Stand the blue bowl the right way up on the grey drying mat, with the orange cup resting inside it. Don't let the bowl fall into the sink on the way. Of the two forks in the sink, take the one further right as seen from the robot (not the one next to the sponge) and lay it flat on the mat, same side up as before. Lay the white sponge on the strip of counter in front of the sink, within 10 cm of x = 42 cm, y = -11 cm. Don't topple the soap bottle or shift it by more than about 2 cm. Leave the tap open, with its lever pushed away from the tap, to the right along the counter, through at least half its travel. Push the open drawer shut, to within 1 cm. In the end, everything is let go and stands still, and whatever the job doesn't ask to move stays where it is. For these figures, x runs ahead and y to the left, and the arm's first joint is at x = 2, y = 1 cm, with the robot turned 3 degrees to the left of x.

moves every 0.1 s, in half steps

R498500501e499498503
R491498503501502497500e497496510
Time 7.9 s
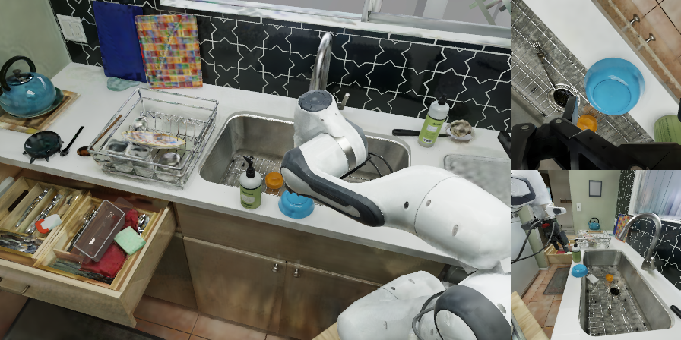C545 R540699434509597522416519449089e590624314

R480496509501504496500e491490522
R463494515503506490500e484482538
R447490523503508486500e476476558
R431488533506510481500e464468577
R414488538507512478500e453466594
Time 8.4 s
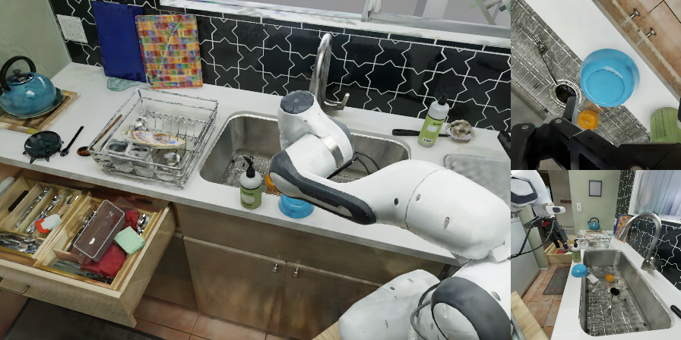C545 R532698436514596524416524452089e588622319

R396488542509512478500e441464607
R375492543511514477500e427468616
R355496540515514477500e413472623
R336502536520514478500e399480628
R316508526523514481500e387490628
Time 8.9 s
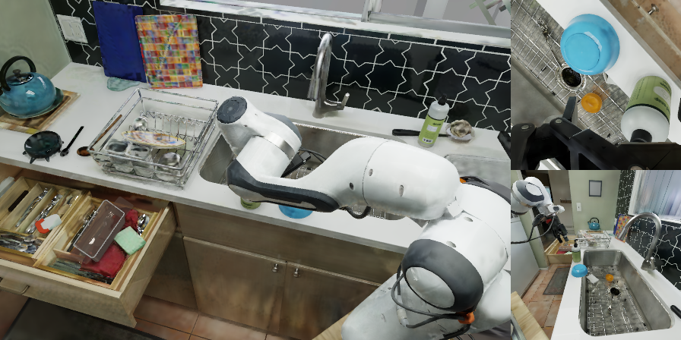C545 R509698439526591532417538460089e577617335

R299516515527514486500e373502625
R284524502531514491500e362514618
R274534486532514495500e350528609
R265544468534514500500e342542600
R263554450534514507500e336556587
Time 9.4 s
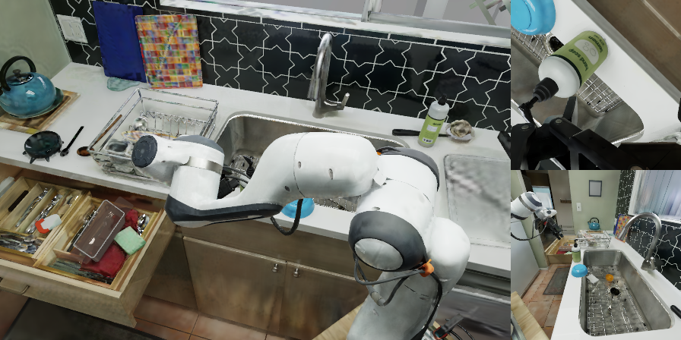C545 R470704433530583547416547472089e556620352

R262562431533514514500e335570573
R267570414532514518500e333584556
R277576400530516523500e336594540
R289584387528516526500e341606524
R305588377525518529500e348614510
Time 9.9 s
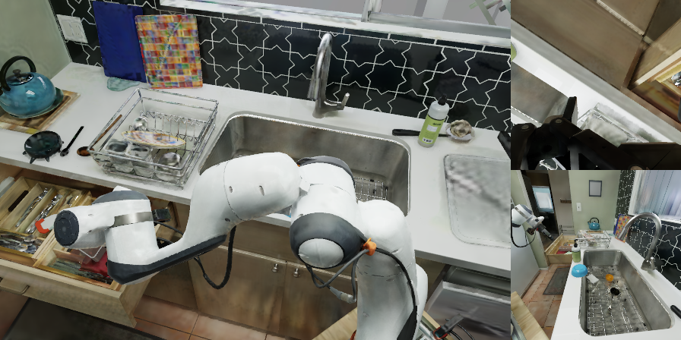C545 R430718412522576561409539485089e530632359

R322592373522518532500e359620498
R340594371519520534500e371622485
R361592374517520534500e385622476
R380590380514520533500e397622469
R399586386512520532500e412618464
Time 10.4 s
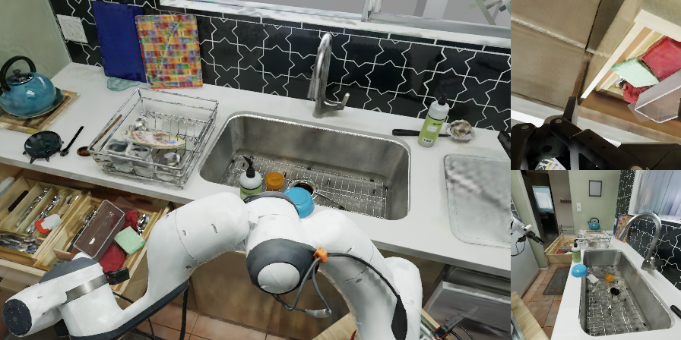C545 R403737382511573568402518497089e509651355

R416580396511522530500e424612461
R431572410508520527500e437604461
R445562424507520525500e448594463
R457552439506518521500e459580468
R467538457505514515500e470566475
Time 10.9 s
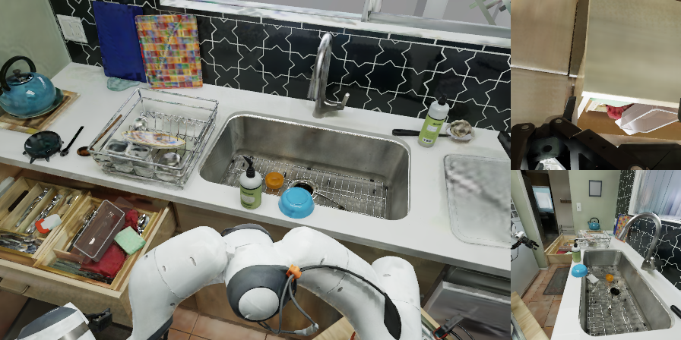C545 R395749367507571570400504505089e501664349

R476524475504510511500e479550482
R481510490503508508500e485534488
R487500500501506504500
R491494505
R493494505
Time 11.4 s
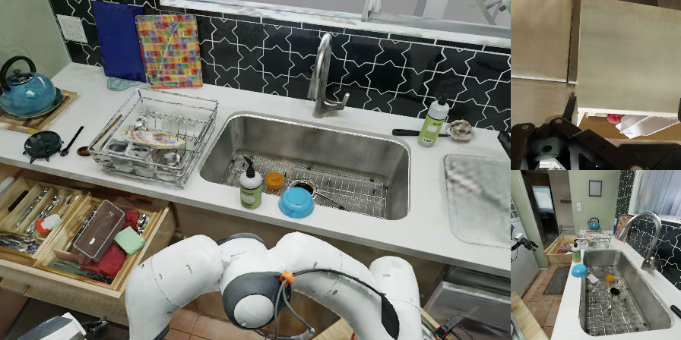C545 R393752365506571570400501508089e499668348

R496496501
R496498501
R496498499
hold
hold
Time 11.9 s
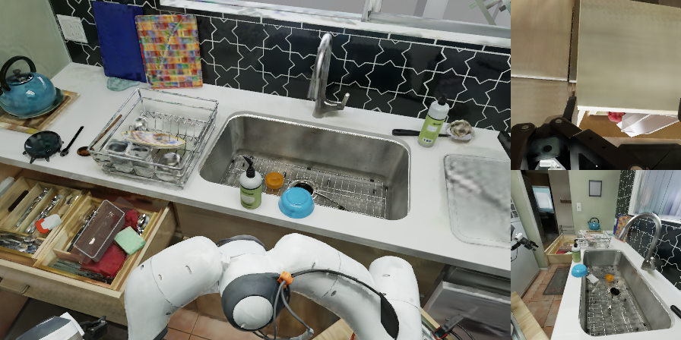C545 R392751365507571570400500510089e498670347

hold
hold
hold
R504526511500500500483
R507556521500500500483
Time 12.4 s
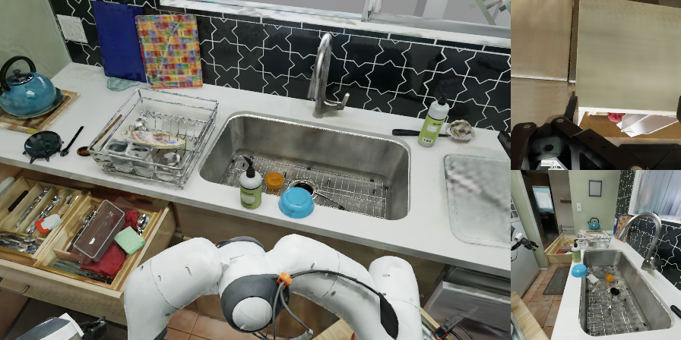C545 R392752365507571570400501510082e498671347

R506554521500500500485
R506570530501500502478
R506578534499498503483
R507580542499498503474
R510580552499498503483
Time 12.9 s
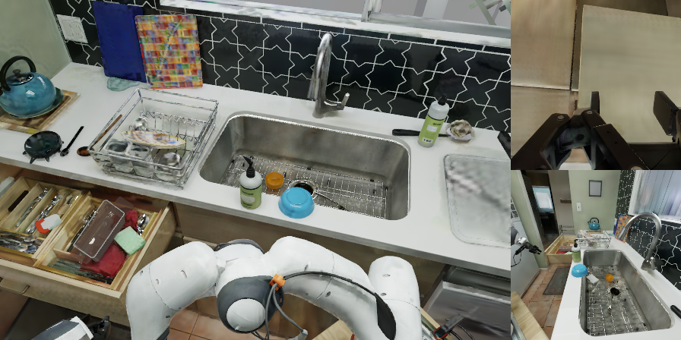C545 R394765370509570571401502511048e497675350

R513560559497498503488
R517540564
R519520565497496503500
R521506565498496505500
R527498573
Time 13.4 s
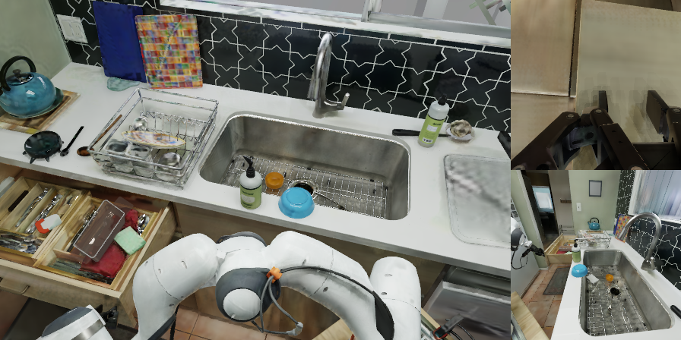C545 R395773381508571570401501511040e497676356

R532492582
R542488604
R546488622
R543490606
R544490610
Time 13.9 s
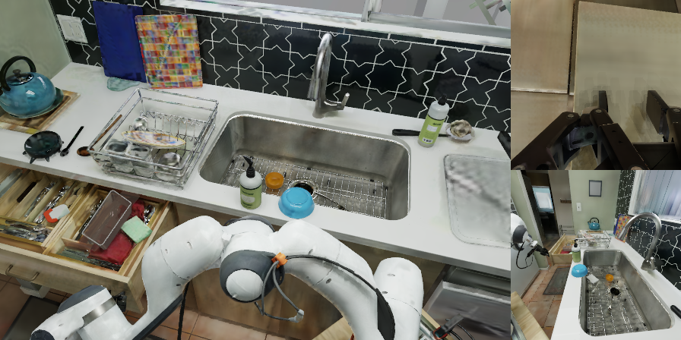C545 R398772394508571570401500512040e500672363

R543490606
R537490578
R538490576499494498500
R539490577499492498500
R535490562499492498500
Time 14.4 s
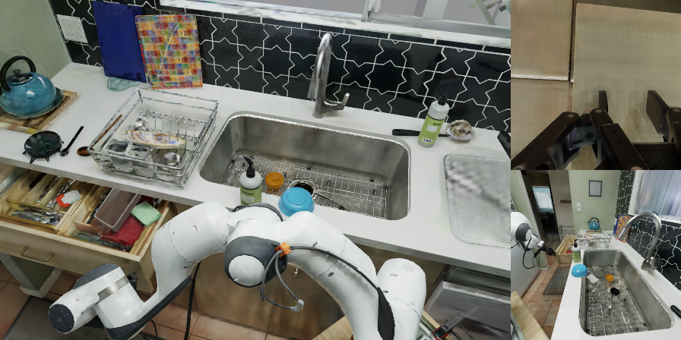C545 R402772410509570571401499513040e503670369

R538492569497492499500
R541492577497494499500
R536492564497494499500
R538492571497494499500
R539492577497492497500
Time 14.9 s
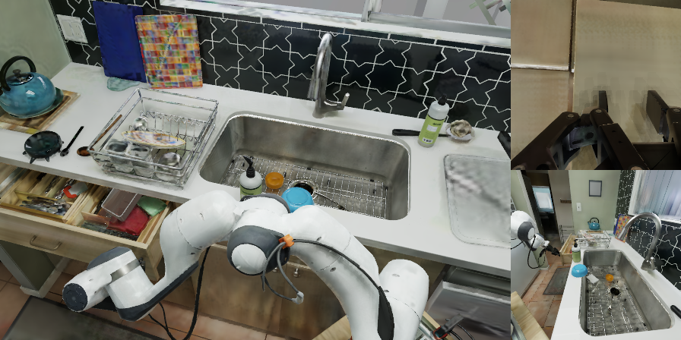C545 R406772422509570571401499513040e505668375

R536492564497492497500
R541492577499492498500
R543492589499494498500
R540492575499494498500
R543492582499494498500
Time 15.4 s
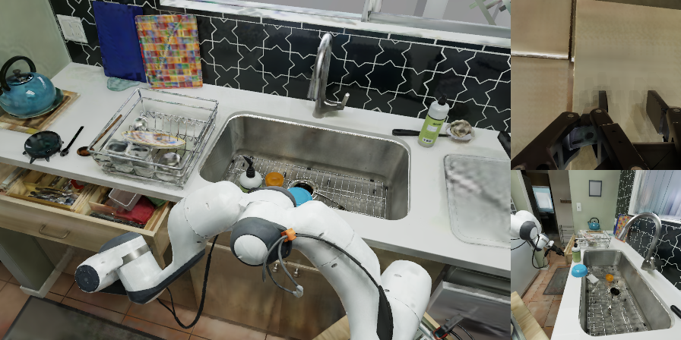C545 R409772434508570571401499512040e508667379

R545492588499494498500
R538492571497494499500
R541492577497494497500
R543492582497494497500
R536492564497494499500
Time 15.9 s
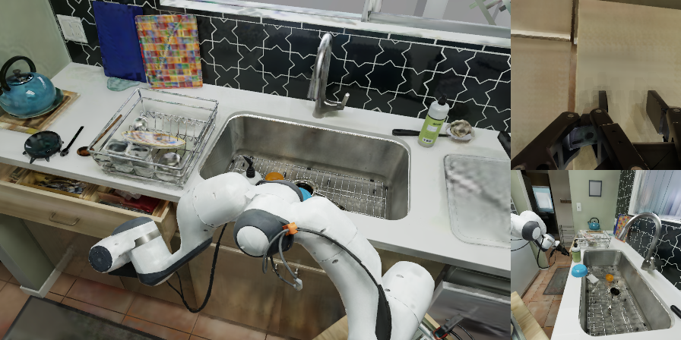C545 R413772448508570571401500512040e511667384

R535492568497494499500
R535492573497494499500
R532492571497494499500
R530492572497494499500
R528492564
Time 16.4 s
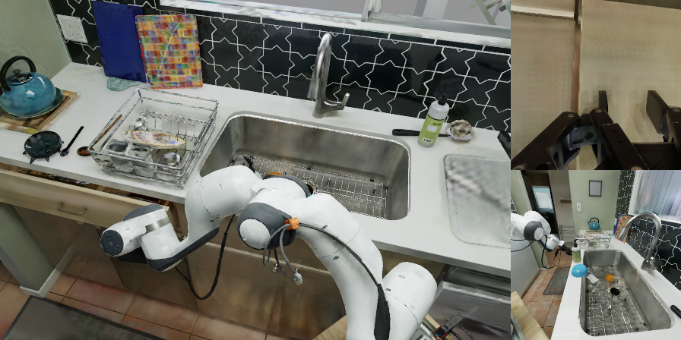C545 R417772459508570571401500512040e513667388

R525494557
R521496546
R515500537498494501500
R513502529496494501500
R511502524496494501500
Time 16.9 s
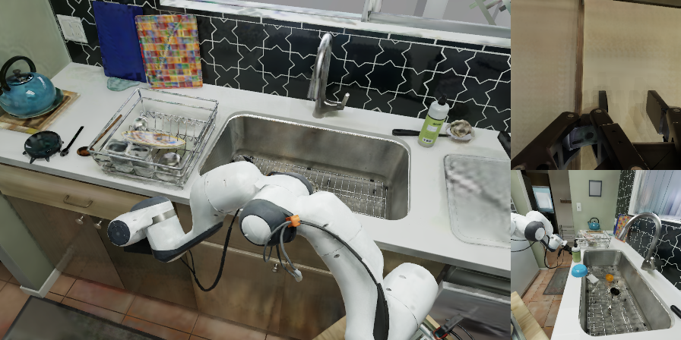C545 R420771466508570571401500512040e515667390

R509504520496494499500
R509504518496494499500
R507504514
R507504514
R507504514
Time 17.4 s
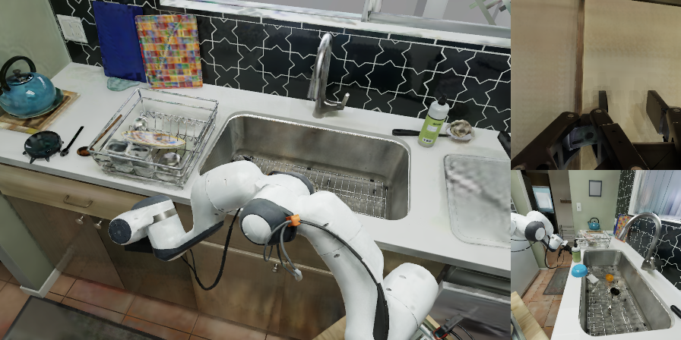C545 R420771467508570571401500511040e515667390

R507504514
R512466485
R517428458
R533386445
R555356435
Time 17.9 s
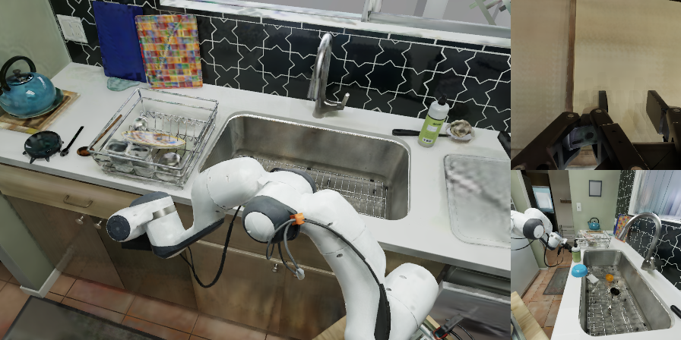C545 R418763465504570571400498508040e517662389

R561386446
R579386448498504494500
R590386448496504495500
R597376444495504493500
R600360442495504493500
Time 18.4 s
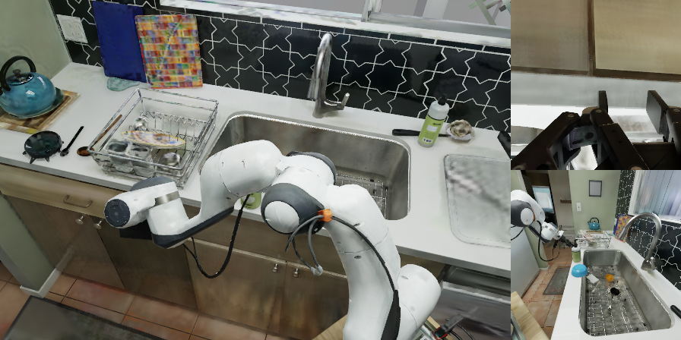C545 R424740460504570571400497508040e526646383

R586394450498504494500
R588394449498504494500
R592394448498504494500
R579424454495504493500
R566450464496504495500
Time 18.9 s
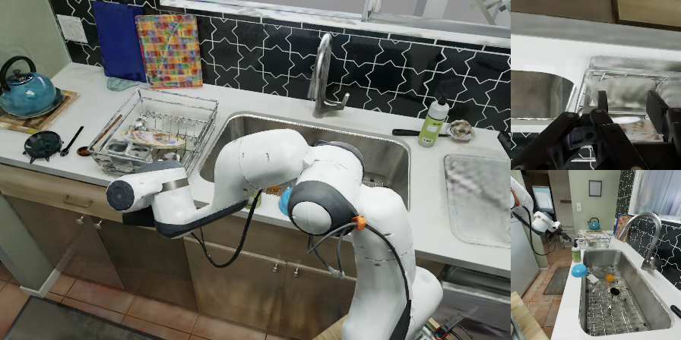C545 R433718455504570572400498508040e537633375

R551482471496504495500
R542504476496504495500
R535510479496504495500
R531508480494504496500
R525502482
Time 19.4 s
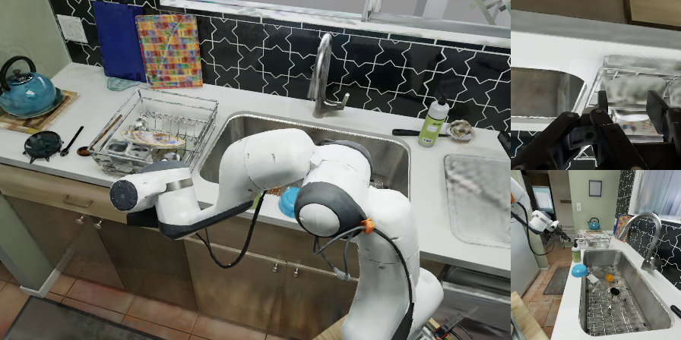C545 R436720453506571571400499509040e539630372

R517494489
R511494494
R504496499
hold
R496502501
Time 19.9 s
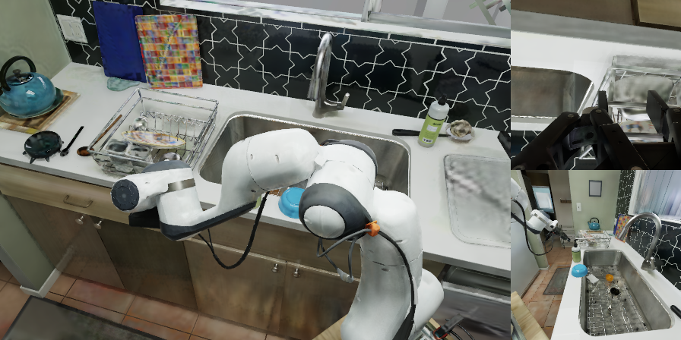C545 R438719451507571570400500510040e541629371

R496502501
R496502501
R496502501
R496502501
R496502501
R496502501
R496502501
R496502501
R496502501
R496502501
R496502501
R496502501
R496502501
R496502501
R496500501
hold
R501496504502500499500e501498497
R517484511505500496500e506492487
R542466521510502492500e516482473
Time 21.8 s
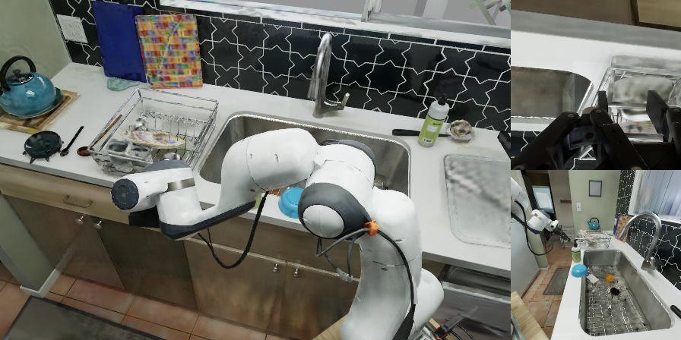C545 R439719452508571570400501510040e541629371

R572438534517504488500e530472455
R602406540522506486500e548458434
R634378541524508485500e571446415
R667358538525510487500e596440401
R696348531521512488500e622438396
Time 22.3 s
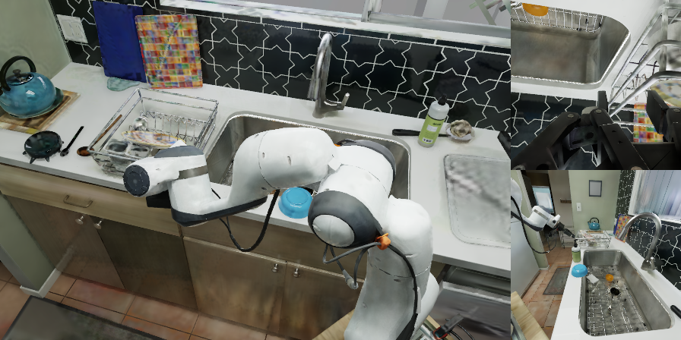C545 R455703463517561577401508515040e547624363

R723352522514514493500e647442396
R673398503508510497500e620458420
R684418491501512502500e635468428
R694444483493512505500e654478438
R717466481484512510500e679490448
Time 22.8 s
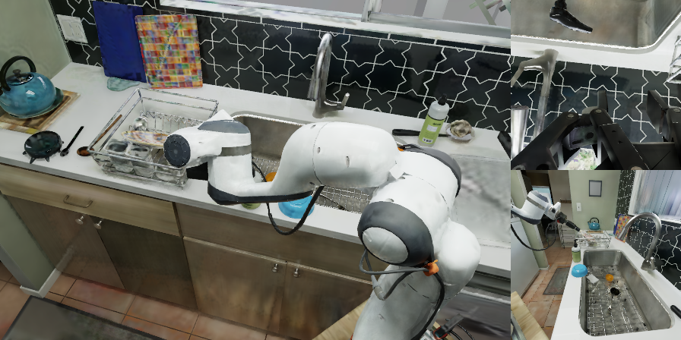C545 R488682470526557578404510525040e567618352

R725498474476510515500e705504460
R713542459465506521500e717520477
R683590440456500525500e719540495
R644630422450492527500e712556515
R601656410446486526500e697570533
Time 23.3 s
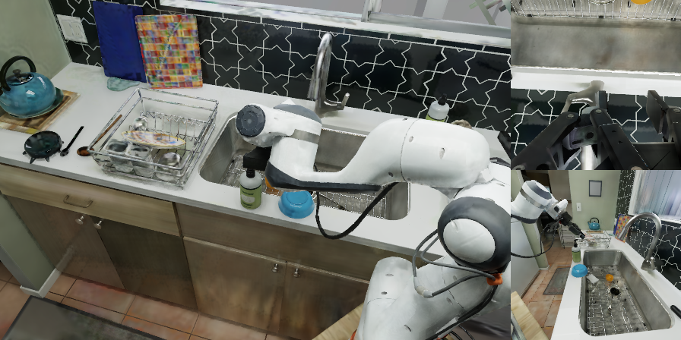C545 R525688468525574563405507530040e597620349

R563666398446482526500e678580544
R530664395447480525500e655584552
R508646397454480525500e630582553
R492622407461482521500e604574547
R485588424472486517500e577560536
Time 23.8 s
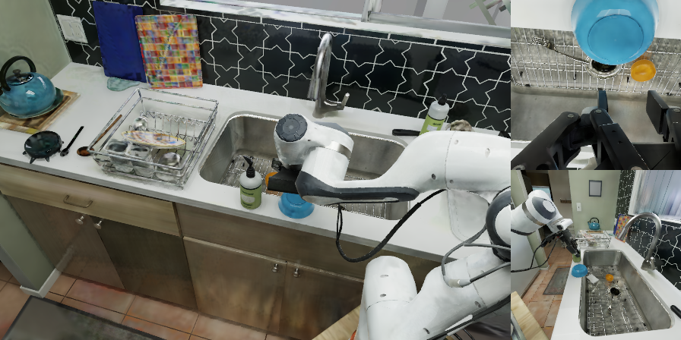C545 R533714454511591541402503520040e619631356

R484556444481490513500e554542525
R484534461488492509500
R488524472492494507500
R489522476493496505500
R490524478493498505500
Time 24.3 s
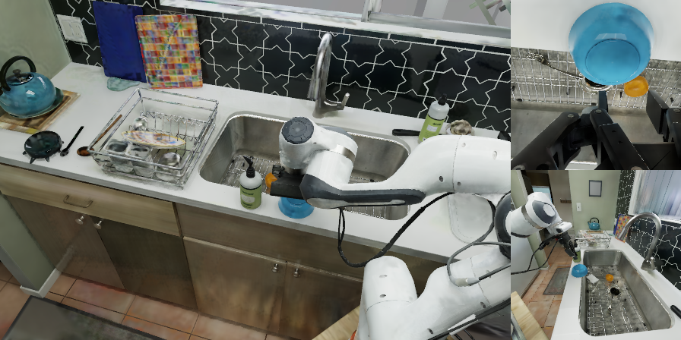C545 R532715452508592539402501517040e623634358

R490524478495498504500
R491520482495498504500
R493512488
R498506494
hold
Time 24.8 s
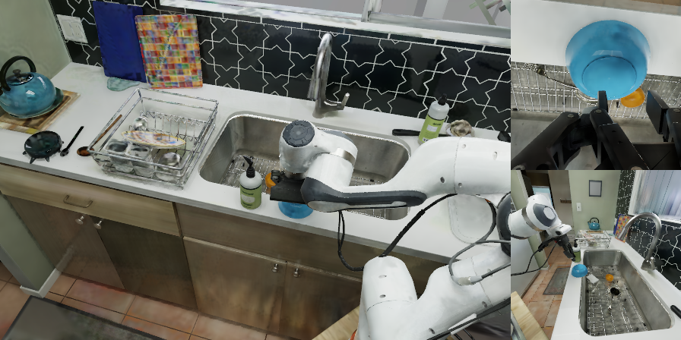C545 R531718449506593536401500516040e625635359

hold
hold
hold
hold
hold
hold
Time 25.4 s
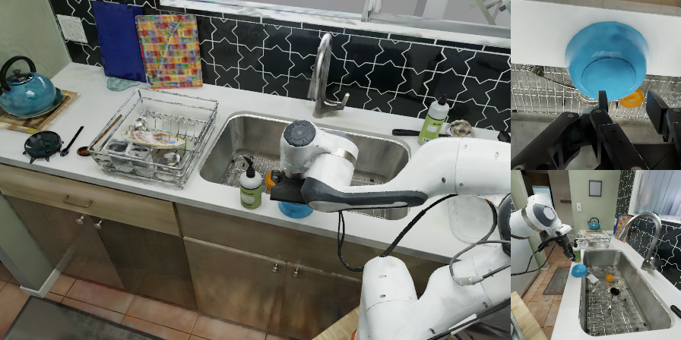C545 R531718449505593536401499516040e625636359

hold
hold
hold
hold
hold
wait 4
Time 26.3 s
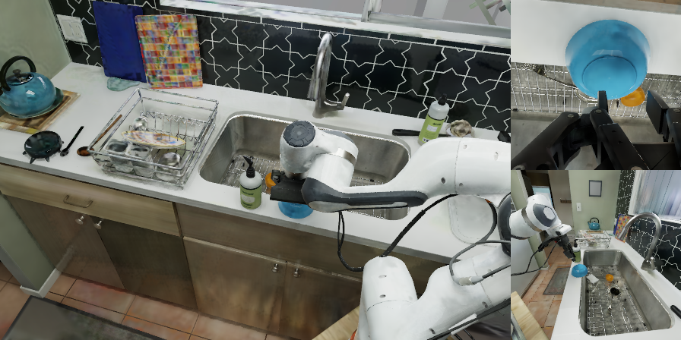C545 R531718450506593537401500516040e625636359

hold
hold
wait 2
R505514526
R513530548
R513532553
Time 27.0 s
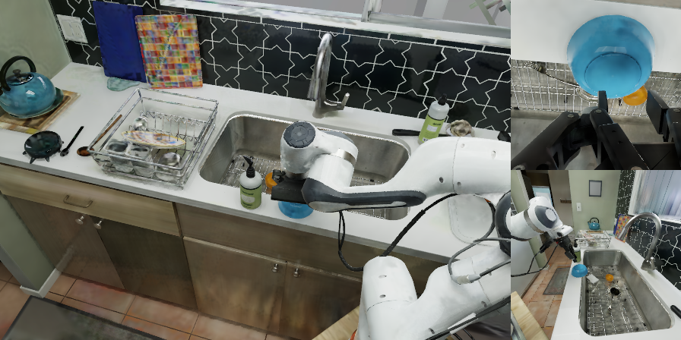C545 R533720452507593537401500517040e624635360

R513540565
R509544573
R504536564
R508542569499498498500
R508544576
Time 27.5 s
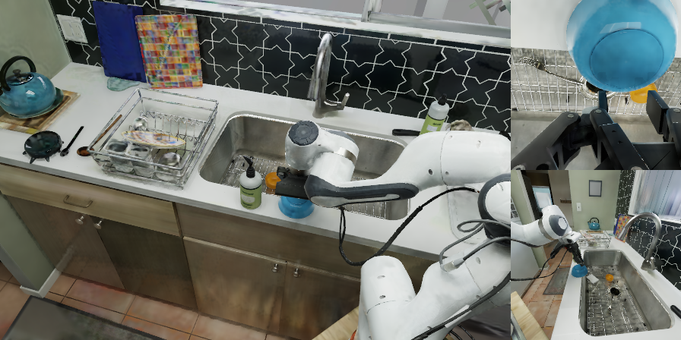C545 R536728463507593537402499519040e620633365

R505536562
R504542558
R502548552
R502558546
R502564542
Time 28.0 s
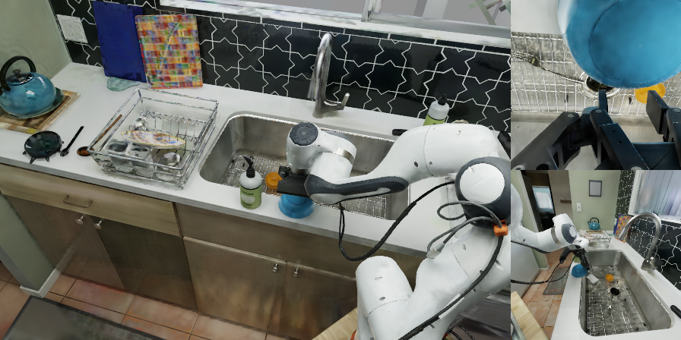C545 R538737471507593537402500519040e614632371

R496548518
R492532496
R487516477
R487510464
R486508456
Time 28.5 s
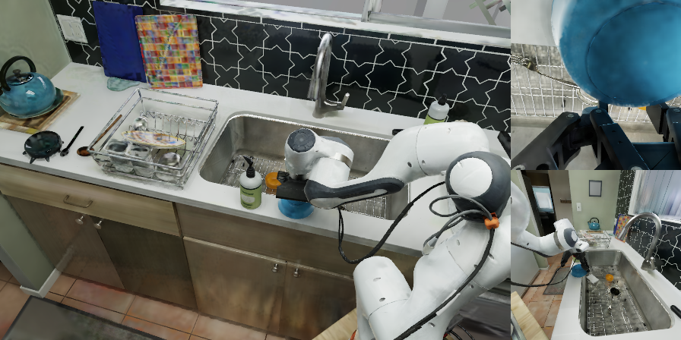C545 R536741470507593537402500518040e612632373

R491506452
R497508450
R499508449
R498508448
R496506448
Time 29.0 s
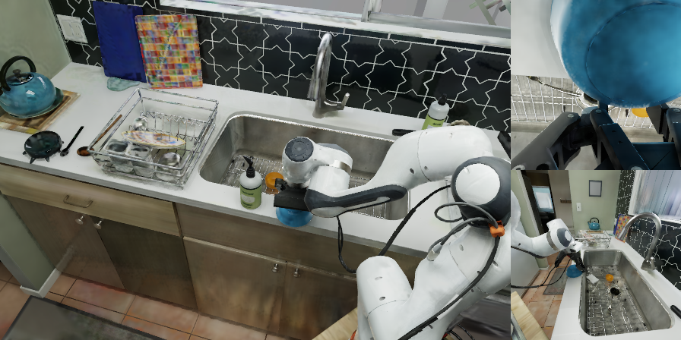C545 R535742463507592537402500518040e612630370

R497504456
R500504466
R503502478
R503502484
R504502488
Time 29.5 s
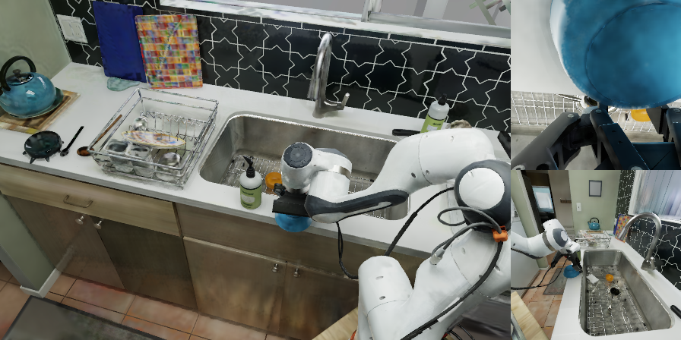C545 R534742459507592538402501518040e613630367

R503502490
R503492490
R504482492
R502464493
R500450494
R496426478497498497500
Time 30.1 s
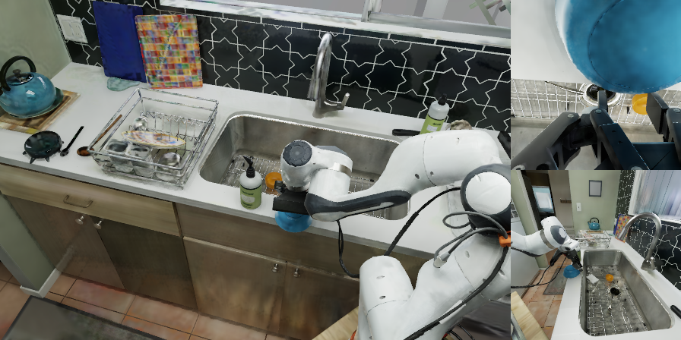C545 R535736459510591540402502519040e615630365

R493406462497498491500
R484412438500496481500
R480430420501496474500
R483458423500496477500
R485472416501498472491
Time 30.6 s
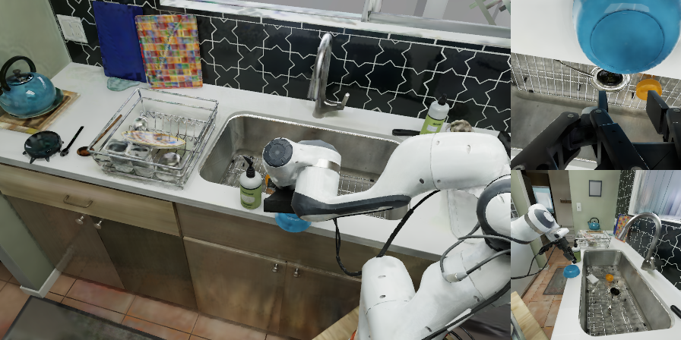C545 R531723449521587544403515517039e615629360

R488476413502500470491
R489478423501500474492
R482478421502500471500
R481478424502500471500
R482480426501502472500
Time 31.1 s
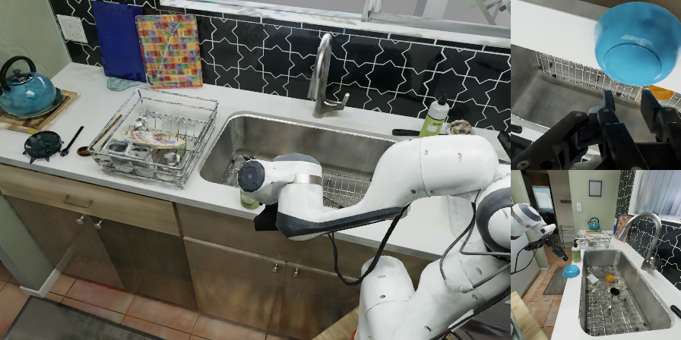C545 R529717435537579549407532517030e610626358

R484488444500502481500
R487490452498502484500
R489488459497502486500
R489488459497504486500
R488488460498504488500
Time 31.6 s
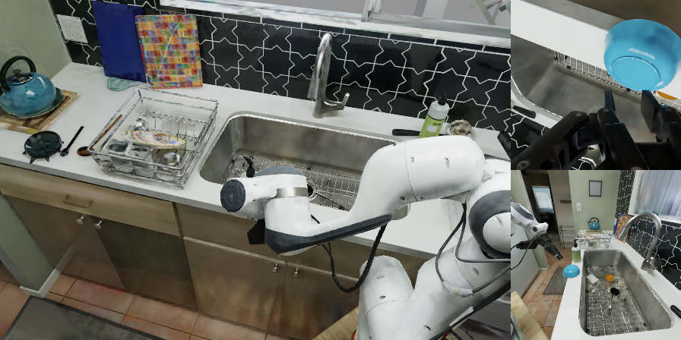C545 R528715429543574552410540518030e605624358

R487488464496504489500
R487488469497504491500
R487488471495504491500
R487490471495504491500
R489490470495504491500
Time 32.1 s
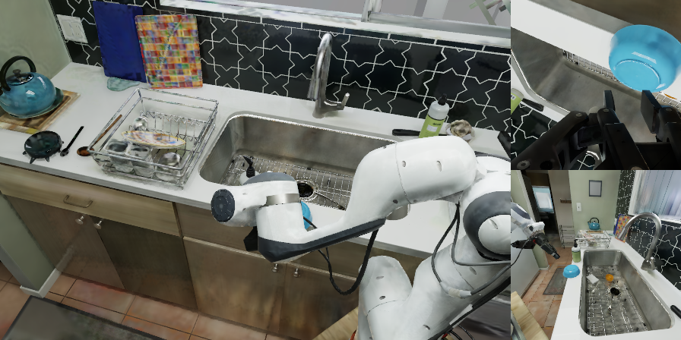C545 R527713425548570553413545519030e602622357

R489492476494504494500
R491494480494504496500
R493496486493504498500
R495496485494504500500
R495496485494504500500
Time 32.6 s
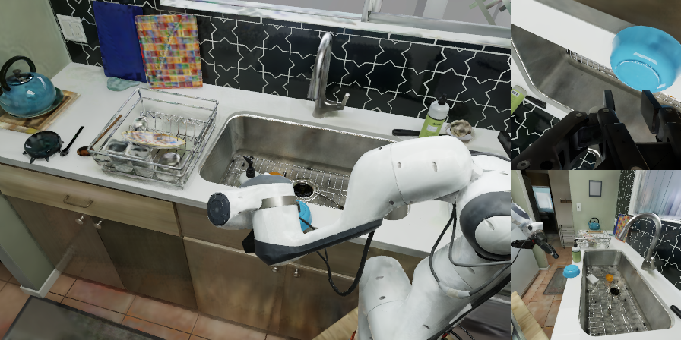C545 R526713424549569553413546519030e600622357

R495496485494504500500
R493496488494502500500
R495498493
hold
hold
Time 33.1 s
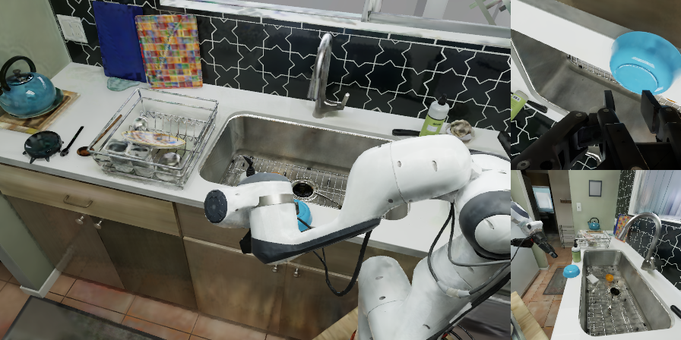C545 R526712423549570551414546520030e600622358

hold
hold
hold
hold
hold
R499500503499500498500e496498499
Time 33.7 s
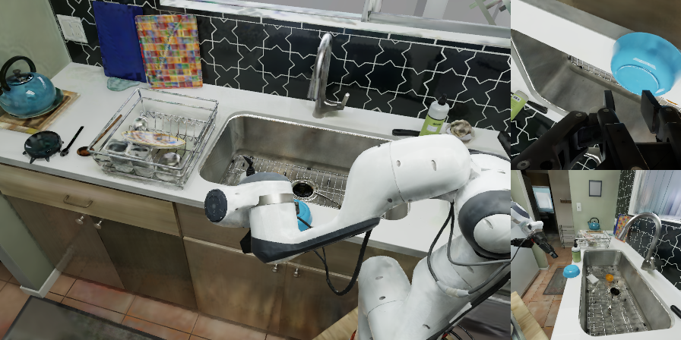C545 R526713423550570551414547519030e599621358

R499498504502500495500e484494497
R502494510506502487500e466490495
R506490517510502480500e443484491
R506486523513504470500e417478488
R503480531518504462500e392476484
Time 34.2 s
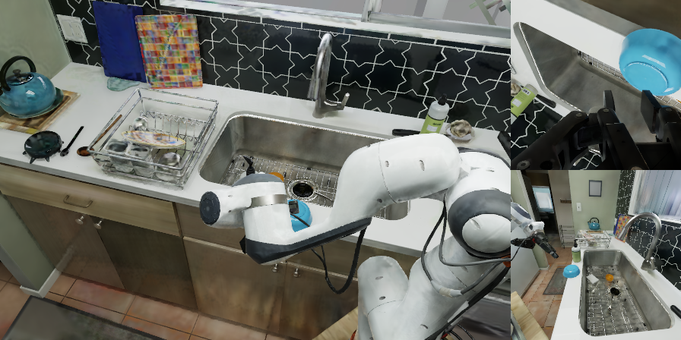C545 R527712424556565551419554521030e593620357

R498476537521504452500e365476481
R493472541525504444500e343482478
R486470543527502439500e322492477
R475470543529502434500e306504476
R468474541532502429500e294522477
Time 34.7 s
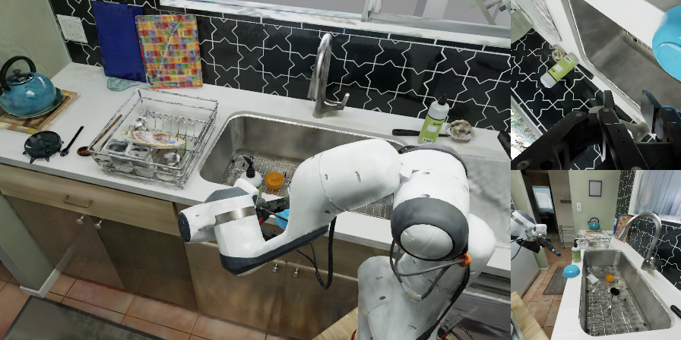C545 R527707428576534555443575533030e565619354

R459482540533502426500e284540480
R452494537532502423500e280562486
R444504533532502423500e281586488
R434512524531500421500e288608490
R427524516531498421500e299628490
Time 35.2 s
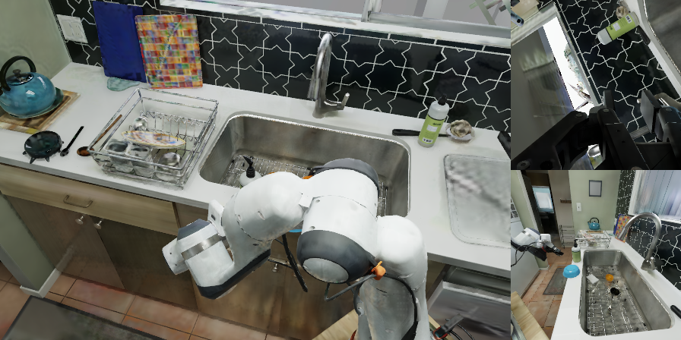C545 R521708431583493555477586545030e534629351

R423540511529496421500e311646494
R423556504528496424500e328662496
R427570499526496425500e348676502
R434582494525496427500e368684505
R442594493522496432500e391688510
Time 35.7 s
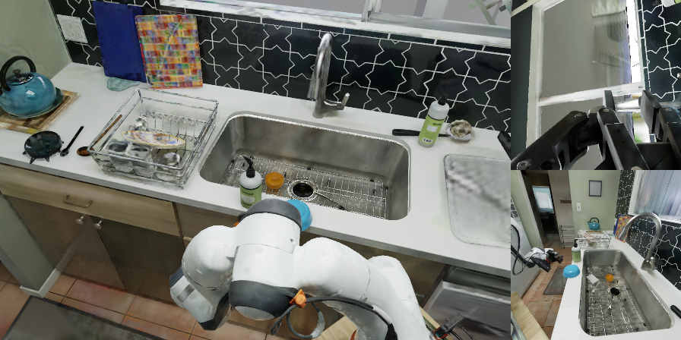C545 R511719428569449552516580558030e506655349

R452602492520494437500e412686515
R462604490519494440500e432680518
R473604489516494445500e452670520
R481600490515496452500e467658520
R486592490510496458500e480640520
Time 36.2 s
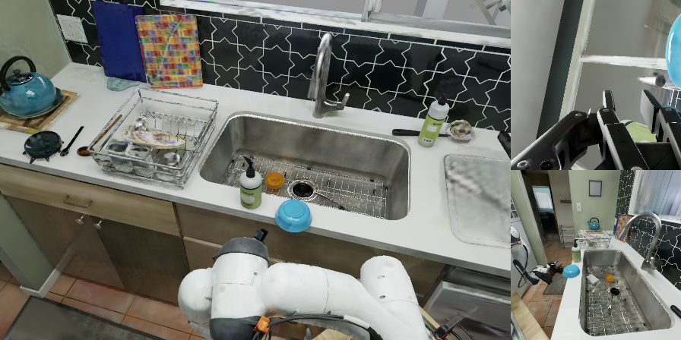C545 R507737423545424546541563566030e495685349

R491582493509496465500e490620520
R494568494507496472500e497596520
R495554498505496479500e501572521
R493536505502496487500e501546521
R491520510499496492500e502522523
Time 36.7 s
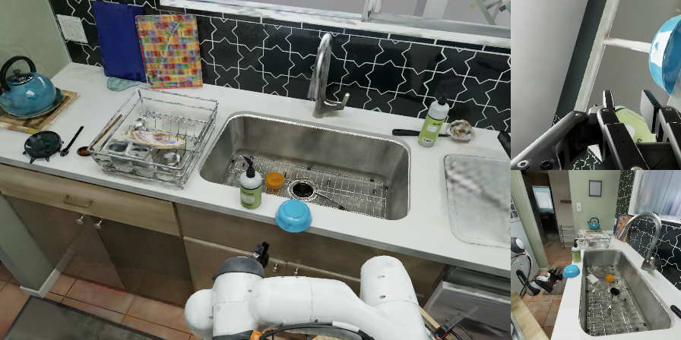C545 R508748420532415542550552569030e493702349

R490508514
R491502516
R493500515
R495500515
R498498513
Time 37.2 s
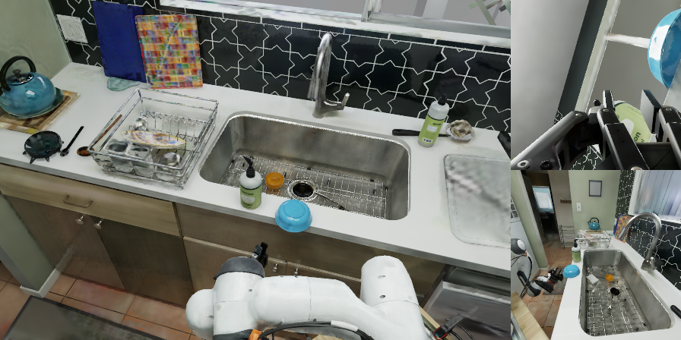C545 R507749421530414542550552570030e494704350

R499496509
R501494504
R500494500
R499494498
R501496497
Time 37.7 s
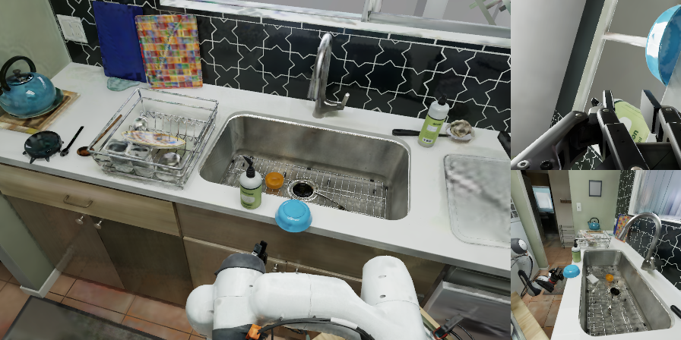C545 R506749422531415543550553569030e494703352

R504498499
R504498501
R504500501
hold
hold
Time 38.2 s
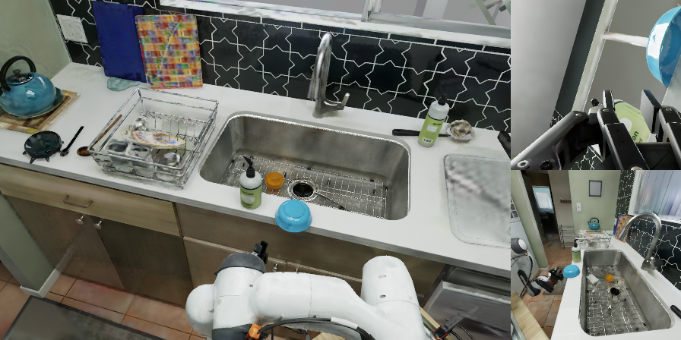C545 R507749422530415543550553569030e494703352

hold
hold
hold
R520500510
R542498521
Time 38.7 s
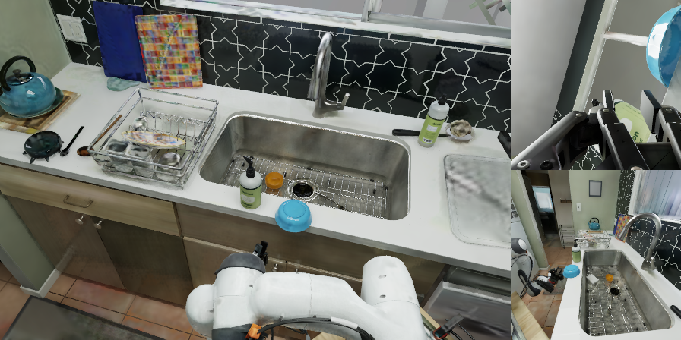C545 R507749422530415543549552570030e494703352

R560496531
R573496537
R578494540
R579494537
R559490528
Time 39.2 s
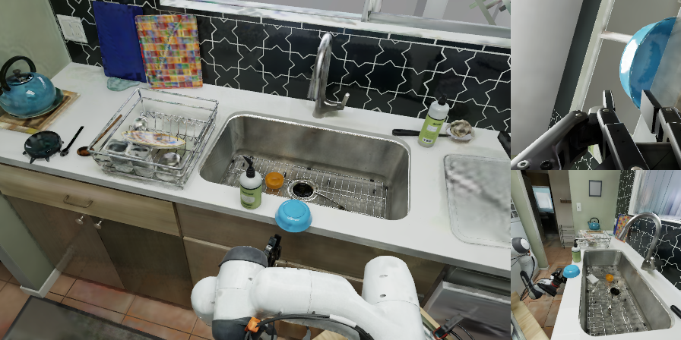C545 R518748428528414544549552570030e494702356

R540486517499504504500
R525482510500504506500
R517478511500504506500
R517474513500504506500
R519470517
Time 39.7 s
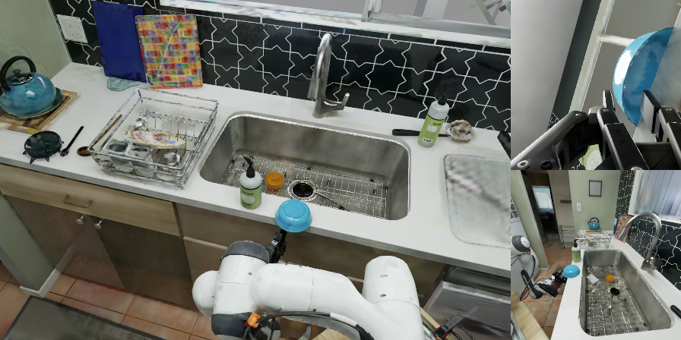C545 R522745430529415543549552570030e494699358

R519468517
R518468515
R514470514
R511472513
R509476512
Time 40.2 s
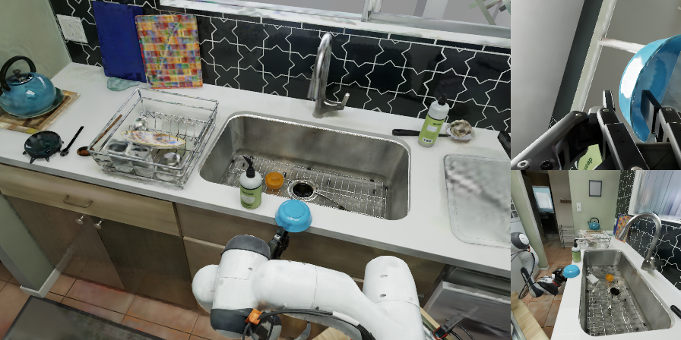C545 R524739431530415542550552570030e494694358

R506480511
R506484511
R506488511
R504494511498500501495
R504496511498500501495
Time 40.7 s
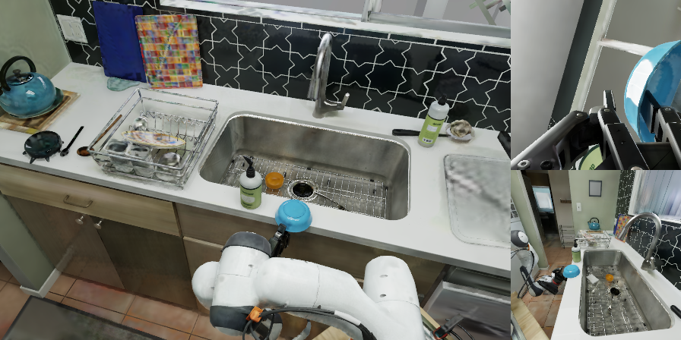C545 R524737432530415542550552569027e495692358

R504500511498500501491
R504500511498500501495
R503500509498500501491
R503500508499500503495
R502500506501500502480
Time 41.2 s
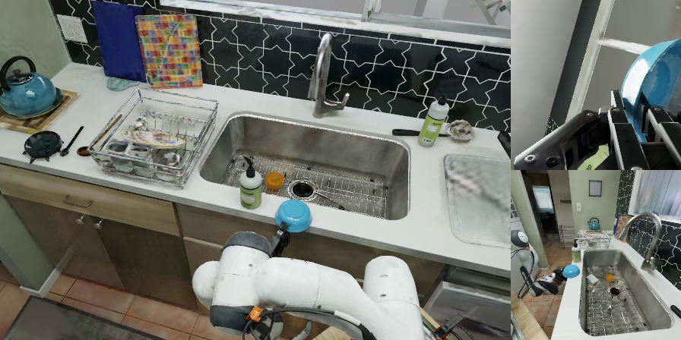C545 R525737433530415543549553569015e495691358

R499500504500500500485
R499500503500500500486
R500502500500500500491
R499506498498500501492
R499506498498500501492
R499506498
R499506498
R499506498
R499506498
R499506498
R499506498
R499506498
R499506498
R499506498
R499506498
R499506498
R499506498
R498498494
R497490491
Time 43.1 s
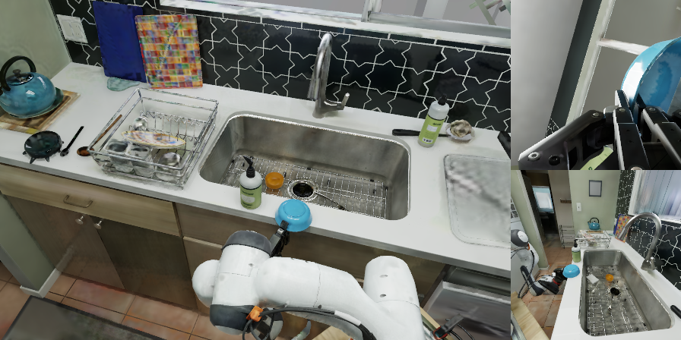C545 R525736433531415543549553569009e495690358

R496474482
R494460477
R492438473
R492420471
R495388474503498503494
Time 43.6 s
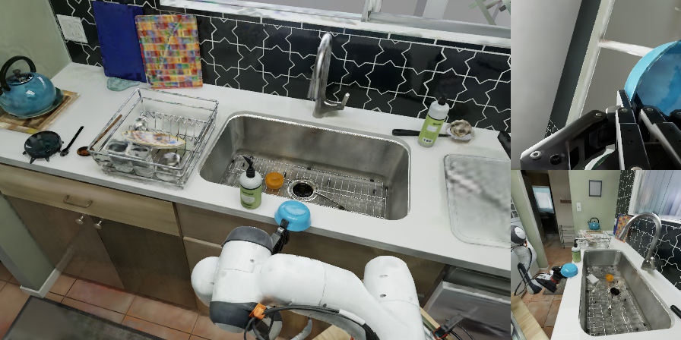C545 R524730431532416544548554569005e496683357

R499360479505496509495
R514368480509494524500
R531386480514490538500
R544410480515488548496
R554428478516488551496
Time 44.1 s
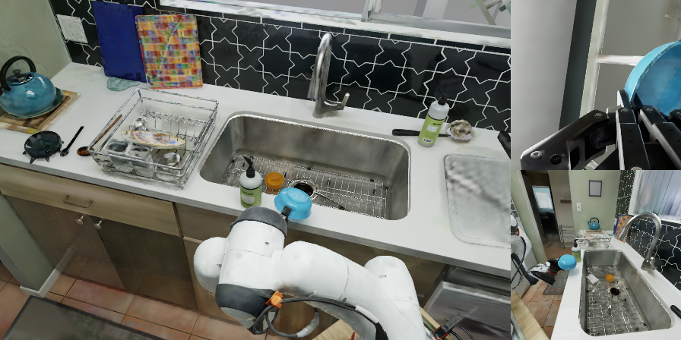C545 R526713429543421543533558574005e502664355

R560438476517490553496
R559444474518490555496
R558446473518490555496
R560446472517490558496
R560446472517490558496
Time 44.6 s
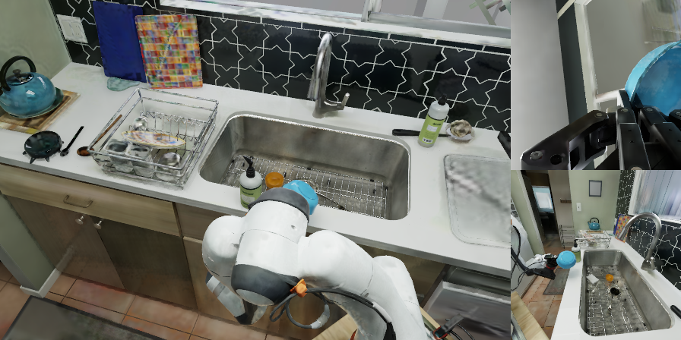C545 R534706427563435542506557582005e512648354

R562448471515490558496
R564450471515490558496
R564452471515490558496
R566454470515490558496
R566456470513490559496
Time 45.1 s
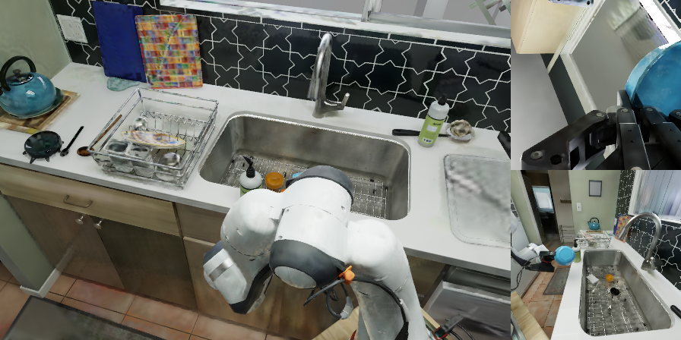C545 R541698425578454544479546586005e530631352

R566458470511490560496
R566460472511490560496
R566462472511488560496
R566462476510488558496
R551474482505492543496
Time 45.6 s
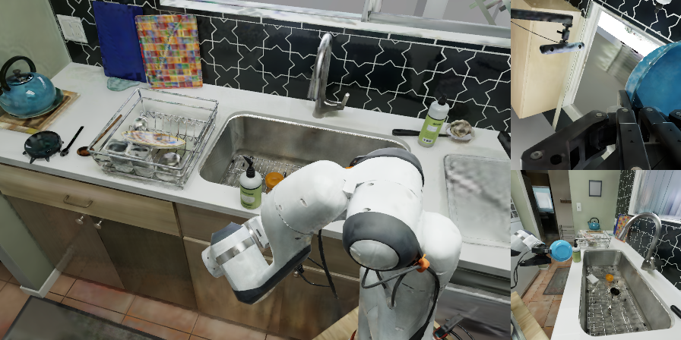C545 R551690422586482548457526587005e557619353

R536484487501494525496
R523492492500498511496
R512496493
R505498496
R501498497
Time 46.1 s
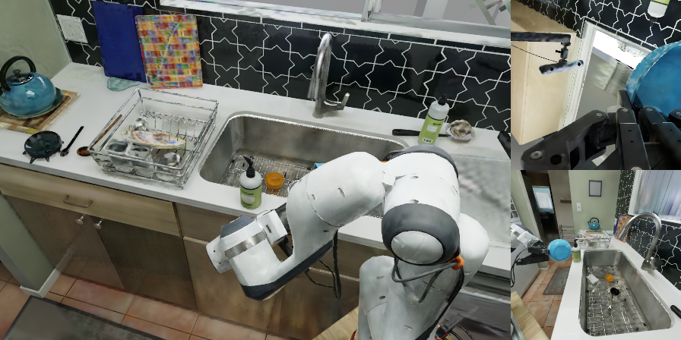C545 R553690421586488549454523586005e568617353

hold
R502496499
R502496499
R502494499
R499494498
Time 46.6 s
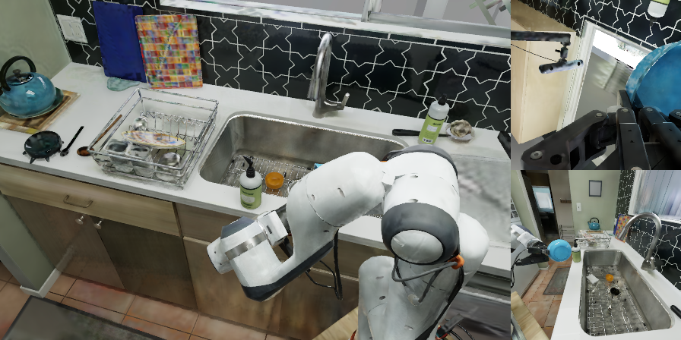C545 R554690421586487549455524586005e568617353

R499494498
R497496499
hold
hold
hold
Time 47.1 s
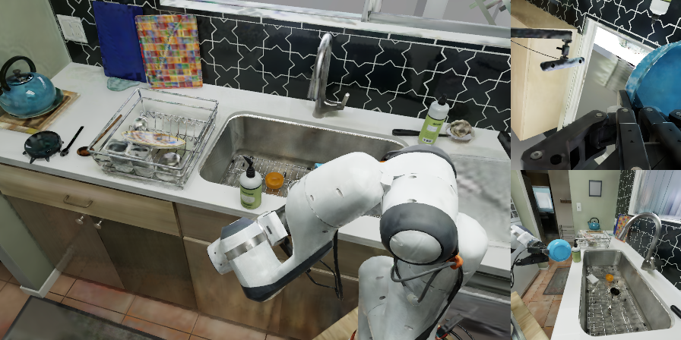C545 R554689421586486549455524586005e568617353

hold
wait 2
R501502504e502500499
R512510510498502505496e507500502
R525520523497504510496e513500502
R544534539495508517496e522498503
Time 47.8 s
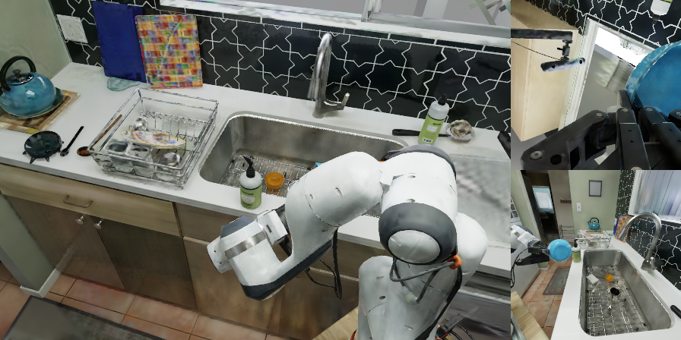C545 R555690422587487548456523587005e568617353

R565548555496512523496e533498503
R585560565496514531496e545498501
R603568567497516537496e556498497
R618574568499518543496e567498491
R631578563501520549496e576498481
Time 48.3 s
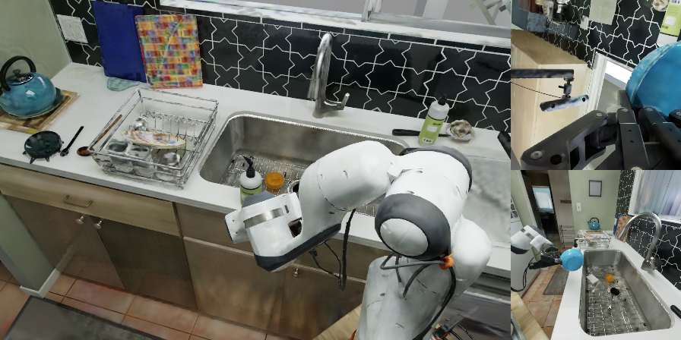C545 R572701436593504536464517592005e572617354

R641580555504520552496e583498470
R649580546507520555496e585498459
R653578536512522557496e585500446
R656574525517522558496e578502433
R653566513522522556496e572504423
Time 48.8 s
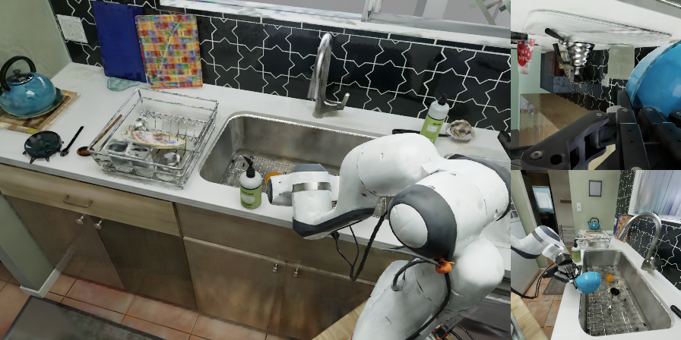C545 R598713445593528523475504597005e581617350

R651558501526522554496e560506412
R645550490530522553496e549508406
R637542480533520550496e536508400
R630534470536520547496e522510396
R618526462536518542496e509512397
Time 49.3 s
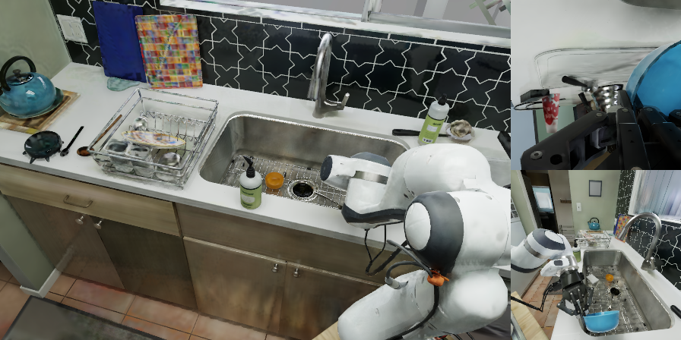C545 R627721444586550514493484598005e586618339

R605518456537518538496e498512401
R592510454538516533496e488514407
R579504452536514529496e479514414
R566502453535512526496e475514420
R552498456533510520496e472514429
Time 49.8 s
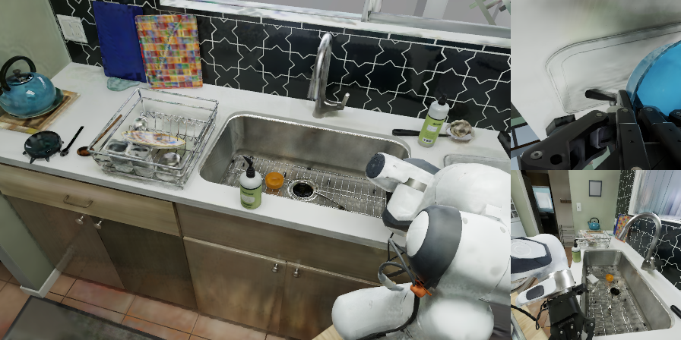C545 R647722437578561514509467594005e584619327

R537496461530508517496e474512439
R523496468524506513496e475512449
R507498478519504510496e481510460
R496500489513500508496e487508469
R488502496511498507496
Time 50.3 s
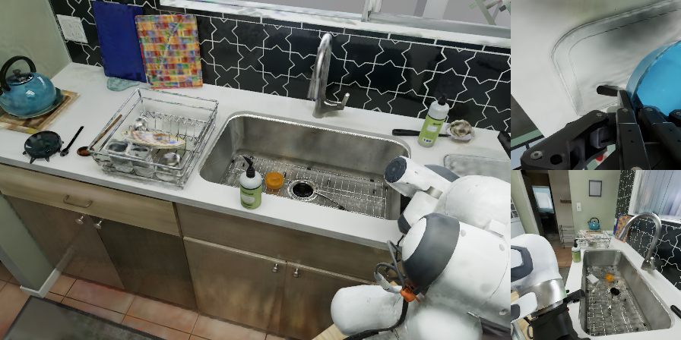C545 R653721432576563516515459590005e582620322

R486502497510498505496
R486502497510498505496
R486502497508498505496
R488500496508498504496
R492498496
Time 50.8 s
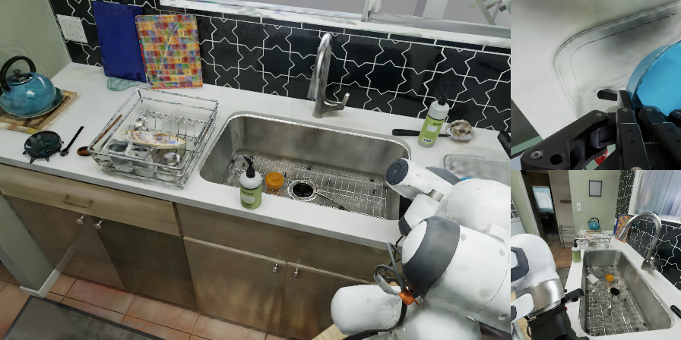C545 R652722432574565519516456589005e581620320

R495496498
hold
hold
hold
hold
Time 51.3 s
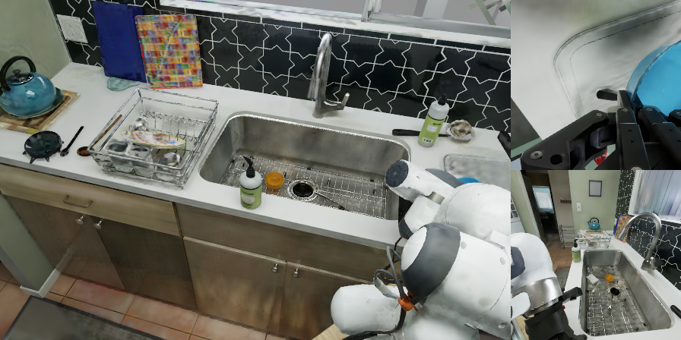C545 R651721431574564520515455588005e581621319

hold
R503502501
R503502501
R503502501
R503502501
R503502501
R503502501
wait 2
R503498503
R503498503
R503498503
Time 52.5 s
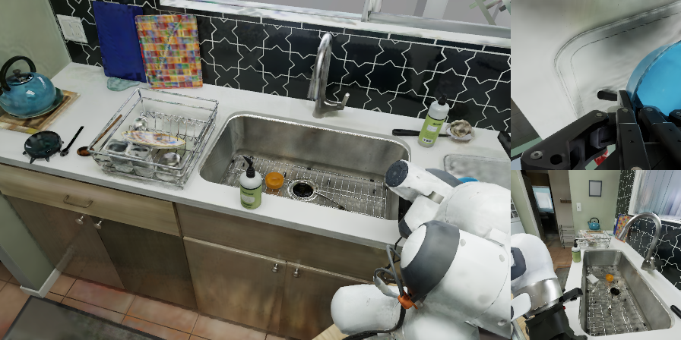C545 R651722432574564519515456588005e581621319

hold
hold
hold
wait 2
R503506501505512509496
R507512502513524519496
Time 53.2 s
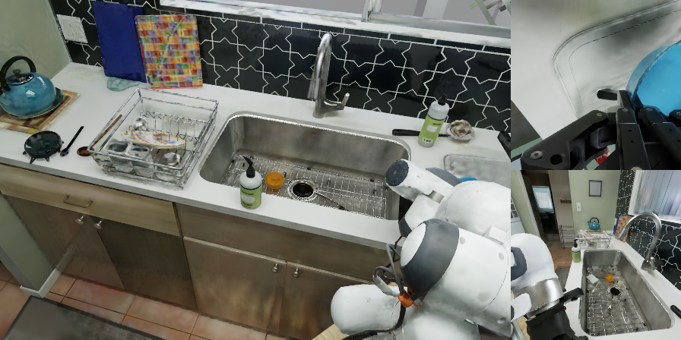C545 R652722432574565519518455587005e581620320

R510518503516534526496
R512522504518538532496
R512526509520540533496
R509528512521540535496
R507528514522540537496
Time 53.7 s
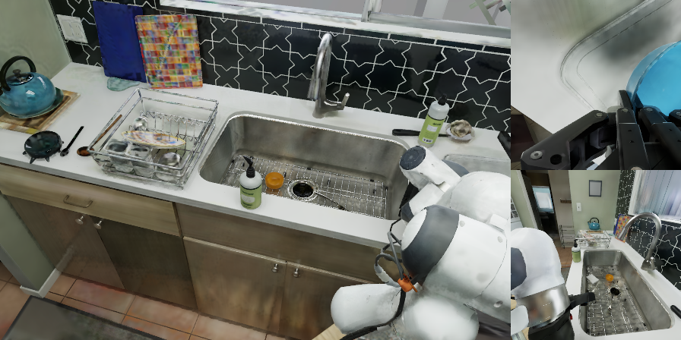C545 R655724431565575510546450574005e582619325

R505528515524540536496
R507526514524540536496
R505526515523540534496
R505526515523540534496e506494540
R504526518523540534496e504494541
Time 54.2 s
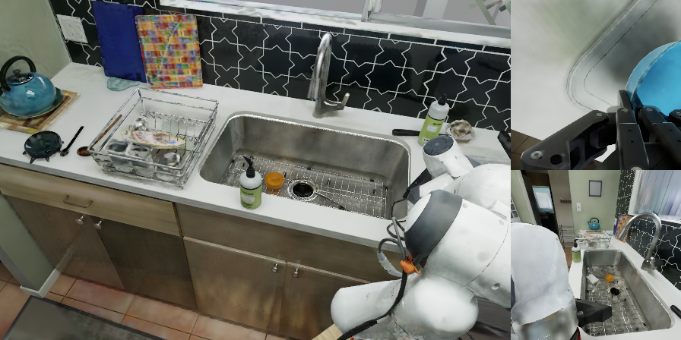C545 R657728432551586506572453552005e584618331

R506526517523540534496
R511526513523540534496
R512536510522536530496
R510546509518532527496
R503548509513520519496
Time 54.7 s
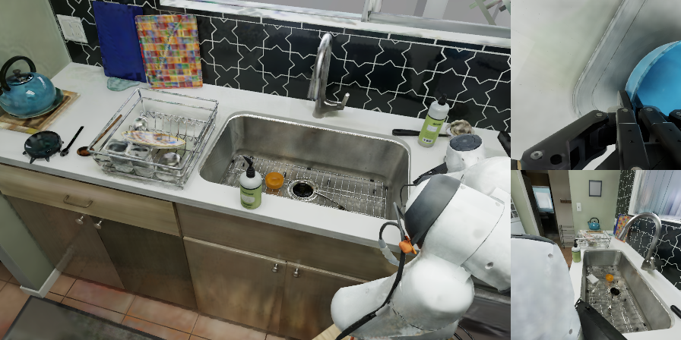C545 R659734433537593507589463528005e585618338

R497546510509510512496e499498549
R493534511505504507496e495498540
R491528510504502505496
R491518505
R492510503
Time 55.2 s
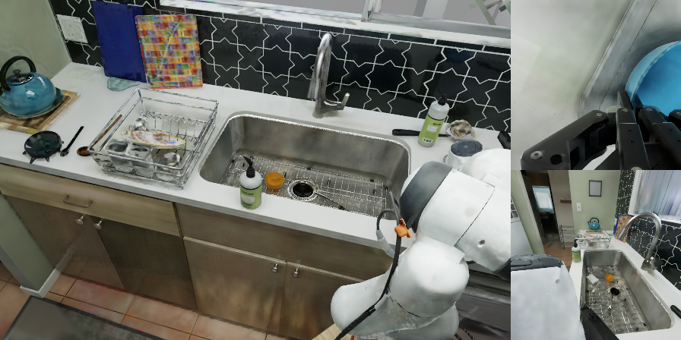C545 R660739434535593507590464525005e585617344

R492504503504500505496
R492502501504500505496
R490502502504500505524
R492502501503500503524
R492502501501498504522
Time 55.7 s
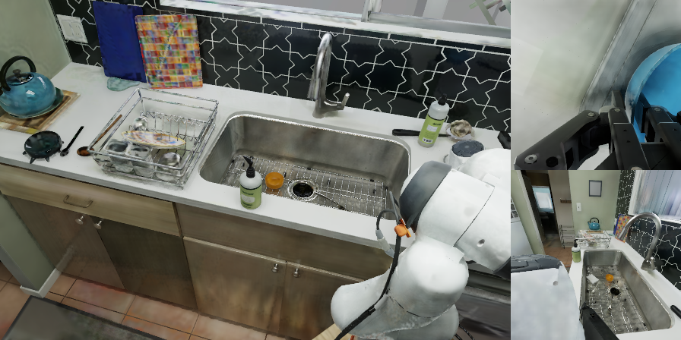C545 R659740435534594508591465523024e585617344

R495502498501498502513
R497502497
hold
hold
hold
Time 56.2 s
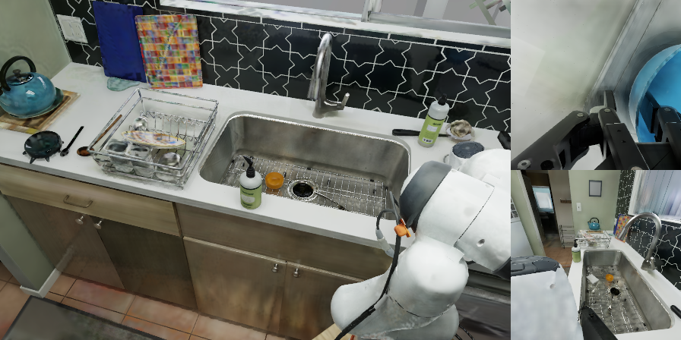C545 R659740434533594509591466523029e585617344

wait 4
R497488499
R493480498
R488462496
R482448492
R479440489
R478436487e476502439
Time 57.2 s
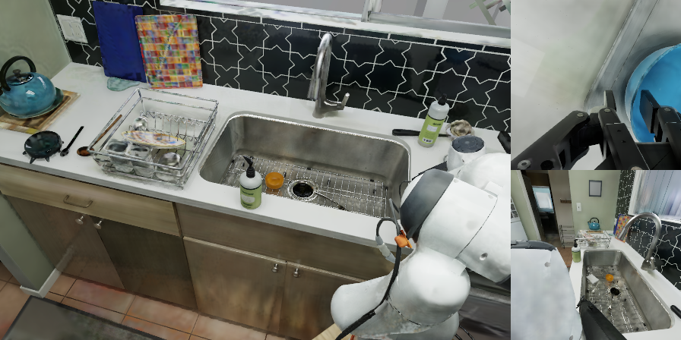C545 R657734435533594510591465524029e584617339

R484452486e478502457
R491470486
R493488488496502501510
R495498487497502503510
R494500489497502503508
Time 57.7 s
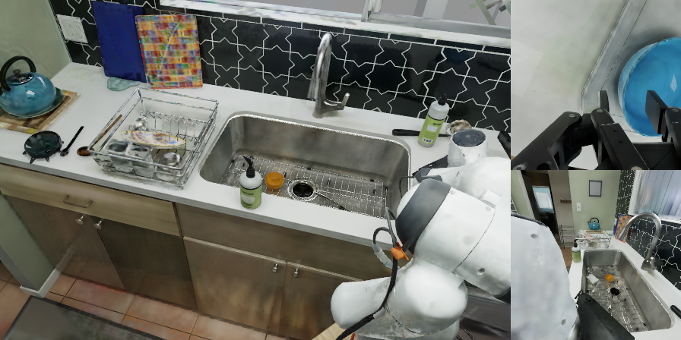C545 R656729434534593510590464523039e581617335

R495500491
R495498493
R496498495
hold
hold
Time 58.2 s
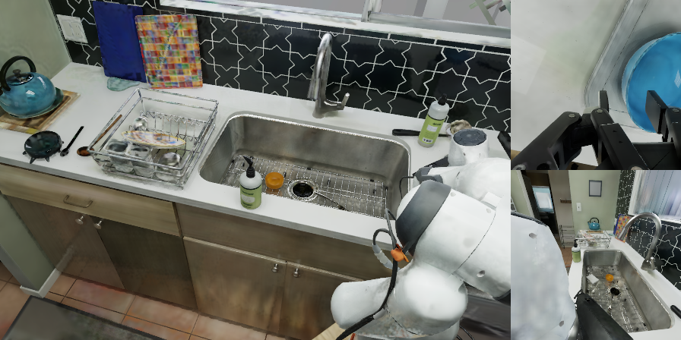C545 R655729433533594509591466523039e581617334

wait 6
R500500506498498501500e502500506
R497500516497492499500e501498515
R494498532495484498500e501498527
R489498553492476496500e503496544
R486500573490468495500e503496563
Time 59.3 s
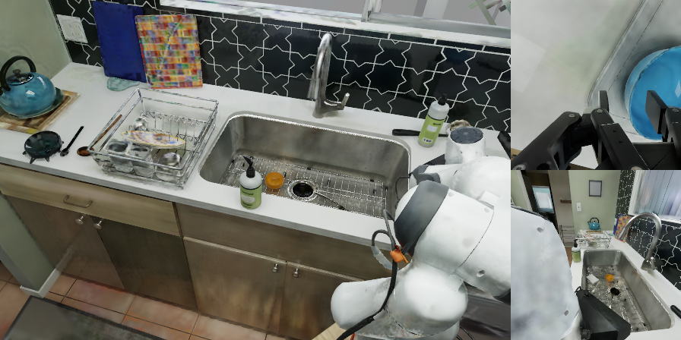C545 R652728436532594510589466532039e581617335

R482506596488458496500e505496585
R473512618485450495500e506498604
R462522637485442493500e506500621
R449530654485434493500e504506635
R434542664483428493500e503512644
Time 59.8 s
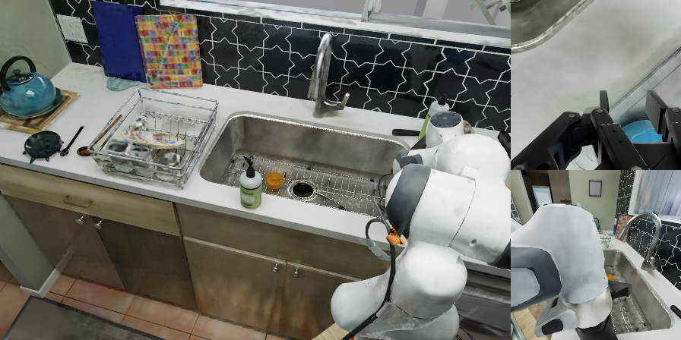C545 R642729455530594513571468563039e580617348

R418552672483422495500e501520651
R403564678483418495500e500528653
R387574677484416497500e498538654
R373586673487414498500e494546653
R354594668488412502500e491554650
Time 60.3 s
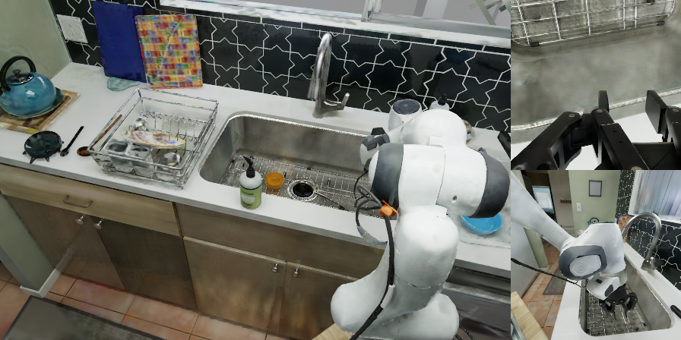C545 R618739482522596518529476593039e579621369

R336602659491410503500e487562645
R326606648491412505500e485570640
R319608636494414506500e482574632
R316608622497418510500e481580624
R315608607500422511500e480582616
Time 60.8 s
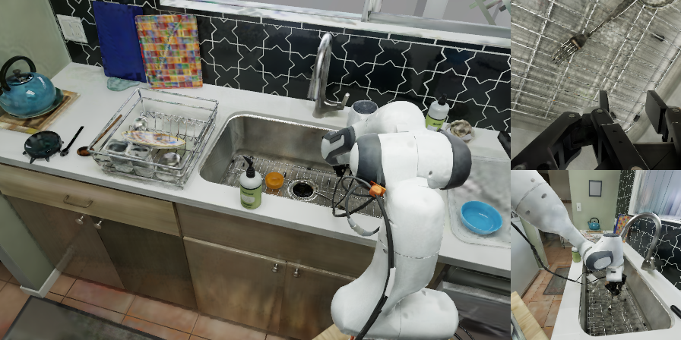C545 R579757505503598520472481594039e575632391

R321604592502428512500e479582606
R331598578504434511500e479582595
R341590566504440511500e479580584
R357580556507448512500e480574573
R377570547506456511500e483568564
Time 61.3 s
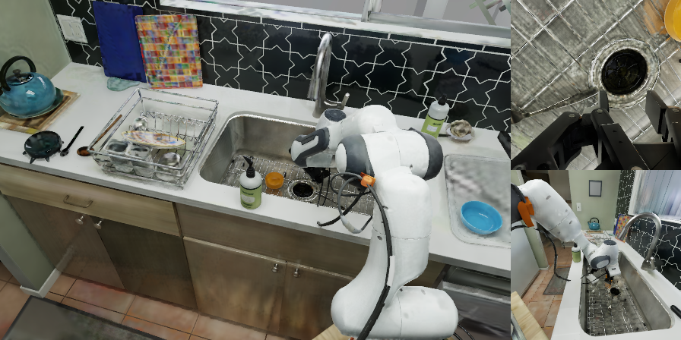C545 R551770512488597519443478579039e572641403

R397560539506464511500e485562552
R423550534505474509500e488552543
R449538529506482504500e493542532
R473528527505490502500e496530525
R489520523504496501500
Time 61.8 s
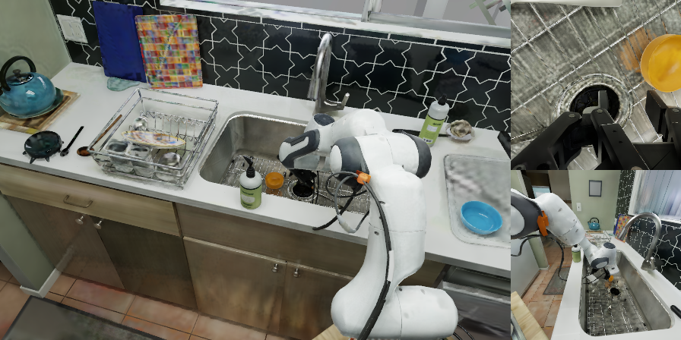C545 R538775514481596518433474569039e570647408

R497516520
R498514518
R497516516
R497516516
R498516513
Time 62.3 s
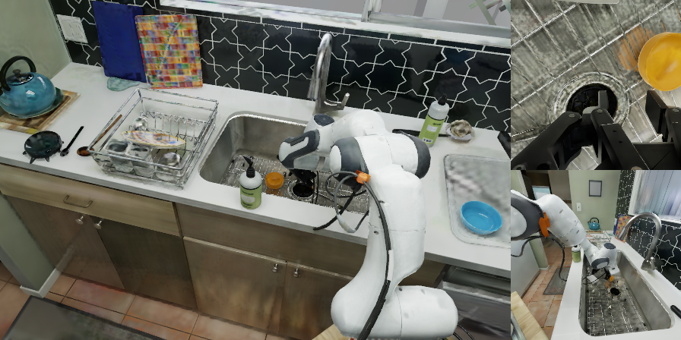C545 R538777515480596519433473569039e570648409

R497512510
R498506507
hold
hold
R502496499
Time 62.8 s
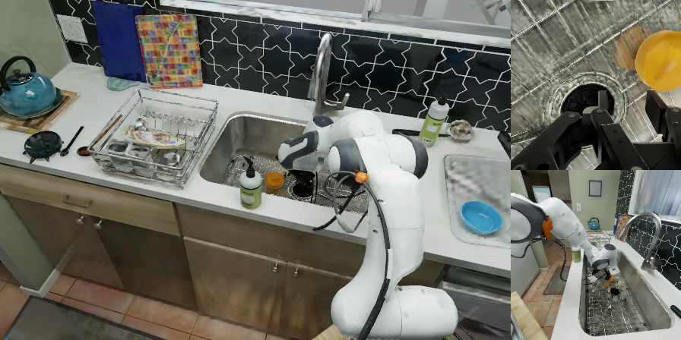C545 R537778517480596520433472569039e569650410

R503498497
R505498496
R503498497
R502498495
R502498495
R501498496
R501498496
R501498496
R502498495
R502498495
R502498495
R502498495
R501498496
R501498496
R481514507
R461532516
R444548527
R433564539
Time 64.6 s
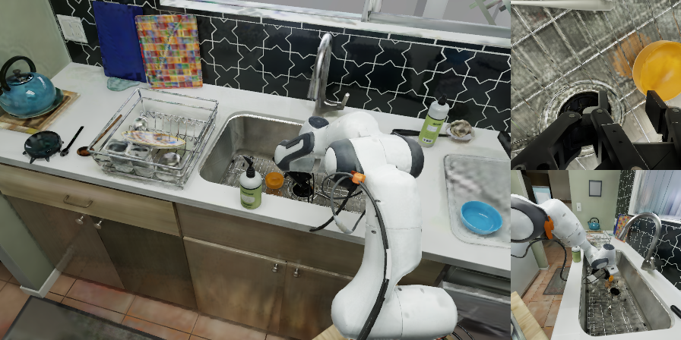C545 R532780516481596519432473568039e567652411

R442580546
R456588550
R473586548
R483578547
R489560540
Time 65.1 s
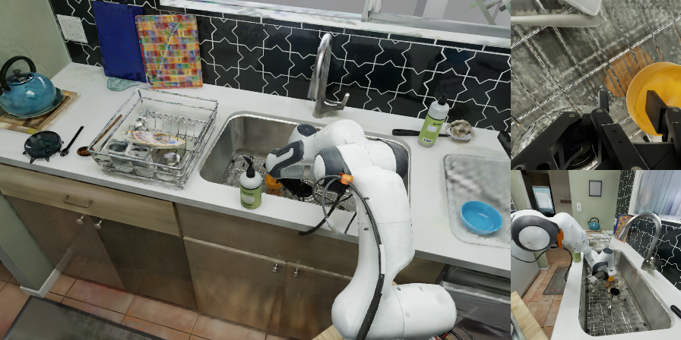C545 R527791519481597517431474568039e563660416

R490544538
R493528532
R493520528
R494516525
R495516521
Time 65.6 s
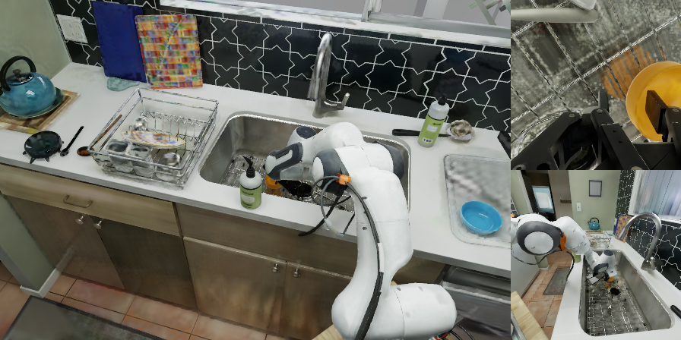C545 R526794521481596518431474568039e563664417

R495516521
R495516521
R494516519
R497512514
R497508510
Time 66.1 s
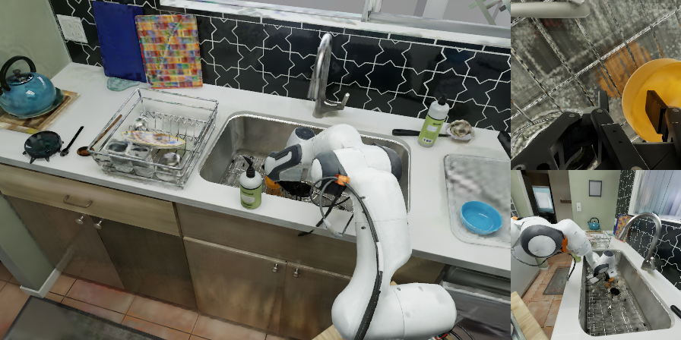C545 R525796523481596519433473569039e562666418

R499502504500500500491
R500498500500500500491
R501498496500500500493
R501498496
R501498496
R501498496
R501498496
R501498496
R501498496
R502498495
R502498495500500500493
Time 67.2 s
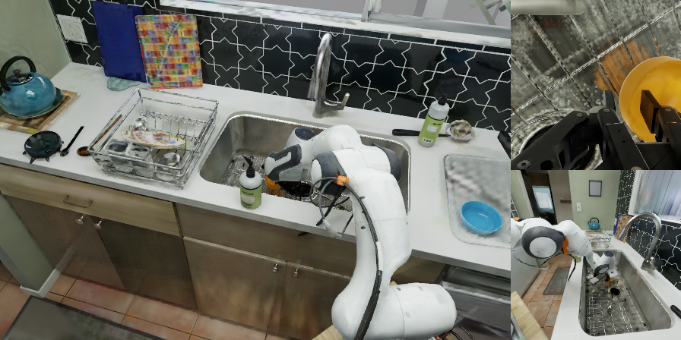C545 R525796524481596520433472569029e562667419

R502498495500500500493
R502498495500500500494
R501496496
R501496496
R501496496
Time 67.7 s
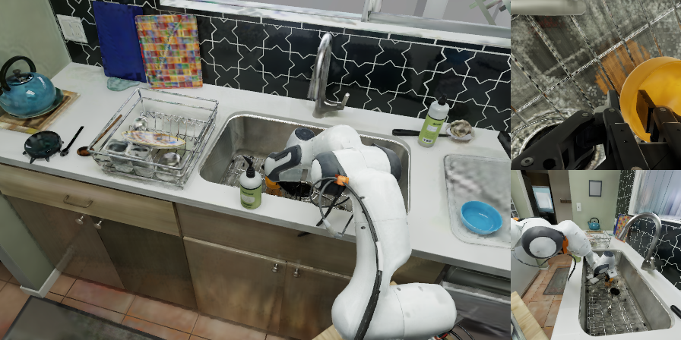C545 R525796524481596520433472569023e562667419

R501496496
R501496497
hold
hold
R501498502500500500478
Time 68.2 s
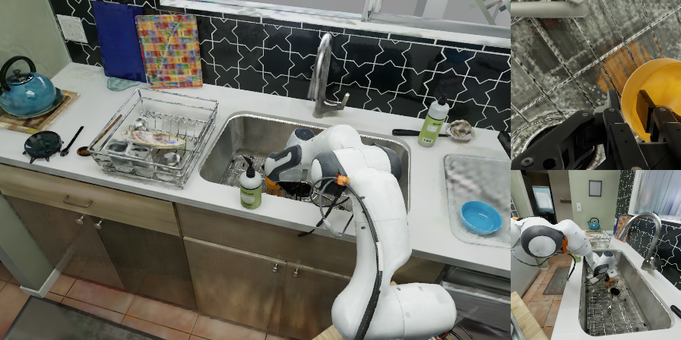C545 R525796523481596520433472569020e562666418

R501500502498500501478
R500500500498500501480
R500502500498500501488
R501506497498500501489
R501506497498500501489
R501506497
R501506497
R501506497
R501506497
R501496497
R501488497
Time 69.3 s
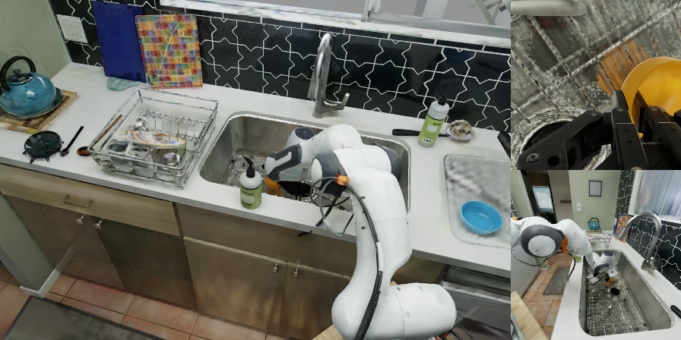C545 R525795523481596520433472569011e563665418

R501468497
R499450498
R513418489
R527388475
R546372458
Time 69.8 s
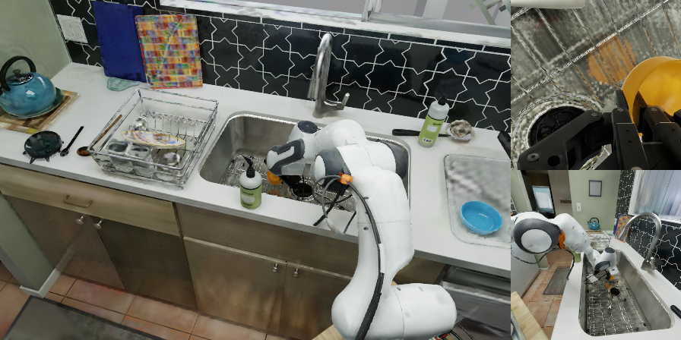C545 R529785523481596519433473569011e565658414

R560366442
R567368431
R567370427
R566374425
R564374424
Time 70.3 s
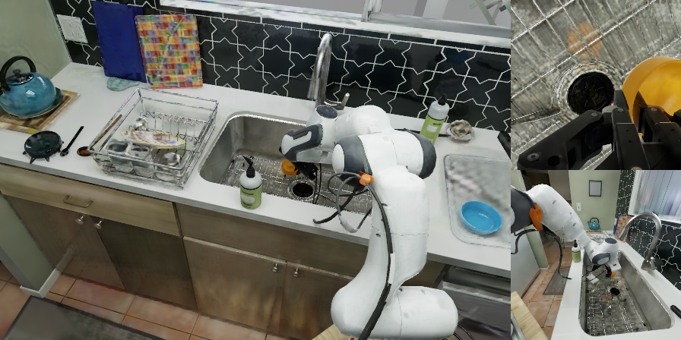C545 R542766514482596519434474570011e571642403

R563376426
R563376426
R540408445
R519440463503496501490
R500468481503494501490
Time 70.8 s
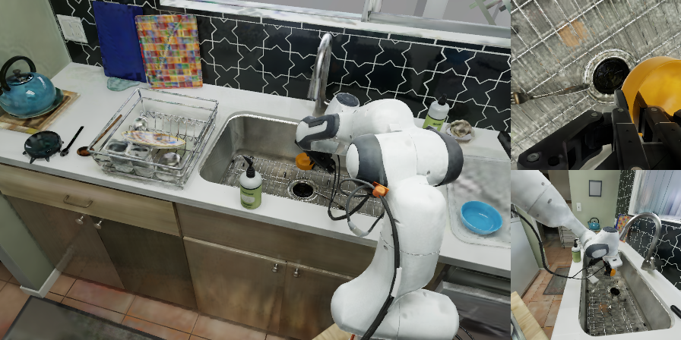C545 R552749504482597518434475570011e574630390

R489486493503494503490
R489490500503496503490
R491488505505496502490
R494488506505498502490
R496488506
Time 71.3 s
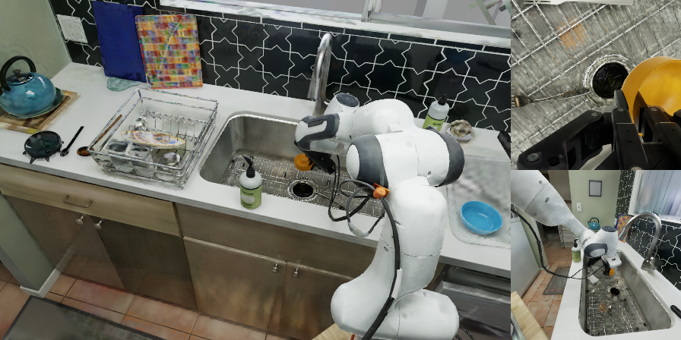C545 R551749504481596518433474569011e574630389

R500492506
R501496504
hold
hold
hold
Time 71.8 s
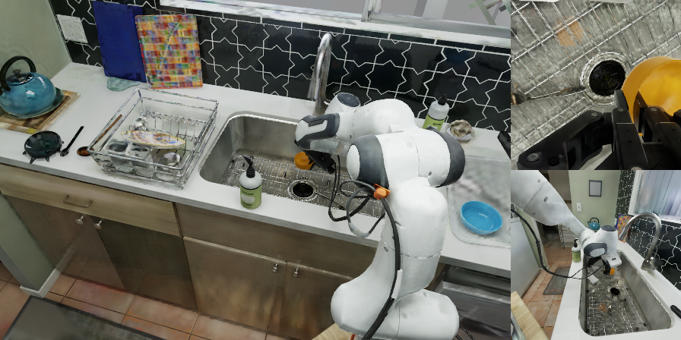C545 R551748504481596519433473569011e574629388

hold
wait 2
R506496500e501498497
R526488497500510500490e504492488
R558476490500522500490e510484475
R594462479497538499490e516474456
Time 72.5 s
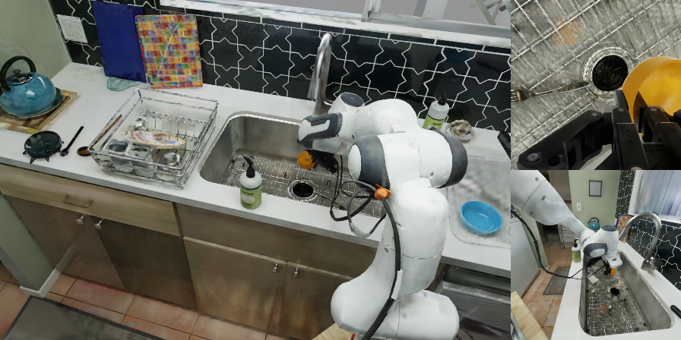C545 R557746504482596521438472573011e575628385

R628450465497554499490e517466436
R653440447497568499490e515458418
R671432425497578497490e509456401
R684430404496586495490e500454387
R694430383498594494490e486458378
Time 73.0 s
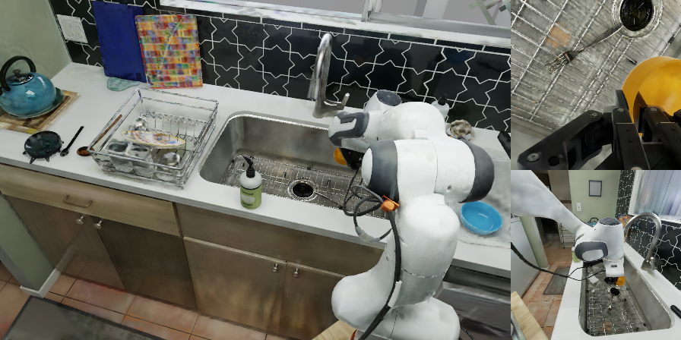C545 R586736496491596527473472592011e577622373

R695432363498600494490e473462372
R693436345498604494490e458470371
R686442331500608494490e442478374
R673450318502608493490e429488379
R653458313502606493490e417496389
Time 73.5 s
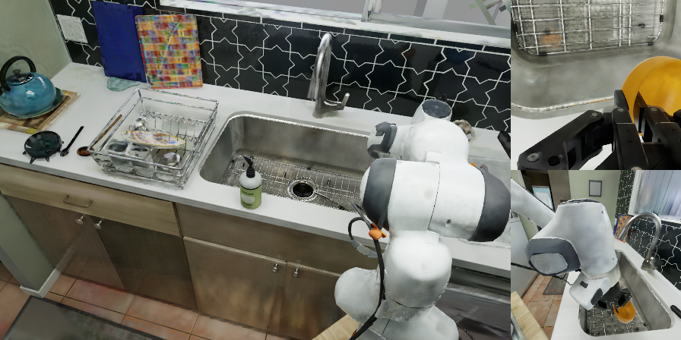C545 R623726469510595528534470589011e571617353

R634464313504602492490e410504403
R614470321504598492490e406512417
R596474331504590492490e407518431
R578478346504580492490e413520447
R561482369504568492490e423520458
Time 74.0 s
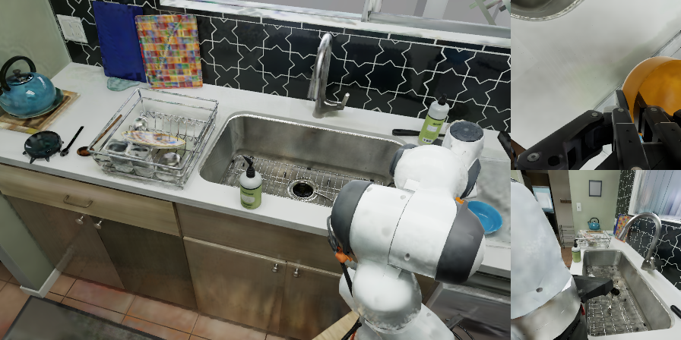C545 R644722439527594521576466556011e557619340

R544486397502554493490e438518469
R528488430500540494490e455514480
R514490461498524494490e473510489
R508492480497514497490
R505492492497508497490
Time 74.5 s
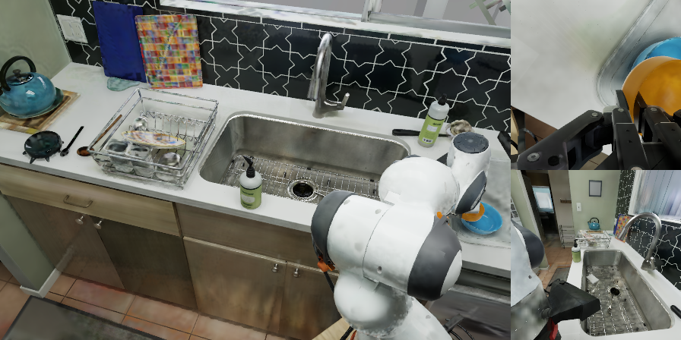C545 R648721428533593518584463540011e550621336

R505492496497506499490
R506492498497506499490
R506492500497506499490
R506492500
R505494502
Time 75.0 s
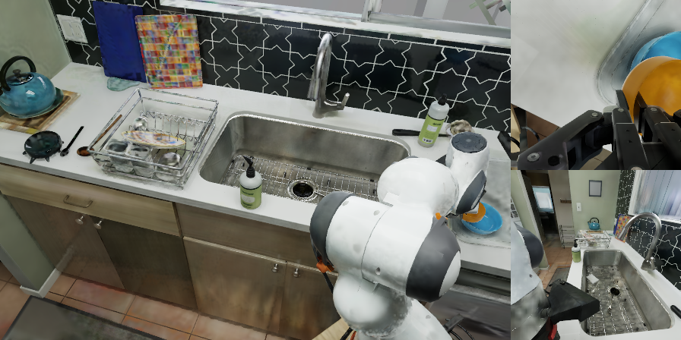C545 R648721427534593516584462538010e549621336

R503494503
R503496503
R503498503
hold
hold
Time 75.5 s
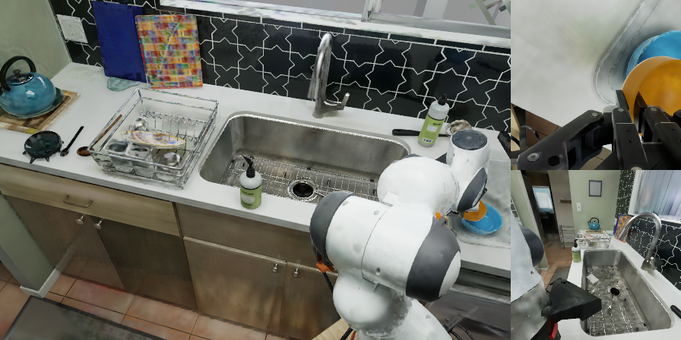C545 R649720428534593516584462538010e549621336

hold
R501504502
R501504502
R501504502
hold
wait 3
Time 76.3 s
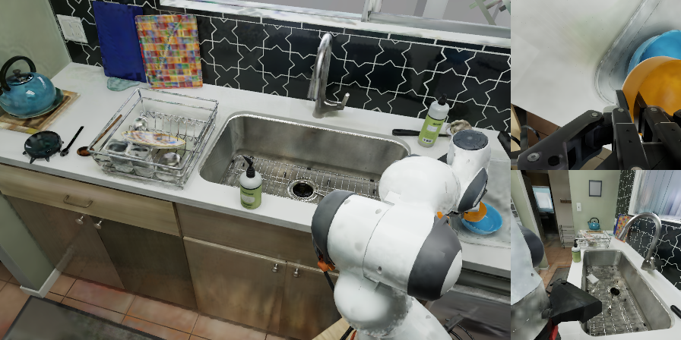C545 R649720428534593516585463538010e550621337

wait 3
R523510511
R548522521
R570532530
R585542535
R582550538
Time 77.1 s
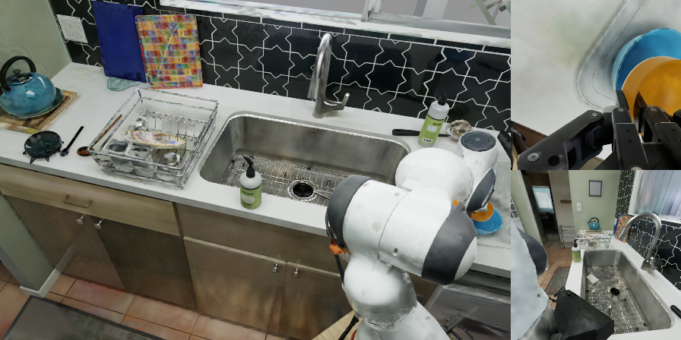C545 R657723430534593515584462538010e558619343

R576556539
R555560533
R537562527
R518554521
R506544517
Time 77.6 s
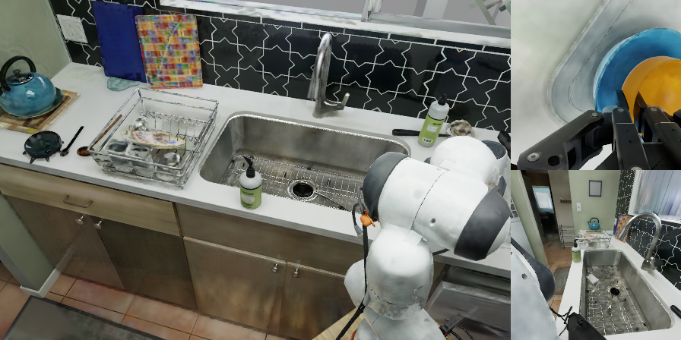C545 R666734433533593515584464539010e572617352

R500530513
R500518511
R499508509
R500502506
R500498506
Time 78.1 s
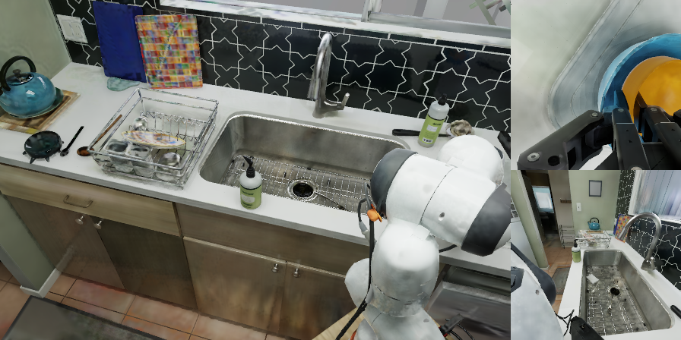C545 R666738434533593515585464539010e575617354

R500498506
R498498507501502497514
R498498505501502497510
R498498505501502497510
hold
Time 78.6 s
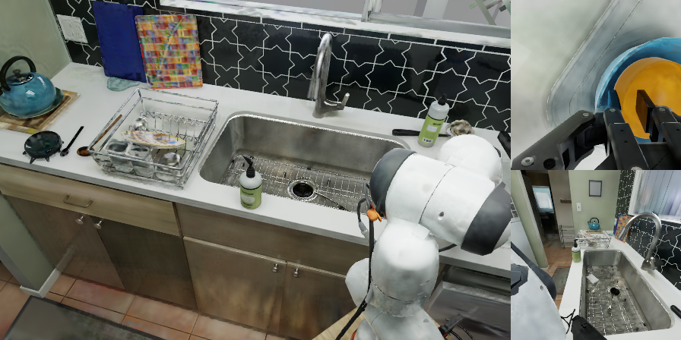C545 R666738435534593515584463539021e575617354

hold
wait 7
R499492496
R497482497
R494464496
R492446495
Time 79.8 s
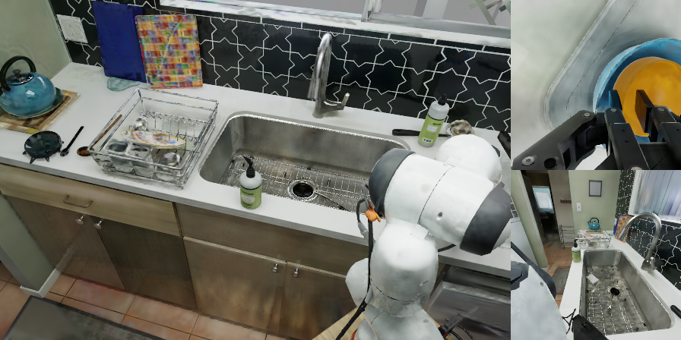C545 R666736435535592515584462538020e574617354

R470428494
R447418496
R435434498
R435454498
R442478493499496504500
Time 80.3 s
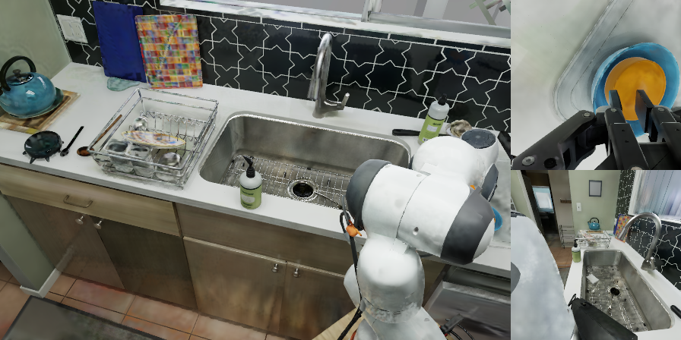C545 R661726436537592515584461537020e564617349

R450492491500496506500
R457498492500498506500
R459498493500498506500
R460498495
R458496496
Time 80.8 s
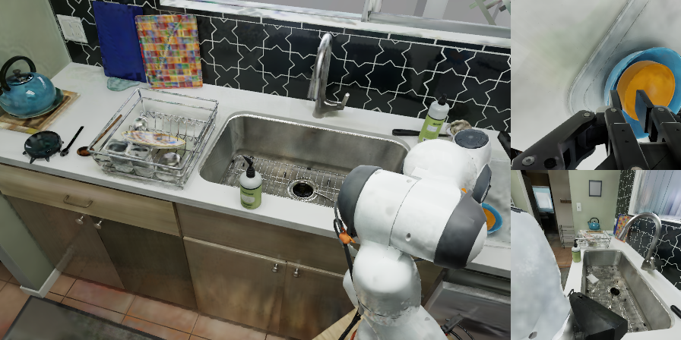C545 R657726436536592515584461538020e561618347

R461496497
R466496495499500504540
R471496496500500506540
R475496496500500506540
R477496496502500506540
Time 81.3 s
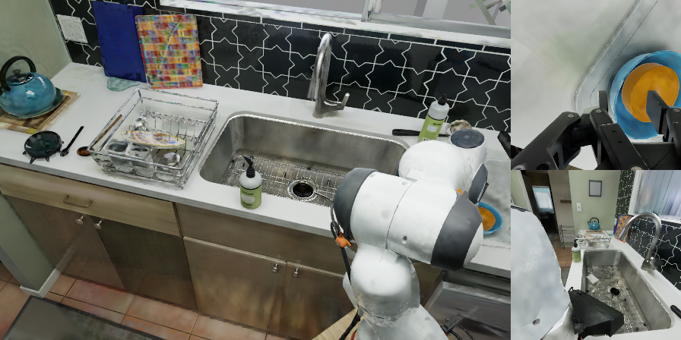C545 R655726436536592515583461539045e559618346

R478496497502500506540
R478496497502500506540
R482496496499500504532
R490496495499498503523
R497496497501498502514
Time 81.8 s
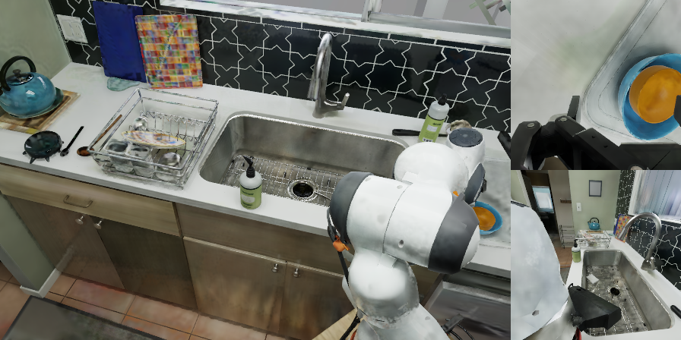C545 R652725435534593515585462538086e558618345

R501500497500498500505
hold
hold
hold
R503500503
R503500503
R503500503
R503500503
R503500503
R503500503
R503500503
R503500503
R503500503
R503500503
R503500503
R503500503
R503500503
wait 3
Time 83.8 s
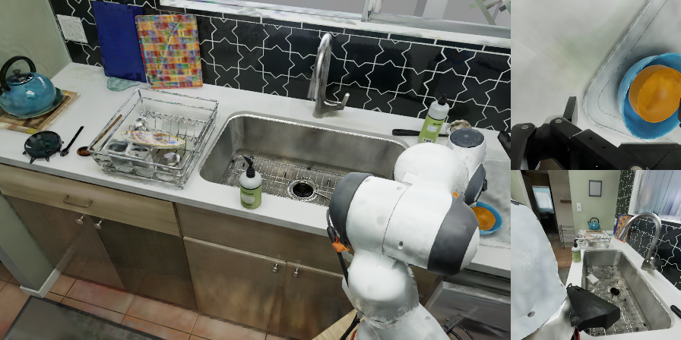C545 R652725435534593516584462539089e558618344

hold
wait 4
R496502508499498503500e505498502
R480506533498488507500e522496509
R456516571497474514500e546492522
R418528615492458524500e574490541
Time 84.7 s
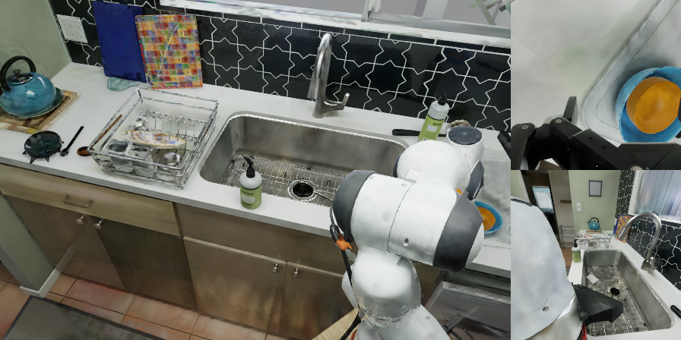C545 R648726442531593517581465547089e563618348

R377544655490442536500e600492564
R337560684487428545500e617500594
R302578699485418552500e622514626
R351564645487438541500e593516605
R326576644486432543500e584532627
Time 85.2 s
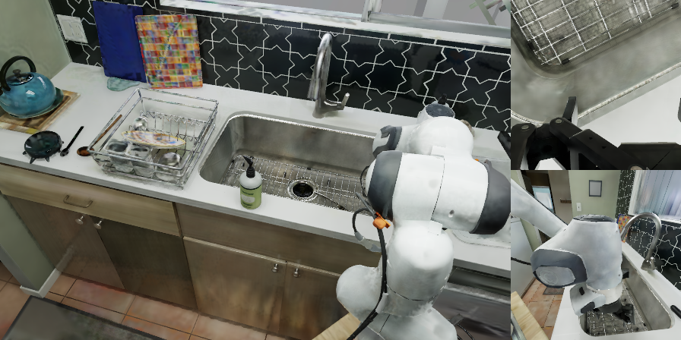C545 R621735470504598518561483577089e577619361

R292590641485422546500e571550649
R329568609488438538500e549544618
R285582612486430543500e533562639
R253598598485422548500e513582655
R303574571488438538500e503568620
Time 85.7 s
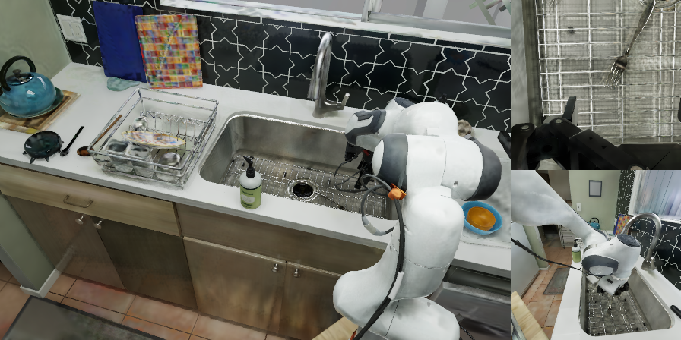C545 R585751489476597505524501597089e584627383

R275588565489434540500e484586631
R259598545490430542500e465600632
R311570530491446535500e468578599
R296578518491444535500e452590598
R299578503491444535500e441594589
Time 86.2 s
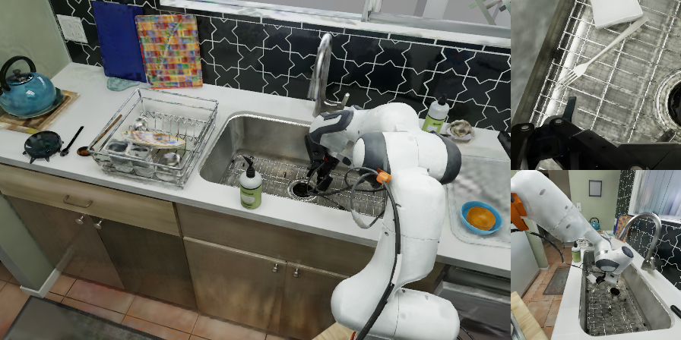C545 R547768495459590488487507599089e580642403

R295576491492444537500e434596581
R316568486494450532500e433588569
R366546487496464525500e447568547
R421518494498478518500e466540525
R462494501498488511500
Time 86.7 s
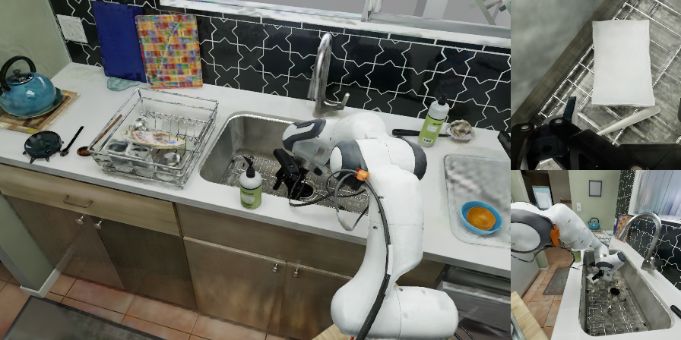C545 R521782493451584475463507593089e572655414

R484480502499494509500
R487476498498496507500
R483478493498496507500
R480478490496496508500
R482482492498496505500
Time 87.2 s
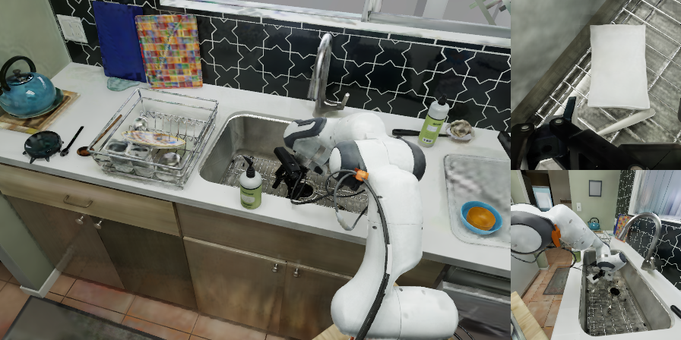C545 R521780494449582473461506592089e572656414

R487488494
R494492496
R499496496
R503496497
R505496496
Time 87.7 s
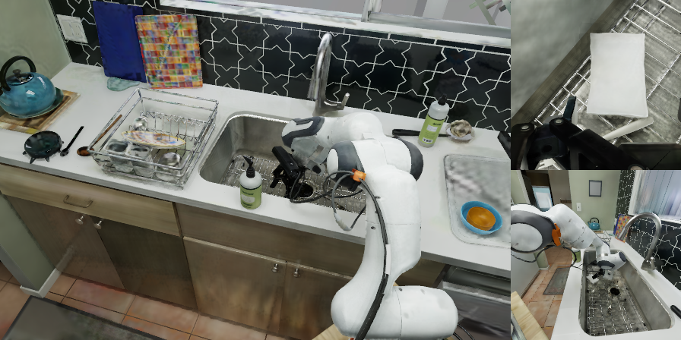C545 R519780493449581473460506592089e570656414

R505496496
R502498495
R501498496
R501500496
R501500496
R501500496
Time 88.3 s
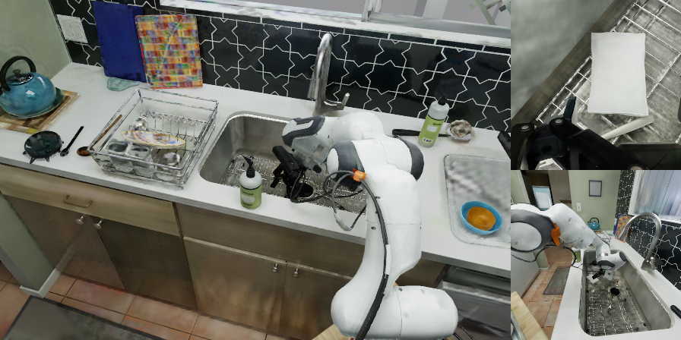C545 R519779493449582472460506592089e570656414

hold
hold
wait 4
R486522497
R471544491
R458562490
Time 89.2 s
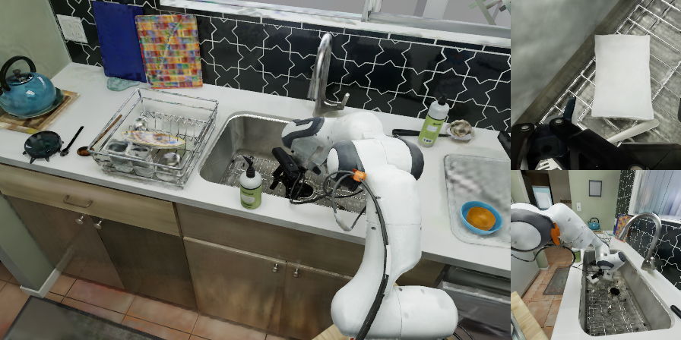C545 R518781491449581472460507592089e570657414

R449578489
R448584491
R450584492
R458574496
R463564498
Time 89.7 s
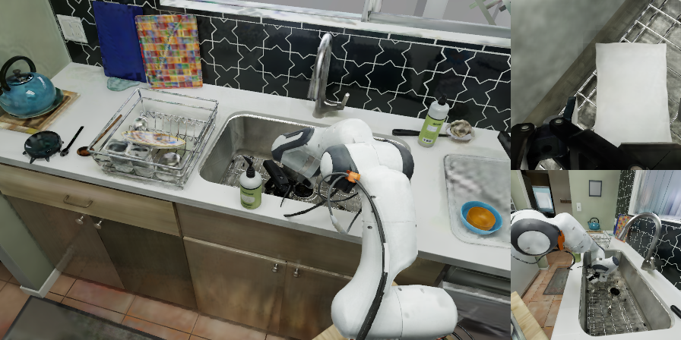C545 R511792487449581472460507591089e567661416

R472548504
R477536508
R485526512
R488520513
R488518515
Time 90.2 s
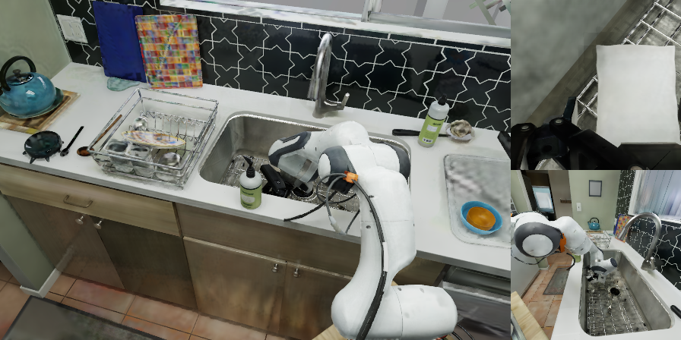C545 R509795486449581472460507592089e566663417

R488518515
R488518515
R488518515
R490516512
R491512512
R495506508
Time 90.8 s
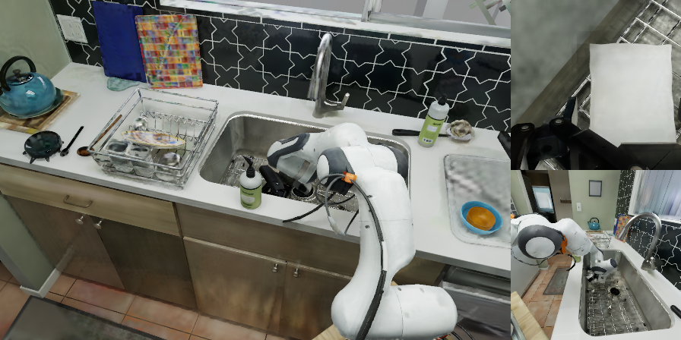C545 R507798487449582472460506592089e566665418

R498502505
hold
R502496499500498500492
R501496497500498500492
R501496497500498500493
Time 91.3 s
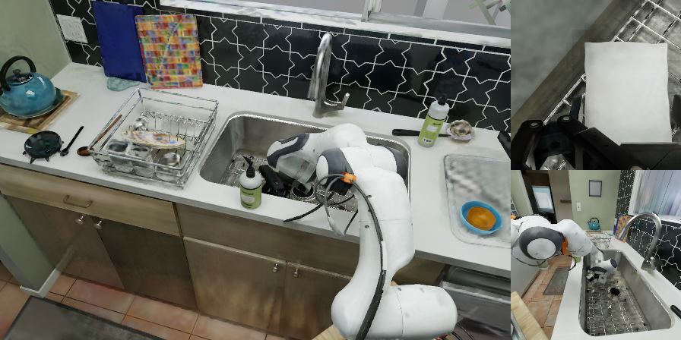C545 R507798488449582473460505592081e565666419

R502498495
R502498495
R502498495
R502498495
R502498495
R502498495
R502498495
R502498495497500499460
R502498495497500499460
R503498497499500498460
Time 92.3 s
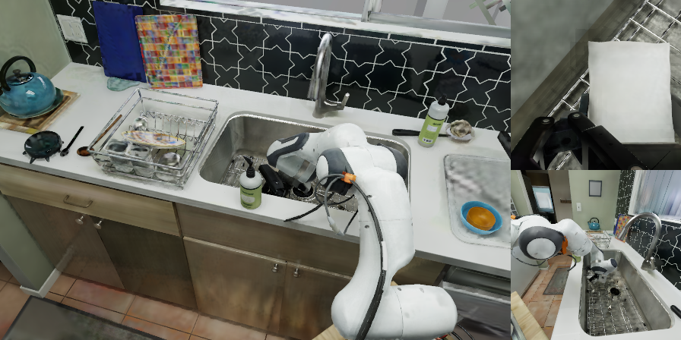C545 R507797488449581473460505591067e565665419

R504502494497500499460
R504504494497500499460
R504504494497500499460
R505504496499500498460
R503504497
R503504497
R503504497
R503504497
R503494497
R503486497
R503466497
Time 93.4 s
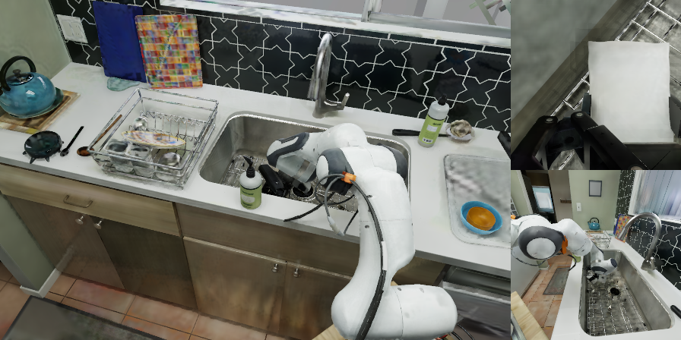C545 R507797488449581472459506591065e566664418

R503448497
R517404500499508498490
R530364502501514497490
R547334500502522499490
R539362496503520501490
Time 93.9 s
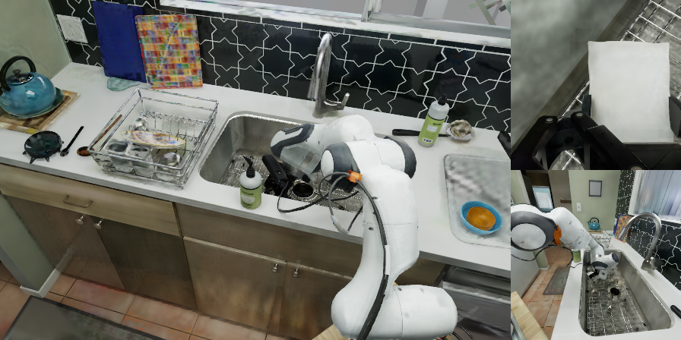C545 R512780489449582476466506594065e568653412

R542360491501524502490
R542360487499528504490
R546348487499532504490
R552334490501534504490
R555324488501534504490
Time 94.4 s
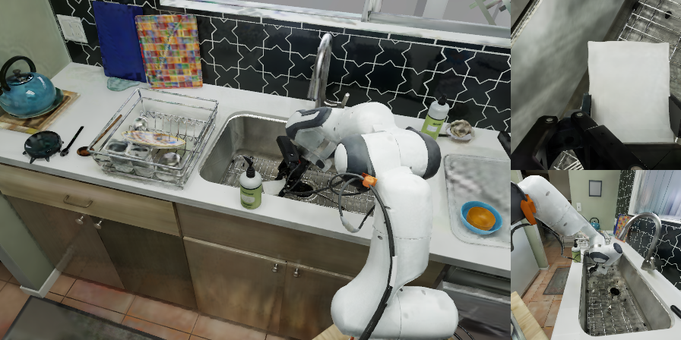C545 R521760488446582483480507598065e571639400

R555322487503534503490
R553324487503536503490
R532372488504526505490
R513418489502518506490
R497458492502510506490
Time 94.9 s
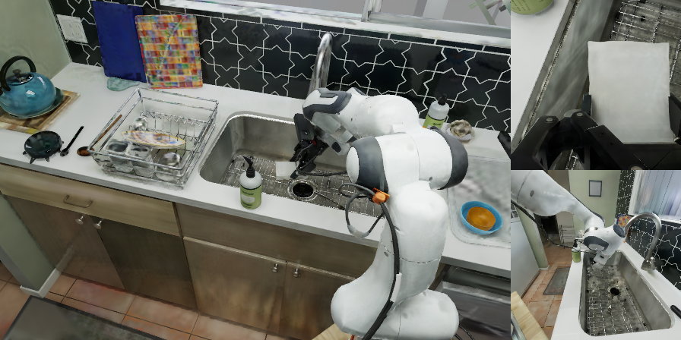C545 R531737485445583492495507600065e573627384

R489482500500506506490
R488486507502504506490
R487482511502504506490
R490482512504504505490
R491484512
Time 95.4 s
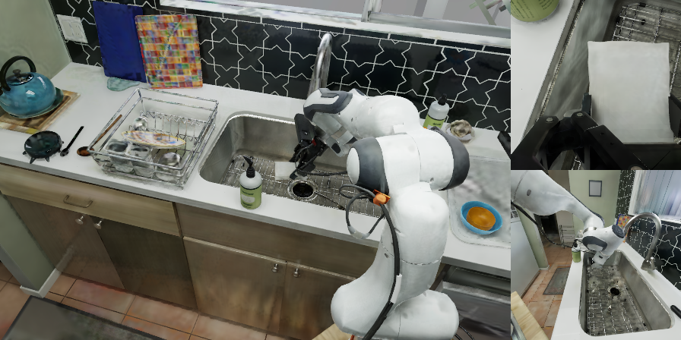C545 R529736485443582492497507600065e573627383

R495488510
R498492507
R500498506
R499502504
R501504504
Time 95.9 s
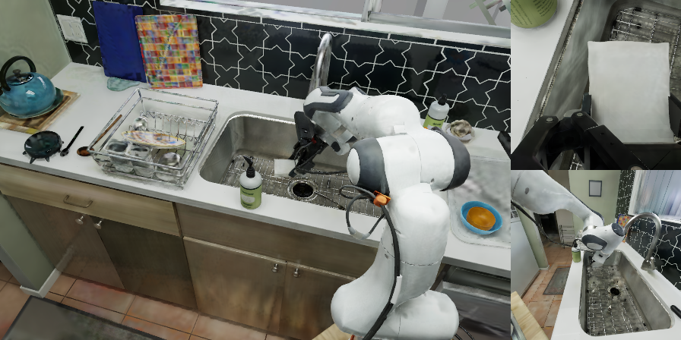C545 R529734486443582494497506600065e573626383

R501504502
hold
hold
hold
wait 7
R502496495e501498496
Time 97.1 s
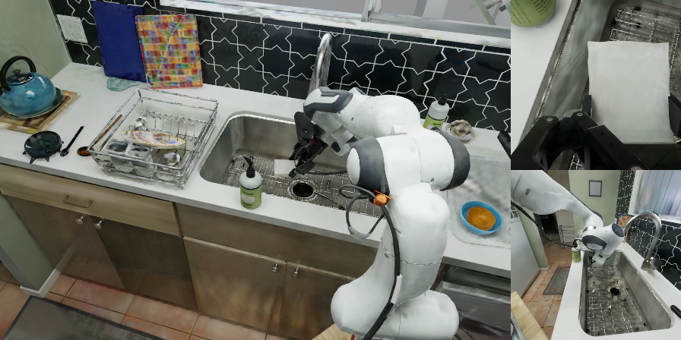C545 R529735486443582494497506600065e573626382

R510486480500502500490e499486475
R522476454501508502490e499472443
R535464421503514501490e496458401
R548454387504520501490e491446357
R560452359506524498490e484442321
R566460340508528497490e475448296
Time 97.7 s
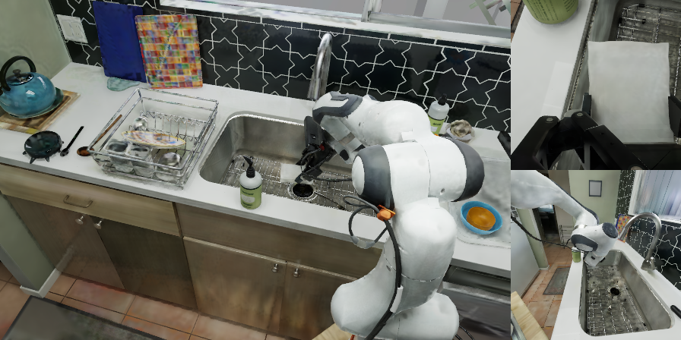C545 R535731475441581499506506600065e572621370

R569474332509530497490e467462286
R567490333509530495490e461478291
R561504346508528493490e458494307
R551508371508524493490e460504336
R536506406507518495490e467510374
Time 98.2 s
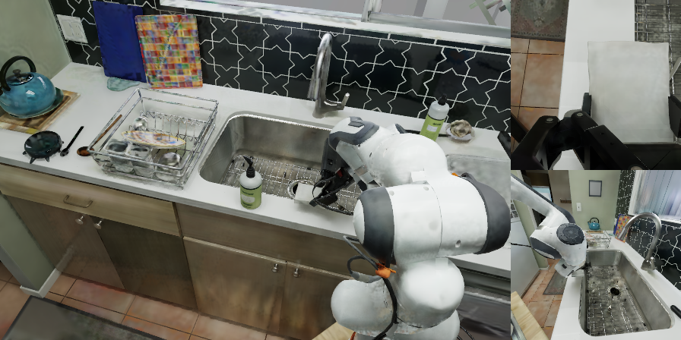C545 R546731451443582511522503597065e568617342

R521500439505512496490e478510415
R511496466504508499490
R505494483
R501494491
R500494494
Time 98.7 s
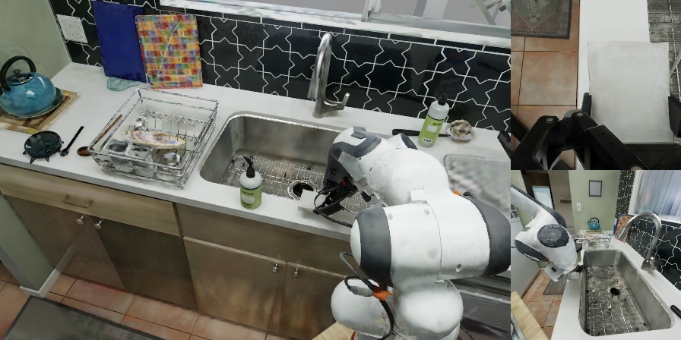C545 R548732446445582514526501597065e566618334

R500494494
R501494496
R501496496
R501496497
hold
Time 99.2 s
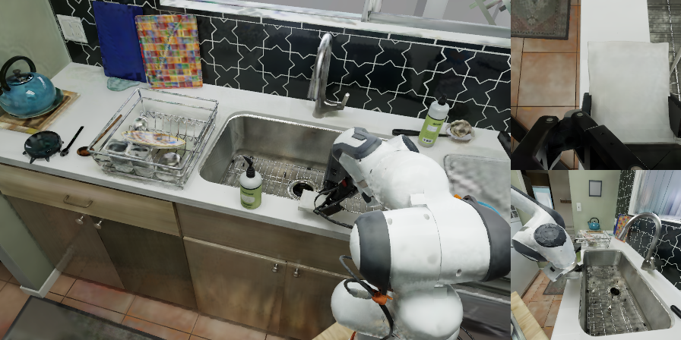C545 R548731445445582515527500596065e565618333

hold
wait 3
R498516501
R498532501
R498546501
R499558503
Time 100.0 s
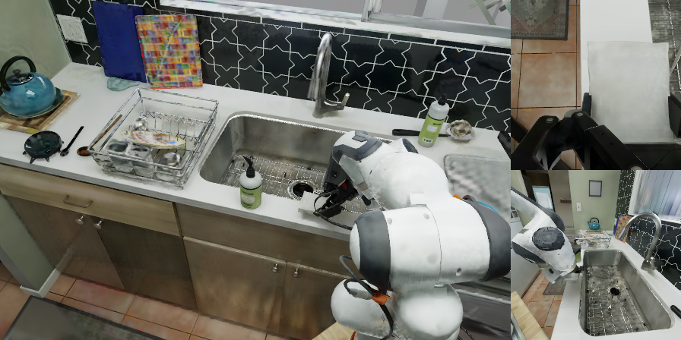C545 R548733444445582516529501596065e565618333

R496558506
R494554506502494499490
R494544506502494499490
R492536507502494499490
R492524507502494499490
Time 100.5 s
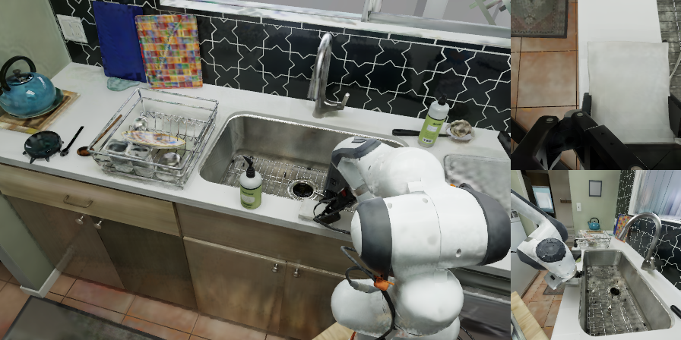C545 R549740444445582516529501596065e566617339

R492518507502494499490
R492512507502494499490
R492510507502494499490
R492510507504494499521
R492510507504494499521
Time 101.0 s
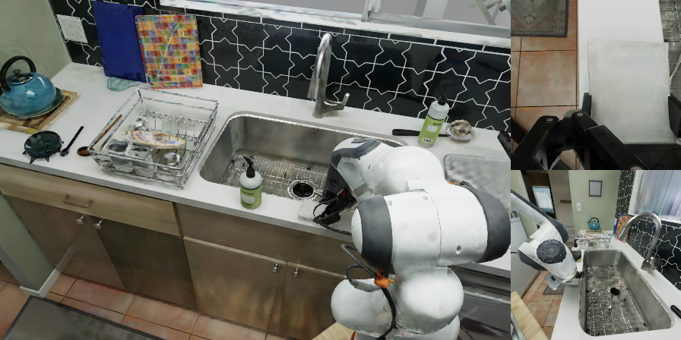C545 R549741444445582516528501596068e567617340

R492508507502494499521
R493506505500496500514
R498502505500498500506
R500500506
R501498504
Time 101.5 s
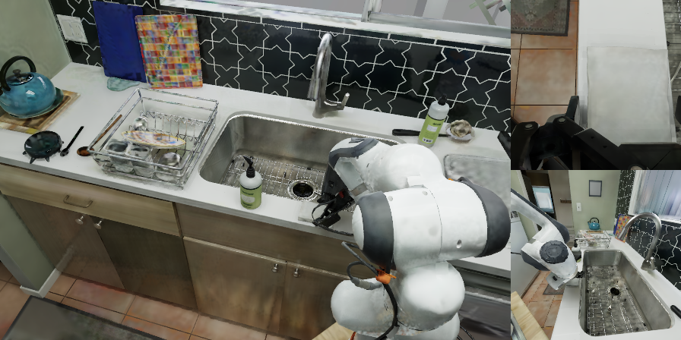C545 R547742445445582515526500596086e567617341

hold
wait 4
R501490497
R499480498
R499462498
R500446494
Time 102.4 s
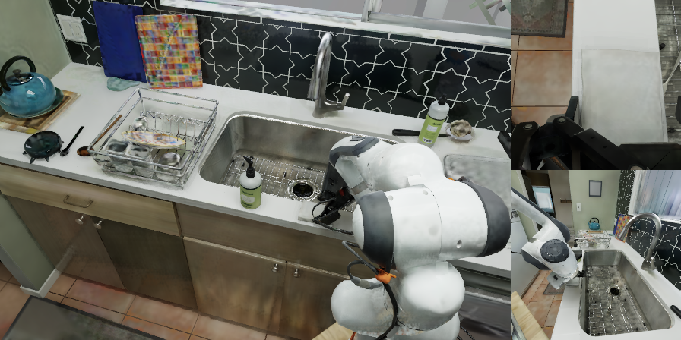C545 R548741446444582516526499596086e567617341

R504420501
R510400509
R520392525
R529394538
R527428527495502498460
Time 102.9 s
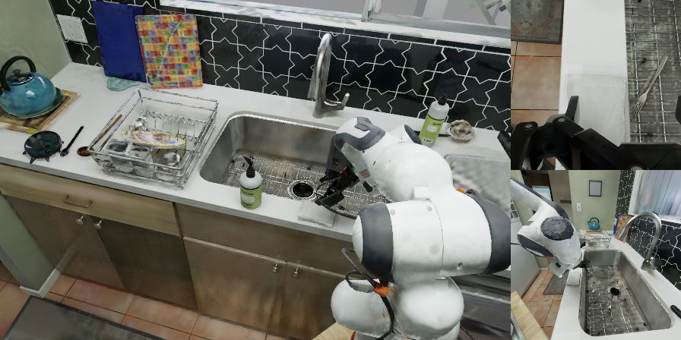C545 R549724453444581518526497597085e567617335

R520460510493502498460
R513488495490502497460
R508500487490500497466
R508502487490500497476
R508500487490500497485
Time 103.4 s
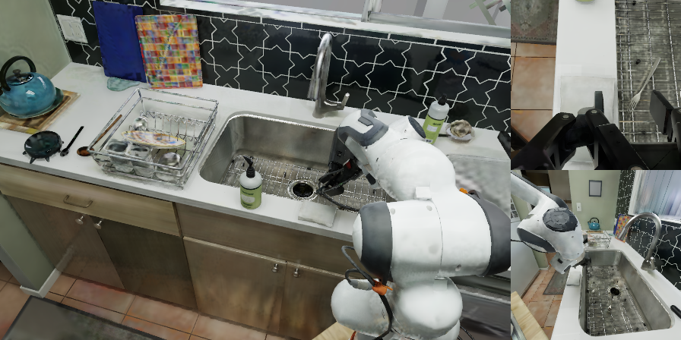C545 R550721454444581517526498597043e567617335

R507500491493502498494
R505498496
hold
hold
hold
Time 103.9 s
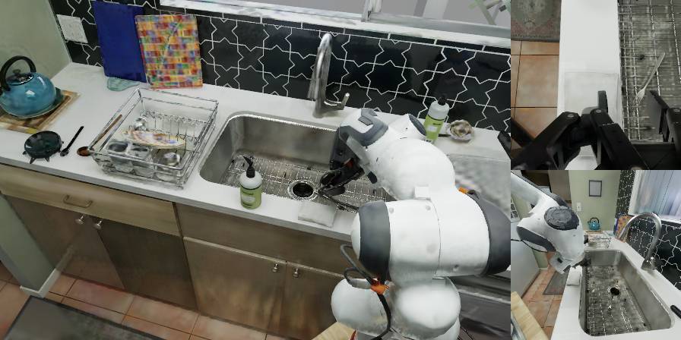C545 R551721453444582515527501596040e566617336

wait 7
R499500504e504500505
R499504520499504503500e514496522
R500514542494508506500e530494553
R504532571488514509500e546494592
R511560600484520508500e555498635
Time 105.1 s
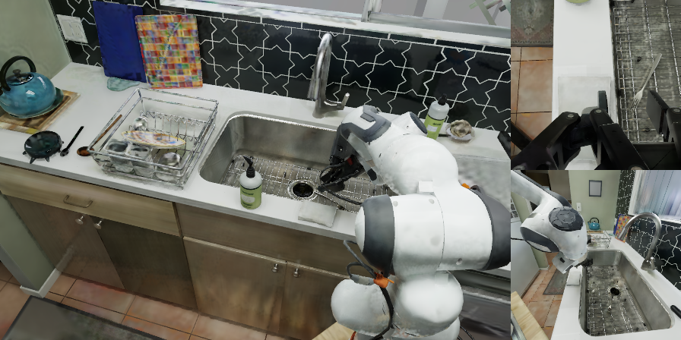C545 R551721457443581516531504595040e568617341

R521596622478526504500e553508676
R534634636473528497500e536524706
R547668642470532487500e513544725
R562692641470532477500e485566729
R575704637473530465500e454586721
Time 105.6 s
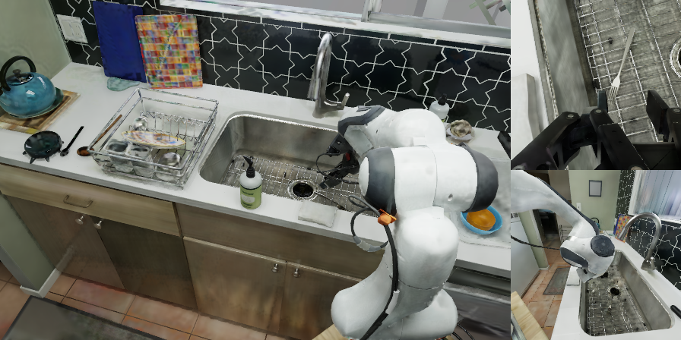C545 R560746479449585513551518584040e572623373

R584700627477528453500e425602699
R588682621483522447500e405612673
R585652612490518444500e397612639
R577618602498512448500e398606607
R563582586502506453500e411590577
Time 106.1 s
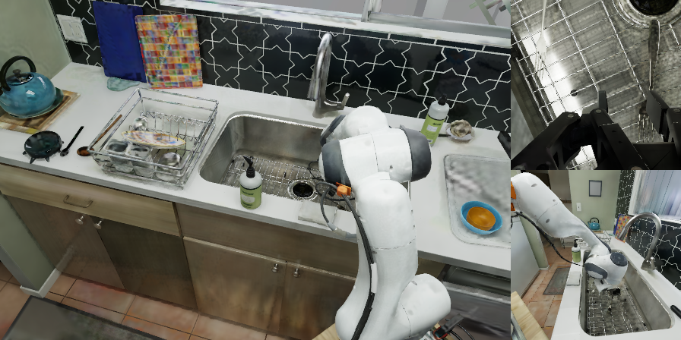C545 R573771494474596509564510576040e561637397

R545552567504502464500e433566550
R528526547504502477500e455542529
R517510530503500486500
R514500521503500490500
R509498514504500492500
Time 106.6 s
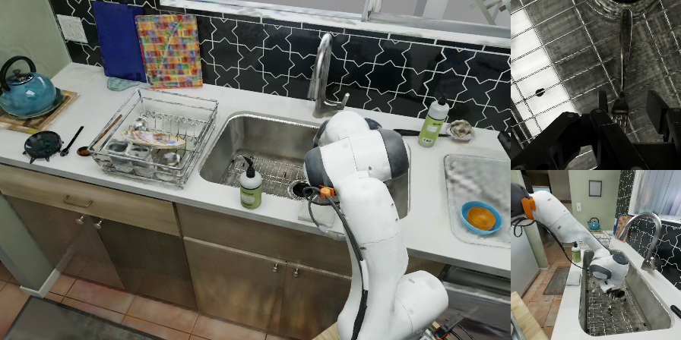C545 R577776500484598510565503576040e555644402

R506498511502500493500
R503500508502500493500
R500502506502500495500
R501502504
R503502503
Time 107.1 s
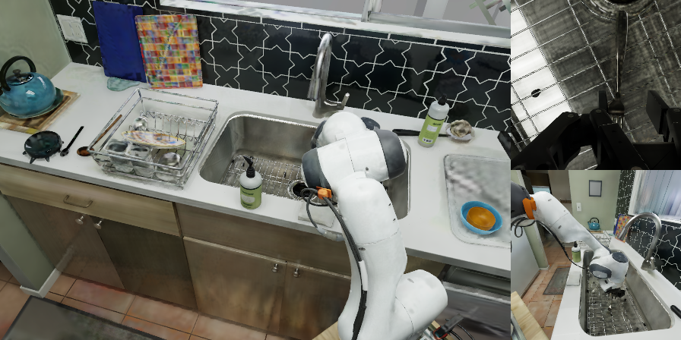C545 R577776501486598511565501576040e554645402

R504502501
hold
hold
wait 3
R497524503
R496550506
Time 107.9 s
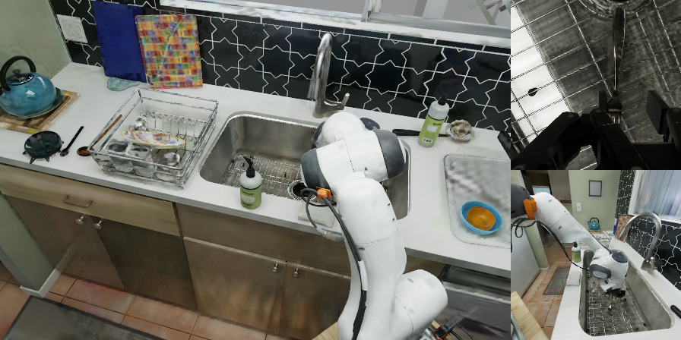C545 R578777501487599511565500576040e553646403

R493572509501502502500
R490588514
R490588520
R490584525
R492566524
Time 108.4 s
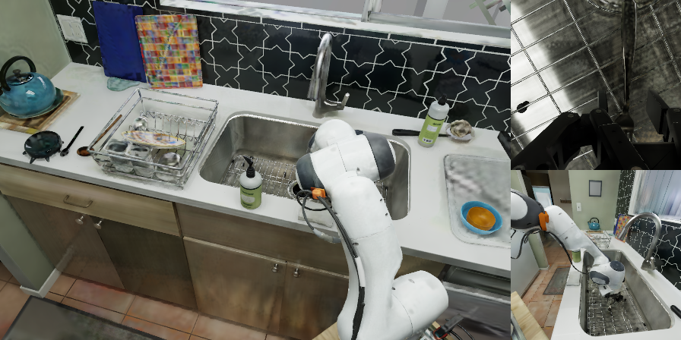C545 R577791501489599510567500574040e551653408

R493552522
R494536519503498503494
R495524517504498505494
R495518515504498505492
R495516515504498505500
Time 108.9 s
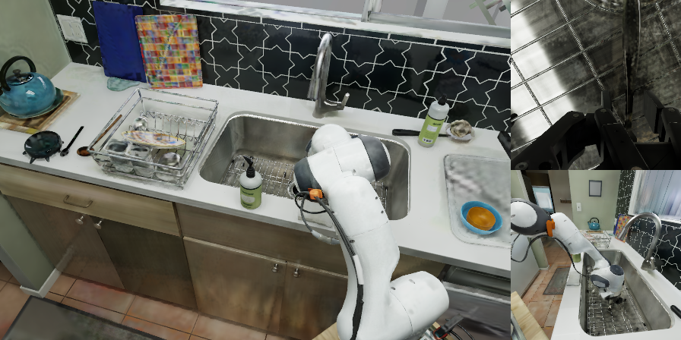C545 R576797502489599510567500574033e551658411

R496512512504498505495
R496508512504498505500
R495508510504496505500
R495508508502496506500
R495508508502496506500
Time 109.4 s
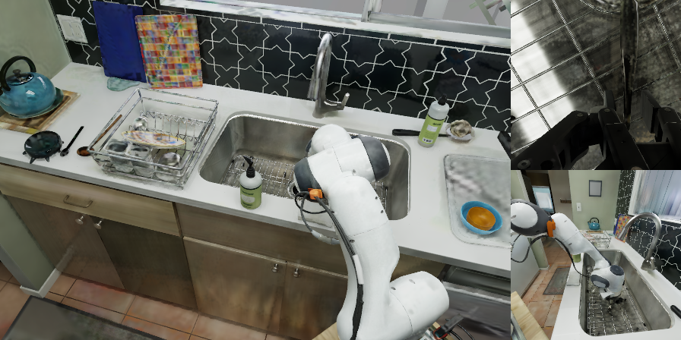C545 R576797503489599510567500574029e551658411

R495508508502496506500
R496508506
R497508503
R497508499
R497508497
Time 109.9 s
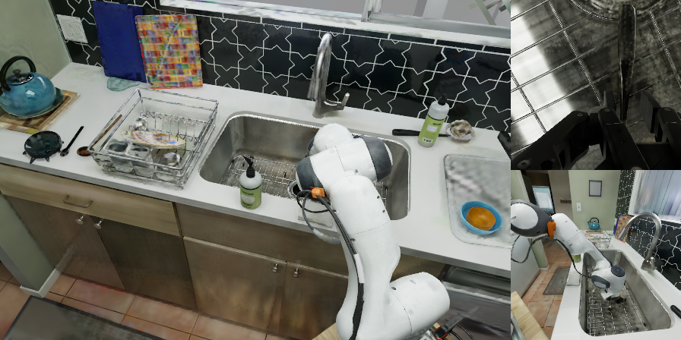C545 R576797504487598512566500575029e552659412

R497508497
R497508497
R497508497
R497508497
R497508497
R497508497
R497508497
R497508497
R497508497
R497508497498500501492
R497508497498500501492
R496508495498500501493
R495510493
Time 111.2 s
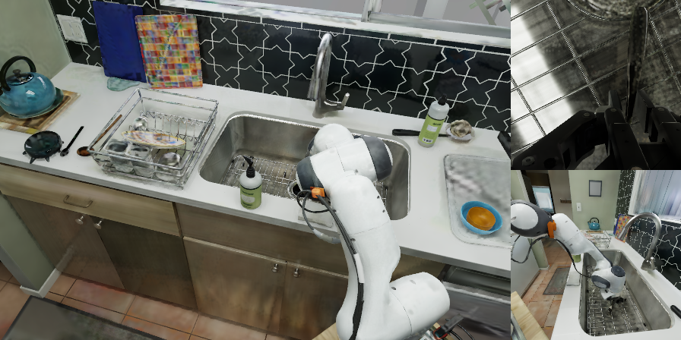C545 R576797505487598512566499575020e552659412

R495510493
R495510493
R495510493
R495510493
R495510493
R495510493
R495510493498500501480
R495510493498500501480
R495510491498500501483
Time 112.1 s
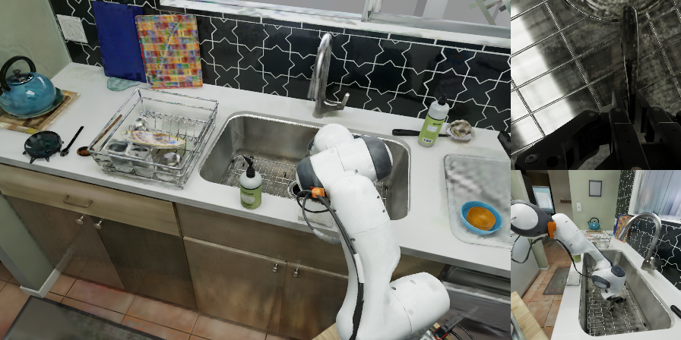C545 R577797505487598512566499575014e552658412

R495510491498500501486
R495510491498500501487
R495510491498500501487
R495510491
R495510491
R495510491
R495510491
R495500491
R495492491
R495472491
R495454491
R508408487
R520364480
R536330470
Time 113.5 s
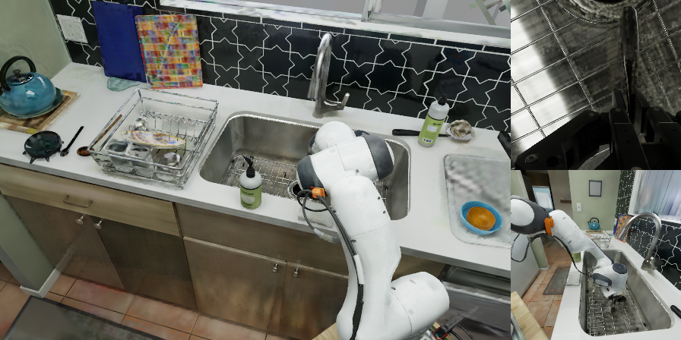C545 R580787507488598514565497576014e553654409

R526360461
R529360451494502502490
R533362443492502503490
R540350441492504501490
R545338441492504503490
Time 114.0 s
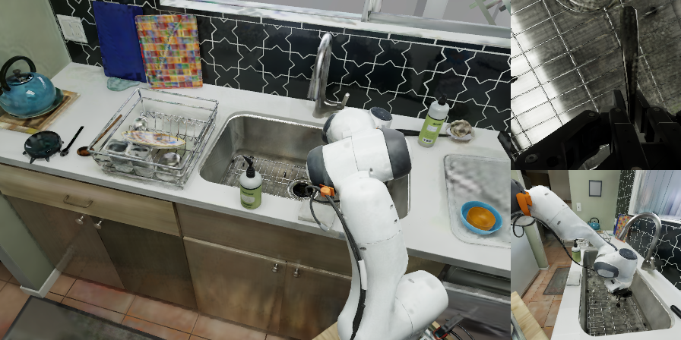C545 R588765505488598514565497576014e557642401

R544330439494504502490
R543332438495504504490
R541336436493504505490
R524384442493504505490
R508430450492506503490
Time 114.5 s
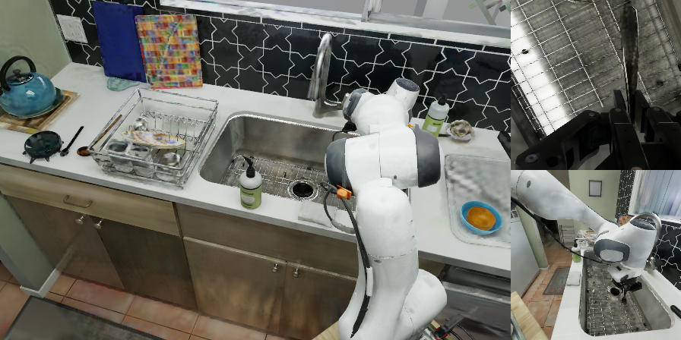C545 R598738502487598514565497576014e564631389

R496472459492506503490
R491496463491504499490
R492502467491504499490
R495498468493504498490
R497494474496504499490
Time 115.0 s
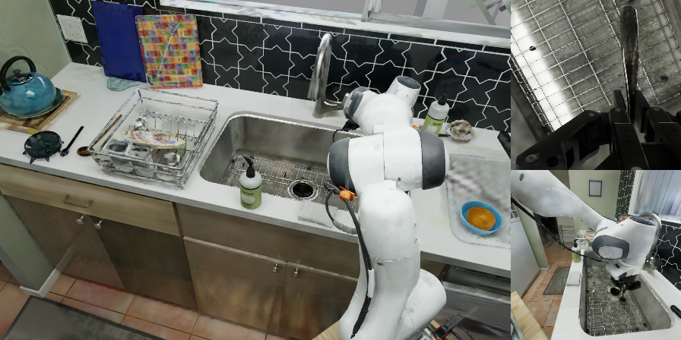C545 R597737498488599512566499575014e565629386

R500490481
R498490488
R500492494
R499496498
hold
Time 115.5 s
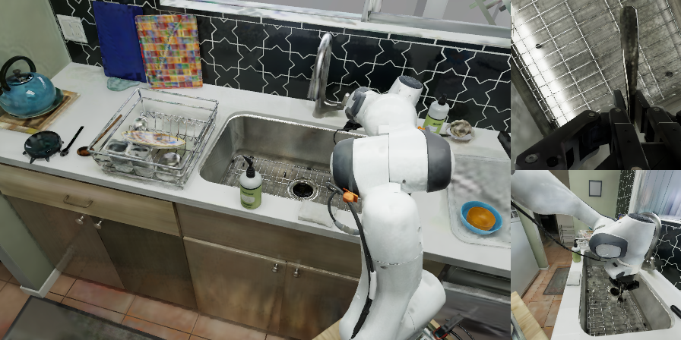C545 R597735496487598512566500575014e565628384

R499502503
R499504504
R501504504
R501504504
R503504503
R503504503
R503504503
R503502503
R503502503
R503502503
R503502503
R503502503
R502502506
R502500506
R502500506
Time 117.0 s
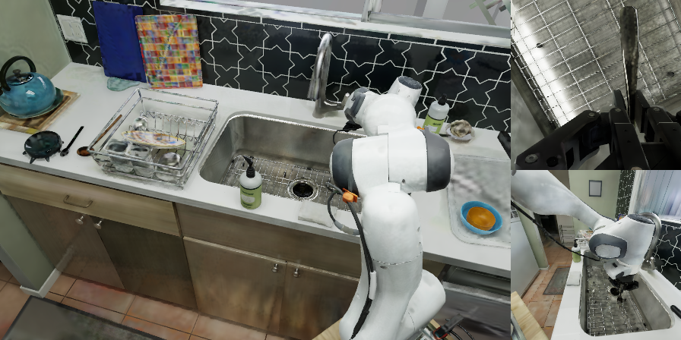C545 R597736496487599511566500575014e565628385

R504498505e499502504
R508496505502496499490e499502504
R515496507501492497490e501504508
R524494508501486497490e502506512
R534494507501478496490e504508516
R544492505501472496490e505512519
R550492503499466496490e504514524
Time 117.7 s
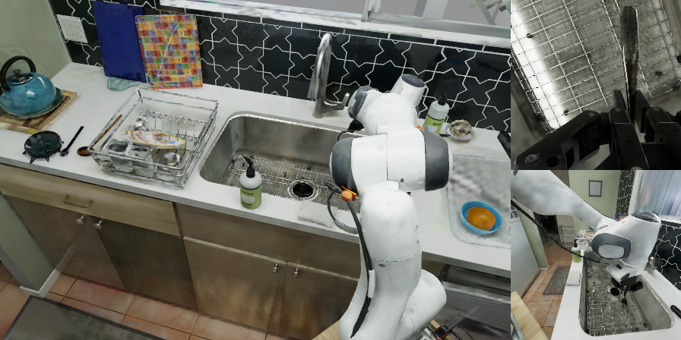C545 R601735498489599512559497581014e565629386

R556490503498460494490e505516526
R561488504498456494490e506518530
R565486504498452494490e508520533
R569486503496448495490e510522535
R573486501496446495490e512526538
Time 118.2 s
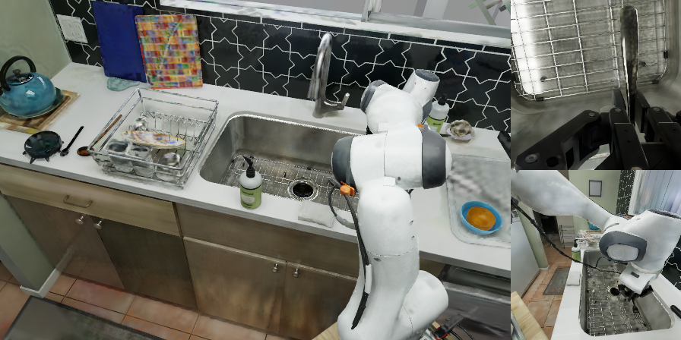C545 R613733499491599509536494593014e567631390

R577486500496442495490e514528539
R578486499496440495490e515530541
R580486499495436498490e518532543
R580486499495434498490e520534544
R580486497495434498490e522536543
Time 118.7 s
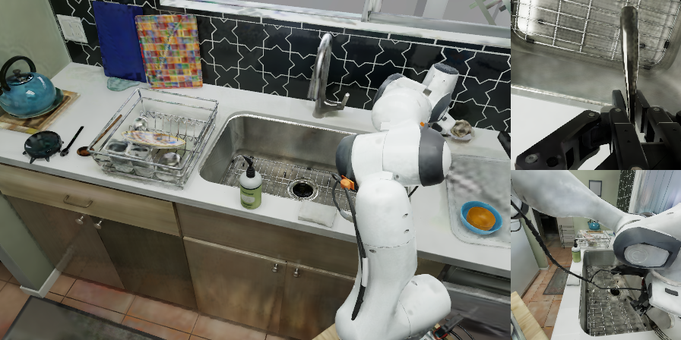C545 R629730497494600504499496600014e570635396

R580486497496432499490e522536543
R576488494494432500490e524538542
R576488492494430502490e528538543
R574488492495430504490e529540540
R573490491493430505490e531540540
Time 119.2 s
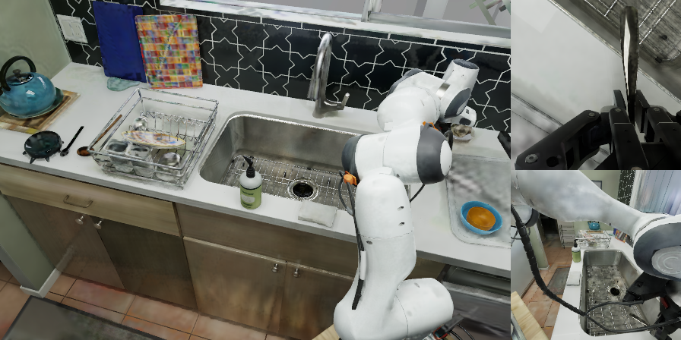C545 R646728493496600497455501589014e575641402

R571490489494432506490e533540537
R566490489494434506490e534540535
R564492488494436506490e533540533
R559492487495436508490e534538530
R555492487495440508490e534538528
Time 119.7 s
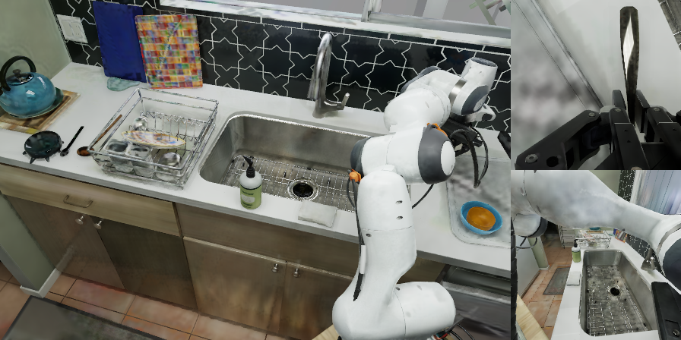C545 R658727489497599490427504568014e580645406

R550492486495442510490e535536526
R546492487495446510490e533534522
R541494489495450510490e533532520
R537494491497454510490e530530519
R531494491497458510490e527528516
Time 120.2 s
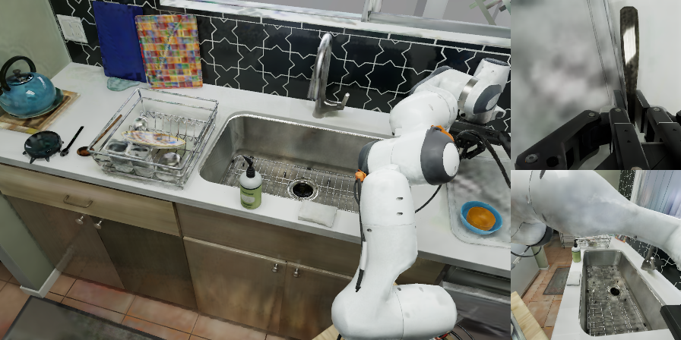C545 R667727485497599485410504543014e585650409

R525494493497464510490e524524513
R519492495499470509490e521522511
R515492499501476508490e518518508
R510492503501482508490e515514507
R504492505502488506490e512510504
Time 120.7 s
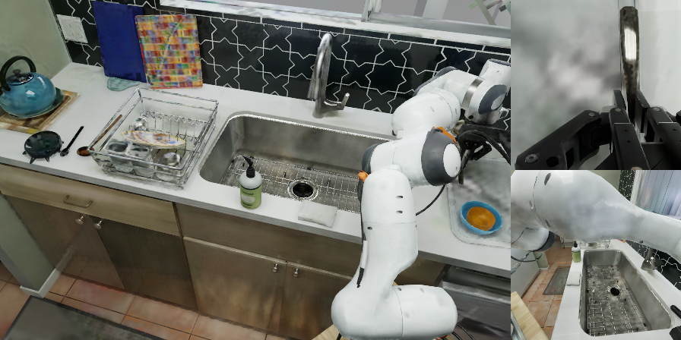C545 R670728483498598482404503529014e588653411

R500490506502492506490
R498490507502494506490
R498490507504496505490
R498490505504496505490
R499492504504498505490
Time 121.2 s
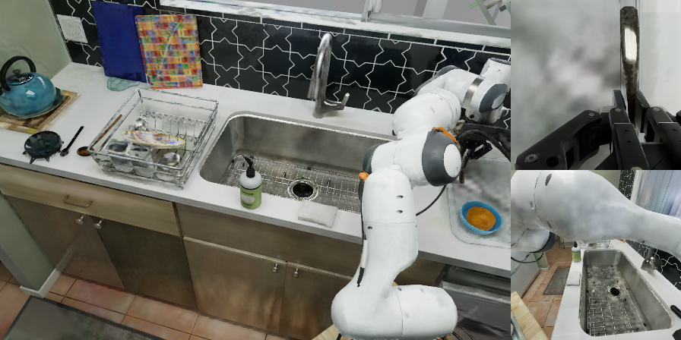C545 R670727484496598483404501527014e588653411

R499494503
hold
hold
hold
hold
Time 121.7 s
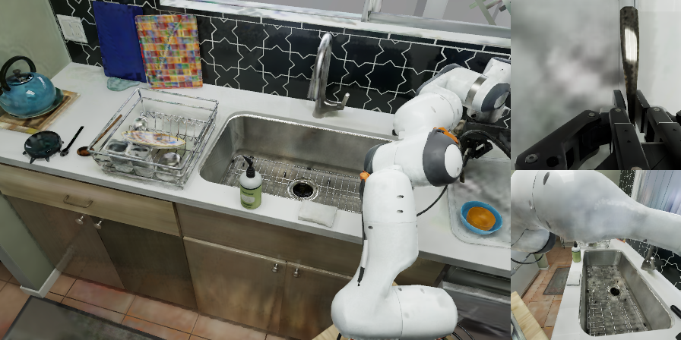C545 R670727484495598483404500526014e589654411

hold
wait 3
R520516497
R541532496
R560546495
R573556497
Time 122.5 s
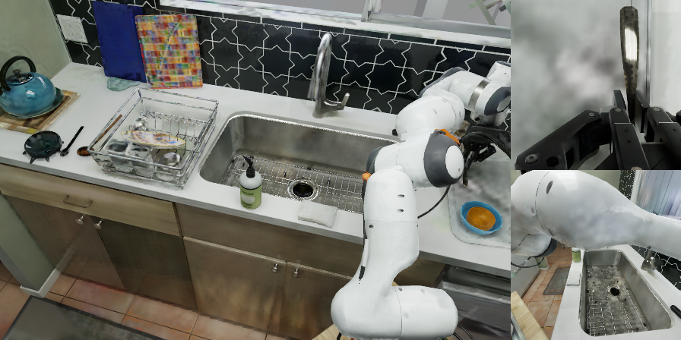C545 R675730483495598483404500527014e592656412

R566560501
R556562507
R534554513
R521544516
R510532516
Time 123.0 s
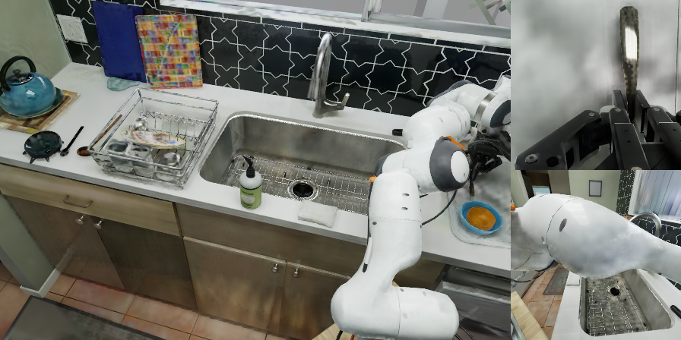C545 R682740481494598481404500527014e597662414

R505520515
R505510513
R507504512
R506502511
R506502511
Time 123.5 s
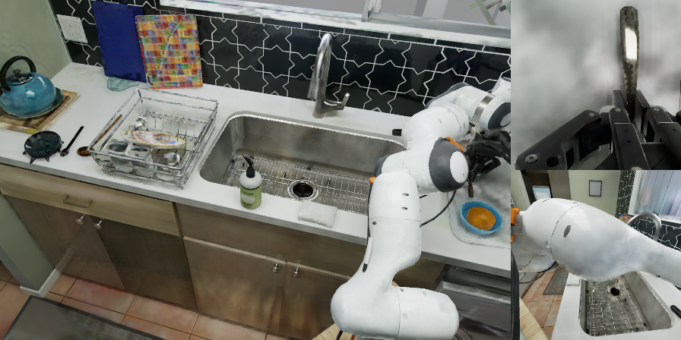C545 R683742482495598482404500527014e598663415

R505502509504498499521
R501502504502500499521
R501500502503500501521
R498500501501500502512
R496498499
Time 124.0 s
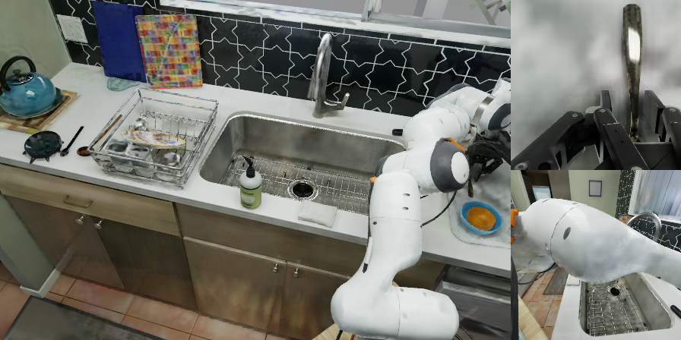C545 R684743483496598483404500527035e598664415

R496498499
R495498498
R495498498
R495498498
R495498498
R495498498
R497498497
R497488497
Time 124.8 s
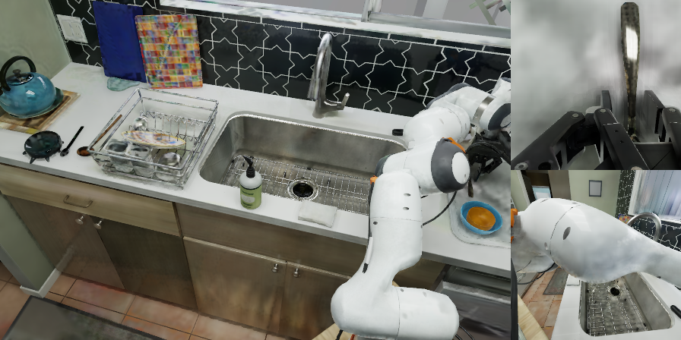C545 R683743484495599484404500526035e598663414

R499480496
R498462494
R501446496
R478442480
R454446468
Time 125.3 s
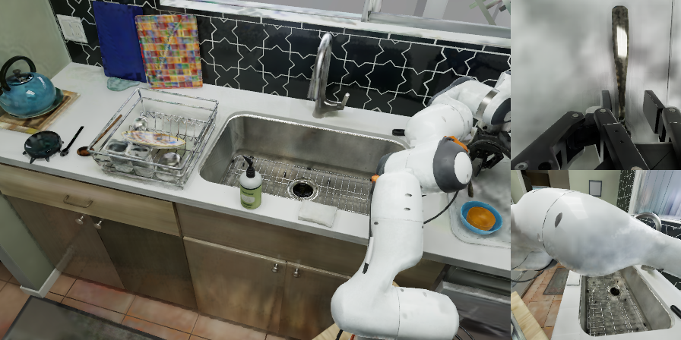C545 R681735484494599485403498526035e596660413

R452460462495502498500
R430476453495502498500
R426490448494502496500
R430500447496502495500
R450502454
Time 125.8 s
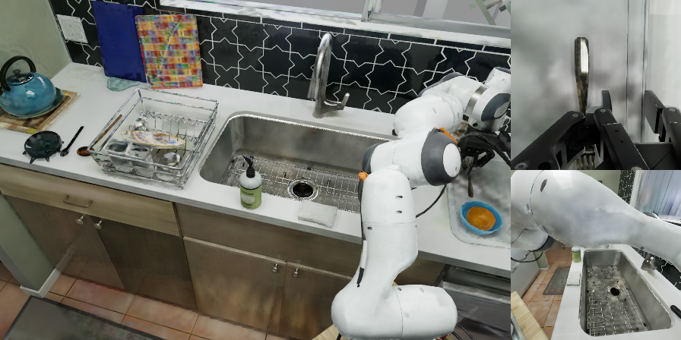C545 R668732479494598483403498525035e586651410

R457502458499502496511
R468500458499504496511
R473500461498504494509
R474498465500504494500
R478498470500504494500
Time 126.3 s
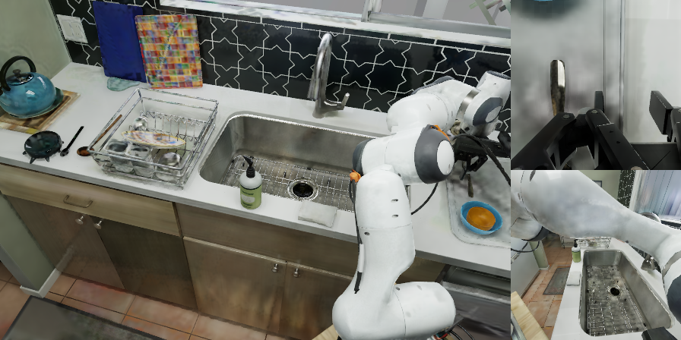C545 R663733476493598483403497525046e580646407

R482496473500504494500
R486496473500504494500
R489496474499504492500
R489496476499506492500
R494494479497506492500
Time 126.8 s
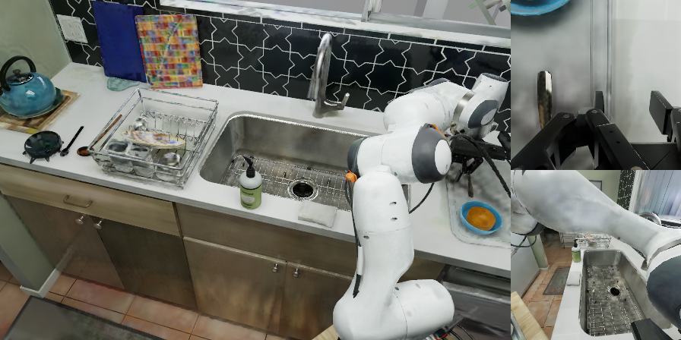C545 R659733474493598484403497524046e577643405

R500494481498506494500
R505494483500506494500
R509494484499506492500
R508494487499504492500
R509494488497504492500
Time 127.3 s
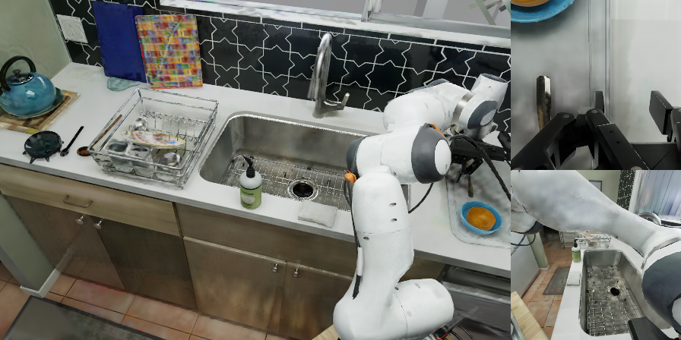C545 R658733473494598483403498525046e576642404

R505496490498504494500
R504498494
R503500497
hold
hold
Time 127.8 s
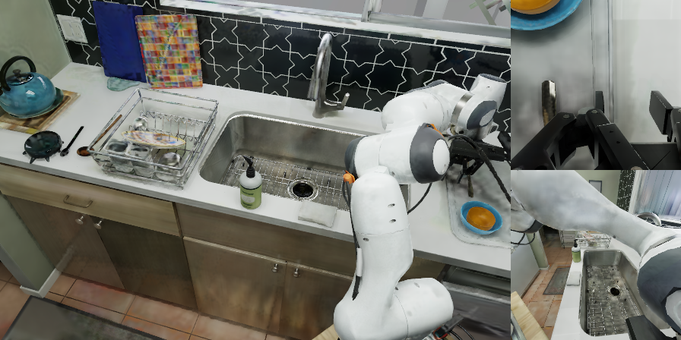C545 R659732472495598483404500527046e575642403

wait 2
R495498510503498501500e497500499
R479498535511492502500e490498497
R454494572525484504500e479496495
R423490615539474507500e466494493
R391482652553466511500e455492488
R370470675564462511500e448490485
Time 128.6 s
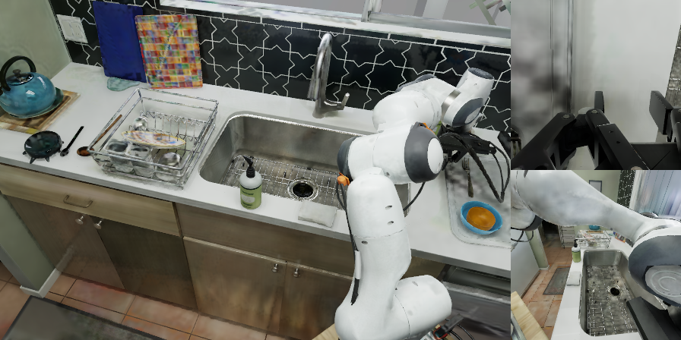C545 R648730489495600501401495516046e570641402

R352454685571460508500e442488481
R341438683577460506500e437486474
R335422674579462506500e436484470
R338412657578466504500e438484465
R346404634577472502500e442484464
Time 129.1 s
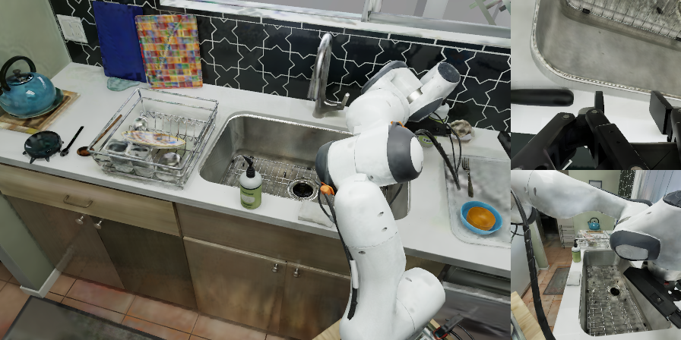C545 R617717523487589545401491490046e558639397

R360404608572478499500e445484460
R375410584565484498500e449484459
R392418560558490496500e456484461
R411430541550496497500e463486462
R429444526539498496500e471488468
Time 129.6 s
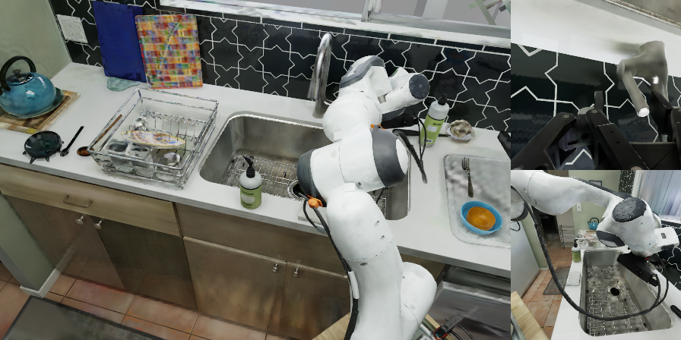C545 R594702538485566573402496482046e549636391

R448458515531498497500e480490473
R467470510522498496500e488492483
R485478505516496496500e494496489
R495484504509496497500
R499486504508496497500
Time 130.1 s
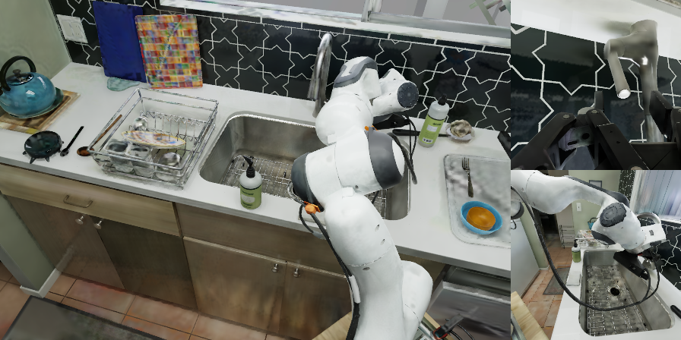C545 R589699539486560579401498484046e546635388

R498486507508496497500
R496486508508496497500
R495488508508496497500
R496488506506496498500
R496492506504496499500
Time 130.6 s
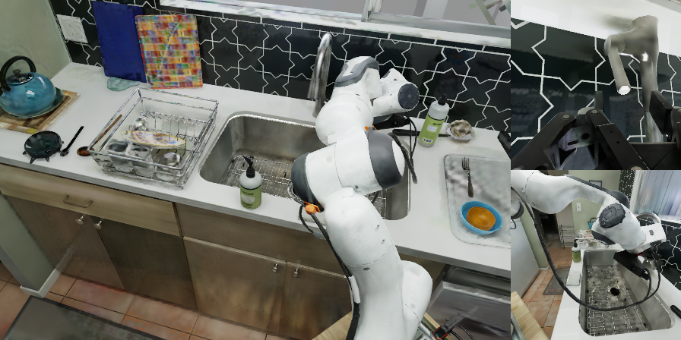C545 R589698539485558580402499483046e546635388

R498494505
R497496503
R499498503
R499498503
hold
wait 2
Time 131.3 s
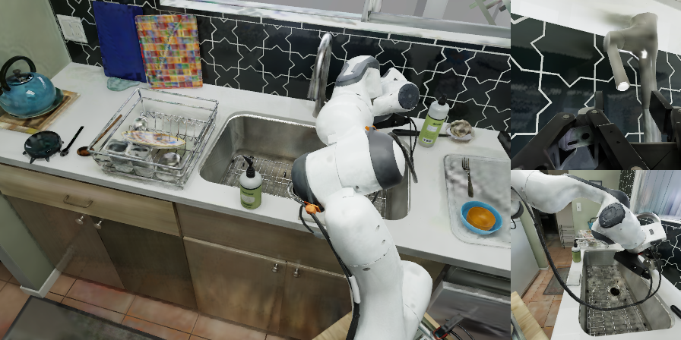C545 R588698540485557580402500482046e546635387

hold
hold
R496518525
R490536548
R493540551
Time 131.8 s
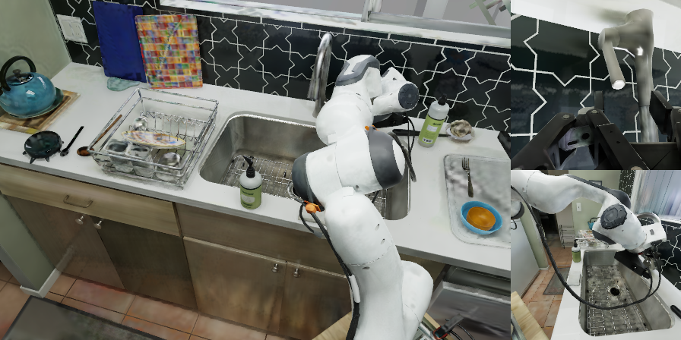C545 R586698542482556581402497480046e546637390

R494556566
R496568576498504494500
R498558565498504494500
R500556564498504494500
R500552564499504496500
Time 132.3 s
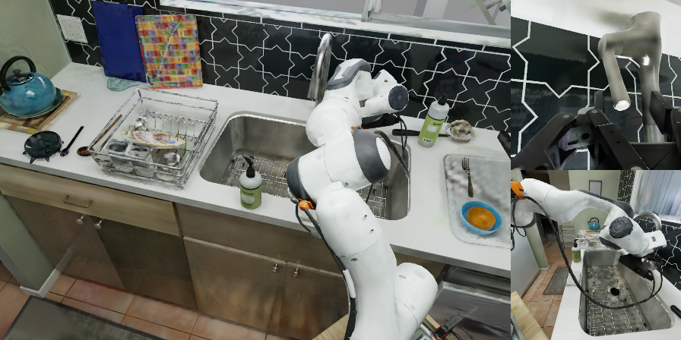C545 R584706551483557581402500480046e544645398

R501544557
R503538550
R516530532
R526522520
R536516510
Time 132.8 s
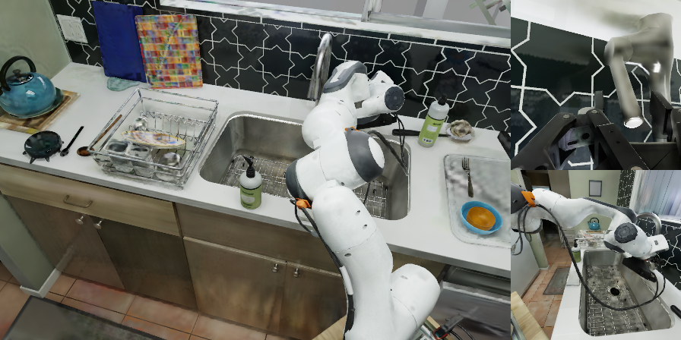C545 R585709555484557581402501480046e544649402

R542514504
R543512501
R542512500
R542512498
R543510495
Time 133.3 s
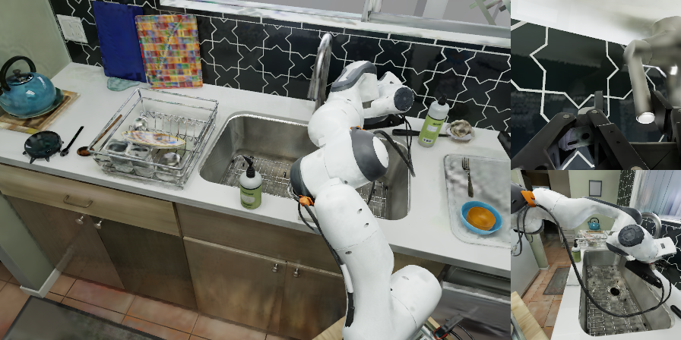C545 R592710555484557581402499481046e547649403

R532510495
R522510496
R512510498
R506510498
R500492477
R496474453
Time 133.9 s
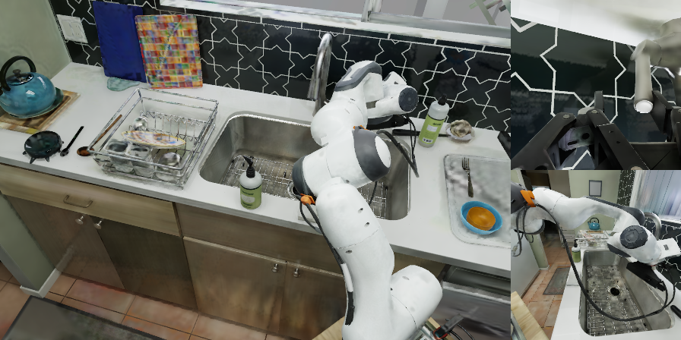C545 R595709554485557581402500482046e548647402

R500450419497500499540
R500430389497500499540
R499446403496500501540
R492470426497498503532
R491498452494498502524
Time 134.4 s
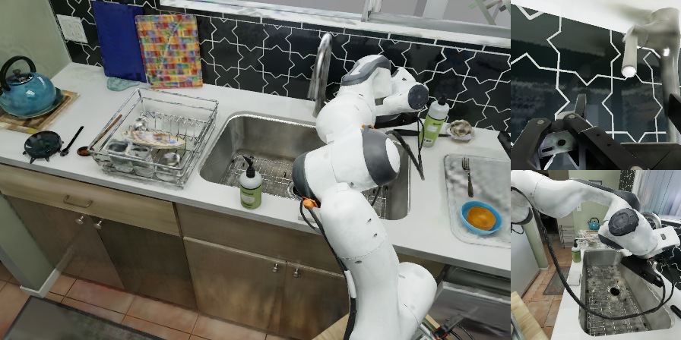C545 R596699543484555582402500481079e547639393

R495512468496500499515
R496514478495500498506
R494512483494500496500
R496506489
R497500492
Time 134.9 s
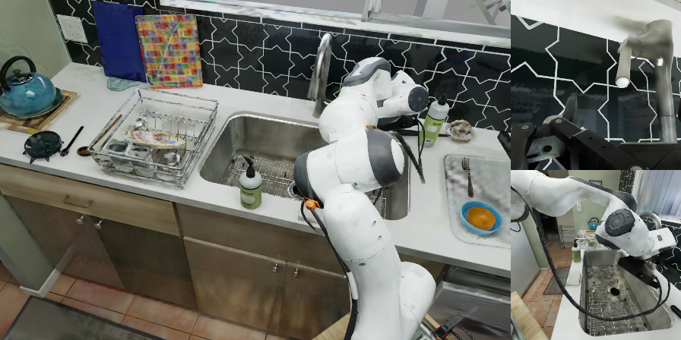C545 R595701540485558580402501481089e548637391

R499496498
hold
hold
hold
hold
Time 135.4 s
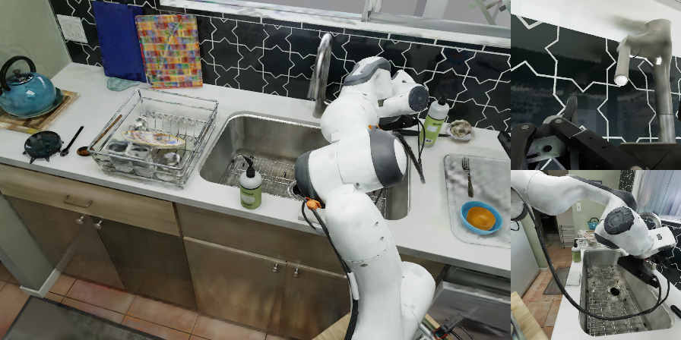C545 R595700540485558580402500481089e548636390

hold
hold
R503500503
R505500502
R503500503
R503500503
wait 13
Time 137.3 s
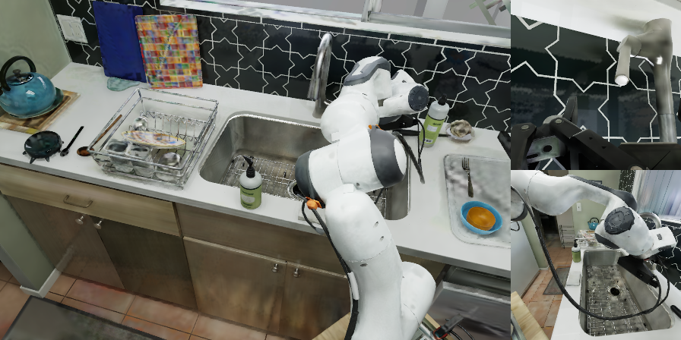C545 R595700540485558580402500481089e548636391

hold
hold
hold
hold
hold
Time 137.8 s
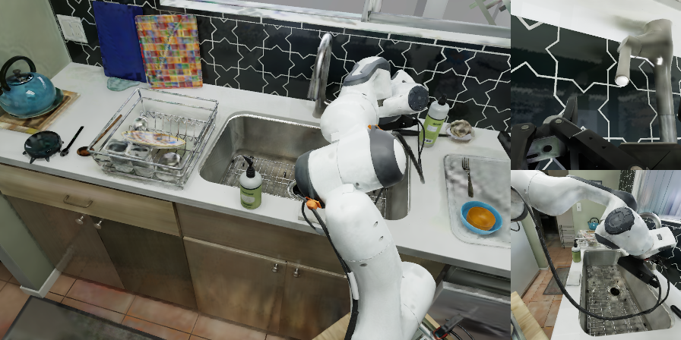C545 R595700540485558580402500481089e548636391

done
